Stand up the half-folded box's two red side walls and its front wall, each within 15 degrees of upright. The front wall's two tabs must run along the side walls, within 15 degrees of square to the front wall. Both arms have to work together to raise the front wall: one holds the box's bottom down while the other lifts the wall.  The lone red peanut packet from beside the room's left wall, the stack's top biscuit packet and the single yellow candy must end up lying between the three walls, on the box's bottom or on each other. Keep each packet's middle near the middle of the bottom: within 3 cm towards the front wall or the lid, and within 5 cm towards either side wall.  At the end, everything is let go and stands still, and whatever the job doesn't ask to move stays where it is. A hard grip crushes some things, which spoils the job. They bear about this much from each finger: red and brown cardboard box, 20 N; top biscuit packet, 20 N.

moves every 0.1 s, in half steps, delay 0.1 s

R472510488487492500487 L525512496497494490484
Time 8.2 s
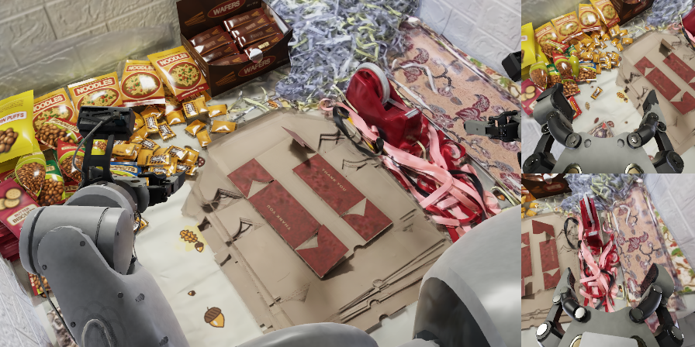C554 R594659402467557575592501540121e638657285 L452655367503560580600499497121e496653257

R447520475477486498487 L550524490496488482484
R453512483483488500492 L548522491496494486490
R451512483483486500487 L546522491496492486482e525500477
R442520477477484500488 L553524489496488482484e533500473
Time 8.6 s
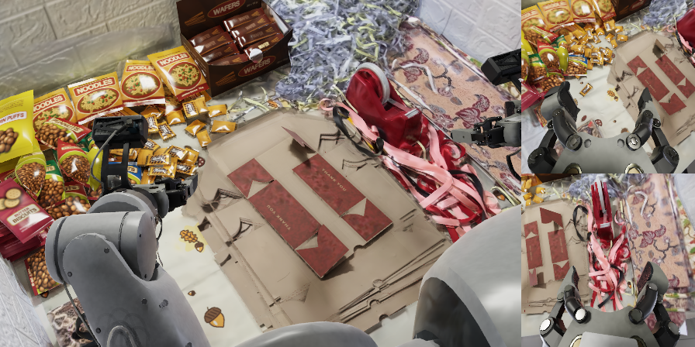C554 R586663398462567564588506547107e636658290 L459658365503561579599489504103e503654256

R451512483483488500492 L549522492495494485489
R451512483481488500486e509494546 L548522491495492483482
R441520475475484499487e513490560 L556524490497488480484
R460514486484486497493 L548522491497492484490e527496478
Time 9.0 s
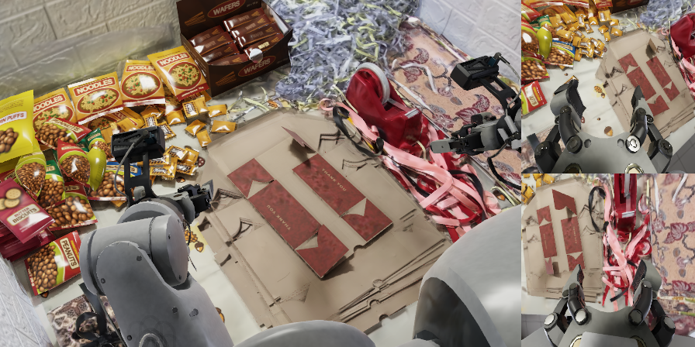C554 R574667393455576548583515554089e635657298 L468663363505563577597477512080e509654252

R460512486482486498487 L548520491497492484482e522496474
R447520477473482499487e525478573 L558526487494490481484
R458510487483488500492e543474564 L548520491496494486490
R477514492486488493486 L547520493496492486482
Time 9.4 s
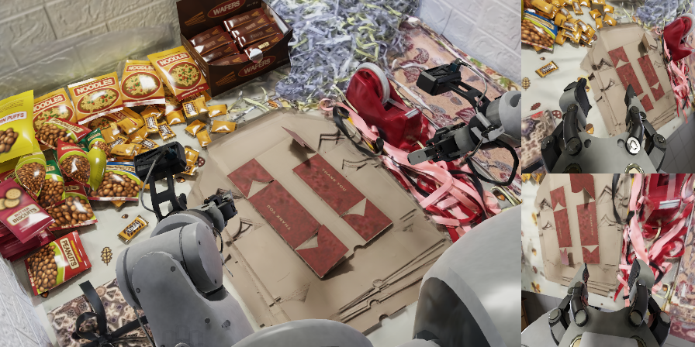C554 R564670389451582529576525560073e637654311 L478669361508565576592465520059e517652248

R456520480476482496487 L555526490494486481483e520490469
R468512489484488497492 L547520493497492484490e498494465
R469512491497496497490e512480532 L539518491498496489482
R450520478498498499491e503488520 L539520491496492486484
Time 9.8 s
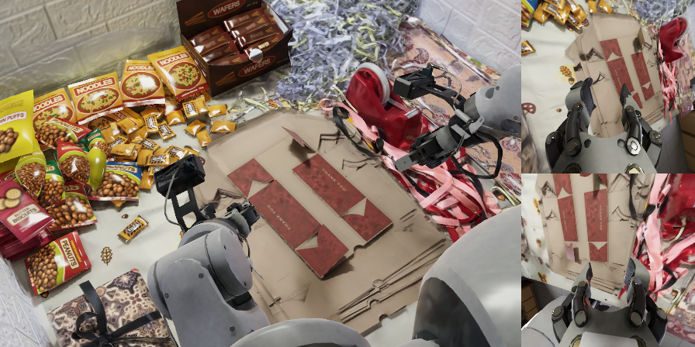C554 R556673386450585516572531562059e640650320 L486673360509566575586457527040e520651244

R442526471499498497495 L550522490495492483490e512492477
R464516483 L530512494497496490500e489496477
R456514480500498500489e494492517 L530514494496496492484
R446518479500500500489e490490522 L536518494496492488484
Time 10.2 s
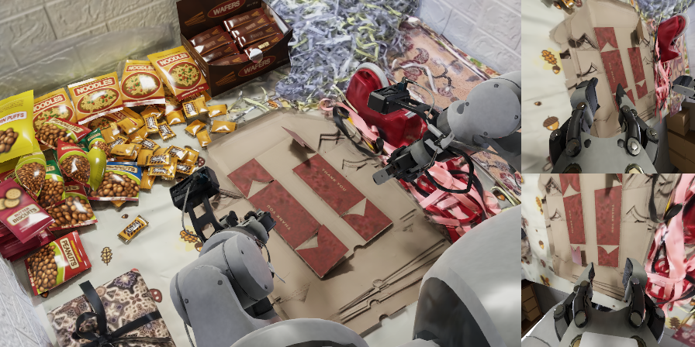C554 R547677381450585515572531562050e639649323 L492677358511567574580451533025e522650240

R440524472501498498494 L549522492497492484490e510492478
R460514481 L530516494498494489500e487496478
R456518480498498499491 L526524492497498490487
R449528482500500500491e476496513 L527532497497494490487
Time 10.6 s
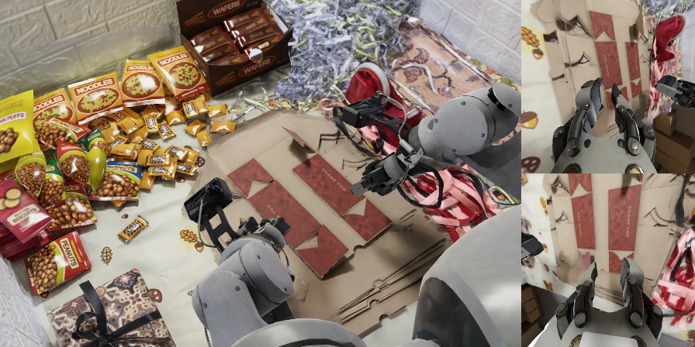C554 R537681377451586515572530562041e635648325 L499680357513567573574444538008e523648237

R439530474499498502495e473496511 L532536494496494488500
R463522485 L523524495497496490500e486498486
R470520489 L513526498e473502486
R473524493 L511530500
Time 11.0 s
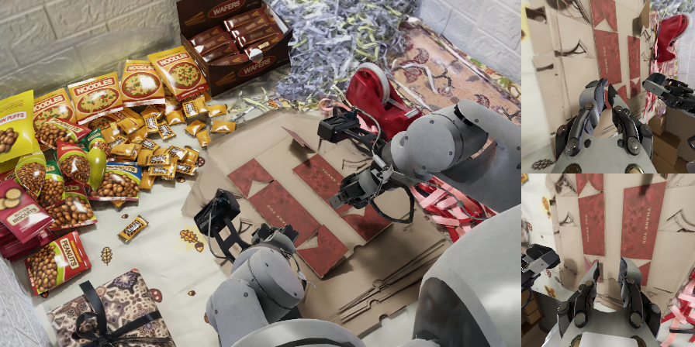C554 R528686374450585515572531563034e630648326 L503686356514567573568440542000e524648235

R474524491 L511530500
R477520492e487496508 L507522498
R482516491e490494509 L506518500e483502494
R488512498 L506514500e481502493
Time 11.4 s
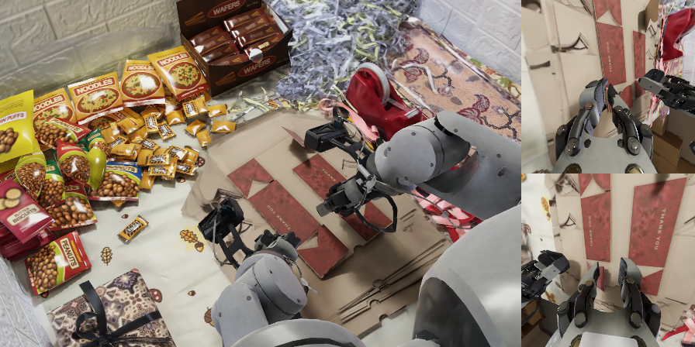C554 R523690372450585515572531562034e627648326 L504691356514567572569440542000e522648234

R488510498 L504514499
R489508496 L504512499
R489508496 L504510501
R491510497 L504510501
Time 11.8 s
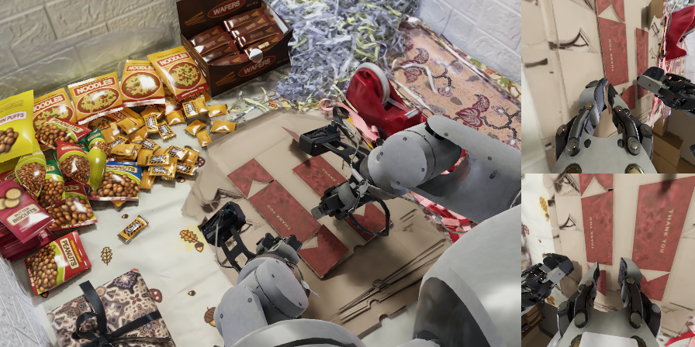C554 R521692372450585515572531562034e625648326 L505694356514568572569441542000e520648234

R491508497 L504508501
R494504498 L504504501
R497502497 L504500501e491500497
Le491500497
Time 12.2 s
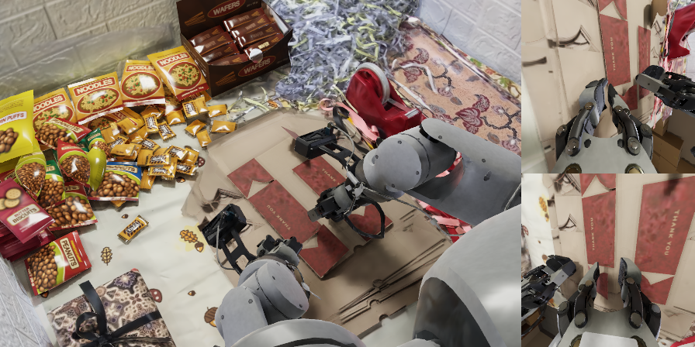C554 R520693372450585515572531562034e624648326 L505695356515568572569441542000e520648234

hold
hold
hold
R498510499 L504510506
R496518499 L506518508
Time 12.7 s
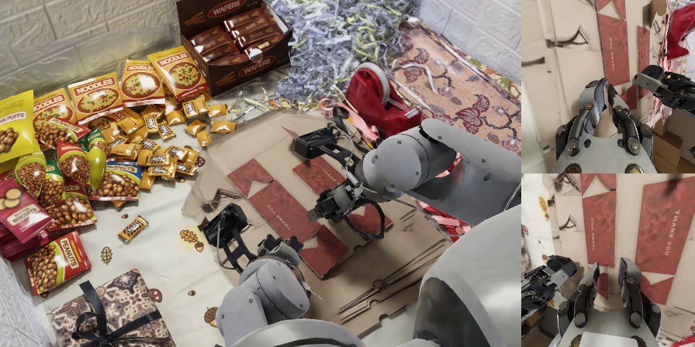C554 R519693372450585515572531563034e624648326 L505696357515567572569440542000e519648234

R497520497 L508518507
R497516497 L506514506
R497514497500502500500 L506512506500502500500
R499512497 L503508503
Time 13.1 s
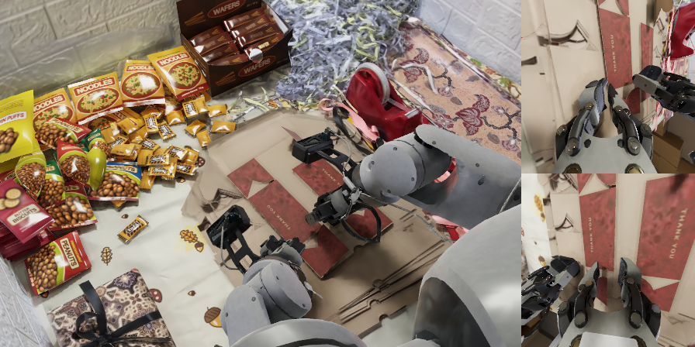C554 R519696372450585516572531562034e623649325 L506699358515568572569440542000e519649235

R499512496 L501508503
R499512497 L502512501
R499512497 L502512501
R499508497 L502506501
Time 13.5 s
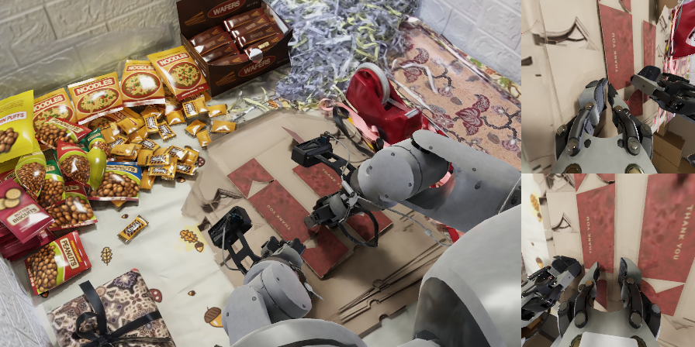C554 R518698372450585516572531562034e623649324 L507700358515568572569441541000e519649236

R501508496 Le490500499
R503506497 Le491500497
R503506497
R503506497
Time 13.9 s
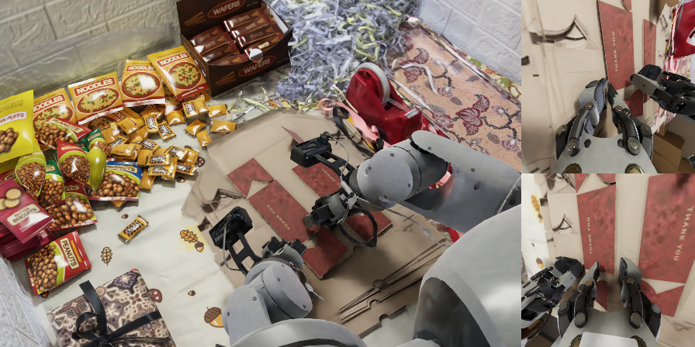C554 R518698372450585516572531562034e623649324 L507701358515567572569440541000e518649236

R503506497
R503506497
R503506497
R503506497
R503506497
R503506497
R503506497
R503506497
R498502493
R493500489
R488500485
R485500484
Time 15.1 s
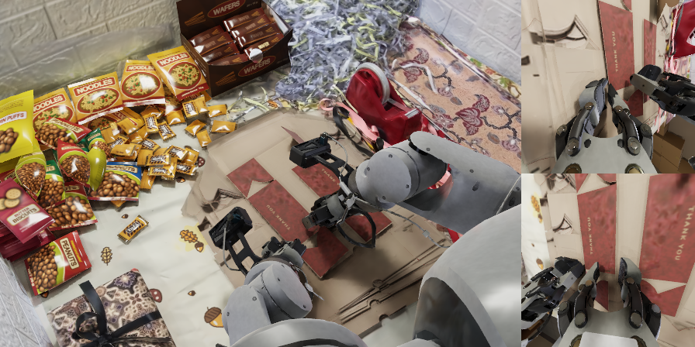C554 R517698371450585516572530562034e622649324 L507701358515568572569440541000e518649236

R486500485
R486500486
R491494490
R494488492
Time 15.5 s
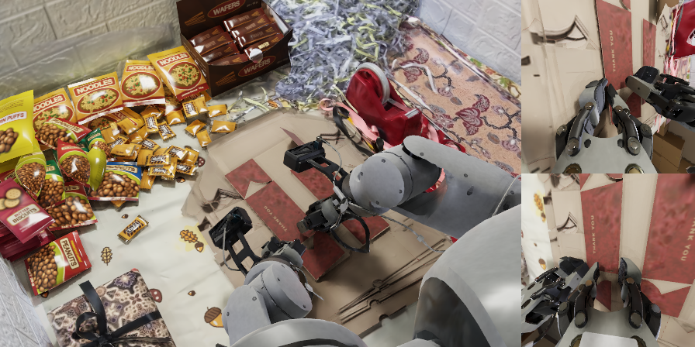C554 R515698369451585516573530562034e620650324 L507701358515568572569441541000e518649236

R493480491
R490472492
R488468492
R487466489
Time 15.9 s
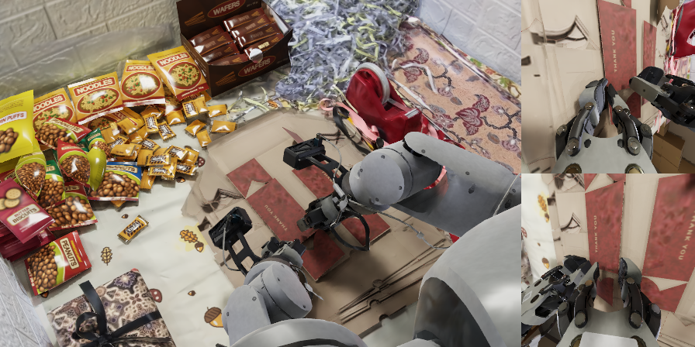C554 R515695369451586516573530561035e620649324 L507701358515568572569441541000e518649236

R496472499
R506480506
R518484510492500510500
R523486512484500520500
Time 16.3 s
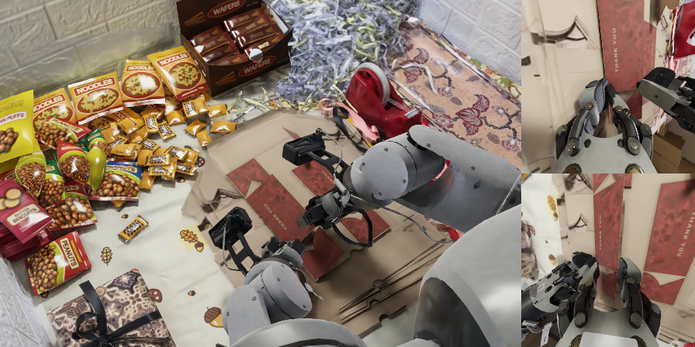C554 R515691368449585514571533562035e621649325 L507701358515568572569441541000e518649236

R521494514489502513500
R519496511492504510500
R513490507490502516500
R518494510489502513500
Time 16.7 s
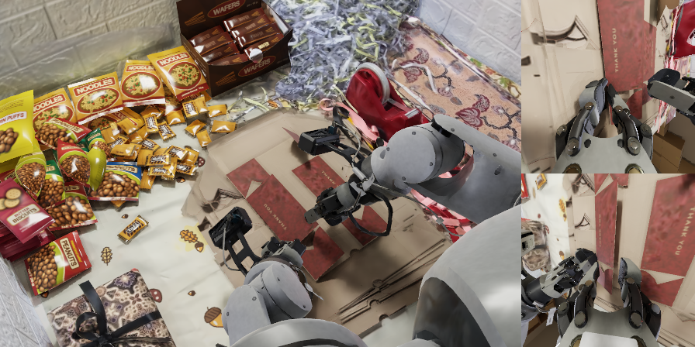C554 R518689369440580506567545559035e626650323 L507701358515568572569441541000e518649236

R514496509494502506500
R512494508495502507500
R511492506492500512500
R516494510491502514500
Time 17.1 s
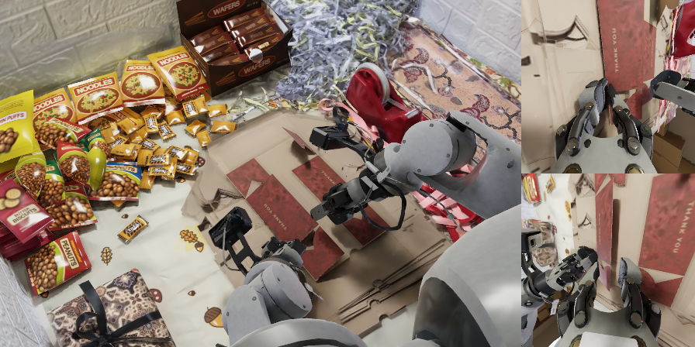C554 R521688370435576502564554555035e628651322 L507701358515568572569441541000e518649236

R516496510492502512500
R511498506496502505500
R506498506
R502496505
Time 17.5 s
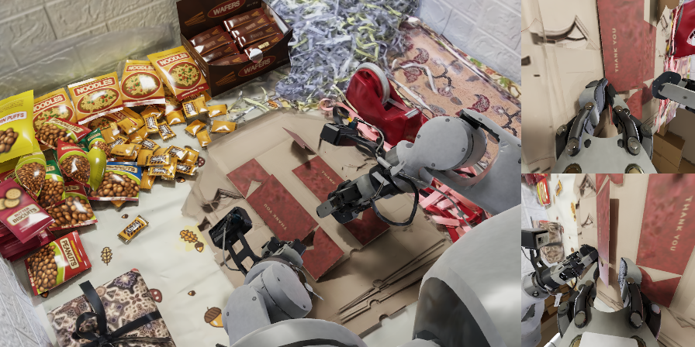C554 R523688370430572498561560552035e630651320 L507701358515568572569441541000e518649236

R501496504
R501496504
R501496504
R501496504
R501496503
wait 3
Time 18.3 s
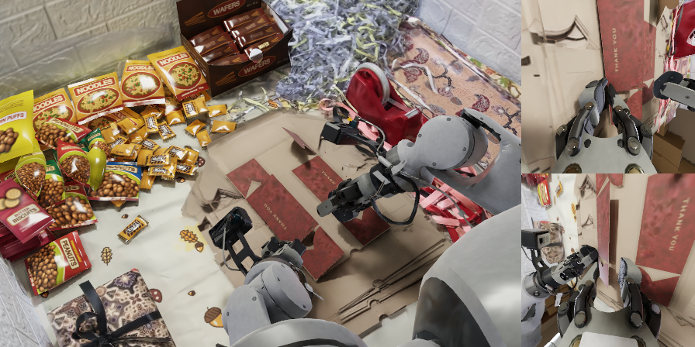C554 R523687371430572499561560552035e630651320 L507701358515568572569441541000e518649236

hold
R495516496
R490532492500504500500
R485540484
R482540479498504499500
R476526477
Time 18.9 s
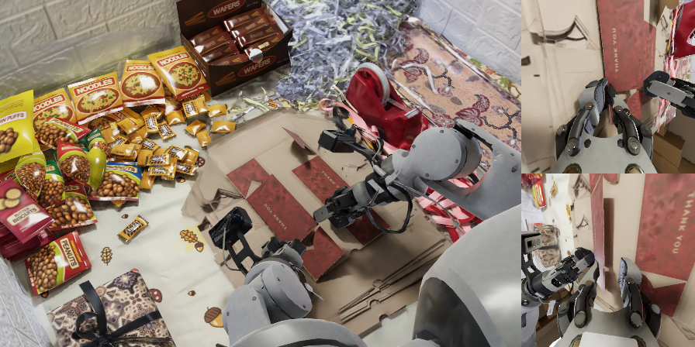C554 R522693371430572502562559551035e629652319 L507701358515568572569441541000e518649236

R472514471
R470502472
R471500475
R476482479
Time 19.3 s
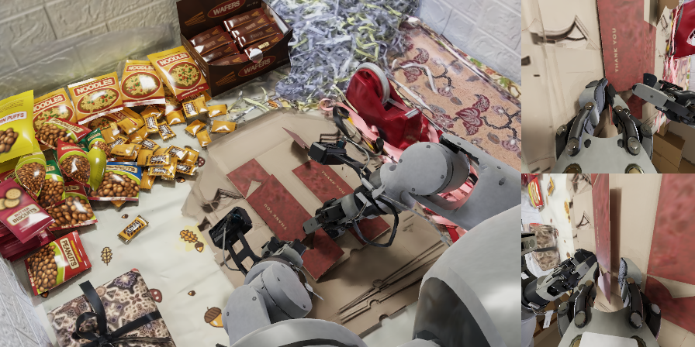C554 R517695367431572502563559550035e627653317 L507701358515568572569441541000e518649236

R479466482
R475456481
R469454479
R463460472
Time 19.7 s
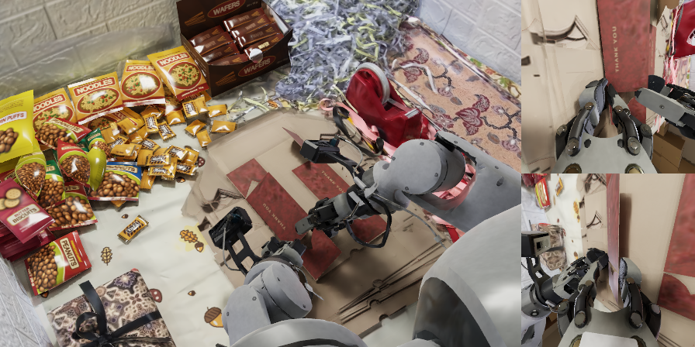C554 R513689363431572502564559550035e624653317 L507701358515568572569441541000e518649236

R459466471
R459480496
R463490521
R472498530
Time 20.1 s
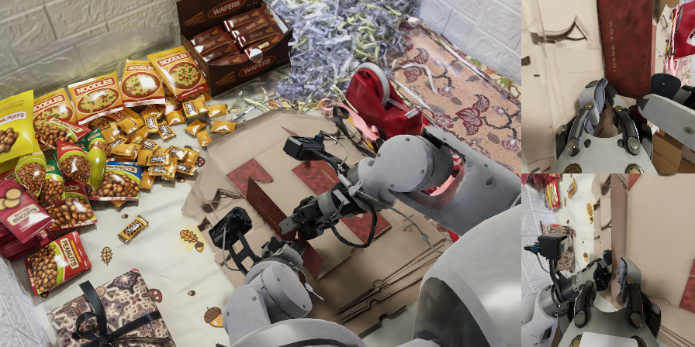C554 R506684361431572502563559550035e619652318 L507701358515568572569441541000e518649236

R478496526e469492508
R479496518e473494505
R479496512
R482496509
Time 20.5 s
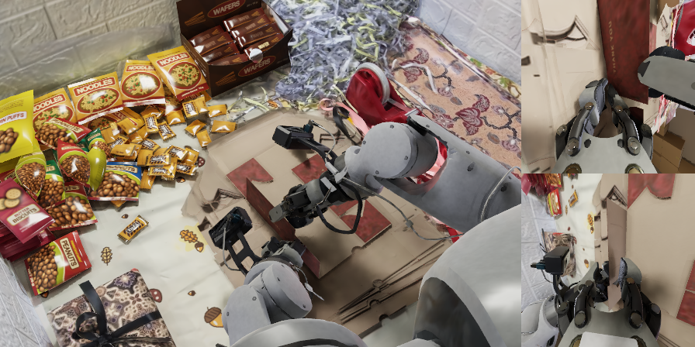C554 R502684366431572502563559550035e614650320 L507701358515568572569441541000e518649236

R489496507
R488496498
R487496493
R485496488
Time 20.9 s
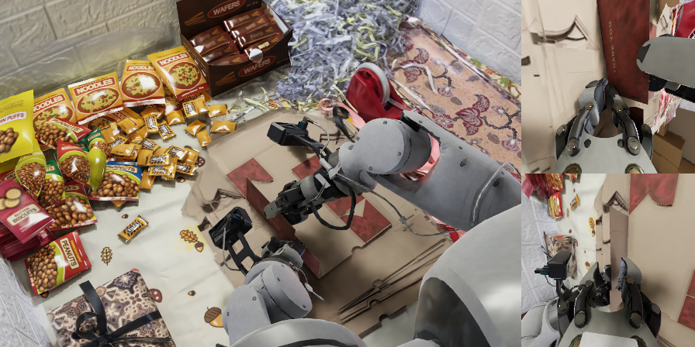C554 R500684367431572502563559550035e612650321 L507701358515568572569441541000e518649236

R485496488
R491498490
R496500494
hold
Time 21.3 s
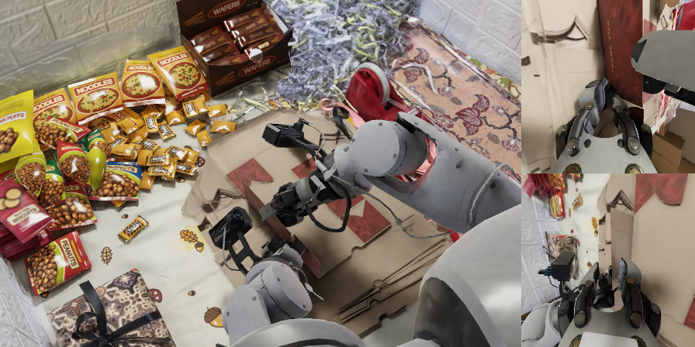C554 R498683366430572502563560550035e611649321 L507701358515568572569441541000e518649236

hold
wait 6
R514474509
R529450521
R525460524
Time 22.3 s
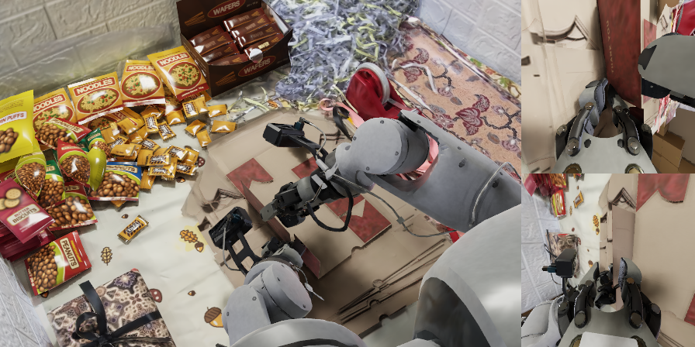C554 R500680366431572501563560550035e612649321 L507701358515568572569441541000e518649235

R533484527502502505493 L486474491
R544500524501504504493 L472450484
R553506530501506503495 L461440484
R551506524501504504493 L475436493
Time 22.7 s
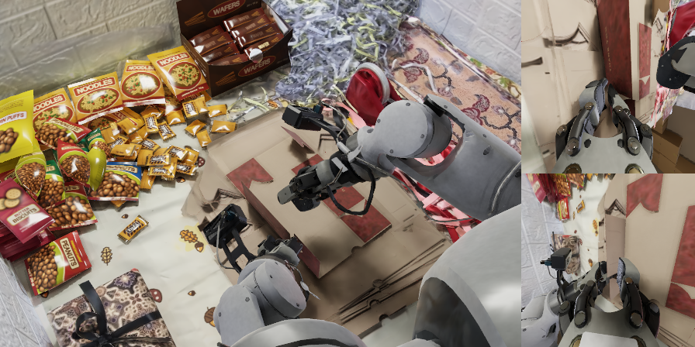C554 R507676371429570503562561550029e617650322 L504695356516568572569440541000e517649234

R554508528501504504493 L487428502
R554510528501504504500 L491428507503502503500
R560508530502504505493 L505434521502508507514
R567510532502504505494 L520438533501512509507
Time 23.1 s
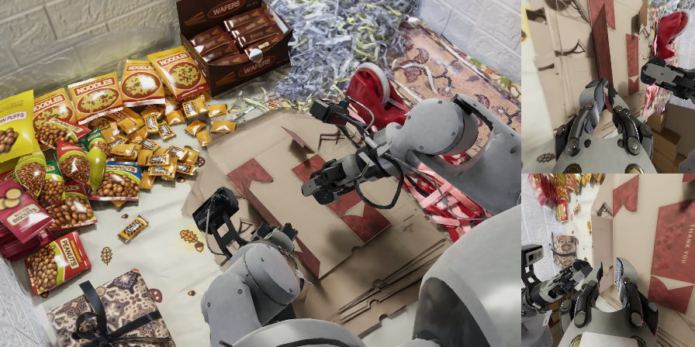C554 R516677375426567504560563549021e624651321 L503683356516569571570441541001e515649234

R550510526 L520452528504510508500
R550510526501504504493e524506485 L528476533502514511500
R558508529502504507494e530506481 L545492541498522516506
R551510524501506503500 L537492534500516513507
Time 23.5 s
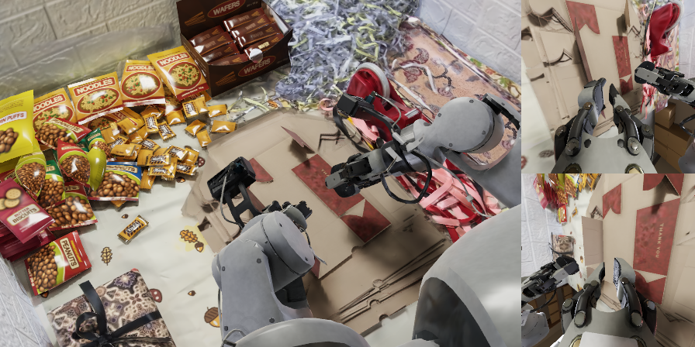C554 R527678380423564506558565550013e631652318 L509676362518570569578447534005e511652241

R547510523501504503500 L534496535500516513512
R553510525502504507500 L545502541498520516509
R552514527501506504500 L540498537500518513505
R547526523499504502488 L540498536500518511509
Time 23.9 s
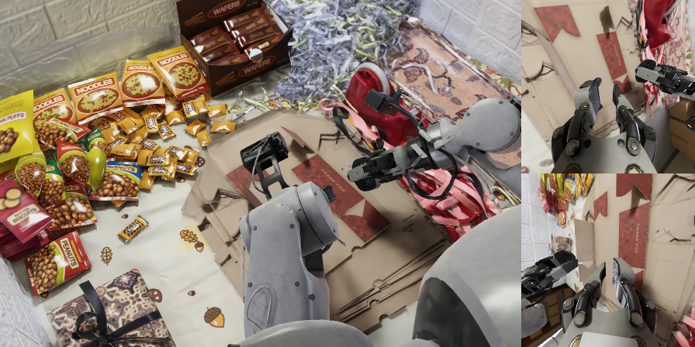C554 R536680385421561509557567549011e637652316 L518676370520573565586455524017e507654252

R541530521501502503488 L539500539499518515508
R541532521 L540498537500516513505
R525518513 L522494523500510506500
R516518510 L517496517500508506509
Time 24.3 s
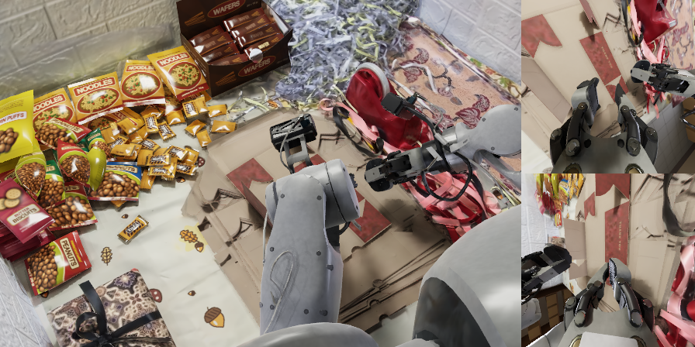C554 R544685388420559510556567548000e640652315 L526676377521576561592462515025e506654261

R512522508 L518498521500508506509
R512524508 L522498521500508506505
R511518506 L515496518502506505500
R509514505 L512496513501506504500
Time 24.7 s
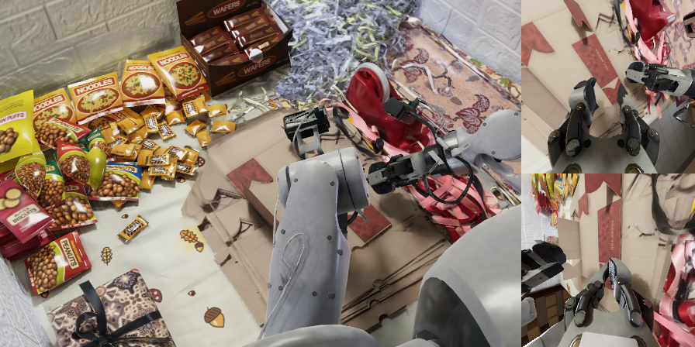C554 R545689389420559510556567548000e640652315 L530676381521577560594467509033e506654267

R507512505 L509498512501504504500
R507512505 L511496512501504503500
R507512505 L511498510501504503500e486498516
R507512505 L509496510501504503500e483496517
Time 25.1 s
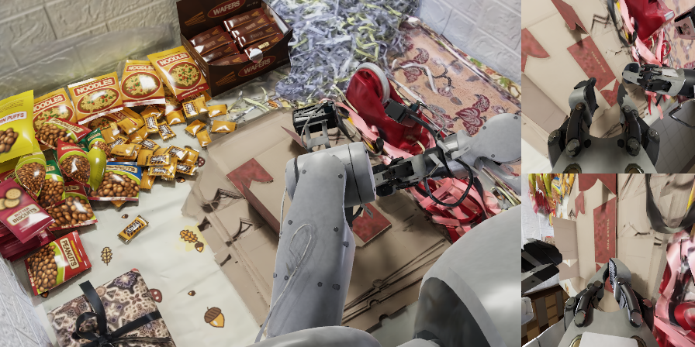C554 R546691390420559510556567548000e640652315 L532677382522578559595469507033e505654269

R505508504 L504498508
R503504503 L500498506
L499498504
L499496504
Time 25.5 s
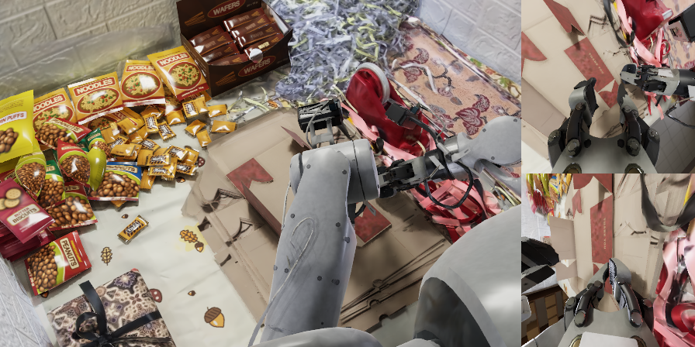C554 R547693390420560510556567548000e640652315 L534677383522578558595470505033e503653271

L499496502
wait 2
L502492505502502501500e477496511
L508490507503504499500e432488525
L499496502501502503500e399476534
L486508497498500506500e414476527
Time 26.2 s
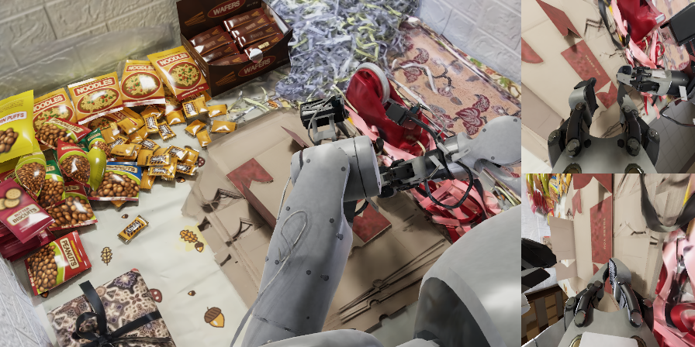C554 R547693390420560510556567548000e640652315 L535675384523577559595468505033e496652274

L490506499e460486511
L496502501
hold
hold
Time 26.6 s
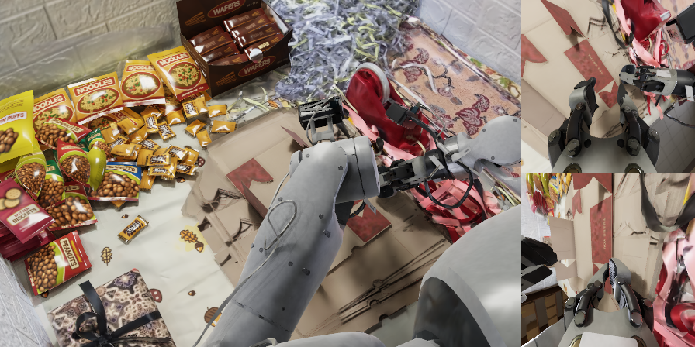C554 R547693390420560510556567548000e640652315 L534676384522578558595470505033e486649277

hold
Le473488510
Le450476521
Le441468528
Le441462530
L496502499e437456535
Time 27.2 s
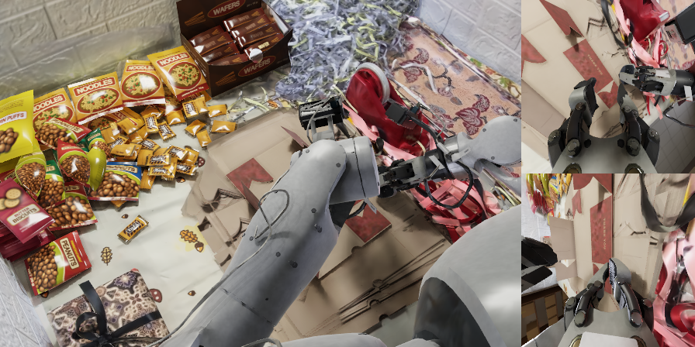C554 R547693390420560510556567548000e640652315 L534676384523578558595469504033e479645281

L492504497e433448538
L489506496e435442540
L487508495e437436541
L484508497e442430545
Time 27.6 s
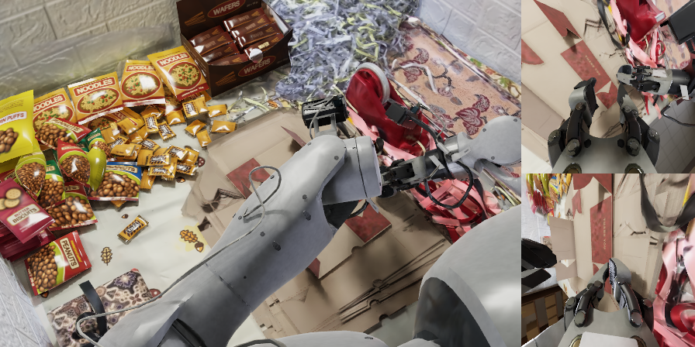C554 R547693390420560510556567548000e640652315 L536675384524577559595469503033e471638286

L482508496e445426546
L482508496499496504500e449422548
L482508496e452414551
L482508498e456404557
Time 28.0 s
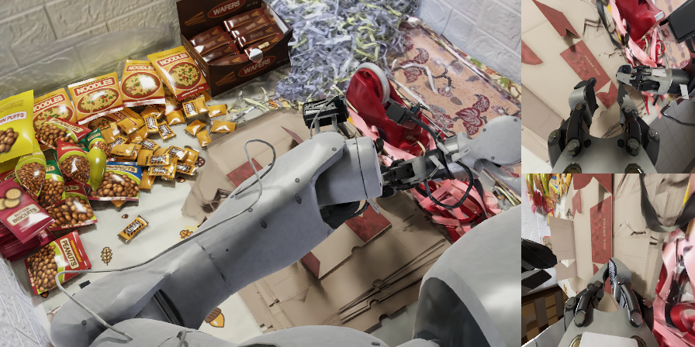C554 R547693390420560510556567548000e640652315 L536675384524577559595469502033e464629292

L475510498497494503500e458394559
L469512497496492505500e461384562
L463514497496490505500e466374566
L456514499495488507500e471364568
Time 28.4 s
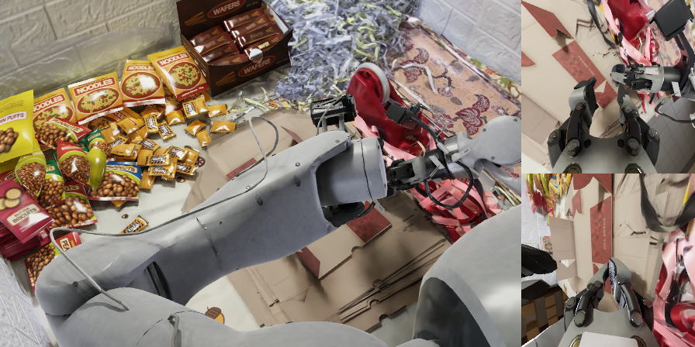C554 R547693390420560510556567548000e640652315 L540674384528576559594467499033e461620299

L447516500495486509500e477354570
L440518502495486509500e483346572
L433518504494484511500e493338574
L426520505494482511500e501330575
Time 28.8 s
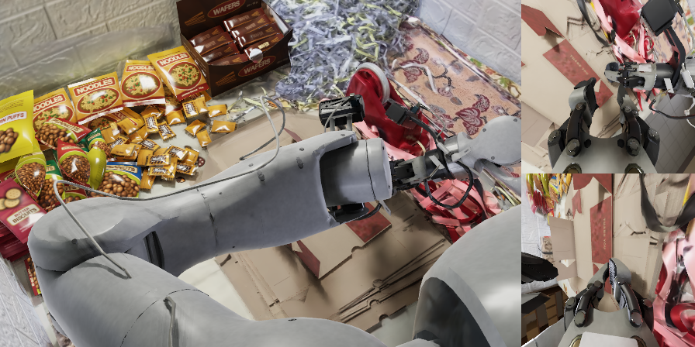C554 R547693390420560510556567548000e640652315 L543674383531576558594465496033e460612305

L416520508495478513500e512324574
L407520511495476513500e521320571
L398520517497474516500e533316569
L389518520498470516500e542314566
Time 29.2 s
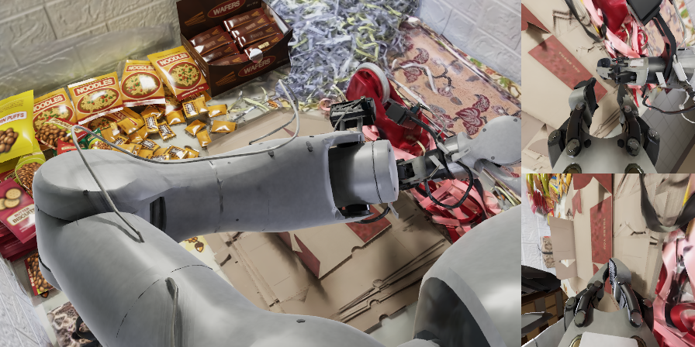C554 R547693390420560510556567548000e640652315 L548674381535576555593463492033e462602311

L381516525498468518500e553314561
L372516531500466519500e565316557
L364514537502466520500e573320551
L357510543503464520500e582324544
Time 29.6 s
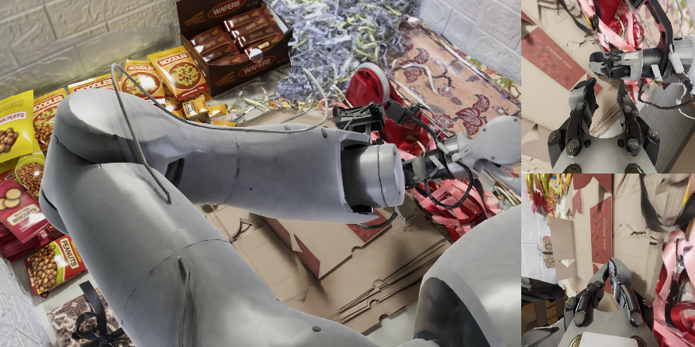C554 R547693390420560510556567548000e640652315 L552675378538576552592461490033e467590318

L353506550505462523500e591332537
L349502555506460524500e597344530
L347498560507460522500e602356524
L348494565509460522500e603368515
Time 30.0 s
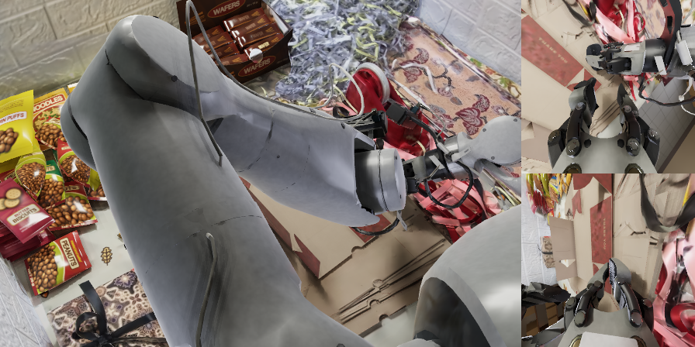C554 R547693390420560510556567548000e640652315 L553678376539578549591461490033e477576324

L350488570511460523500e604384507
L353484573513460522500e599398501
L358478577516462521500e595414496
L361474580518462521500e586430490
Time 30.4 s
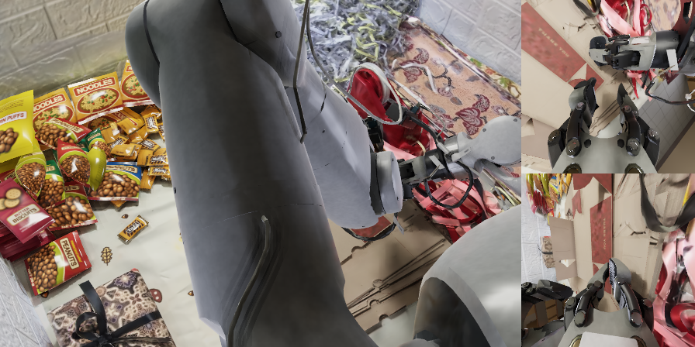C554 R547693390420560510556567548000e640652315 L551680374538580547592461492033e494564327

L364470583520462522500e572444488
L368466585521462518500e560456485
L369462589521462518500
L369460594521462518500
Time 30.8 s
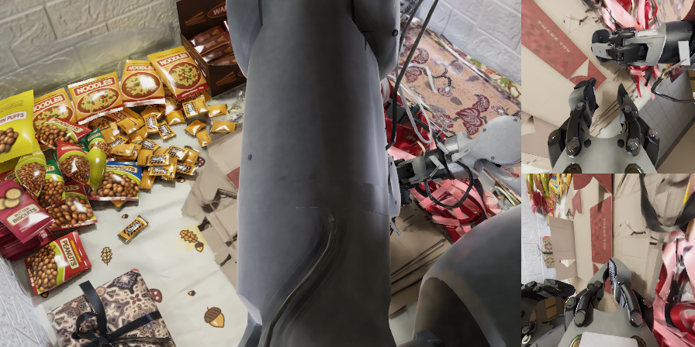C554 R547693390420560510556567548000e640652315 L550682372536582545593464492033e509557327

L372456597524460515500
L412466568518470509500
L446480538509482505500
L466486524505488504500
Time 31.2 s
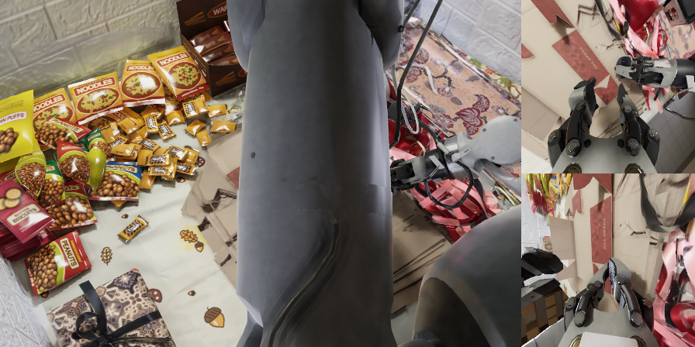C554 R547693390420560510556567548000e640652315 L536677382524579556595469502033e509555326

L479492516504492501500
L488496509
L494498504
L497498503
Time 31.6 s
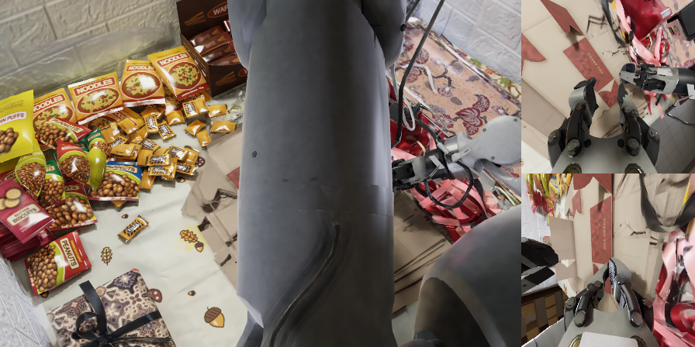C554 R547693390420560510556567548000e640652315 L534676383522578558595470504033e509554326

hold
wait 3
R498504499 L501512492491488497500
R497508497 L504522482479476493500
R493510495 L512526477476474489500
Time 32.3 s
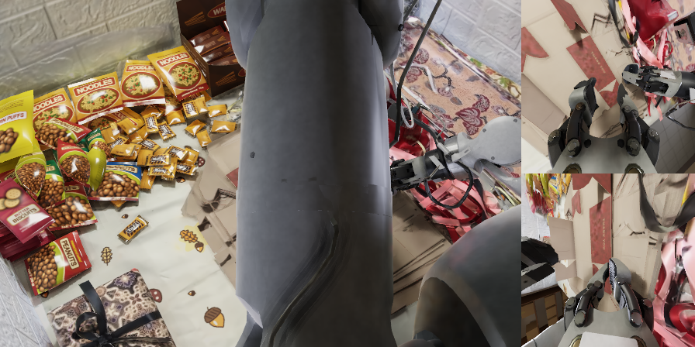C554 R547693390420560511557567548000e640652315 L533678383519581555594469513033e508555326

R492510493 L514526478476474489500e459522507
R491512490 L512528477476474489500e457526508
R492512493 L516526478475474487500
R493512491 L514526479475474487500
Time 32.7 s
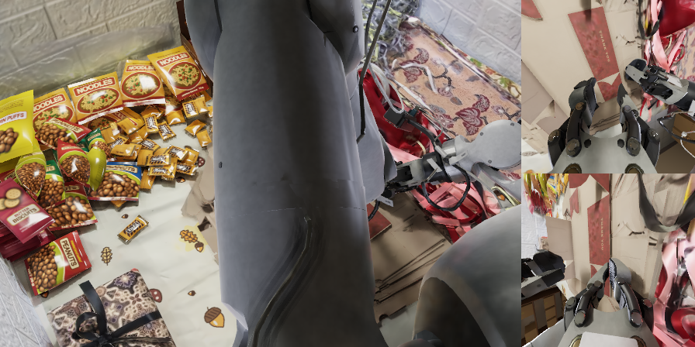C554 R546695390420560511557567548000e639652315 L533684378515589543587468536033e502558327

R492510493 L512526483477472488500
R494508494 L510534482480478491500
R494506494 L512538485484484492500
R496504494 L508526490491490497500
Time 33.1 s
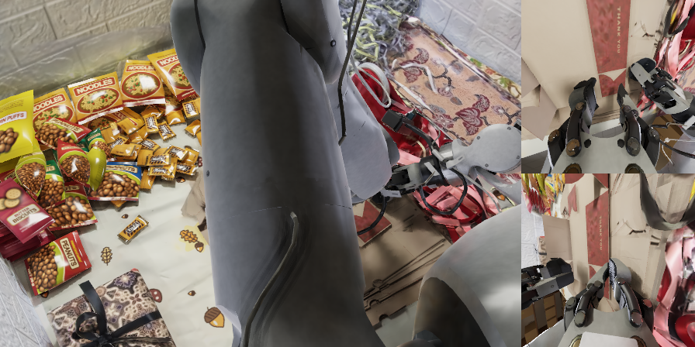C554 R546697390420560511557567548000e639652315 L534691374514594532577469556033e500564329

R496504494 L506522496
R496504494 L506524500
R495504496 L505526498
R495504496 L503522497
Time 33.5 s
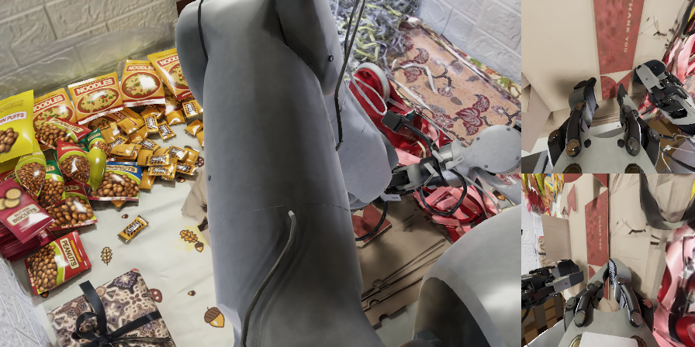C554 R546697390420560511557567548000e639653315 L535696374514594530575470559033e500568330

R497502497 L503518497
R497502497 L503516497
R497502497 L501510498
R497502497 L501510498
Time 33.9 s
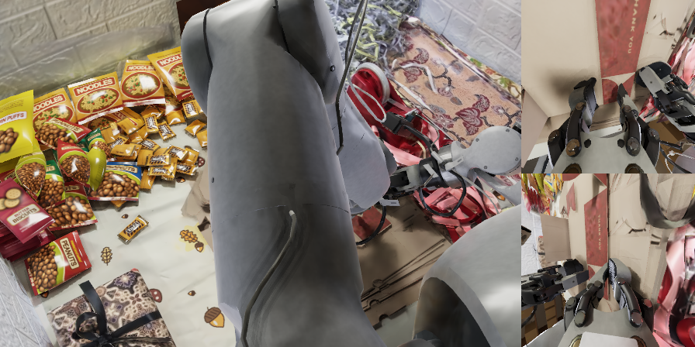C554 R545698389420560511557567548000e639653314 L535699373514594530575470560033e500571330

R497504497 L503512499e491516501
R499504497 L503516497e491518501
R501504498 L503510497
L503506497
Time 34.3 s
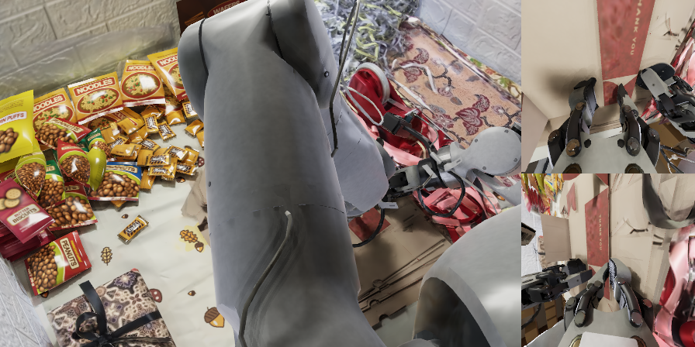C554 R545698389420559511556567548000e638653314 L535700374514594530575470559033e499573331

L503504497
L503504497
L504504495
L504504495
L503504497
L504504495
L504504495
L504504495
L504504495
L504504495
L504504495
L507502498
L512500502
L517500506
L521502507
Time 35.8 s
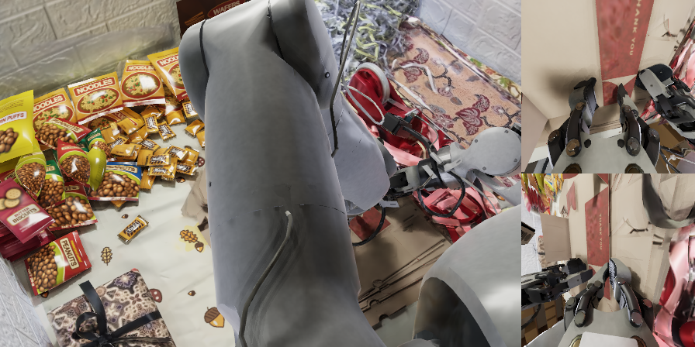C554 R545698389420559511556567548000e638653314 L536700375514594530575470559033e500573331

L521502507
L521502507
L518496504
L516490502
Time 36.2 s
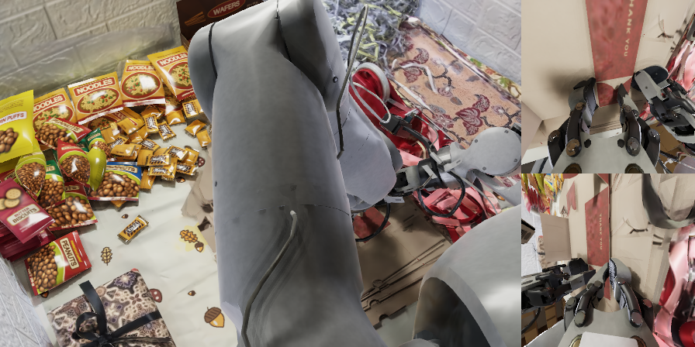C554 R545698389420559511556567548000e638653314 L537700376513595529575471560034e501574331

L516480502e488494498
L518472504e486488497
L519470507
L520468509
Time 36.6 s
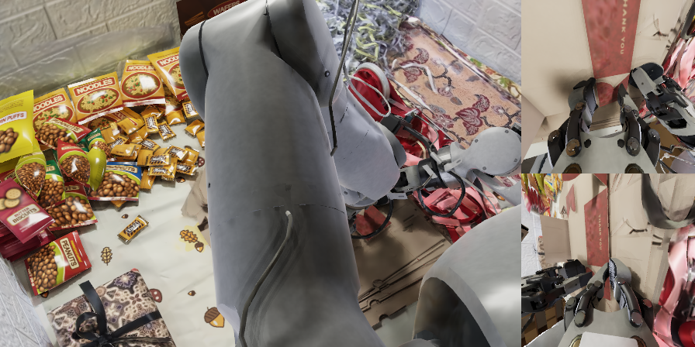C554 R545698389420559511556567548000e638653314 L538698376513595529575472560035e500572330

L510472501
L500478494
L483500500
L469518508
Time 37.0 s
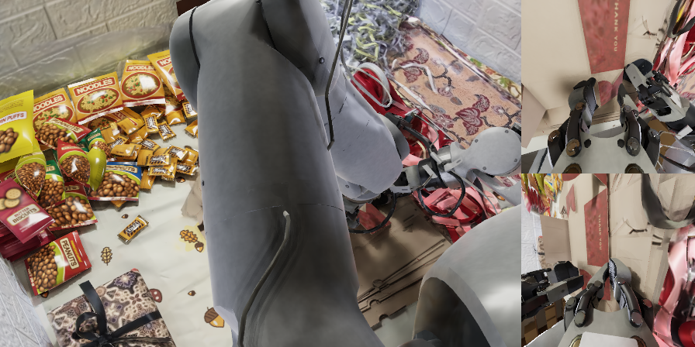C554 R545698389420559511556567548000e638653314 L538693376514594530575470559034e498569330

L461528514
L463528514
L481526512
L497524509
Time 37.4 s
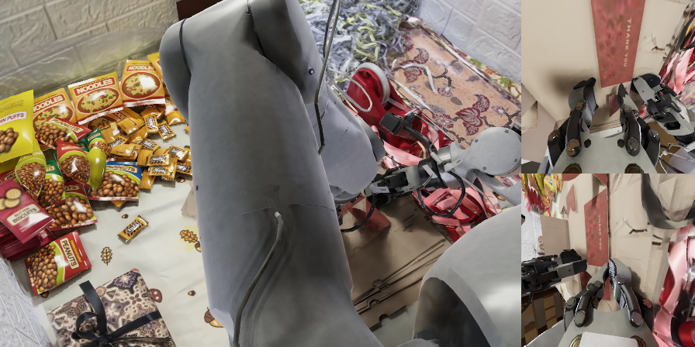C554 R545698389420559511556567548000e638653314 L531698379514594530575470559034e496572330

L513514507
L515506505
L516502508
L519502507
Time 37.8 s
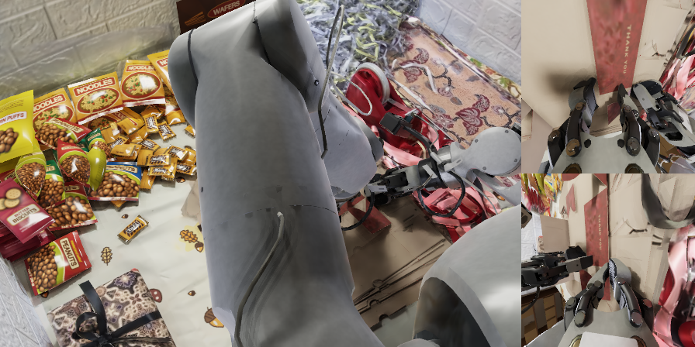C554 R545698389420559511556567548000e638653314 L532700382514594530575470559034e497575331

L514496503
L515490501
L515480501
L516472502
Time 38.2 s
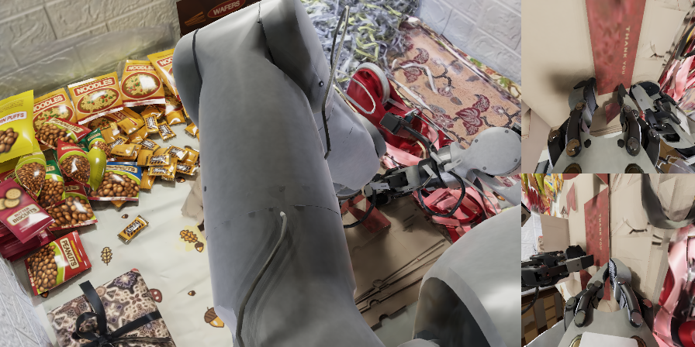C554 R545698389420559511556567548000e638653314 L532699382513595529575471560034e498575331

L520470505
L521470505
L511476498
L500480489
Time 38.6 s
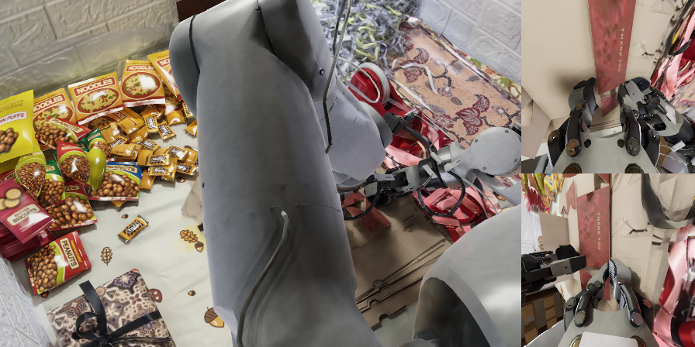C554 R545698389420559511556567548000e638653314 L533694383513595530575471560034e497571330

L491488482510500491500
L486490485521498484500
L487500483512498491500
L489500483509498493500
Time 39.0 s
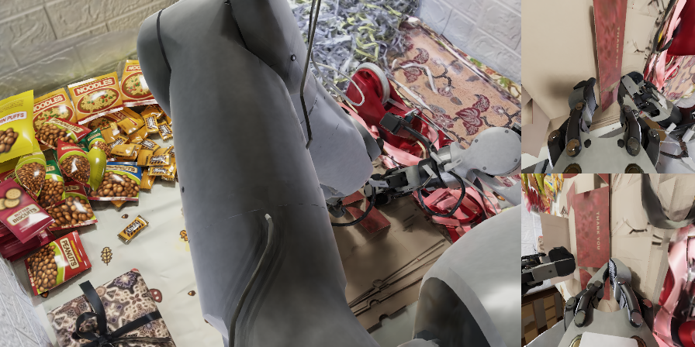C554 R545698389420559511556567548000e638653314 L532692380520590538572460557034e492568329

L495496490515498488500
L487500483512496489500
L493502485506498494500
L494502487506500494500
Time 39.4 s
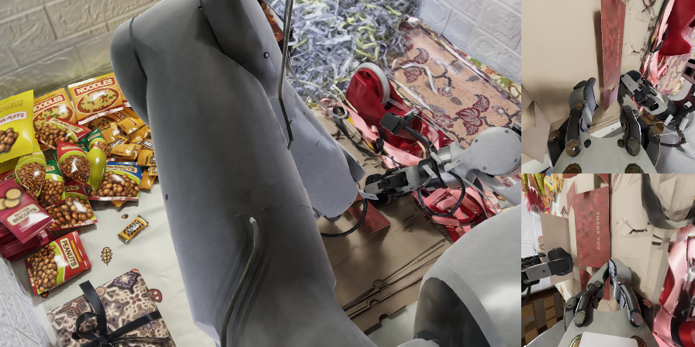C554 R545698389420559511556567548000e638653314 L530691379525585547568450554034e487569327

L495498490512500491500
L489502483512498491500
L493502485509498493500
L495504490
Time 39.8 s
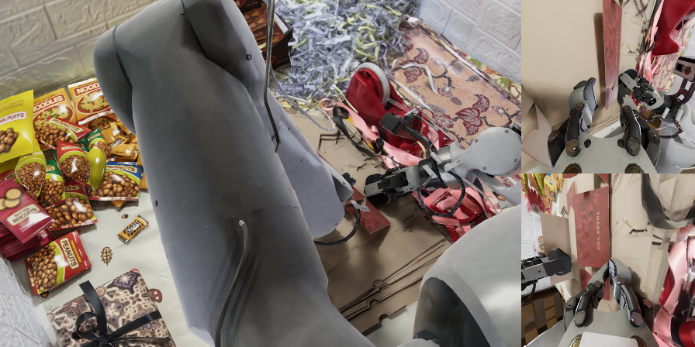C554 R545698389420559511556567548000e638653314 L529690377529579554564442550034e484570327

L500504494
L501502496
L501502496
L501502496
hold
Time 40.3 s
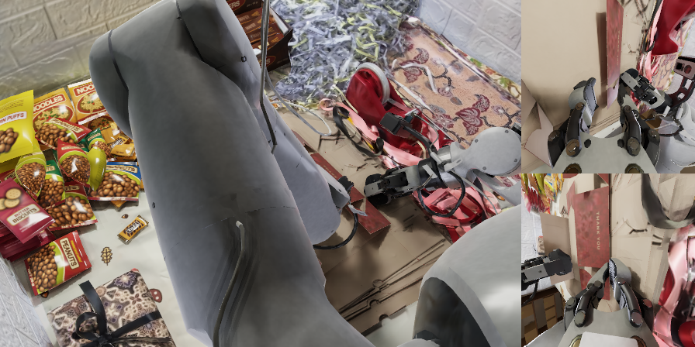C554 R545698389420559511556567548000e638653314 L528690377530578555563441549034e483571326

hold
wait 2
L503514503
L506530506
L510538508
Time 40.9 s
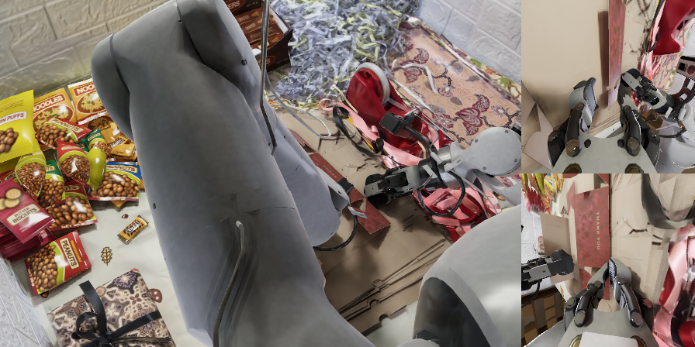C554 R545698389420559511556567548000e638653314 L528692377530578555563441550034e484573327

L510538508
L518524515
L525512519
L532500522
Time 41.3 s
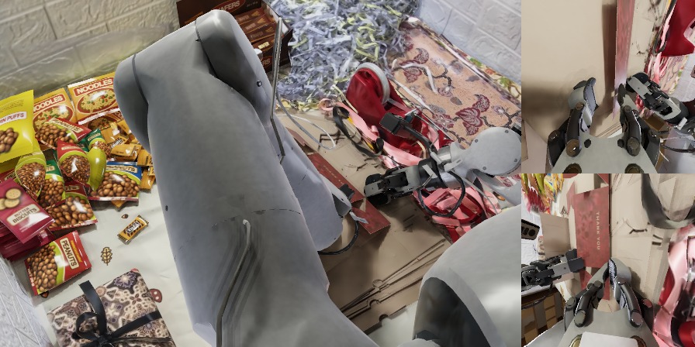C554 R545698389420559511556567548000e638653314 L531698379530578555564441550034e486578328

L531498520
L526480518
L521464514
L525454519
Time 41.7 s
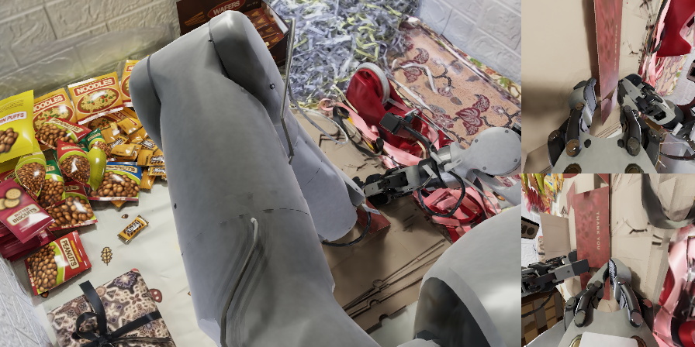C554 R545698389420559511556567548000e638653314 L535697382530578555564441550034e489578329

L530452523
L537458526
L541466529
L515480535
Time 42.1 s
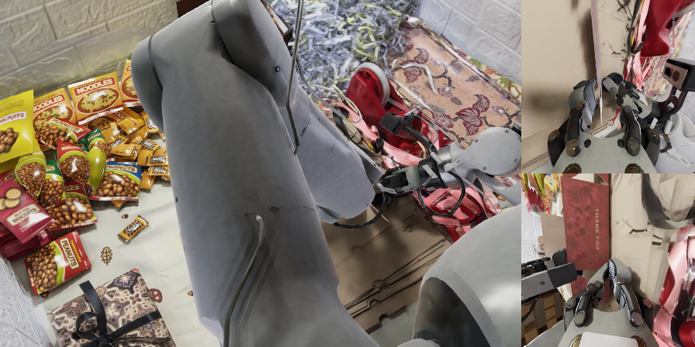C554 R545698389420559511556567548000e638653314 L541689386530578555564441550034e490574329

L490490539
L477496536
L482498521
L488500517
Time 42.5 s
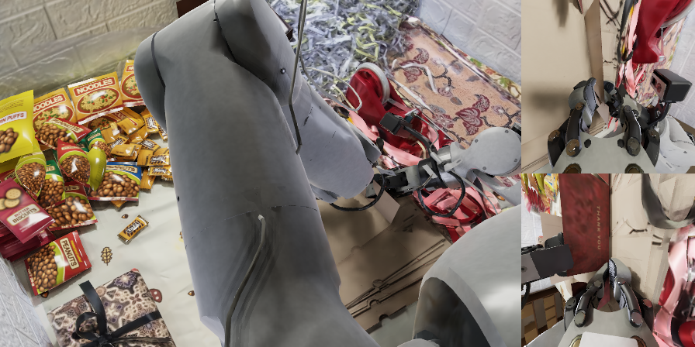C554 R545698389420559511556567548000e638653314 L540687393530578555563440549034e491573329

L491500518
L491498520
L499498515
L505498510
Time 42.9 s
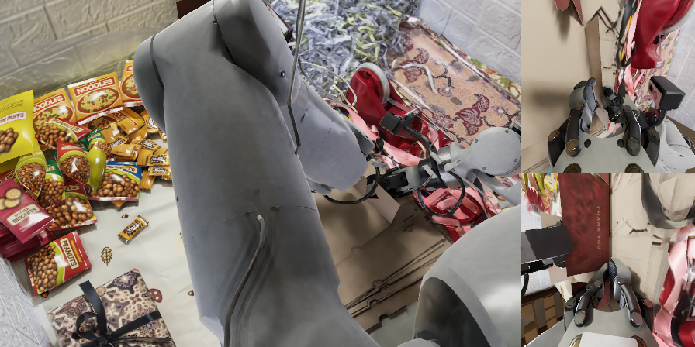C554 R545698389420559511556567548000e638653314 L538687396530578555563441549034e491574329

L512498508
L516496508
L516496508
L511496506
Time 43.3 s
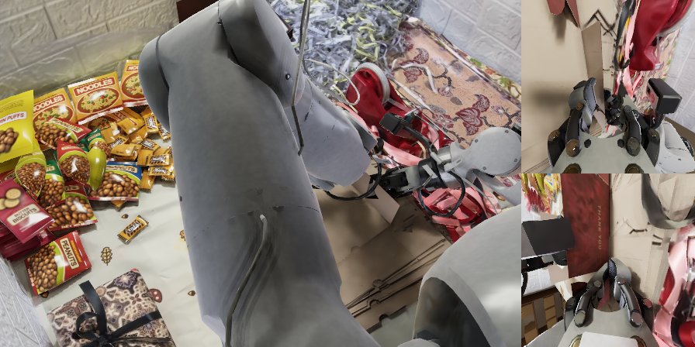C554 R545698389420559511556567548000e638653314 L539687398530578555564441550034e492574329

L508498503
L506498502
L506498502
L504498501
L504498501
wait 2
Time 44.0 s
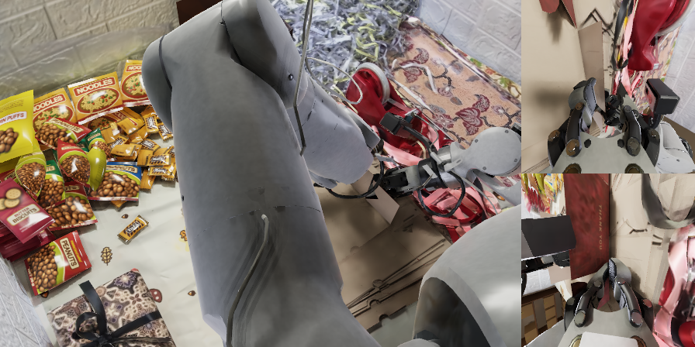C554 R545698389420559511556567548000e639653314 L540686398530578555563441549034e492574329

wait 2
R529466502494514506500 L484474492498502499500
R558430504490526509500 L467448484497504501500
R563432503492532510514 L446460491497510509490
R549452492492534512510 L439490493491518514490
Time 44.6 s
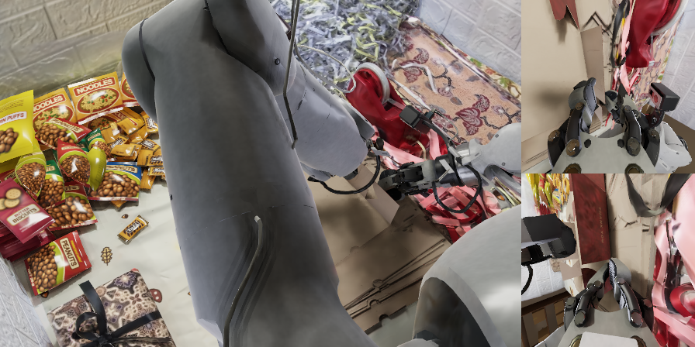C554 R552691389420557517559572537001e643653308 L537681396531579553565442549032e489569328

R537474475489534513522 L429506496490518518485
R533480472490532511515 L425506503491518518490
R528482470488532511523 L429510502490518518487
R527482471487534512516 L429514502490518518491
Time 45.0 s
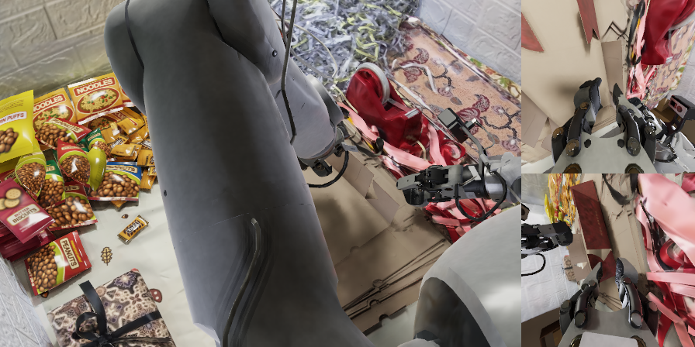C554 R562686385422554533560579512030e648655291 L523682395528587539579456542013e488565327

R523484472489534513523 L440524502493516514487
R521486471489534513516 L449536501493514514491
R509486474489532513520 L467556497493508508500
R503488480490530511513 L479566499
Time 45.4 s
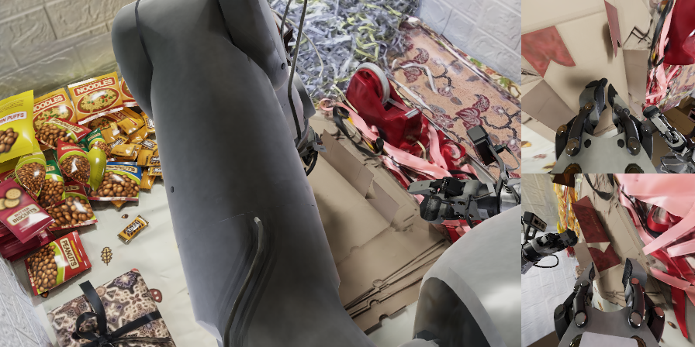C554 R567685380427551545555583494054e646654277 L515687396524591533586464536000e489567327

R498488487493520508507 L487556495
R486490491493522508500 L493548495
R479490493493526508500e443498456 L496542501
R471490487494520511500 L497538497
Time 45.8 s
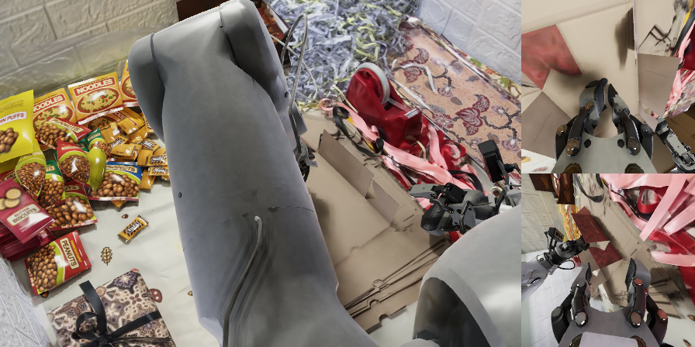C554 R567685377433552554548585479063e639654268 L513697396524592532587465536000e489576329

R475490493495516509500 L497522497
R480492497496514505500 L498510499
R481490500499512504500 L496506501
R485492501499510504500 L496506499
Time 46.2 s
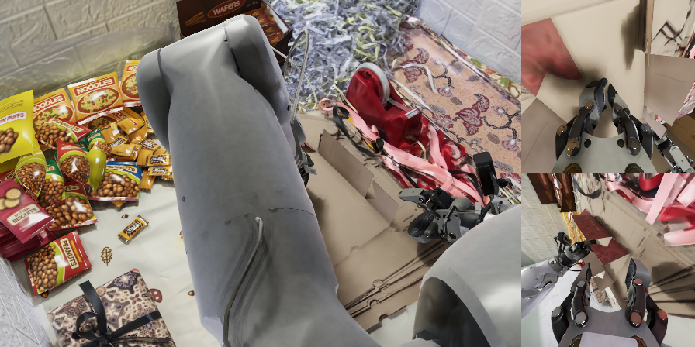C554 R563685375437551559542586470063e631653262 L513701396524592532587465536000e490580329

R487492502499508504500 L496506499
R489494502499508504500 L498506499
R489494502499508504500 L496504499
R490494503499508504500 L496504499
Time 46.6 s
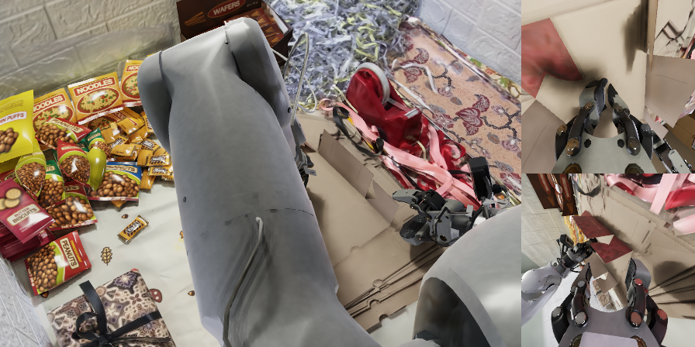C554 R560685374440551561539586466063e627652259 L513702396524592532587465536000e490580329

R494494504 L496504499
R499494504 L496504499
R502494505 L496502499
R502494505
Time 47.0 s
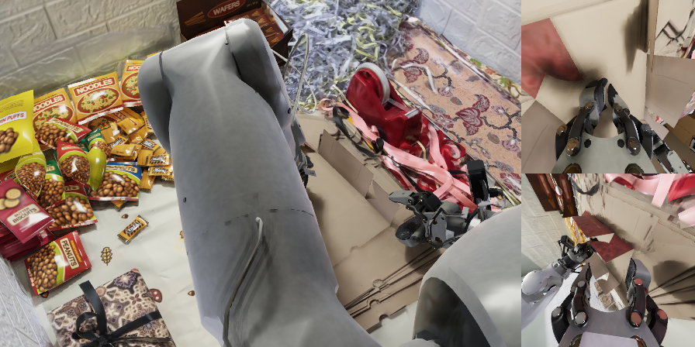C554 R559685373440551562537586464063e625652258 L513702396524592532587465535000e490581329

R504494508
R504492508
R502494505
R502496505
R501498503
hold
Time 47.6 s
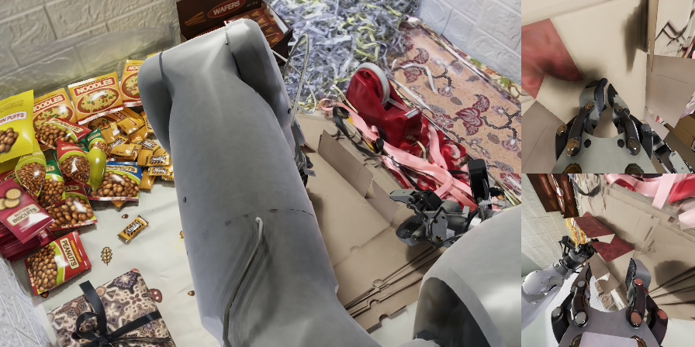C554 R559685374441551562537586465063e625652258 L513702396524592532587465535000e490581329

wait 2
R497502503 L500504500
R494506506 L500506500
R491508507 L500504500
R491508507 L501504498
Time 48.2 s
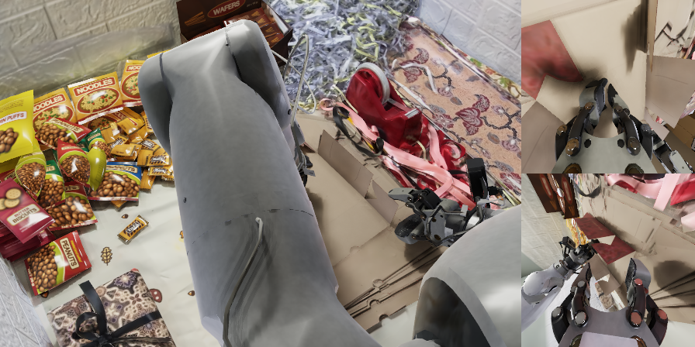C554 R559685375441551563537586465063e624652259 L512702396524592532587465535000e490581329

R488488509 L501504498
R488470511 L501504498
R486460516 L501504498
R486460521 L501504496
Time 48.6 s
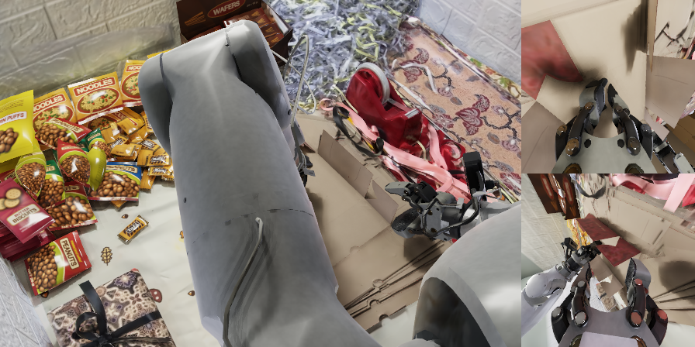C554 R557682377441551563537586464063e623653262 L512702396524592532587465535000e490581329

R483464524 L501504496
R480466527 L501502498
R479470529 L501502498
R479472529 L501504496
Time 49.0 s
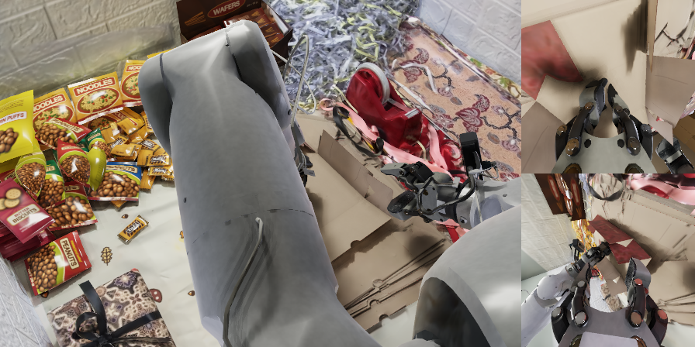C554 R554676382441551563537586464063e620655267 L512702396524592532587465535000e490581329

R477476530 L501504496
R476480532 L501502498
R494486506 L501502498
R510494482e497494480 L501504496
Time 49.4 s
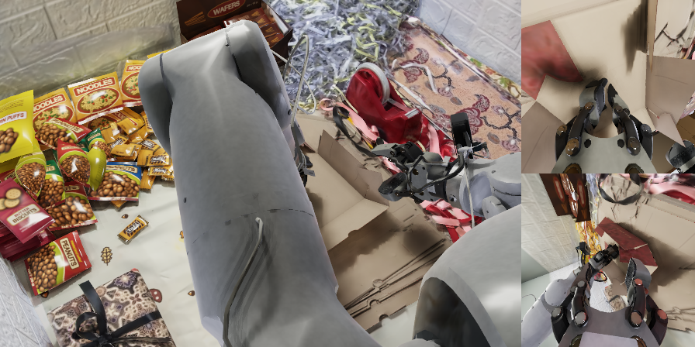C554 R551671388441550563536586465063e617656273 L512702396524592532587465535000e490581329

R516502474e503492469 L501504496
R514502478 L501502498
R510502482 L501502498
R510502484 L501504496
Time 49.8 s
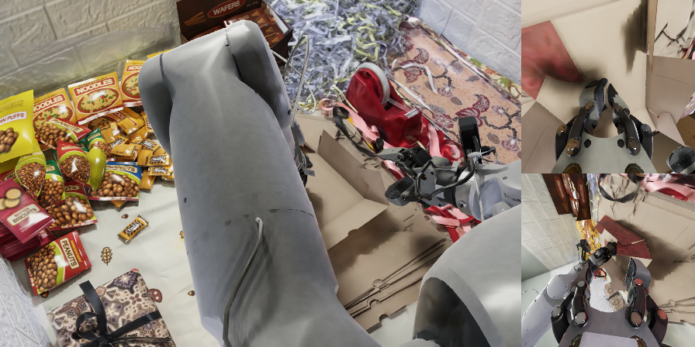C554 R553670384441550563536586465063e618655269 L512702396524592532587465535000e490581329

R509502486 L501504496
R509502486 L501502496
R509504486 L501502496
R508504488 L501504496
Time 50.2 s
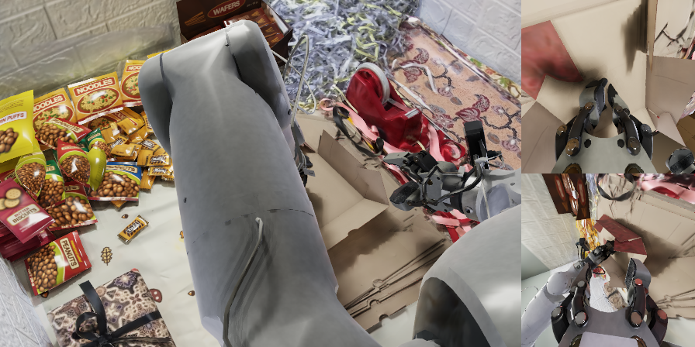C554 R555670381441550563536586465063e619655267 L512702396524592532587465535000e490581329

R507502492 L501504496
R503502497 L501504496
Re492498497 L501504496
R501504498e492498497 L501504496
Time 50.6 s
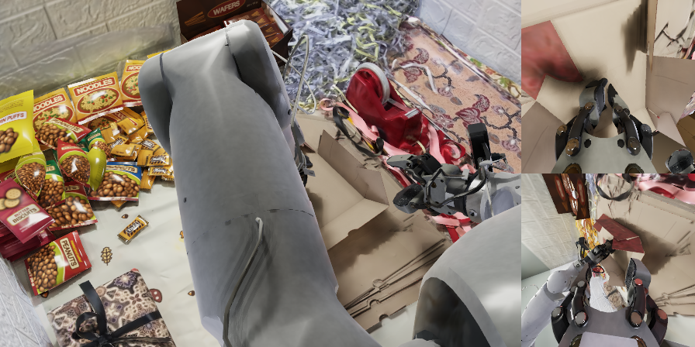C554 R556670381441550563537586465063e620654265 L512702396524592532587465535000e490581329

R499502497 L501504496
R499504497 L501504496
L501504496
L501504496
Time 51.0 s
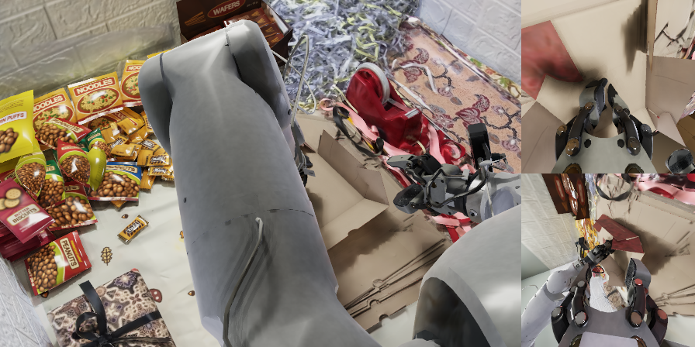C554 R556670380441551563536586465063e619654265 L512702396524592532587465535000e490581329

L501504496
L501504496
L501504496
L501504496
L501504496
R495522479500500500488 L501502496
R489544460500500500488 L501502496
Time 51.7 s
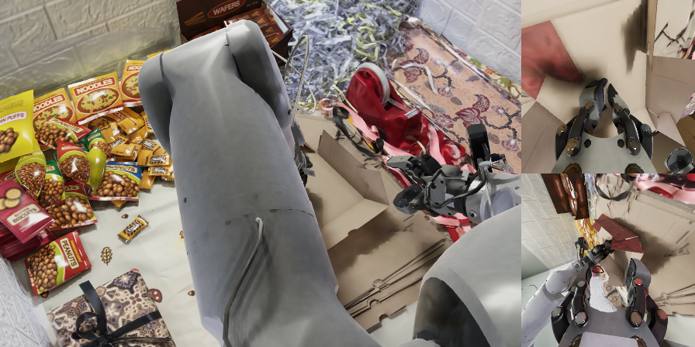C554 R556671380441550563537586466061e619654264 L512702396524592532587465535000e490581329

R487560447496500499492 L501504496
R492536468 L501504496
R494542481497500501490 L501502496
R493558489500500500490 L501502496
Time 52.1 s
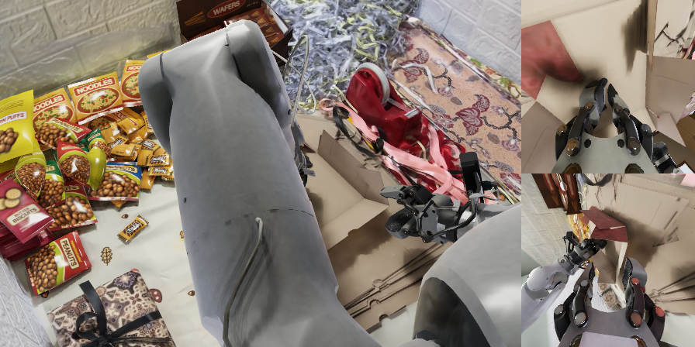C554 R553679373440550563537586465050e619651257 L512702396524592532587465535000e490581329

R498552489496500499494 L501504496
R492532510498500499494 L501504496
R484526526500502500495e499516534 L501504496
R478506537e496518541 L501504496
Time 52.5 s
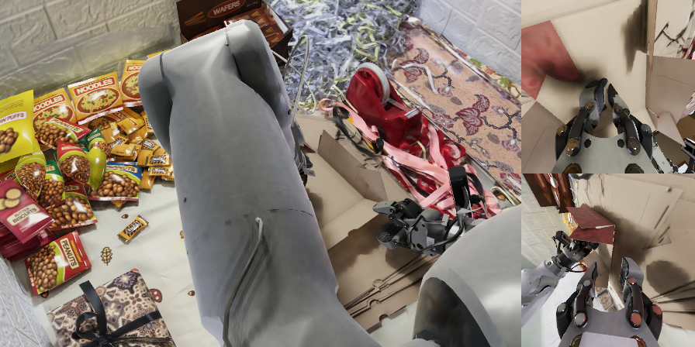C554 R551689373441551562537586464040e619651258 L512702396524592532587465535000e490581329

R474484537 L501502496
R482480526 L501502496
R484480520 L501504496
R486482521 L501504496
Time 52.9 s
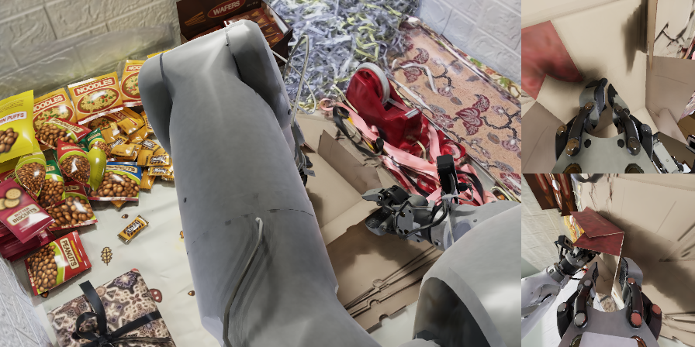C554 R548687378441551562537586464038e617654265 L512702396524592532587465535000e490581329

R483476524 L501504496
R490486516e507508522 L501504496
R491492514e510508520 L501504496
R493496514 L501504496
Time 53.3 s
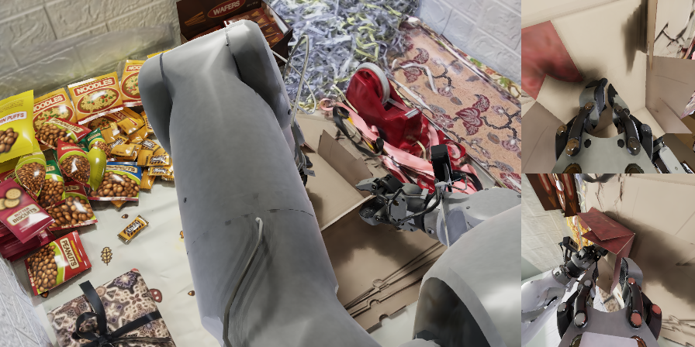C554 R545684381441551562536586464038e616655268 L512702396524592532587465535000e490581329

R491494514 L501502496
R493494513 L501504496
R493494513 L501504496
R492494512 L501502496
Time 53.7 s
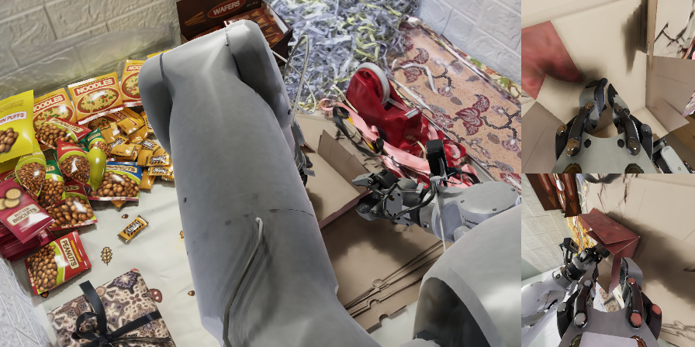C554 R543684383441551562537586464038e616656271 L512702396524592532587465535000e490581329

R492494512 L501504496
R495496509e506504513 L501504496
R498498506e507504509 L501502496
L501504496
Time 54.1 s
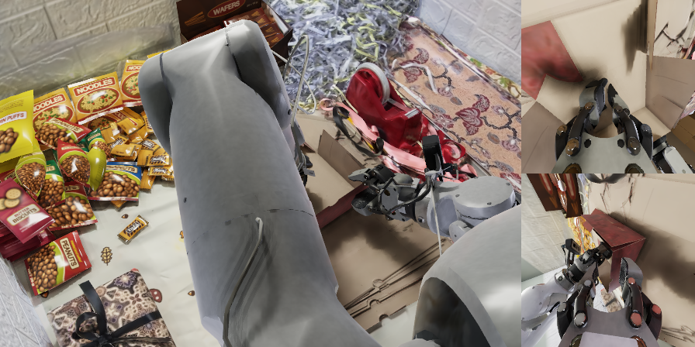C554 R542683385441551562536586464038e615656273 L512702396524592532587465535000e490581329

L501504496
L501502496
L501504496
L501504496
L501502496
L501504496
L501504496
L501502496
L501504496
L501504496
R521494488 L498474493
R542488479501498498500 L498444489
R552488472501498496500 L498422495
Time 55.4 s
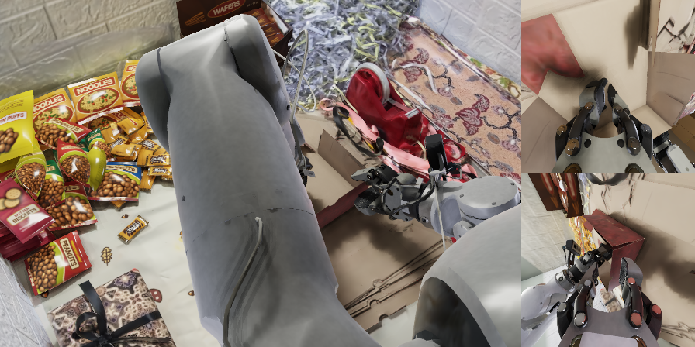C554 R544682384441551562537586465038e617656272 L512700394523592531587466536000e489578329

R536492483 L501442503
R524494494505496491500 L504444499
R523492502509494486500 L505434493
R524488504510492484500 L503418499
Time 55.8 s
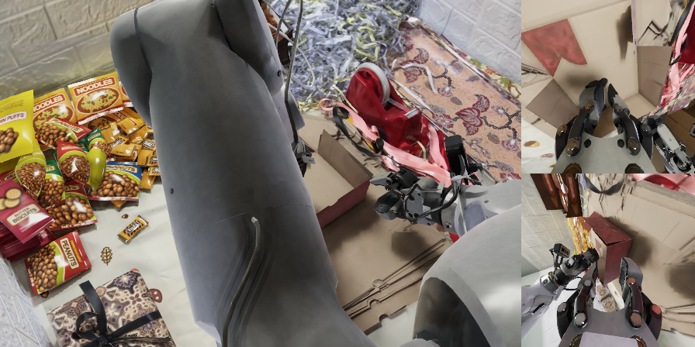C554 R551680381442552562542585468038e623656270 L511688393523592531587466536000e487567327

R513490505508494490500 L504444501
R514488507508494488500 L489452496502498501514
R520488509510492484500e515502512 L471448486499496502507
R525484513512490483500e518502515 L458438487499494504500
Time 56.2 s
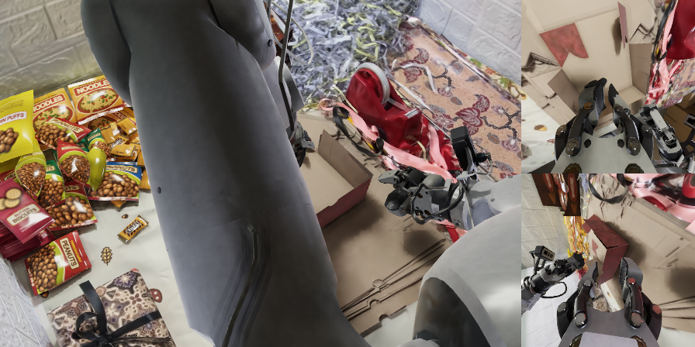C554 R554678382444554563552582475038e629657272 L508677391522592531587467536005e485557323

R525486513510492484500 L445458487498492506505
R526486516510492482500 L438478489497490508508
R524484515512492483500 L431490484495490509506
R514488507508494490500 L460492492496494505500
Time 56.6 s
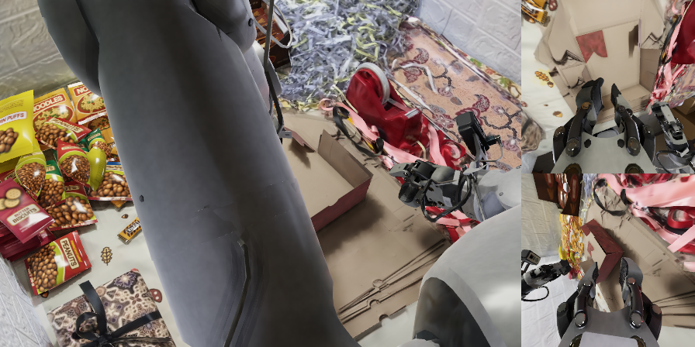C554 R559675384447556564563576485038e633657276 L496671387515594529586473543011e482550319

R515490505506494489500 L458494492496494505508
R518488509509492486500e509500510 L446494489496492505508
R522486514512490483500e511500510 L429492490497490508506
R516490510506496489500 L457492495498494506500
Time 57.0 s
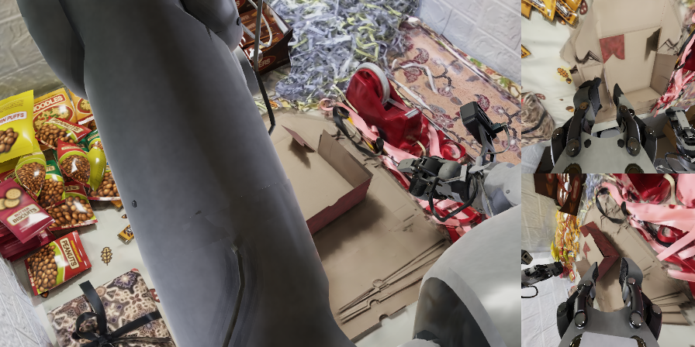C554 R561673386449558564571570493038e637657279 L484671384509596526585479548019e480549317

R518488510508496490500 L457492495498494506509
R520486509509492486500 L444494491496492505508
R524486511510490482500 L428494487495490507505
R514490509508494490500e503500503 L455494495498494506500
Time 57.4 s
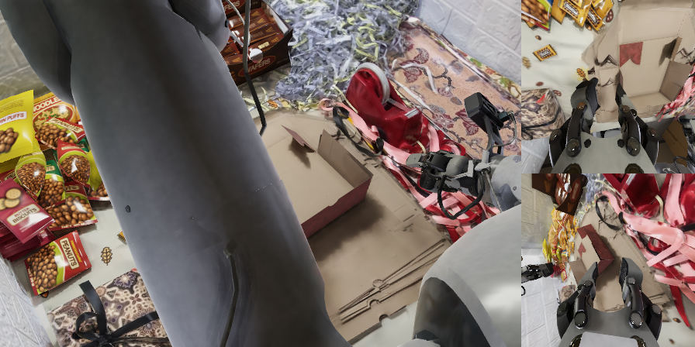C554 R565671387452559565577564500038e641656282 L473670381503597523583485554027e478548316

R514490507508494490500e498500499 L457494495498494506509
R518490509507494487500 L446494491496492505509
R525486513510492482500 L430494488495490507506
R518488510508496488500 L455494495498494506500
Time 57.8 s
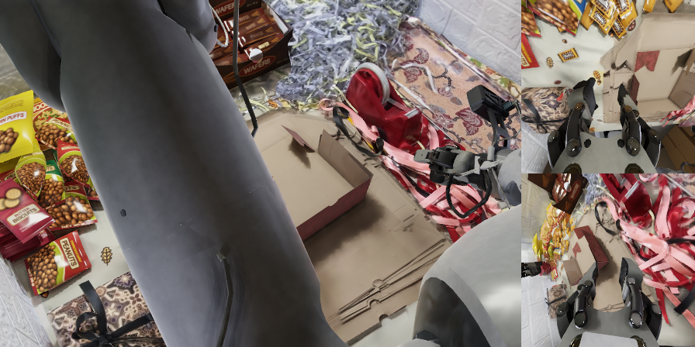C554 R568669389454559566583556507038e643656284 L461670378497598519581491558036e476548315

R514490507508494490500e508498503 L458496493498494506509
R519490507509492486500e511498506 L444496491496492505509
R526486511510492484500 L431496486494490506506
R516490508506494489500 L456498493496494505500
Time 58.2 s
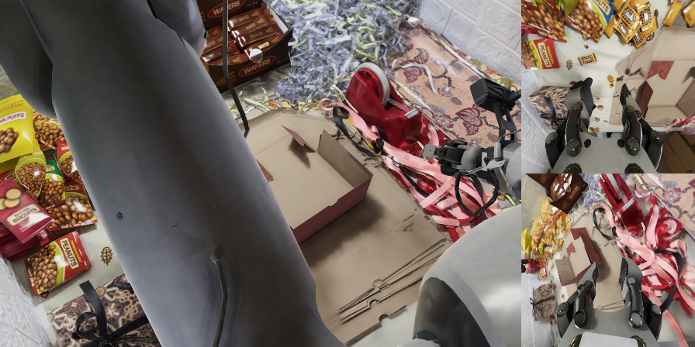C554 R571667390457559568587547515038e647655286 L450669375491598515578497563044e474549314

R518490510508496488500 L458498493496494505508
R519488511510494484500 L445496489494492504508
R522486510510490482500 L428496487495490507505
R514490507506494489500e511496506 L455498495498494506500
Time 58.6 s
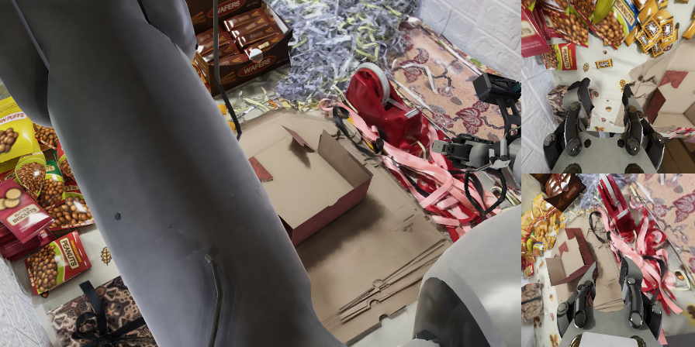C554 R575665392460559570591535522038e652653290 L436669372485598510573504568052e472552314

R516492508506494489500e509496503 L458498493496494505509
R519486511509492486500 L445498489494492504509
R525484513510492482500 L429498485494490506506
R516490508508496490500 L456498493496494505500
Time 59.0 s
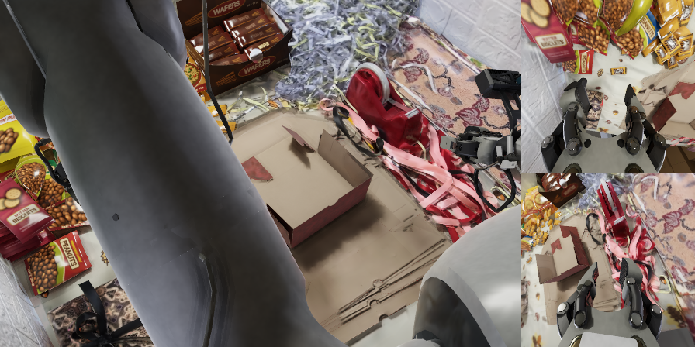C554 R578663393462560571593525528038e655652292 L425669368481598504569510572060e470555315

R516490508508494490500 L457498495496494505509
R520490509510492484500 L444498491494492504509
R526488511510494482500 L433498487494492506506
R516490508506494489500 L455498490496494505500
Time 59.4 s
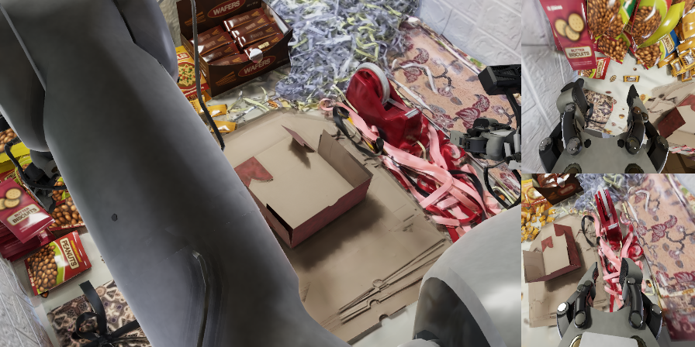C554 R582662395465558573593514534038e660650294 L414669366477597499565516574069e468559315

R511492504505494491500 L465498496499496504509
R513492507505496491500 L467498497497496501508
R513492507505496491500 L468500495497496503505
R511492506505496493500 L473500497499496504500
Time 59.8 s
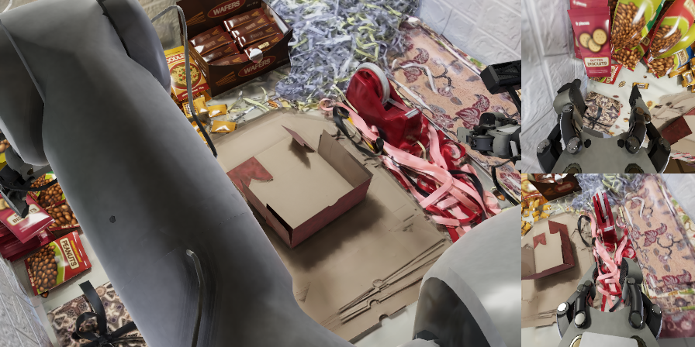C554 R583661396465558574593508537038e662648295 L407668364475597495562520576076e467563316

R509494503504498495500 L480500497
R508496503503498497500 L484498498500498500500
R506496502501498496500 L487498500
R506498502501498496500 L490498503500498500500
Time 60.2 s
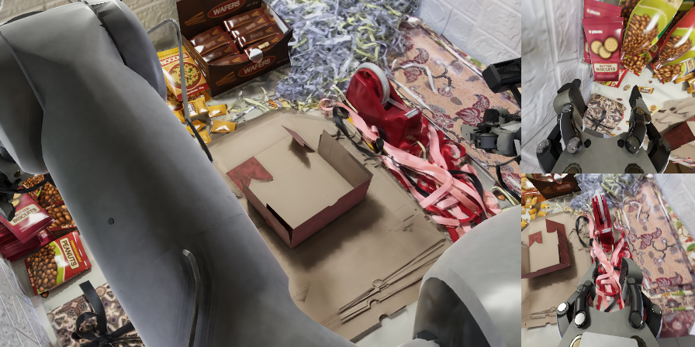C554 R584660396466558574592504539038e664647296 L403668363473596494560522577077e466565316

R503496503 L490500503
R506496502503498497500 L489500502500498500500
R506496502 L491500501
R504498501 L497500503
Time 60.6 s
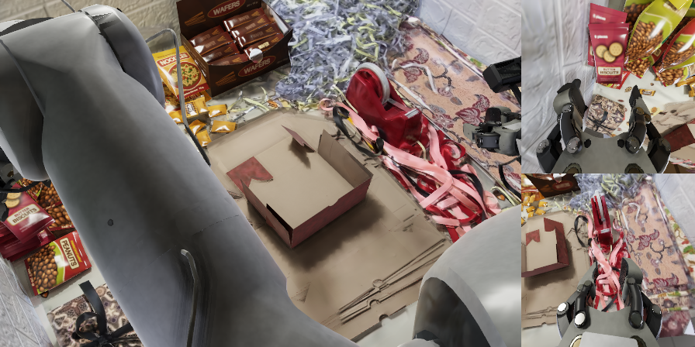C554 R585660396466557575592502540038e665646296 L400668362473596492559523577077e465567316

hold
L503498503
L503498503
L503498503
L502498505
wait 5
L496522499499500502500
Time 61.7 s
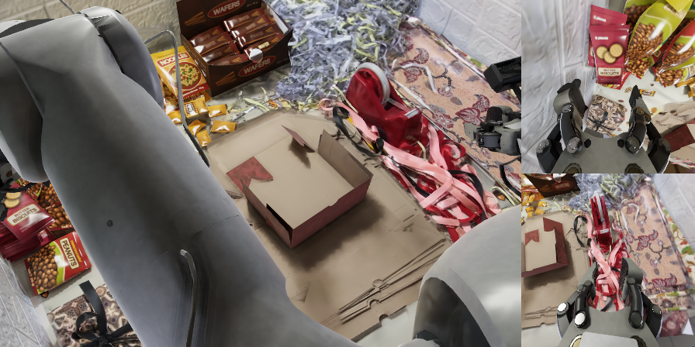C554 R586659397466557575592501540038e665646296 L400668362473596493559523577077e465568316

L494544498
L494560492497498501500
L494560494
L494550494
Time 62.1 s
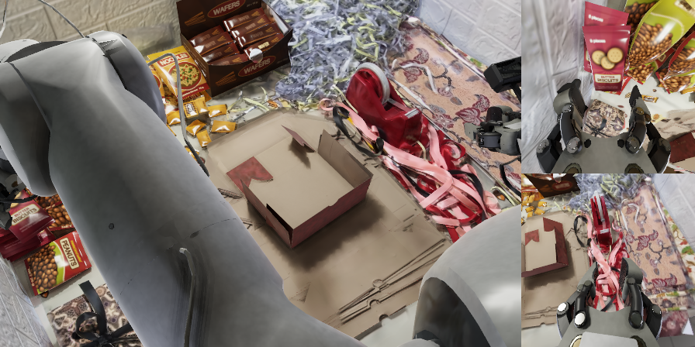C554 R586659397466557575592501540038e665646296 L399676362472596492559523578077e464574316

L493540495
L492528497
L496522499
L498512499497498501495
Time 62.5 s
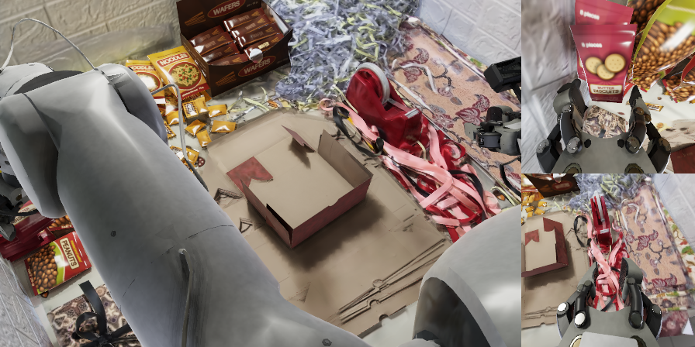C554 R586659397466557575592501540038e665646296 L398683362472596492558524578077e464582317

L501504498497498501495
L502502501500500500492
L502502501500500500492
L502500501500500500492
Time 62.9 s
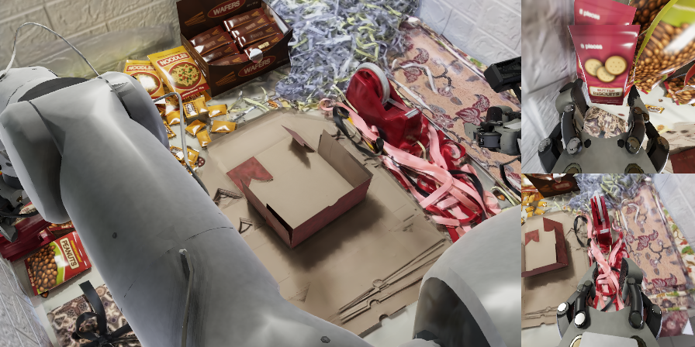C554 R586659397466557575592501540038e665646296 L397684362471595491558525578069e464584317

L502500501500500500492
L502500501500500500492
L500500500500500500492
L500500500500500500495
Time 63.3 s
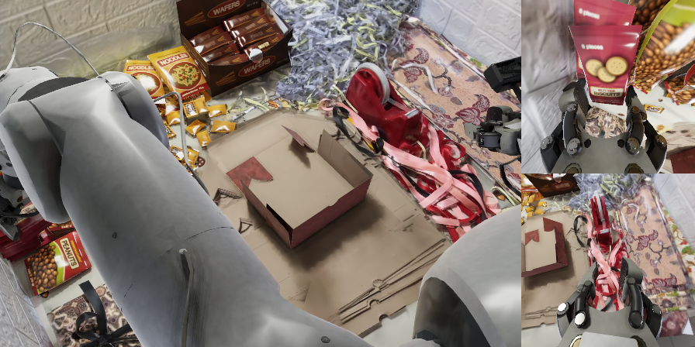C554 R586659397466557575592501540038e665646296 L397684362472595491558524578063e464584317

L500500500500500500495
L500500500500500500506
hold
L502480501
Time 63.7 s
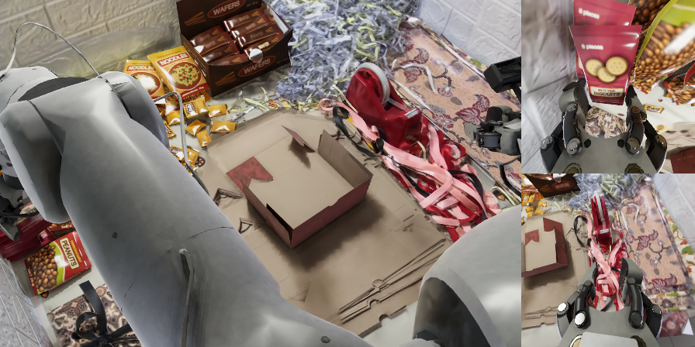C554 R586659397466557575592501540038e665646296 L397684362472595491558524578063e464581317

L504460499
L517424506
L533404508
L524434511
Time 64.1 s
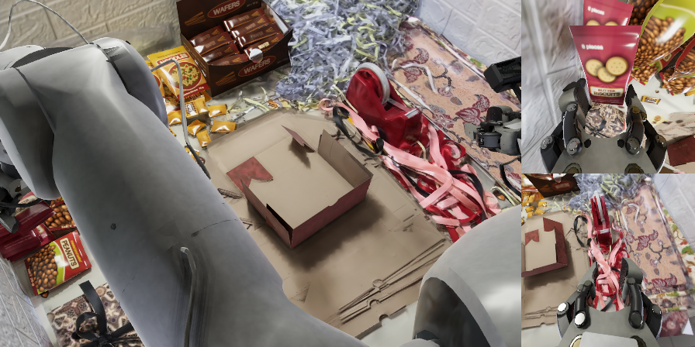C554 R586659397466557575592501540038e665646296 L401675362472596490557525578063e465574317

L505476504
L498500495
L497500497
L497500497
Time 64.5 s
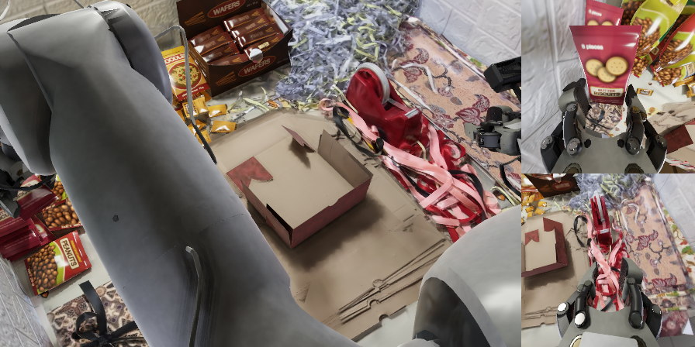C554 R586659397466557575592501540038e665646296 L403669363472595491558524578063e467566317

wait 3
L528502504501502498500
L558502510501504496500
L578500519503506492500
L578498519502506494500
L577498517502504494500
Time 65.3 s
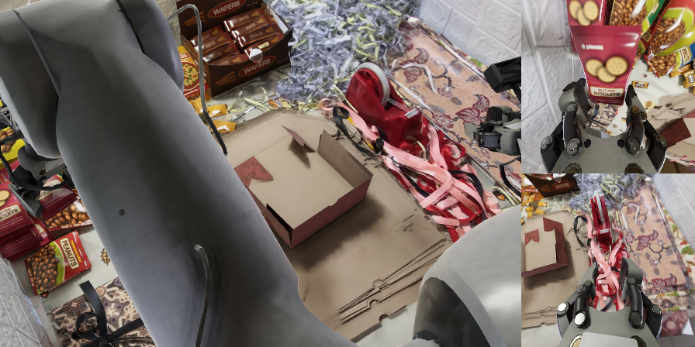C554 R586659397466557575592501540038e665646296 L413669364474596492560523577063e470562317

L579498517503504492500
L577498517502506494500
L579500517502506494500
L579500517500506494500
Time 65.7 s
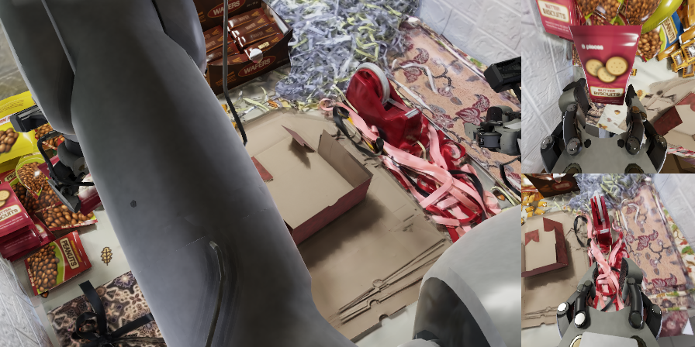C554 R586659397466557575592501540038e665646296 L430670367477597494563519575063e475557318

L577498517500506494500
L577498517502506494500
L578500515502504494500
L579500515502504494500
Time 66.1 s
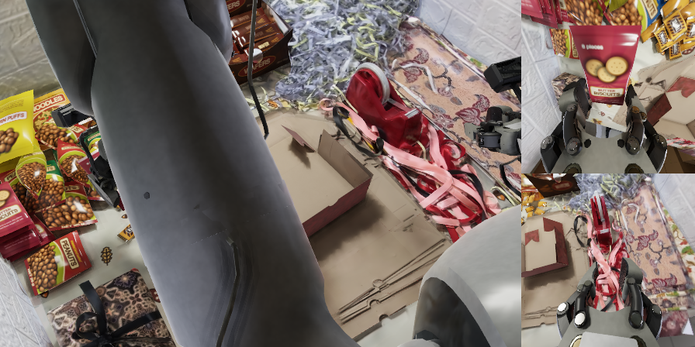C554 R586659397466557575592501540038e665646296 L442670369480598495566517573063e479554319

L579500515502506494500
L578498515502506494500
L578498515502506494500
L577500517502506494500
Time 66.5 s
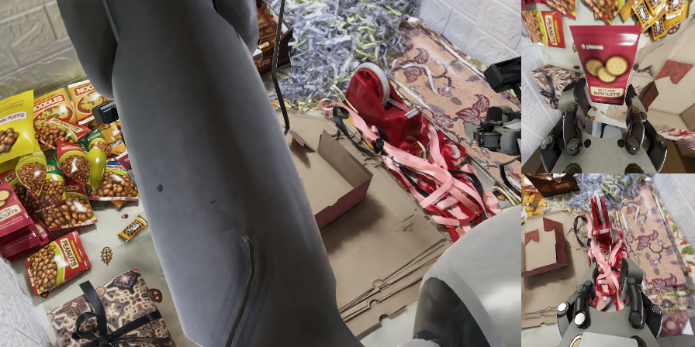C554 R586659397466557575592501540038e665646296 L457670372484599496569514571063e484552320

L578500515500506494500
L578500515500506494500
L578500515502504494500
L578500515502504494500
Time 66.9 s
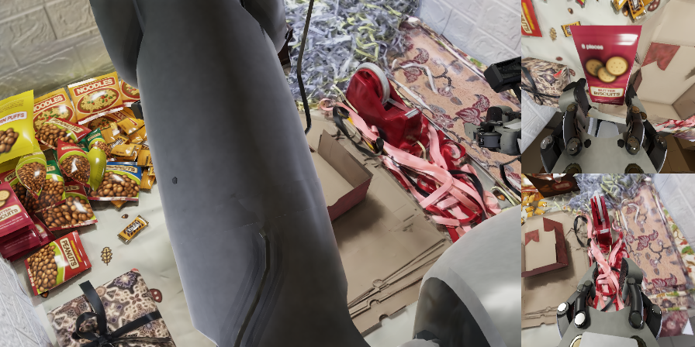C554 R586659397466557575592501540038e665646296 L472671375487599497571511569063e488551322

L578500513500506494500
L578500513500506494500
L578500515502506494500
L578500515502506494500
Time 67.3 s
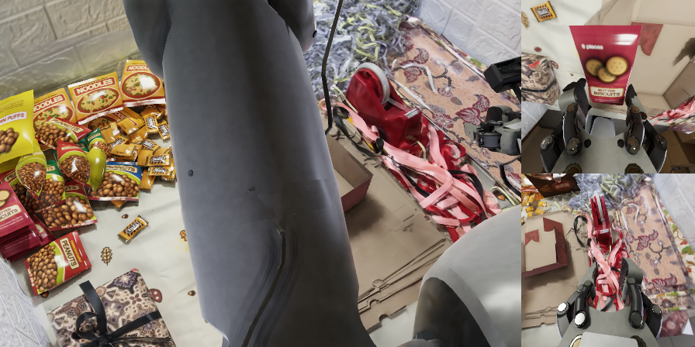C554 R586659397466557575592501540038e665646296 L487671377491600498574508567063e493552323

L578500515500506494500
L578500515500504494500
L578502513500504494500
L580502514502506494500
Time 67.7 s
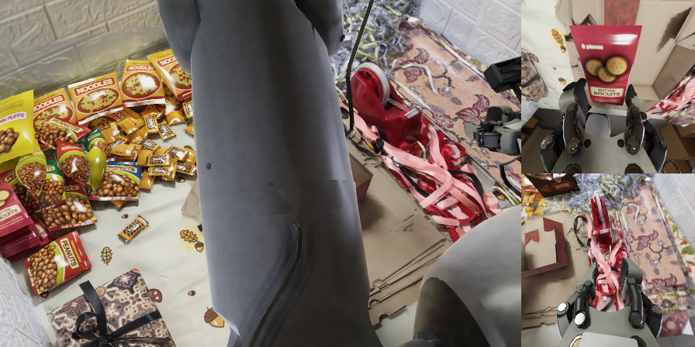C554 R586659397466557575592501540038e665646296 L502671380494600498576505565063e499553325

L578504515503506492500
L566526511500504494500
L554548509499504496500
L543546505
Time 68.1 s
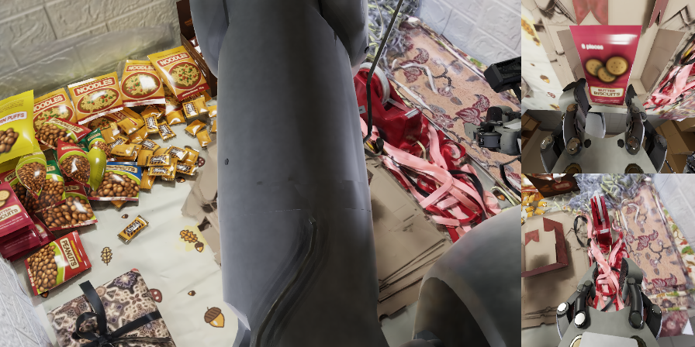C554 R586659397466557575592501540038e665646296 L515674383498600499578502562063e504557327

L525552502
L510564501
L504560495e487552512
L503550497e485546507
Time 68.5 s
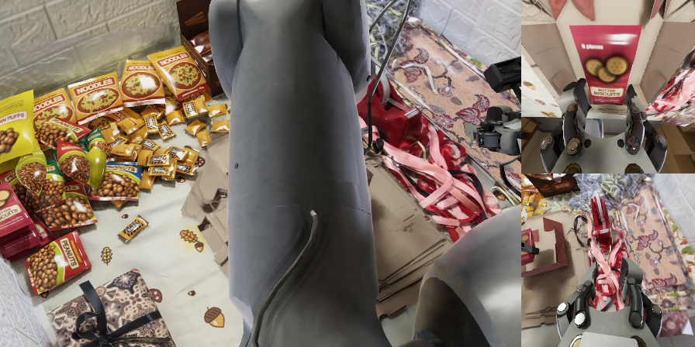C554 R586659397466557575592501540038e665646296 L518687383498600499579502561063e505568330

L508542503
L506538500
L504532499
L502526501
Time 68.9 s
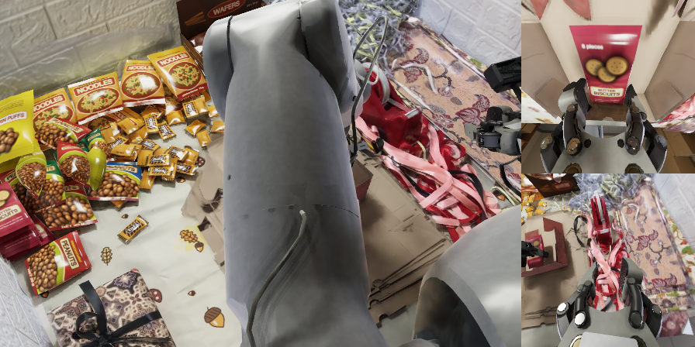C554 R586659397466557575592501540038e665646296 L519694383499600499579501562063e504575331

L502518501
L502514501
L504512501e489516500
L504512501e487516500
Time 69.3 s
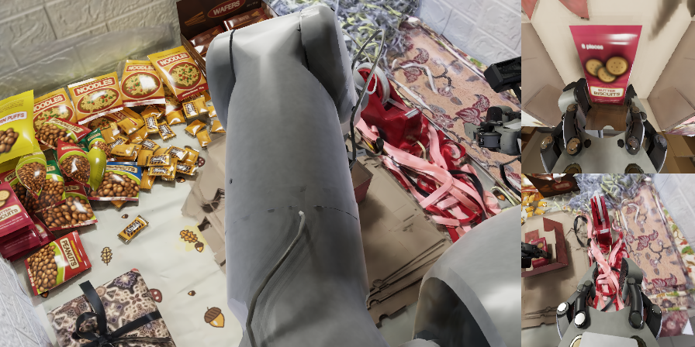C554 R586659397466557575592501540038e665646296 L519698383499600499579502561063e504578331

L506512502
L504512501
L504510501
L504506501501500498515
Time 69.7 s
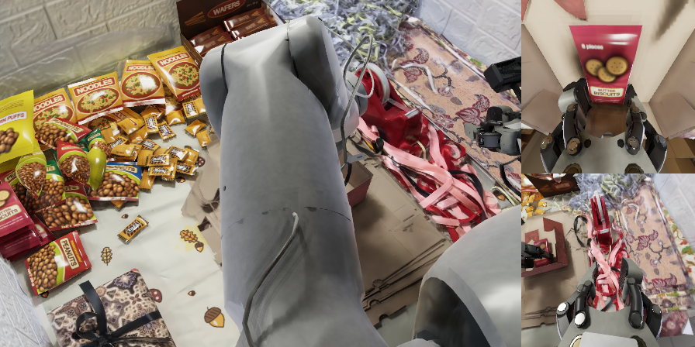C554 R586659397466557575592501540038e665646296 L519700383499600499579502562063e503581331

L504502501501500498515
L502500501500500500511
hold
hold
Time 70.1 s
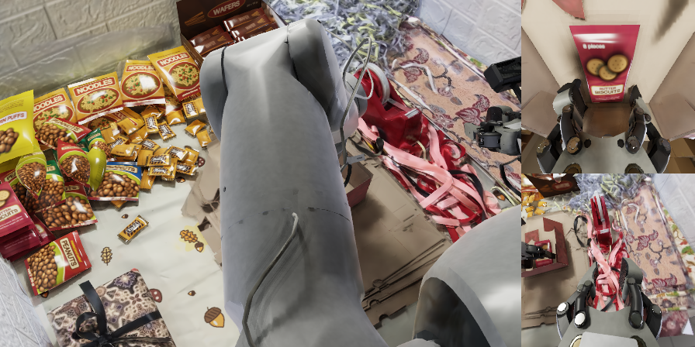C554 R586659397466557575592501540038e665646296 L519701383499600499579501562077e503580331

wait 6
L500454500
L500408500
L499380508
L498380506
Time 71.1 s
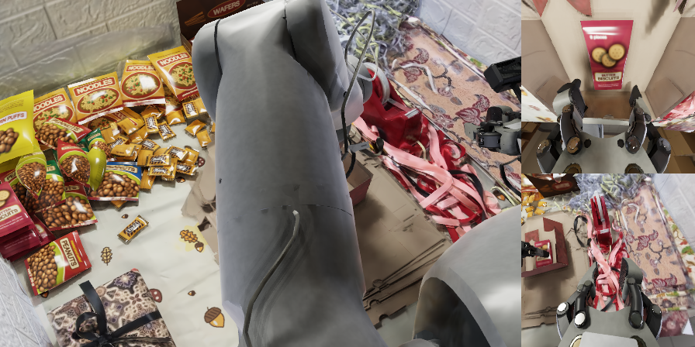C554 R586659397466557575592501540038e665646296 L519687383499600498579502562077e501570330

L475408498503510499500
L453434490503522499500
L433468480500526500495
L426488482500528500495
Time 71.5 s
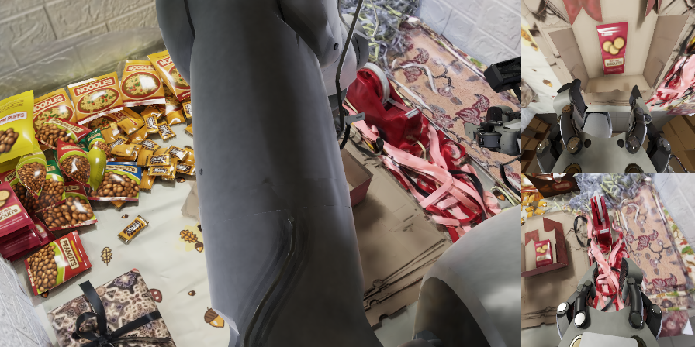C554 R586659397466557575592501540038e665646296 L514673382500600500585500552076e497557326

L438498482497520501500
L440498483497520501494
L436498482500528500495
L438498482500520500500
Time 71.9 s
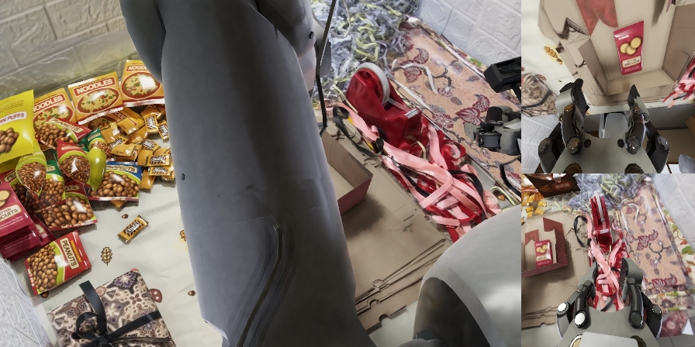C554 R586659397466557575592501540038e665646296 L502673379500600499594500535070e492554324

L441496481498520499495
L435496481500528500495e483486488
L440498483499520502500
L438498482499520502495
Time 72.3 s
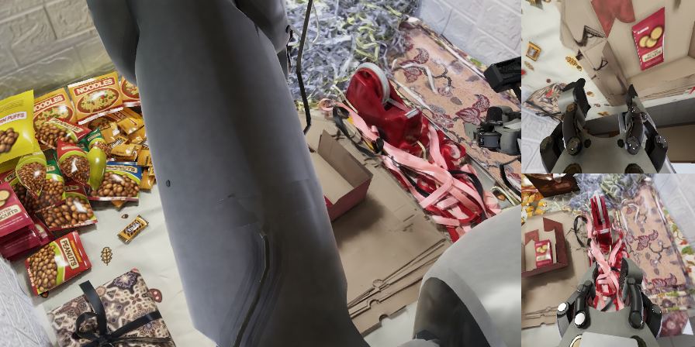C554 R586659397466557575592501540038e665646296 L491672376500600498599500517064e488551321

L435498481498528499495
L440498483497520501500
L442498484500520500495
L434496483500526500500
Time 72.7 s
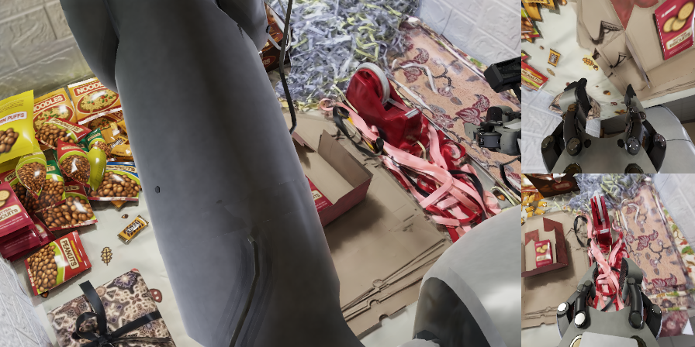C554 R586659397466557575592501540038e665646296 L480673373500600497600500499059e484550320

L438498482499520502500
L442498484500520500495
L436498482500526500500
L440498485500520500500
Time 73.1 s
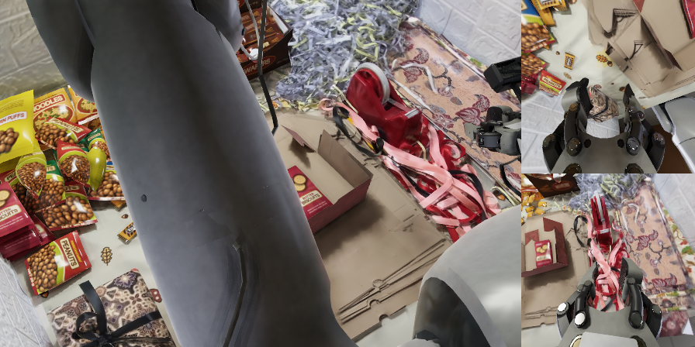C554 R586659397466557575592501540038e665646296 L469672369499600497598500480054e480550318

L441496486500520500495
L434498483500526500500
L440498483499520502500
L442498484499520502495
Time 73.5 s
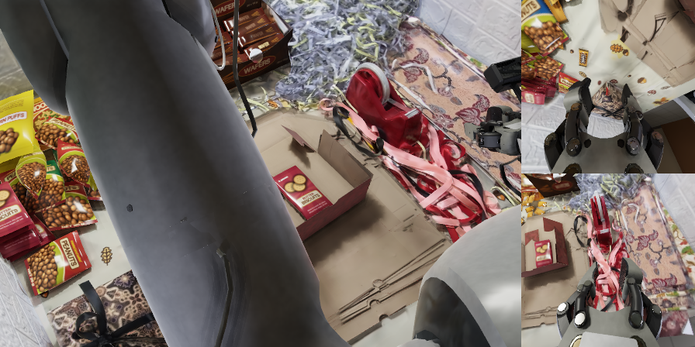C554 R586659397466557575592501540038e665646296 L457672366499600497593500463048e475550315

L436500482500528500500
L440500483500520500500
L443500482498520499500
L436500482500526500500
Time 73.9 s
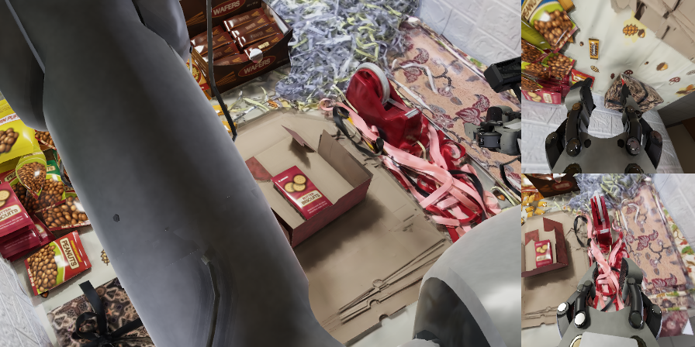C554 R586659397466557575592501540038e665646296 L447672363498600496585500447044e471551314

L441500481499520502500
L443500480498520499495e480510491
L436500482500526500495
L439500480499520502494
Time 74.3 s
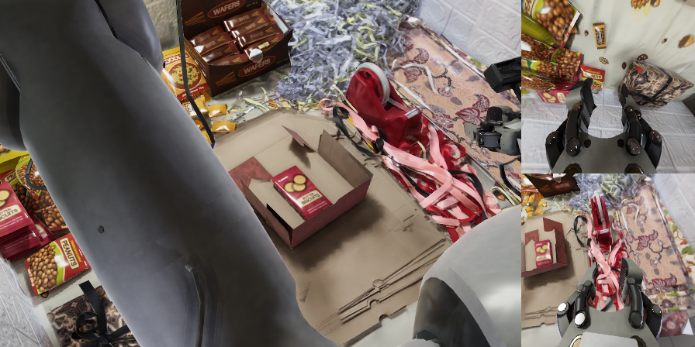C554 R586659397466557575592501540038e665646296 L436672359497600496573500432041e466554311

L445504481498522499492
L442506484500526500494
L450508484500520500500
L468516489501508498500
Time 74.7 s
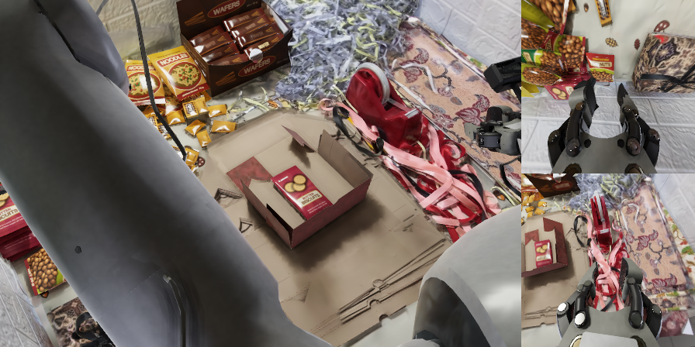C554 R586659397466557575592501540038e665646296 L424672355495600496560500420033e461557309

L477524494
L480524491500502500500
L484520492
L487516495e503518510
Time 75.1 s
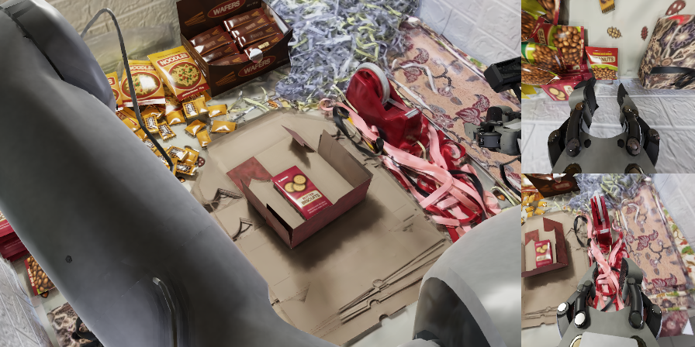C554 R586659397466557575592501540038e665646296 L419676353495600496557500418033e458562308

L491514497e504516512
L489510494
L491510497
L491510497500502500500
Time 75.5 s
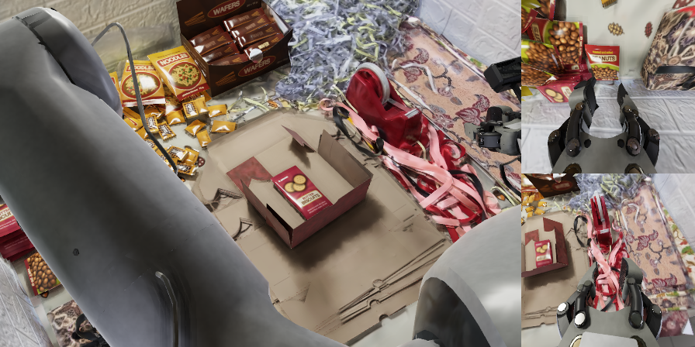C554 R586659397466557575592501540038e665646296 L417679353495600497557500418033e458565309

L491510495
L494508498
L498504499
hold
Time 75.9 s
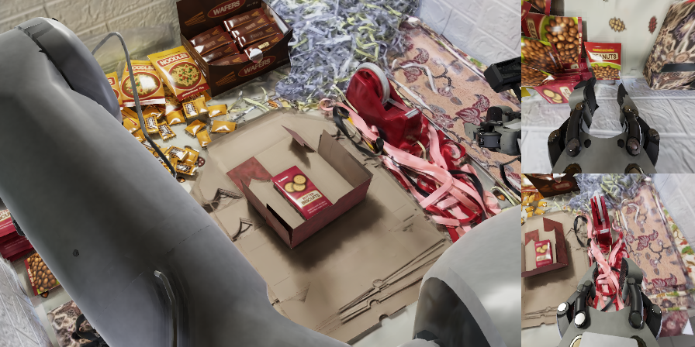C554 R586659397466557575592501540038e665646296 L416680352495600496556500417033e458567309

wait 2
L497530497500500500495
L493558495498500499495
L493574489497498501492
L491574490497498501492
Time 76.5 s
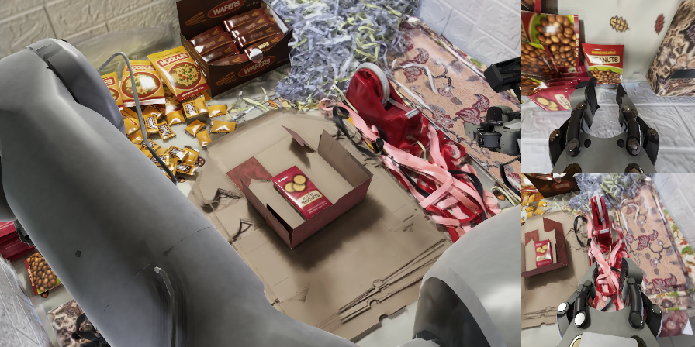C554 R586659397466557575592501540038e665646296 L415688352495600496556500417028e458572310

L496552492497500501494
L501532498
L503518503
L501516503
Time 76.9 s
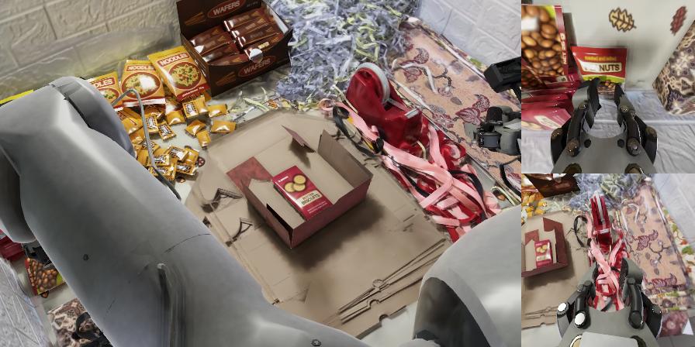C554 R586659397466557575592501540038e665646296 L414697351494600495556499417022e458581311

L518508502
L537502503
L548500502e521472518
L548500502e523474519
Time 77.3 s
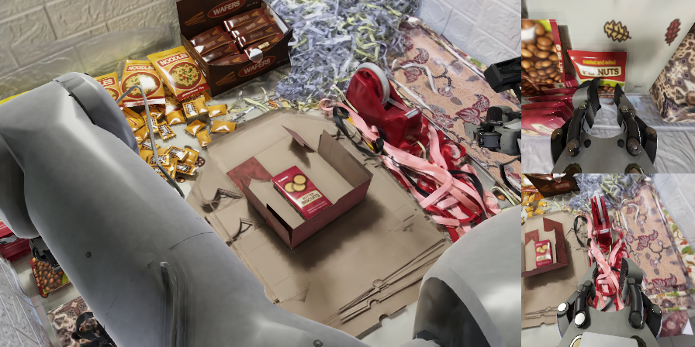C554 R586659397466557575592501540038e665646296 L418699351494600496557500418022e459580312

L544498496
L543498498
L528486499
L511474500
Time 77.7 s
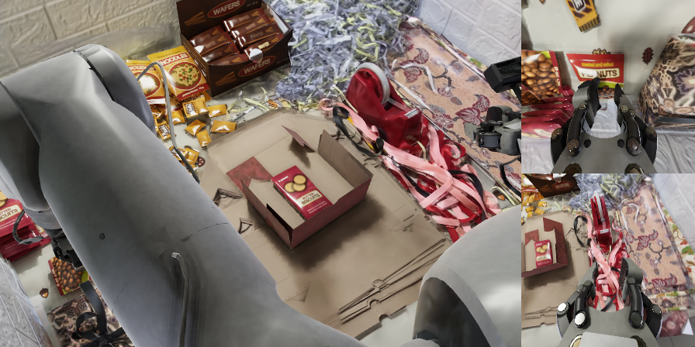C554 R586659397466557575592501540038e665646296 L426698351494600495556499417022e462575315

L502474505503500499522
L502480507504500495522
L504484508502500494536
L502484507502500494525
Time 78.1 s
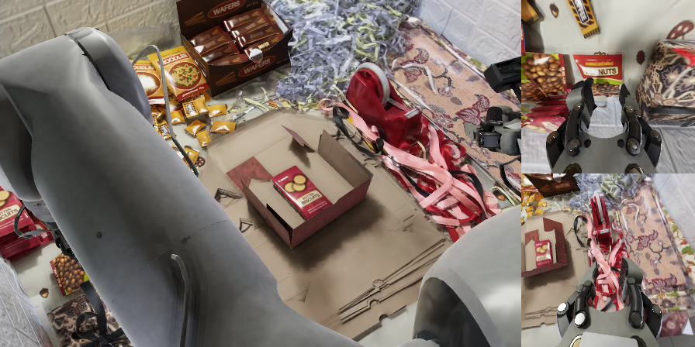C554 R586659397466557575592501540038e665646296 L428694352496600497556499417046e462571314

L503482510504500495536
L503482510504498495525
L504490506503500497515
hold
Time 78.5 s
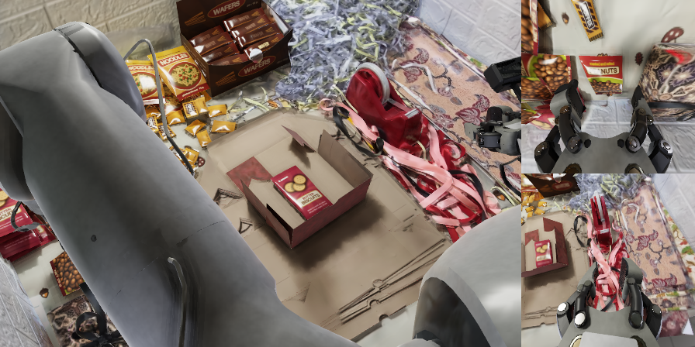C554 R586659397466557575592501540038e665646296 L428691354500600499556499417085e461569313

hold
hold
hold
L496528501500496500500
L491558501500492500500
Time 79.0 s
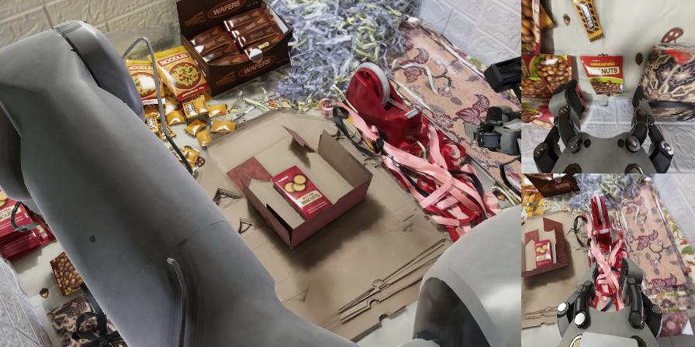C554 R586659397466557575592501540038e665646296 L428691354500600500557500417087e461570313

L491556495498494499500
L496542494
L499534502
L502528501
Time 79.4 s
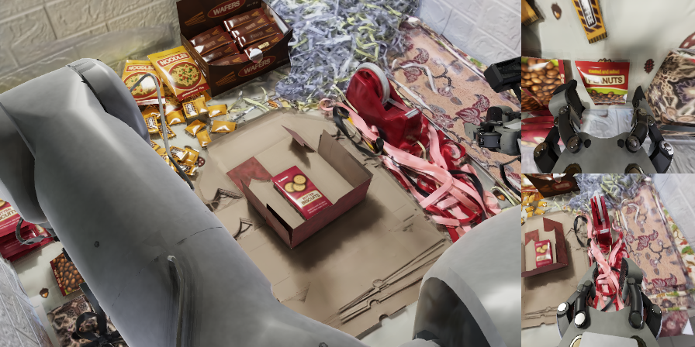C554 R586659397466557575592501540038e665646296 L427701354500600499559499419087e461579314

L502520501
L501510503500500500492
L501504503500500500492
L501500503500500500484
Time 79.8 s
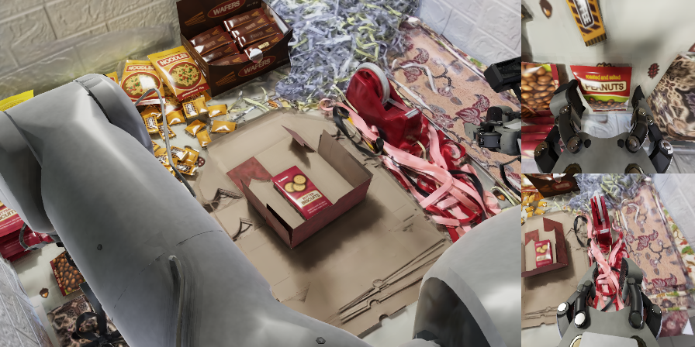C554 R586659397466557575592501540038e665646296 L427704354500600499559499419083e461583314

L502500501500500500484
L504500501500500500484
L502502501500500500484
L502500501500500500484
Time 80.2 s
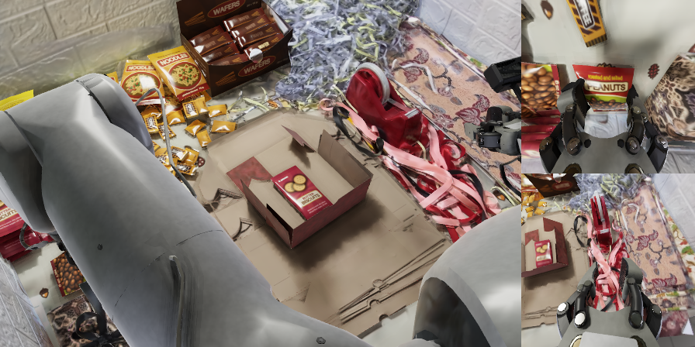C554 R586659397466557575592501540038e665646296 L427704354500600499559499420066e461583314

L502500501500500500484
L500500500500500500492
L500500500500500500492
L500500500500500500492
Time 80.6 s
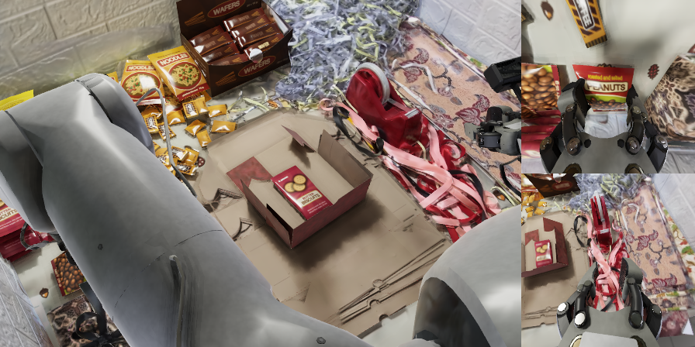C554 R586659397466557575592501540038e665646296 L427704354500600499559499420065e461582314

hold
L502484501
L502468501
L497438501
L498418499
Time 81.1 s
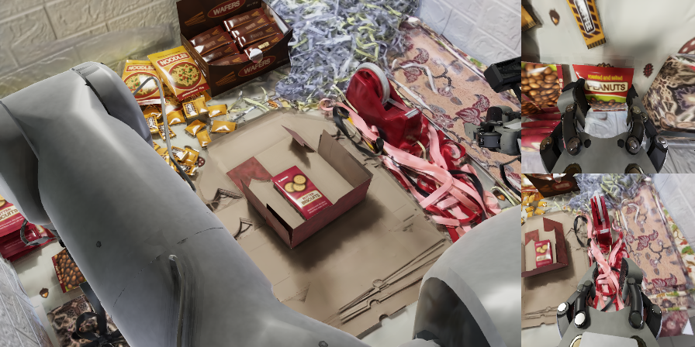C554 R586659397466557575592501540038e665646296 L428700354501600499559499419065e461578314

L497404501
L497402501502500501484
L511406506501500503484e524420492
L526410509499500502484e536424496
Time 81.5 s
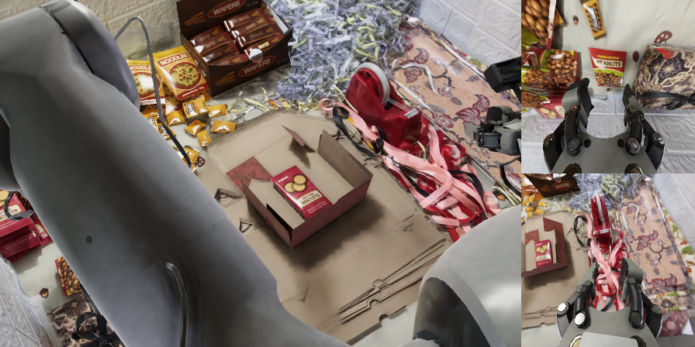C554 R586659397466557575592501540038e665646296 L429682355500600500559499419049e462563312

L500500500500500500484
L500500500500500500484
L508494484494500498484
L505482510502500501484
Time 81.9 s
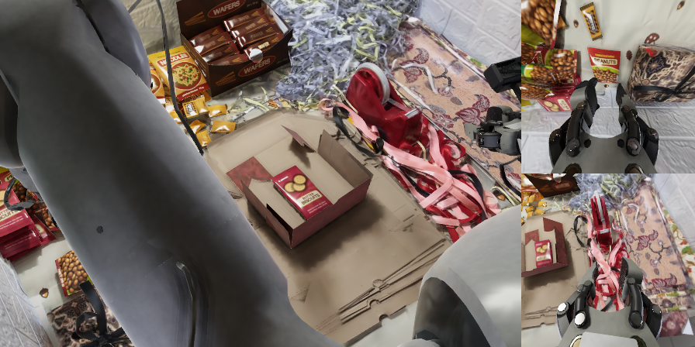C554 R586659397466557575592501540038e665646296 L432676355501600499559498419026e464558312

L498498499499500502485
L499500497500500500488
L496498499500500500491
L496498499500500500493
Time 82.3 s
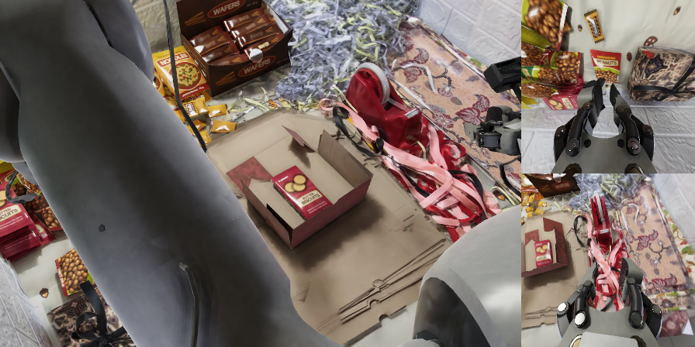C554 R586659397466557575592501540038e665646296 L432675355501600499559499419001e465556312

hold
hold
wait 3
L494516498500502500521
L489534494499502502521
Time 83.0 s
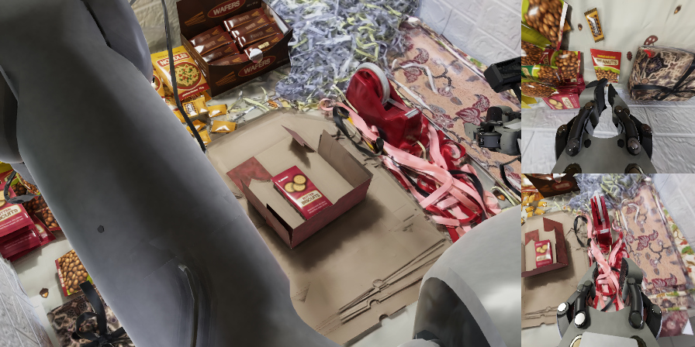C554 R586659397466557575592501540038e665646296 L432675355501600499559499419002e465557312

L489544490500502500538
L490544492500504500525
L490544492500502500536
L492544493498502499524
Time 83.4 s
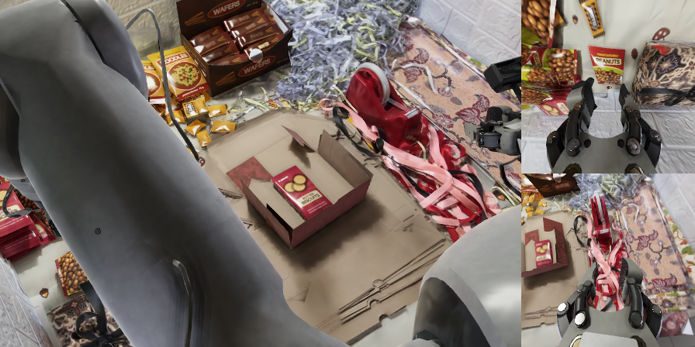C554 R586659397466557575592501540038e665646296 L429683354500600499557500418044e463563313

L490544492498504499536
L492544493500504500525
L496548494500502500516
L501548498500500500505
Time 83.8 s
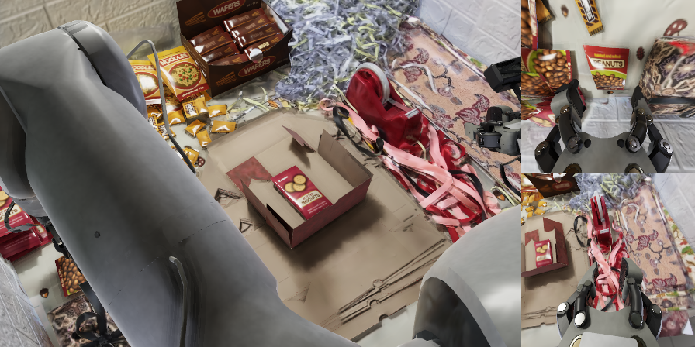C554 R586659397466557575592501540038e665646296 L426692352499600499555499417086e461571314

L503542499
L503534499
L502522501
L504518501
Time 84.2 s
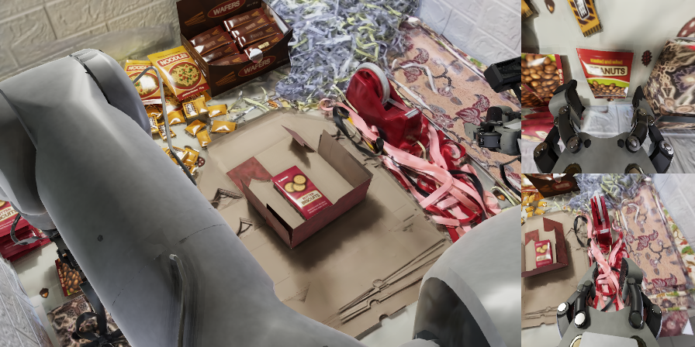C554 R586659397466557575592501540038e665646296 L426699352499600499556499417087e461576314

L506518502
L506518502
L504516501
L505514504
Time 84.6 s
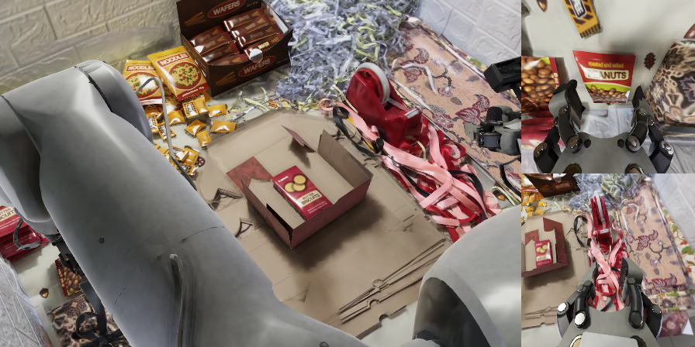C554 R586659397466557575592501540038e665646296 L426702352499600499556499417087e461579315

L505514504
L505514504
L506512502
L506506502501500498494
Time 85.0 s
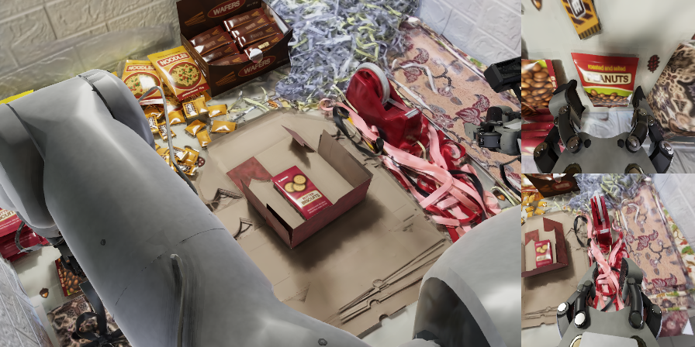C554 R586659397466557575592501540038e665646296 L426704352499600499556500417087e461582315

L506502502501500498494
L506502502500500500488e508502507
L504502501500500500488e508502507
L504502499500502500488
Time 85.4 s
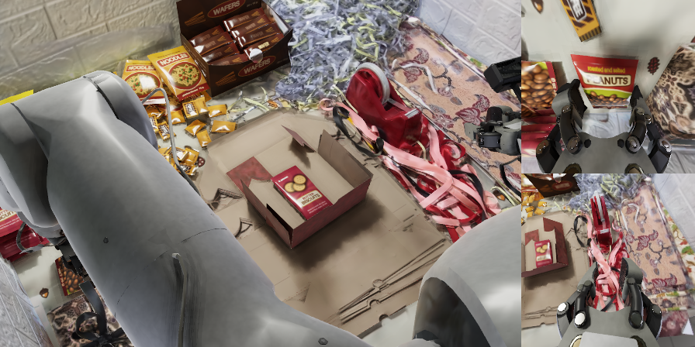C554 R586659397466557575592501540038e665646296 L426704352499600499556500417074e462582315

L501502498500500500488
L503502499498500499488
L501502498500500500488
L500502500500500500488
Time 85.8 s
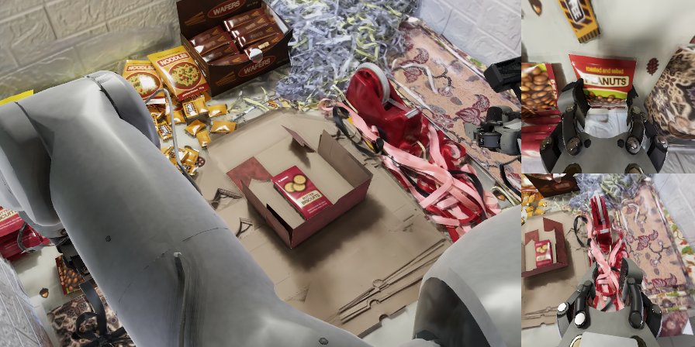C554 R586659397466557575592501540038e665646296 L426704352500600499556499417065e462582315

L500500500500500500494
L500500500500500500494
L500500500500500500494
L500500500500500500504
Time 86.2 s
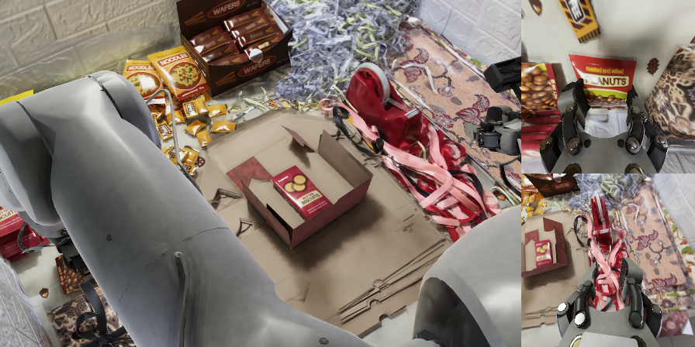C554 R586659397466557575592501540038e665646296 L426704352500600499556500417065e462581315

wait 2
L502484501
L502468501
L501438504
L502416505
L502406507
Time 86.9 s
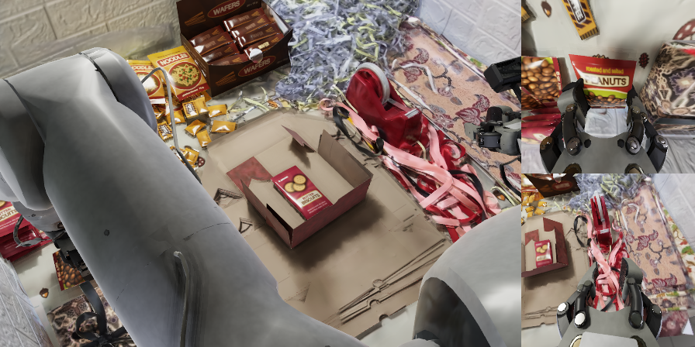C554 R586659397466557575592501540038e665646296 L427694352500600499556499417065e463572315

L502406507
L514408514
L527412518
L522448516
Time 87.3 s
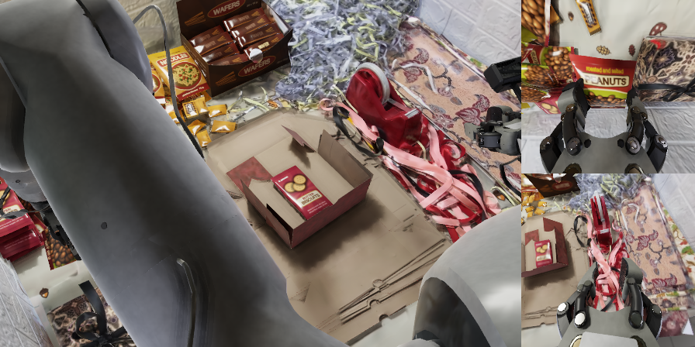C554 R586659397466557575592501540038e665646296 L430678353500600498556499417065e465560313

L506480506e514486503
L499498497e509500505
hold
hold
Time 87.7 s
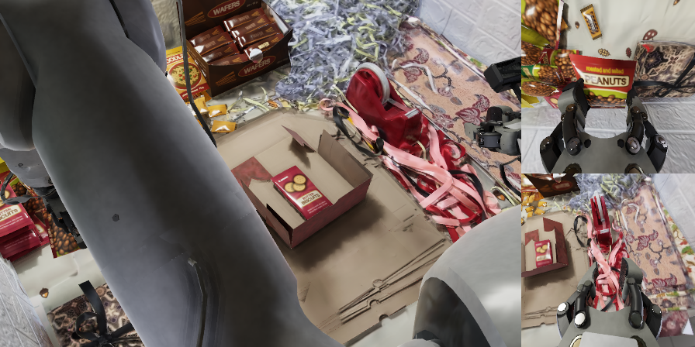C554 R586659397466557575592501540038e665646296 L432674354500600499556499417065e467555313

L499498504
L499498504
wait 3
L528500512
L556500522
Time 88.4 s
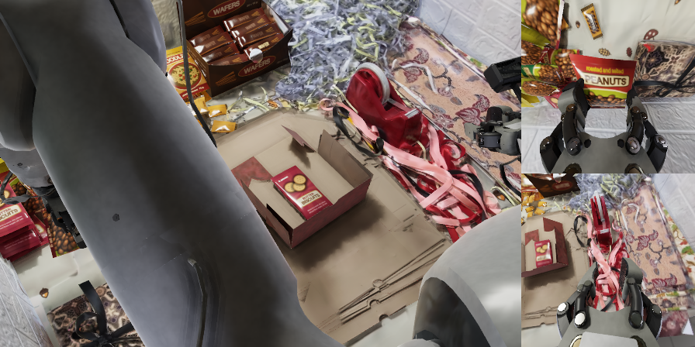C554 R586659397466557575592501540038e665646296 L432674354499600499556500417065e468555313

L573500528
L547500517
L545500516500498500500
L556500522
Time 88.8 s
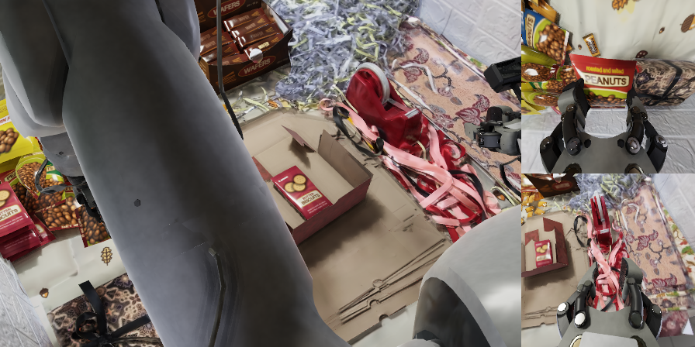C554 R586659397466557575592501540038e665646296 L443674359499600499556500417065e474553316

L573500528
L545500516
L543500515
L556500522
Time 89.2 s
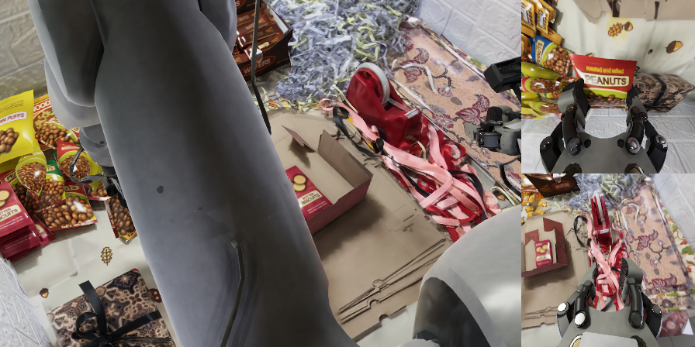C554 R586659397466557575592501540038e665646296 L453674363499600499557500418065e480552318

L573500528501500498500
L545500516
L543500515
L556500522
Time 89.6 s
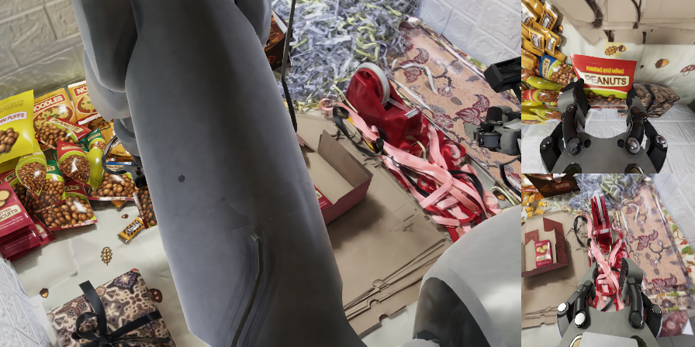C554 R586659397466557575592501540038e665646296 L464674367500600499558500418064e485551321

L573500528500500500500
L545500516
L545500518
L555500524
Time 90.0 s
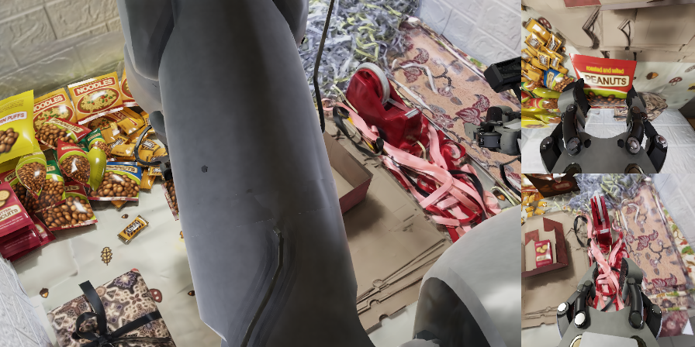C554 R586659397466557575592501540038e665646296 L475674371500600499559500419064e491551322

L572500530501500498500
L543502515
L543502517
L556502522
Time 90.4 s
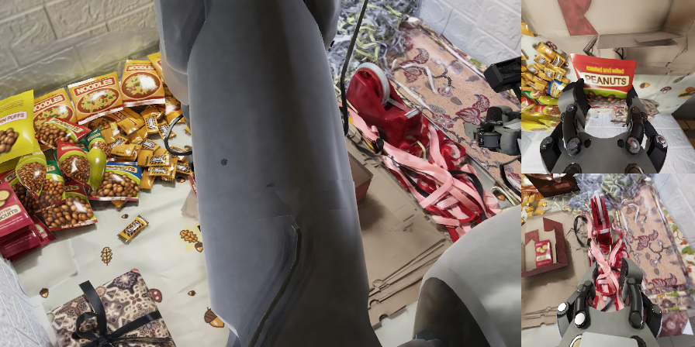C554 R586659397466557575592501540038e665646296 L485674376500600499559499419064e497552324

L573500528500500500500
L543502515
L545502518
L556502522
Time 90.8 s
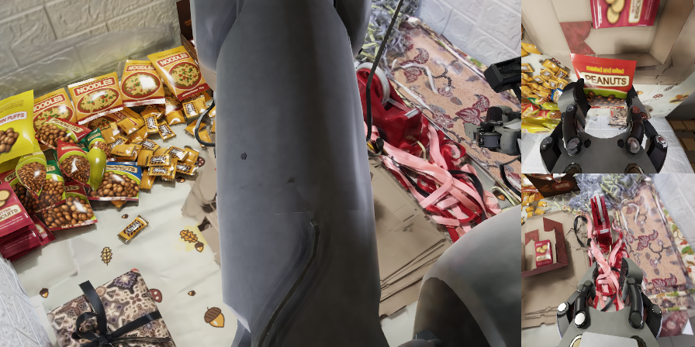C554 R586659397466557575592501540038e665646296 L496674380500600499560500420064e502553325

L573502528
L545502516
L545504518500498500500e496514505
L556506522e497522508
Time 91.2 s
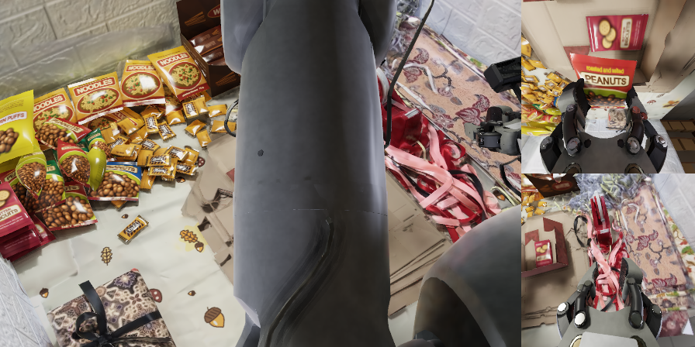C554 R586659397466557575592501540038e665646296 L507674385499600499560500420064e507556327

L575508527
L545506516
L528530510
L524556509
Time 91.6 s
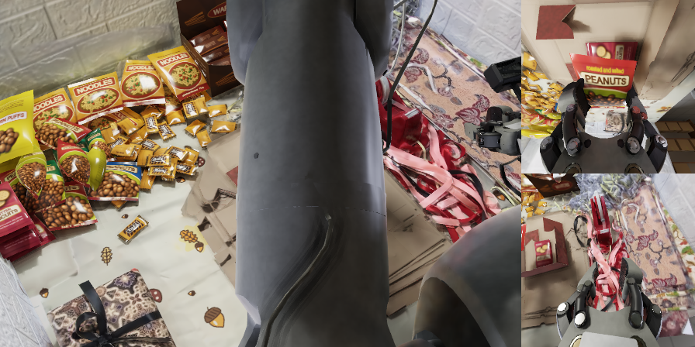C554 R586659397466557575592501540038e665646296 L517676389500600500561500421064e508561328

L525558502e489556513
L511552500e480548510
L506546500
L501542496
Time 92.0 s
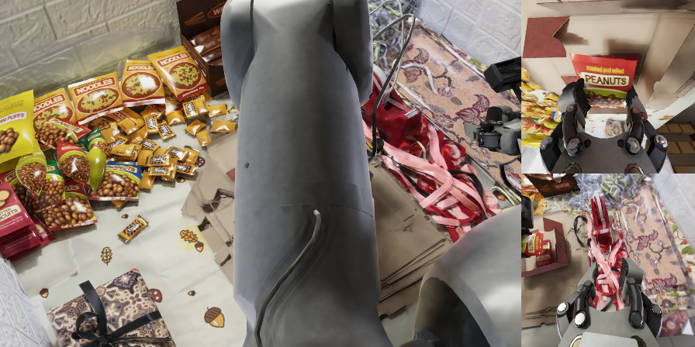C554 R586659397466557575592501540038e665646296 L521688390500600499561500421064e507571331

L498532499
L497526501
L498520499
L499516497e483518500
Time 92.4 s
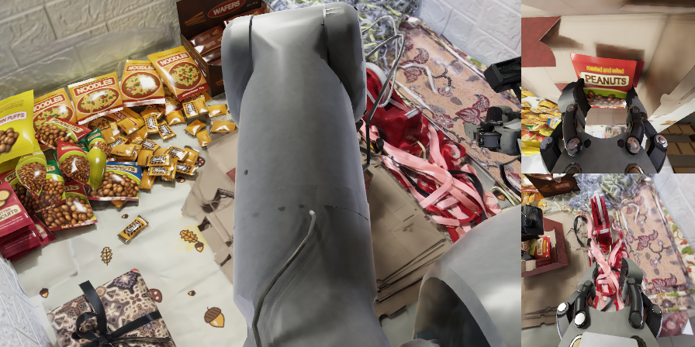C554 R586659397466557575592501540038e665646296 L521692390500600499561499421064e507576331

L498514499e480518502
L503514499
L500514500
L498514499
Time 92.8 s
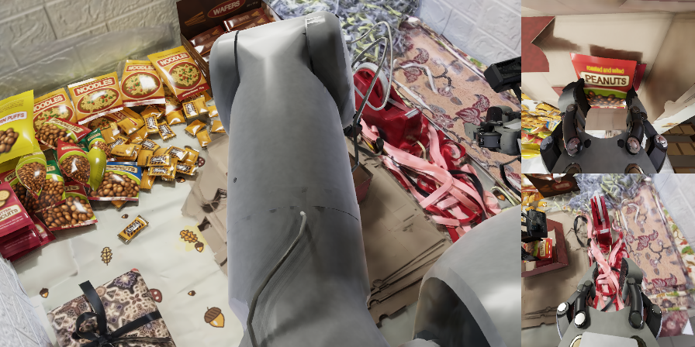C554 R586659397466557575592501540038e665646296 L521695390500600499561500421064e505579331

L498514499
L498508499500500500522
L499504497500500500522
L497504497500500500515
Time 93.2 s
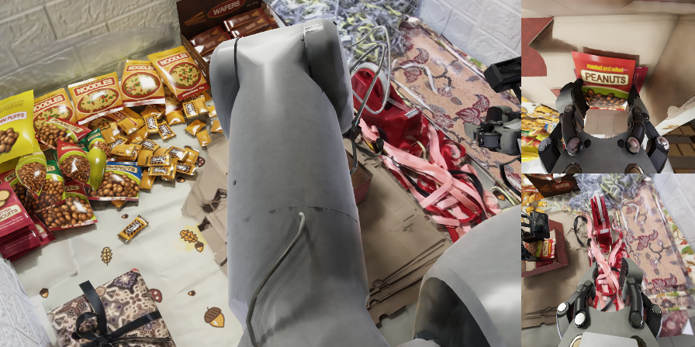C554 R586659397466557575592501540038e665646296 L521697390500600499561499421076e505581332

L497502497
L496502499
L496500499
hold
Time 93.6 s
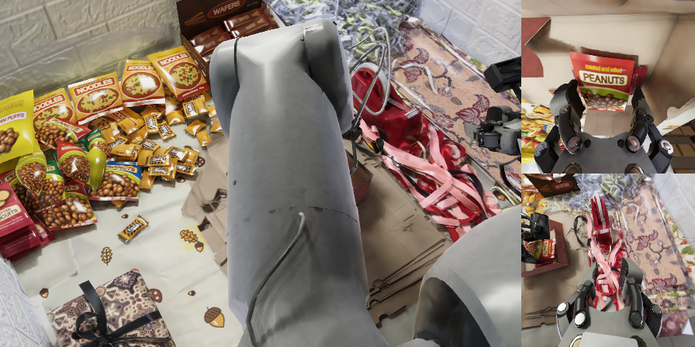C554 R586659397466557575592501540038e665646296 L521697390500600499561499421085e504579331

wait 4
L500456500
L500414500
L497390508
L493392502
L469430493500496500494
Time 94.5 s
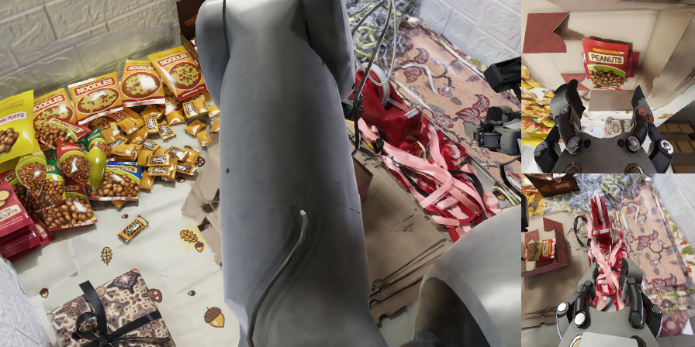C554 R586659397466557575592501540038e665646296 L519681390500600499561500421085e502567330

L446466489500494500494
L438486482498492499500
L436492484500492500493
L432498482500494500494
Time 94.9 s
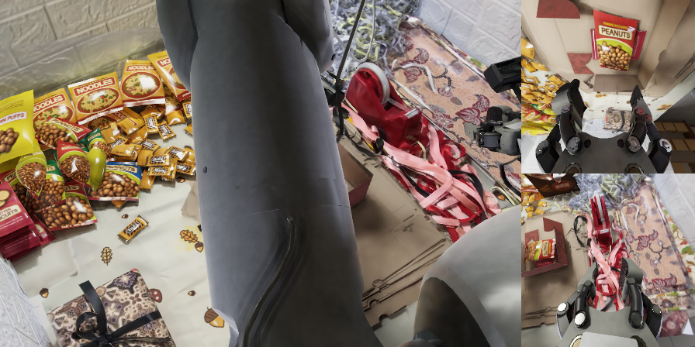C554 R586659397466557575592501540038e665646296 L509674388500600499564499424079e496559327

L432502482500494500495
L432502482500492500492
L432502482498492499493
L432502482498494499500
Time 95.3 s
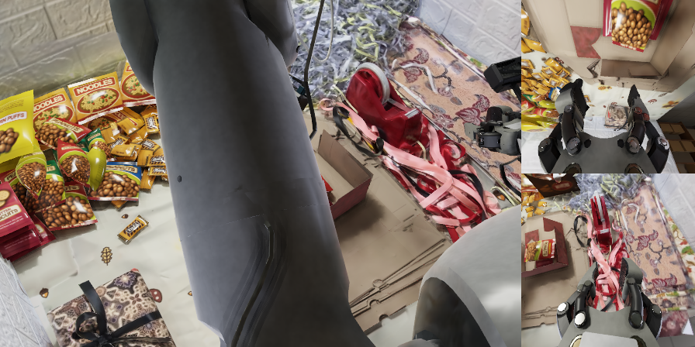C554 R586659397466557575592501540038e665646296 L493674384500600499568499427068e488557324

L432502482500494500493
L430502482500492500494
L432502482500492500495
L432502482500492500492
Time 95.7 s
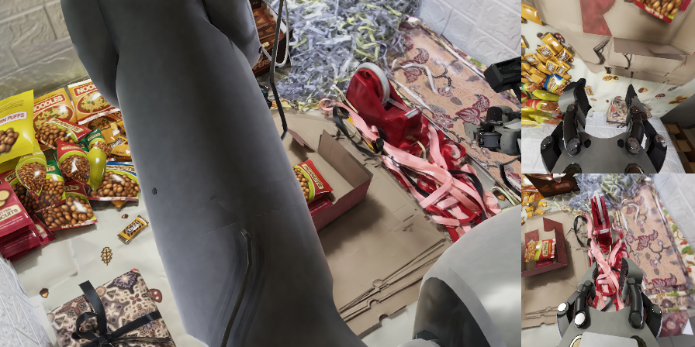C554 R586659397466557575592501540038e665646296 L480674381500600499571499430062e482556322

L432502482500492500493
L431502484500494500500
L433502487500494500493
L431504484500492500494
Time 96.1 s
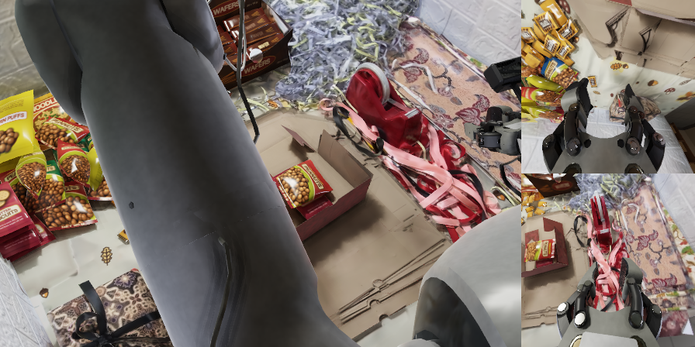C554 R586659397466557575592501540038e665646296 L466675377500600499575499433054e476557319

L432504482500492500500
L432514482500492500493
L435524485500494500494
L442526484500494500500e485530501
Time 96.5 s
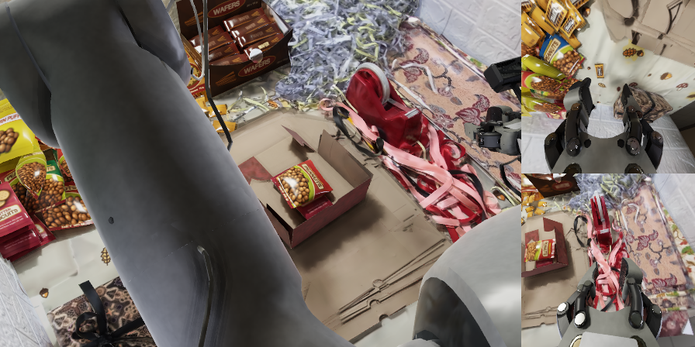C554 R586659397466557575592501540038e665646296 L452676374500600500578500437046e470560317

L467516490
L480522495
L490530499
L489534494
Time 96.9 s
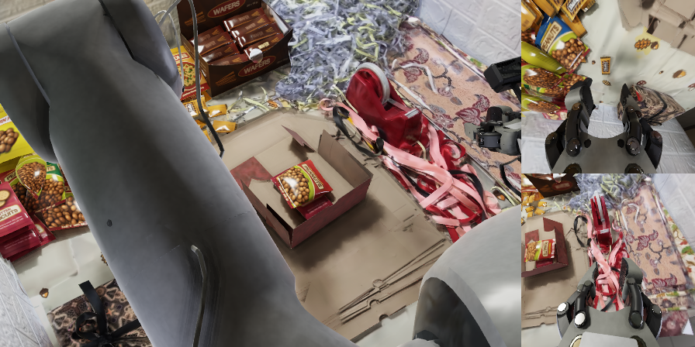C554 R586659397466557575592501540038e665646296 L445682373500600500579500439045e468565317

L492526497
L494520498
L496516499
L498516499
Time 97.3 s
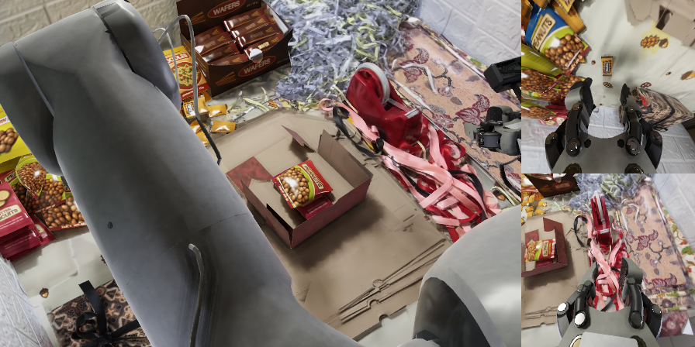C554 R586659397466557575592501540038e665646296 L443685372500600500579500439045e468569318

L497514501
L497514501
L498512499
L500510500
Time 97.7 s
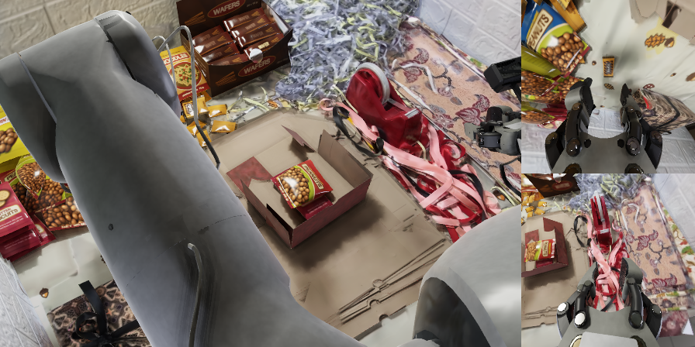C554 R586659397466557575592501540038e665646296 L442688372500600500579500439045e467571318

L502504501
L504502501
L504502501
L504500501
L504500501
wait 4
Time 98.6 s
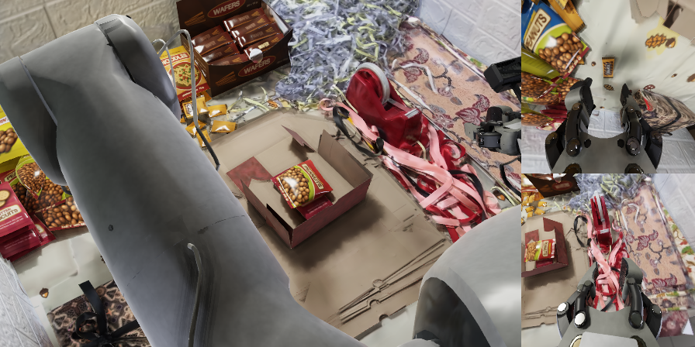C554 R586659397466557575592501540038e665646296 L442689372500600500579500439045e467573318

L502520501500502500500
L504540501
L506552500498504499500
L508552503
L504544501
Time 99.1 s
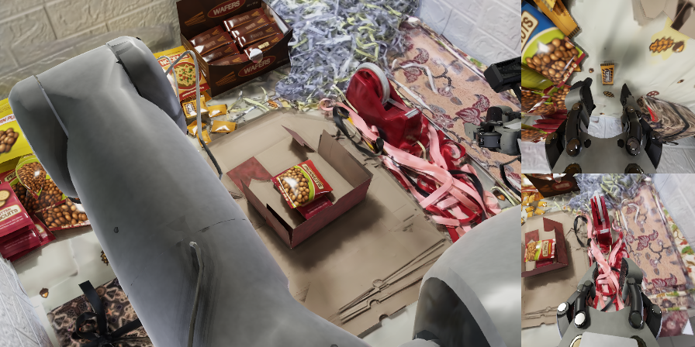C554 R586659397466557575592501540038e665646296 L442696372500600499578499438045e468579319

L502538501
L501526503
L504520501
L502510501500500500492
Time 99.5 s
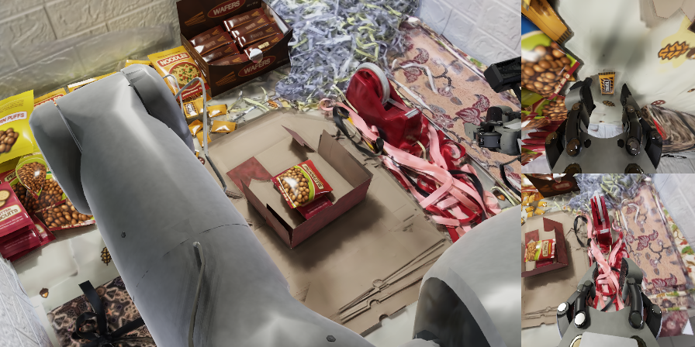C554 R586659397466557575592501540038e665646296 L442703372500600499578499437045e468585320

L502504501500500500492
L501500503500500500484
L503500503500500500484
L502500501500502500484
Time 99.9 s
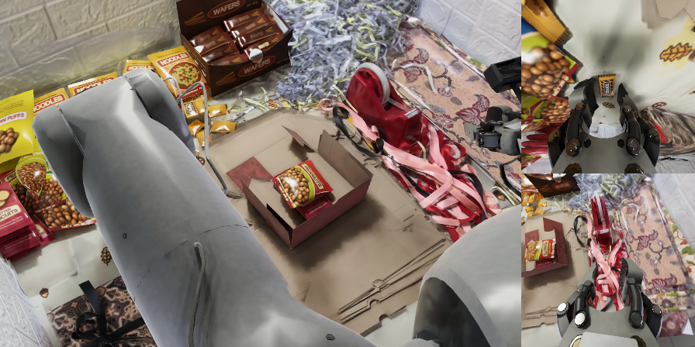C554 R586659397466557575592501540038e665646296 L443704372500600499578499438030e469586320

L500500500500500500484
L500500500499500502486
L500500500499500502486
L501502498500500500487
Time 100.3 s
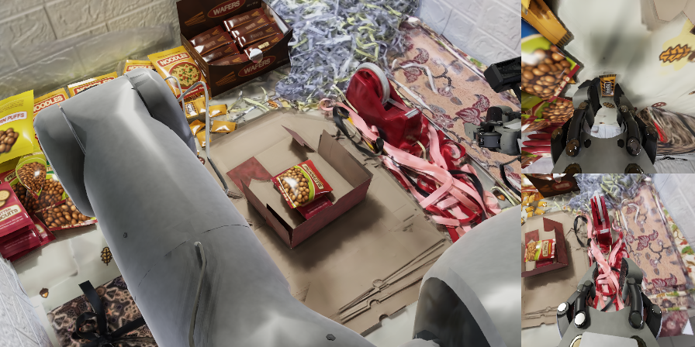C554 R586659397466557575592501540038e665646296 L443704372500600499578500437021e469586320

L501502498500500500492
L501502498500500500492
L501502498500500500492
hold
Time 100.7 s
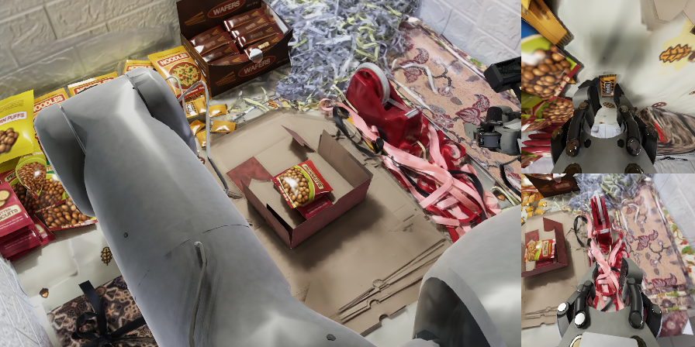C554 R586659397466557575592501540038e665646296 L443704373500600499578500437021e469585320

L503482499
L503462499
L499424502500500500488
L499396504502500501490
L514388509502500501492
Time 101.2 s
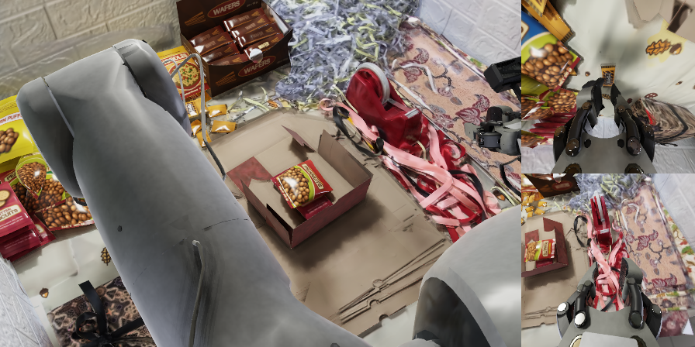C554 R586659397466557575592501540038e665646296 L444694372501600499578499437006e468578320

L500500500
L500500500
L504492482
L499474510
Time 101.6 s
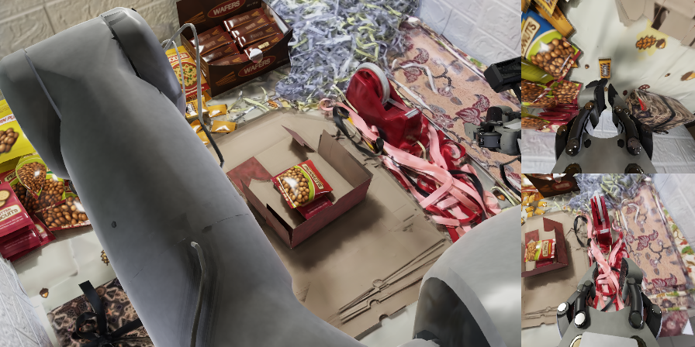C554 R586659397466557575592501540038e665646296 L446688371501600498577499437000e468570319

L497496501
hold
hold
L496526499500502500522
L495550496500504500522
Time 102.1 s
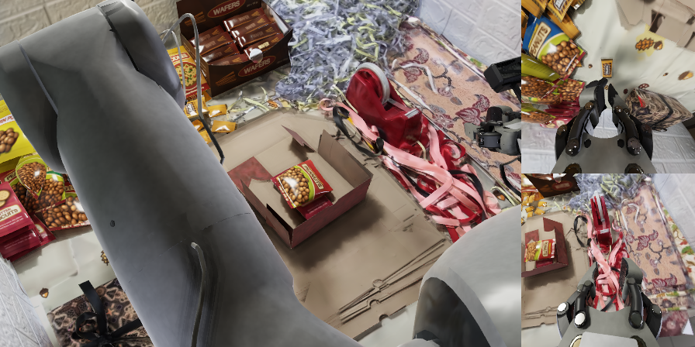C554 R586659397466557575592501540038e665646296 L445686372500600499577499437003e468569319

L500542494498502499515
L501536498498502499525
L501534504500504500523
L503538499500504500515
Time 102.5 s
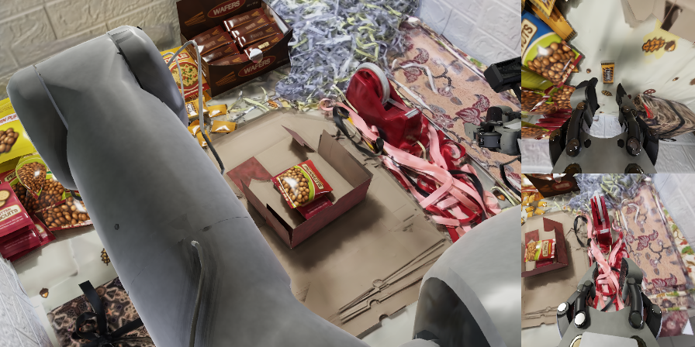C554 R586659397466557575592501540038e665646296 L444695371500600499576499436034e468576320

L504528501
L503522503
L503518503
L503516503
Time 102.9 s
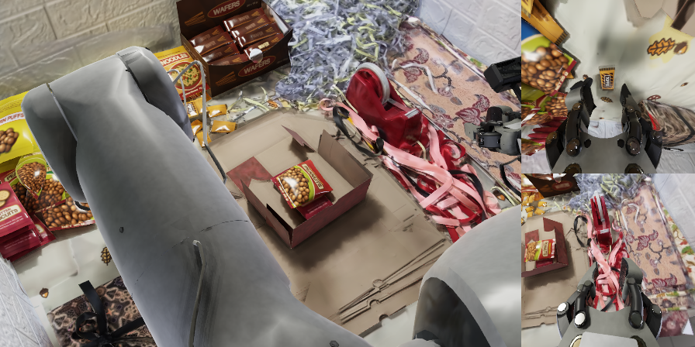C554 R586659397466557575592501540038e665646296 L444701371500600498576499435043e469581320

L503514503
L503512503
L505512504
L505512504
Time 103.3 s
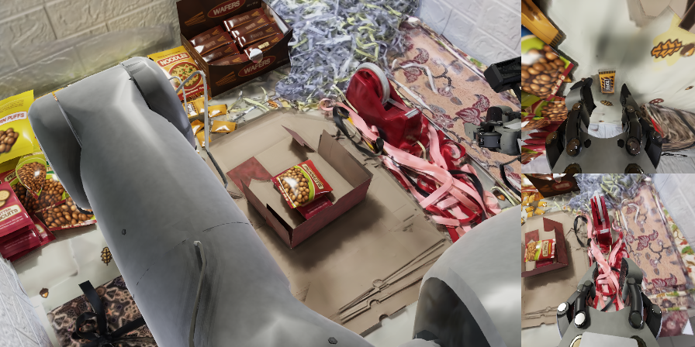C554 R586659397466557575592501540038e665646296 L444703371500600499576499435043e469584320

L505508504
L506504502500500500494
L505502504500500500494
L505500504501500498488
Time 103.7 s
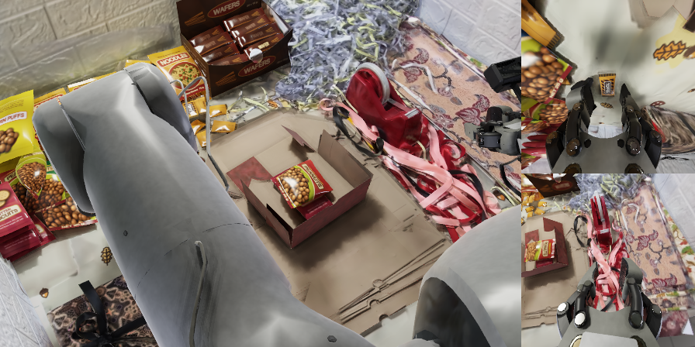C554 R586659397466557575592501540038e665646296 L444704371500600498576499435040e469585320

L503500503501502498488
L503500503500500500488
L500500500500500500488
L502500501500500500488
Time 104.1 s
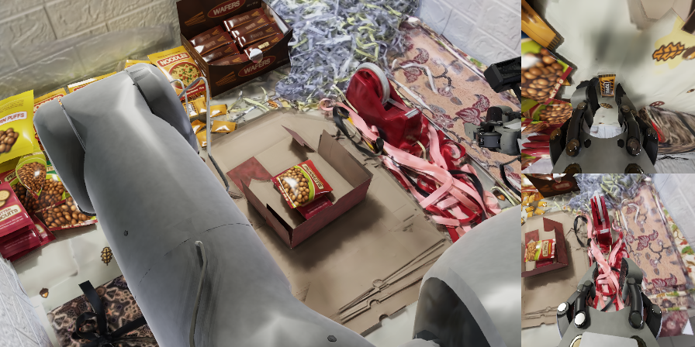C554 R586659397466557575592501540038e665646296 L445704371500600498576499435025e469585320

L500500500500500500488
L502500501500500500494
L502500501500500500494
L500500500500500500494
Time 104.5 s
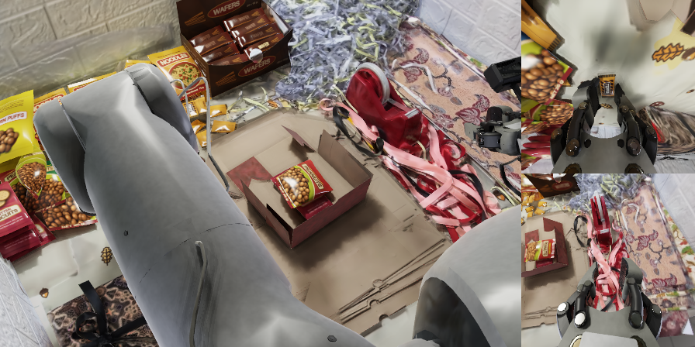C554 R586659397466557575592501540038e665646296 L445704371500600499576499435023e469585320

L500500500500500500504
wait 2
L500486500
L502470501
L499446504
L496432501
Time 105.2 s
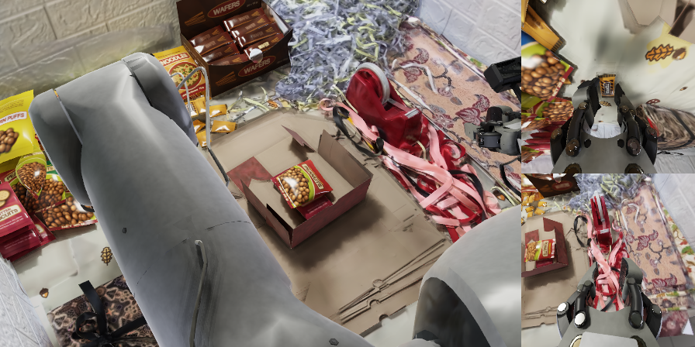C554 R586659397466557575592501540038e665646296 L446699371501600498576498435023e469579320

L497420503
L499416502
L513420505
L527424507
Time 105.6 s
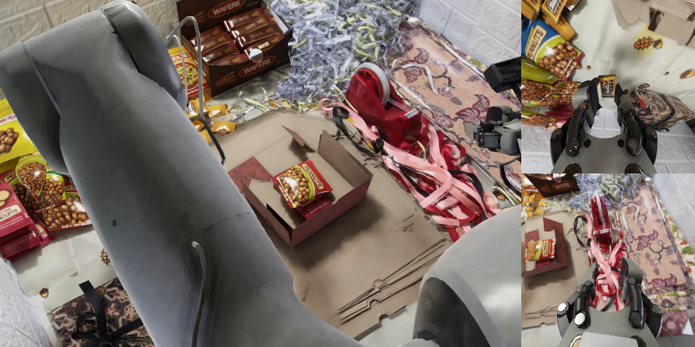C554 R586659397466557575592501540038e665646296 L447685372501600498576498435023e469568319

L519454507
L504484506
hold
hold
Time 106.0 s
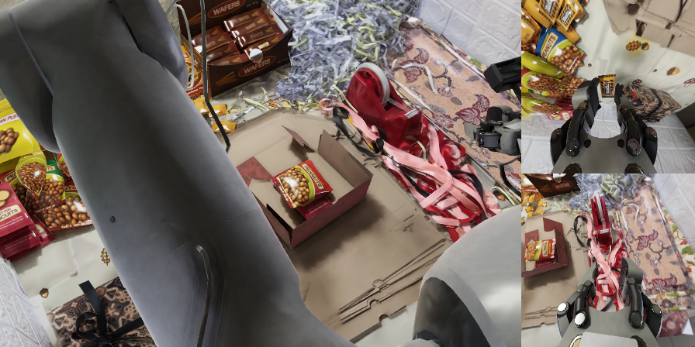C554 R586659397466557575592501540038e665646296 L450677373501600499576499435023e471560318

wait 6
L529498508
L559496514
L575494522
L547494517
L546496514
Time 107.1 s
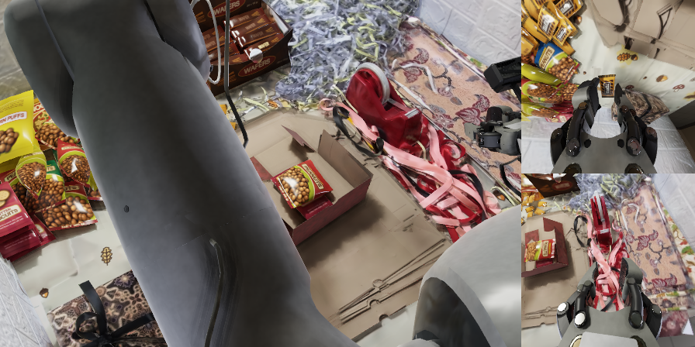C554 R586659397466557575592501540038e665646296 L460677375500600498576499435023e475559319

L559494519
L577494523
L548494515
L546496514
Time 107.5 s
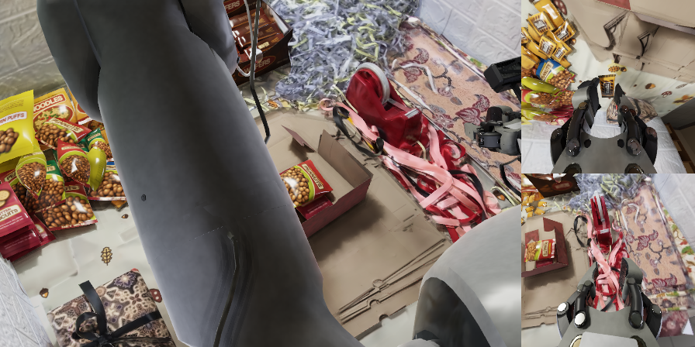C554 R586659397466557575592501540038e665646296 L471677378500600498576499435023e480558321

L559494519
L579494524
L548496515
L546496514
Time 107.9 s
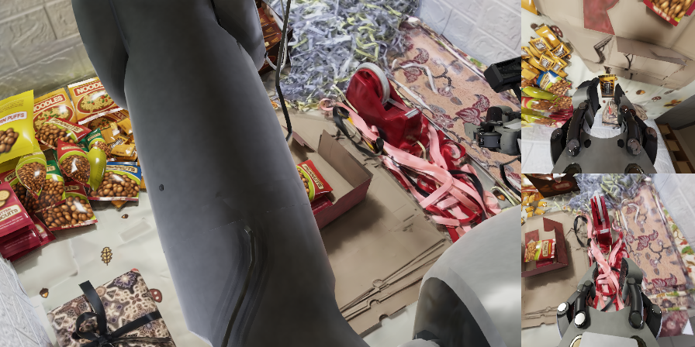C554 R586659397466557575592501540038e665646296 L482676381500600498576499435023e485558323

L557496518
L579494524
L548496515
L545496516
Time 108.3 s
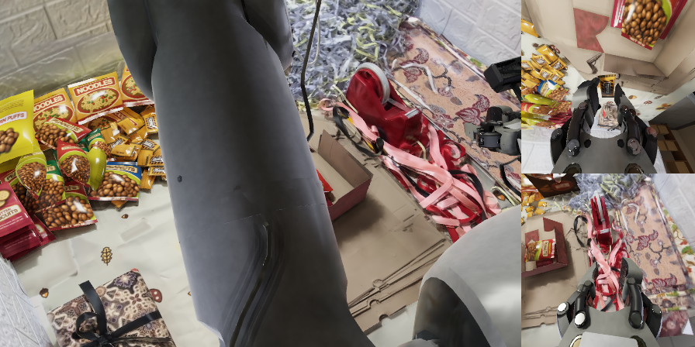C554 R586659397466557575592501540038e665646296 L493676384500600498576499435023e490558325

L558496521
L579496524e547506512
L548498515e531502507
L541502515
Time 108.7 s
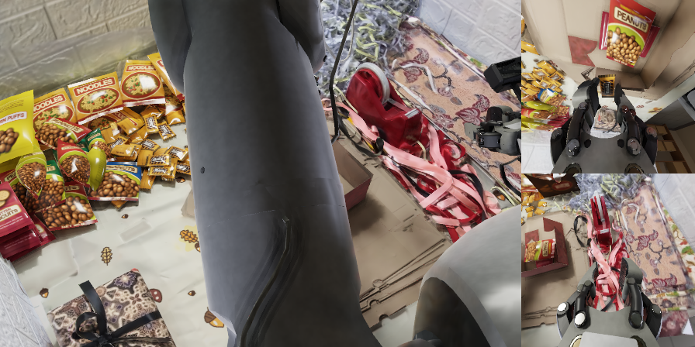C554 R586659397466557575592501540038e665646296 L505675387501600498576498435023e497560327

L555506518
L574508520
L546504514
L524520509
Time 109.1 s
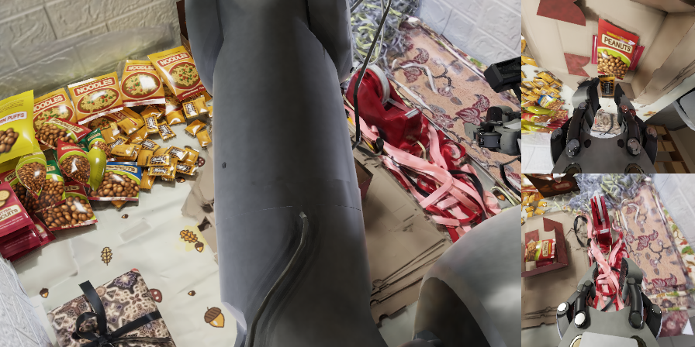C554 R586659397466557575592501540038e665646296 L514676390500600498576499435023e502563329

L513534507
L512538502
L508530503
L507522505
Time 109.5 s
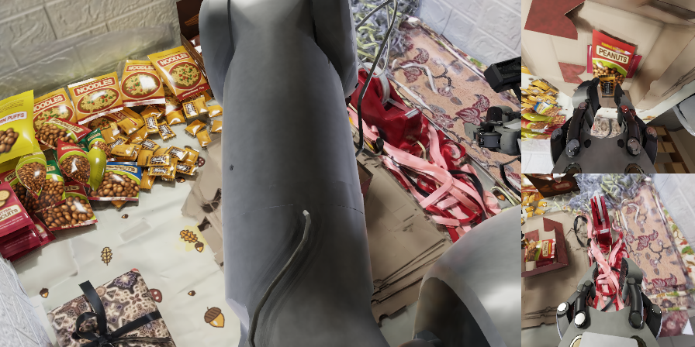C554 R586659397466557575592501540038e665646296 L517683391501600498576498435023e503568330

L505514504e490516503
L501512504e487514502
L503512503
L501512503
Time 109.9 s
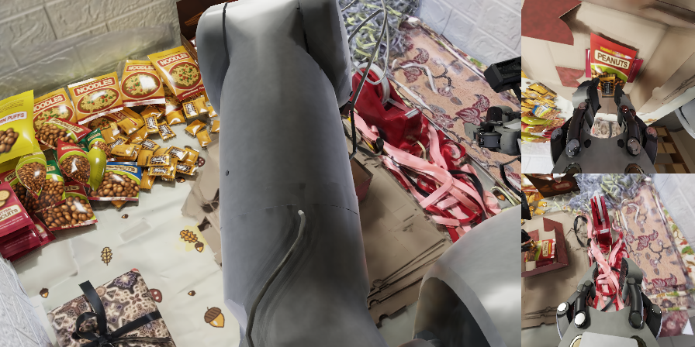C554 R586659397466557575592501540038e665646296 L518686391500600498576499435023e503571331

L501512503
L501512503
L499510502
L499504504502500501519
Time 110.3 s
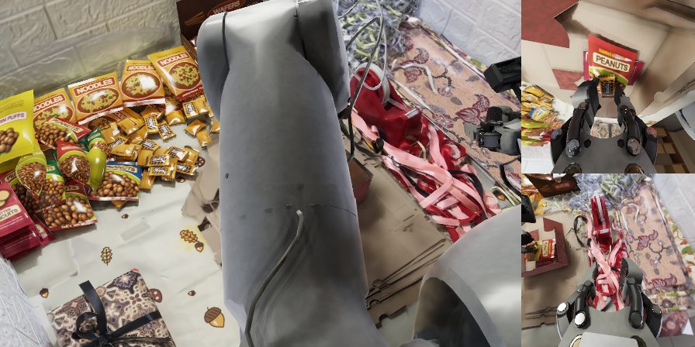C554 R586659397466557575592501540038e665646296 L518688391501600498576498435023e503573331

L499500504502500501519
L499498502500502500514
L499498502
L499498504
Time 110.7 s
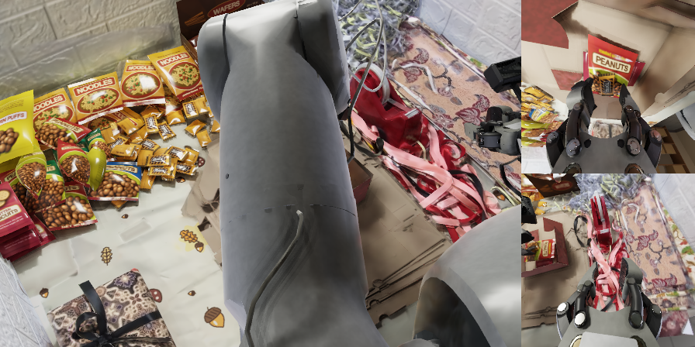C554 R586659397466557575592501540038e665646296 L518689391500600498576499435041e503574331

hold
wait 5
L500456500
L500412500
L480400491
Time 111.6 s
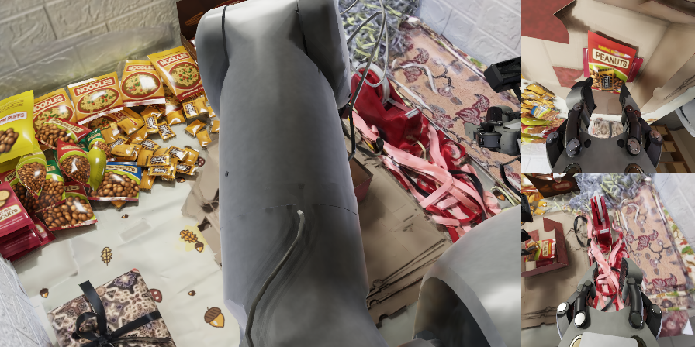C554 R586659397466557575592501540038e665646296 L518684390500600498575499434041e502570330

L460414469
L450442455
L448460456
L448472454
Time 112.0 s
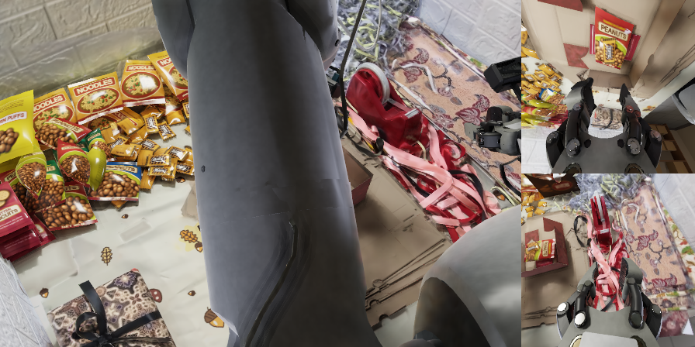C554 R586659397466557575592501540038e665646296 L509668383500600498575499434041e496552324

L450472457
L450474457
L453476460
L471482475
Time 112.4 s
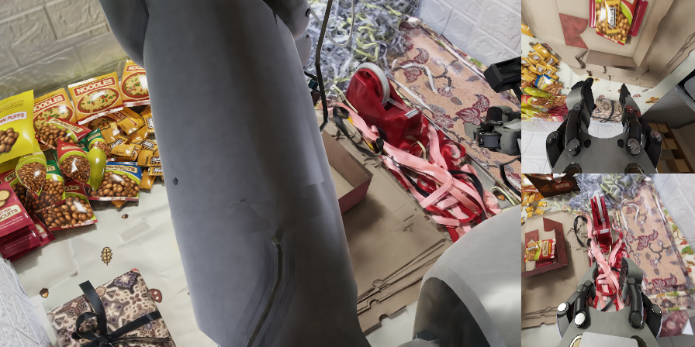C554 R586659397466557575592501540038e665646296 L500664375500600498575499434041e491545319

L478486479
L478486479
L476486479
L483488483
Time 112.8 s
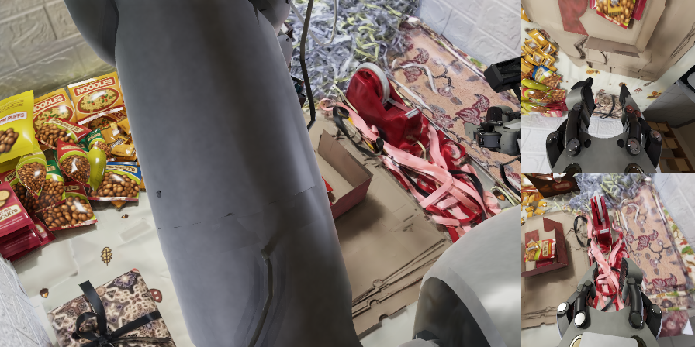C554 R586659397466557575592501540038e665646296 L494661370500600498575499434041e487541315

L486492486
L489494490
L491494490
L493494491
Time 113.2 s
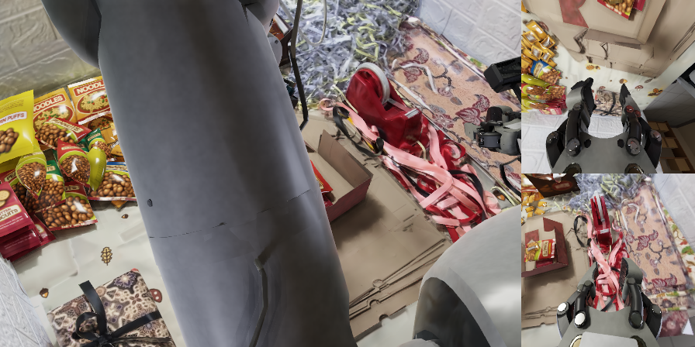C554 R586659397466557575592501540038e665646296 L492660368500600498575499434041e486539313

L492494493
L490494492
L494494494
L499496497e505494498
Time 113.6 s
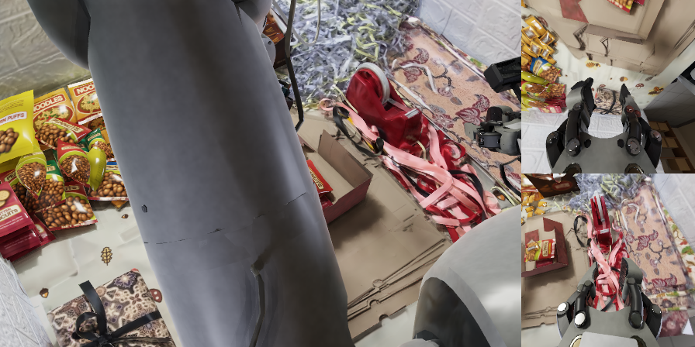C554 R586659397466557575592501540038e665646296 L490659366500600498575499434041e485538312

hold
hold
hold
hold
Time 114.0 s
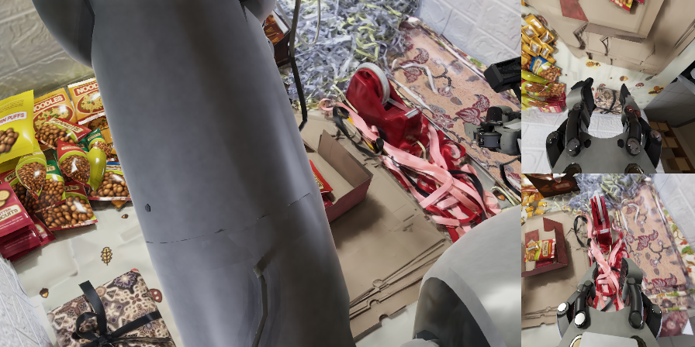C554 R586659397466557575592501540038e665646296 L490659366500600498575499434041e485537311

hold
hold
hold
hold
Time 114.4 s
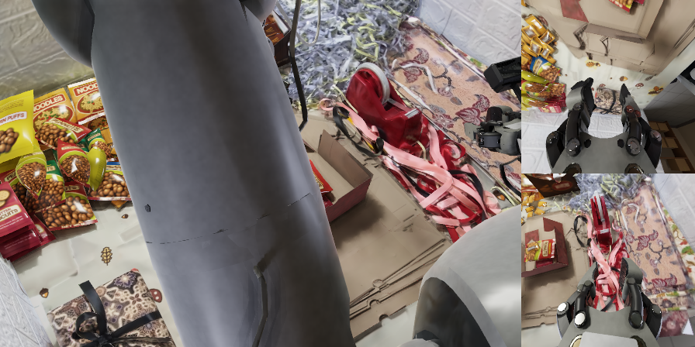C554 R586659397466557575592501540038e665646296 L490659366500600498575499434041e486537311

hold
hold
hold
hold
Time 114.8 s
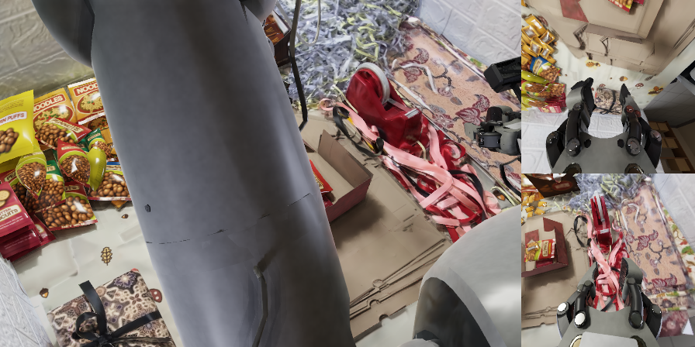C554 R586659397466557575592501540038e665646296 L490659366500600498575499434041e486537311

hold
hold
hold
hold
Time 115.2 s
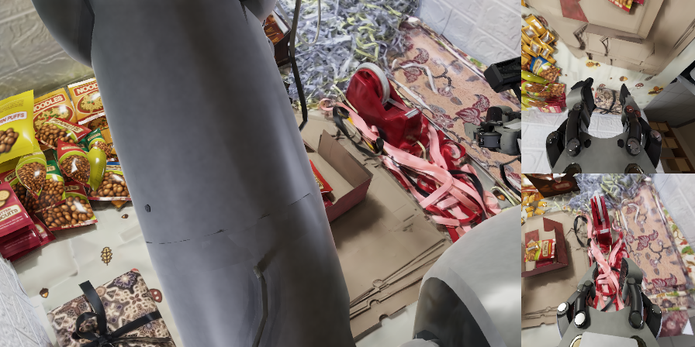C554 R586659397466557575592501540038e665646296 L490659366500600498575499434041e486537311

done
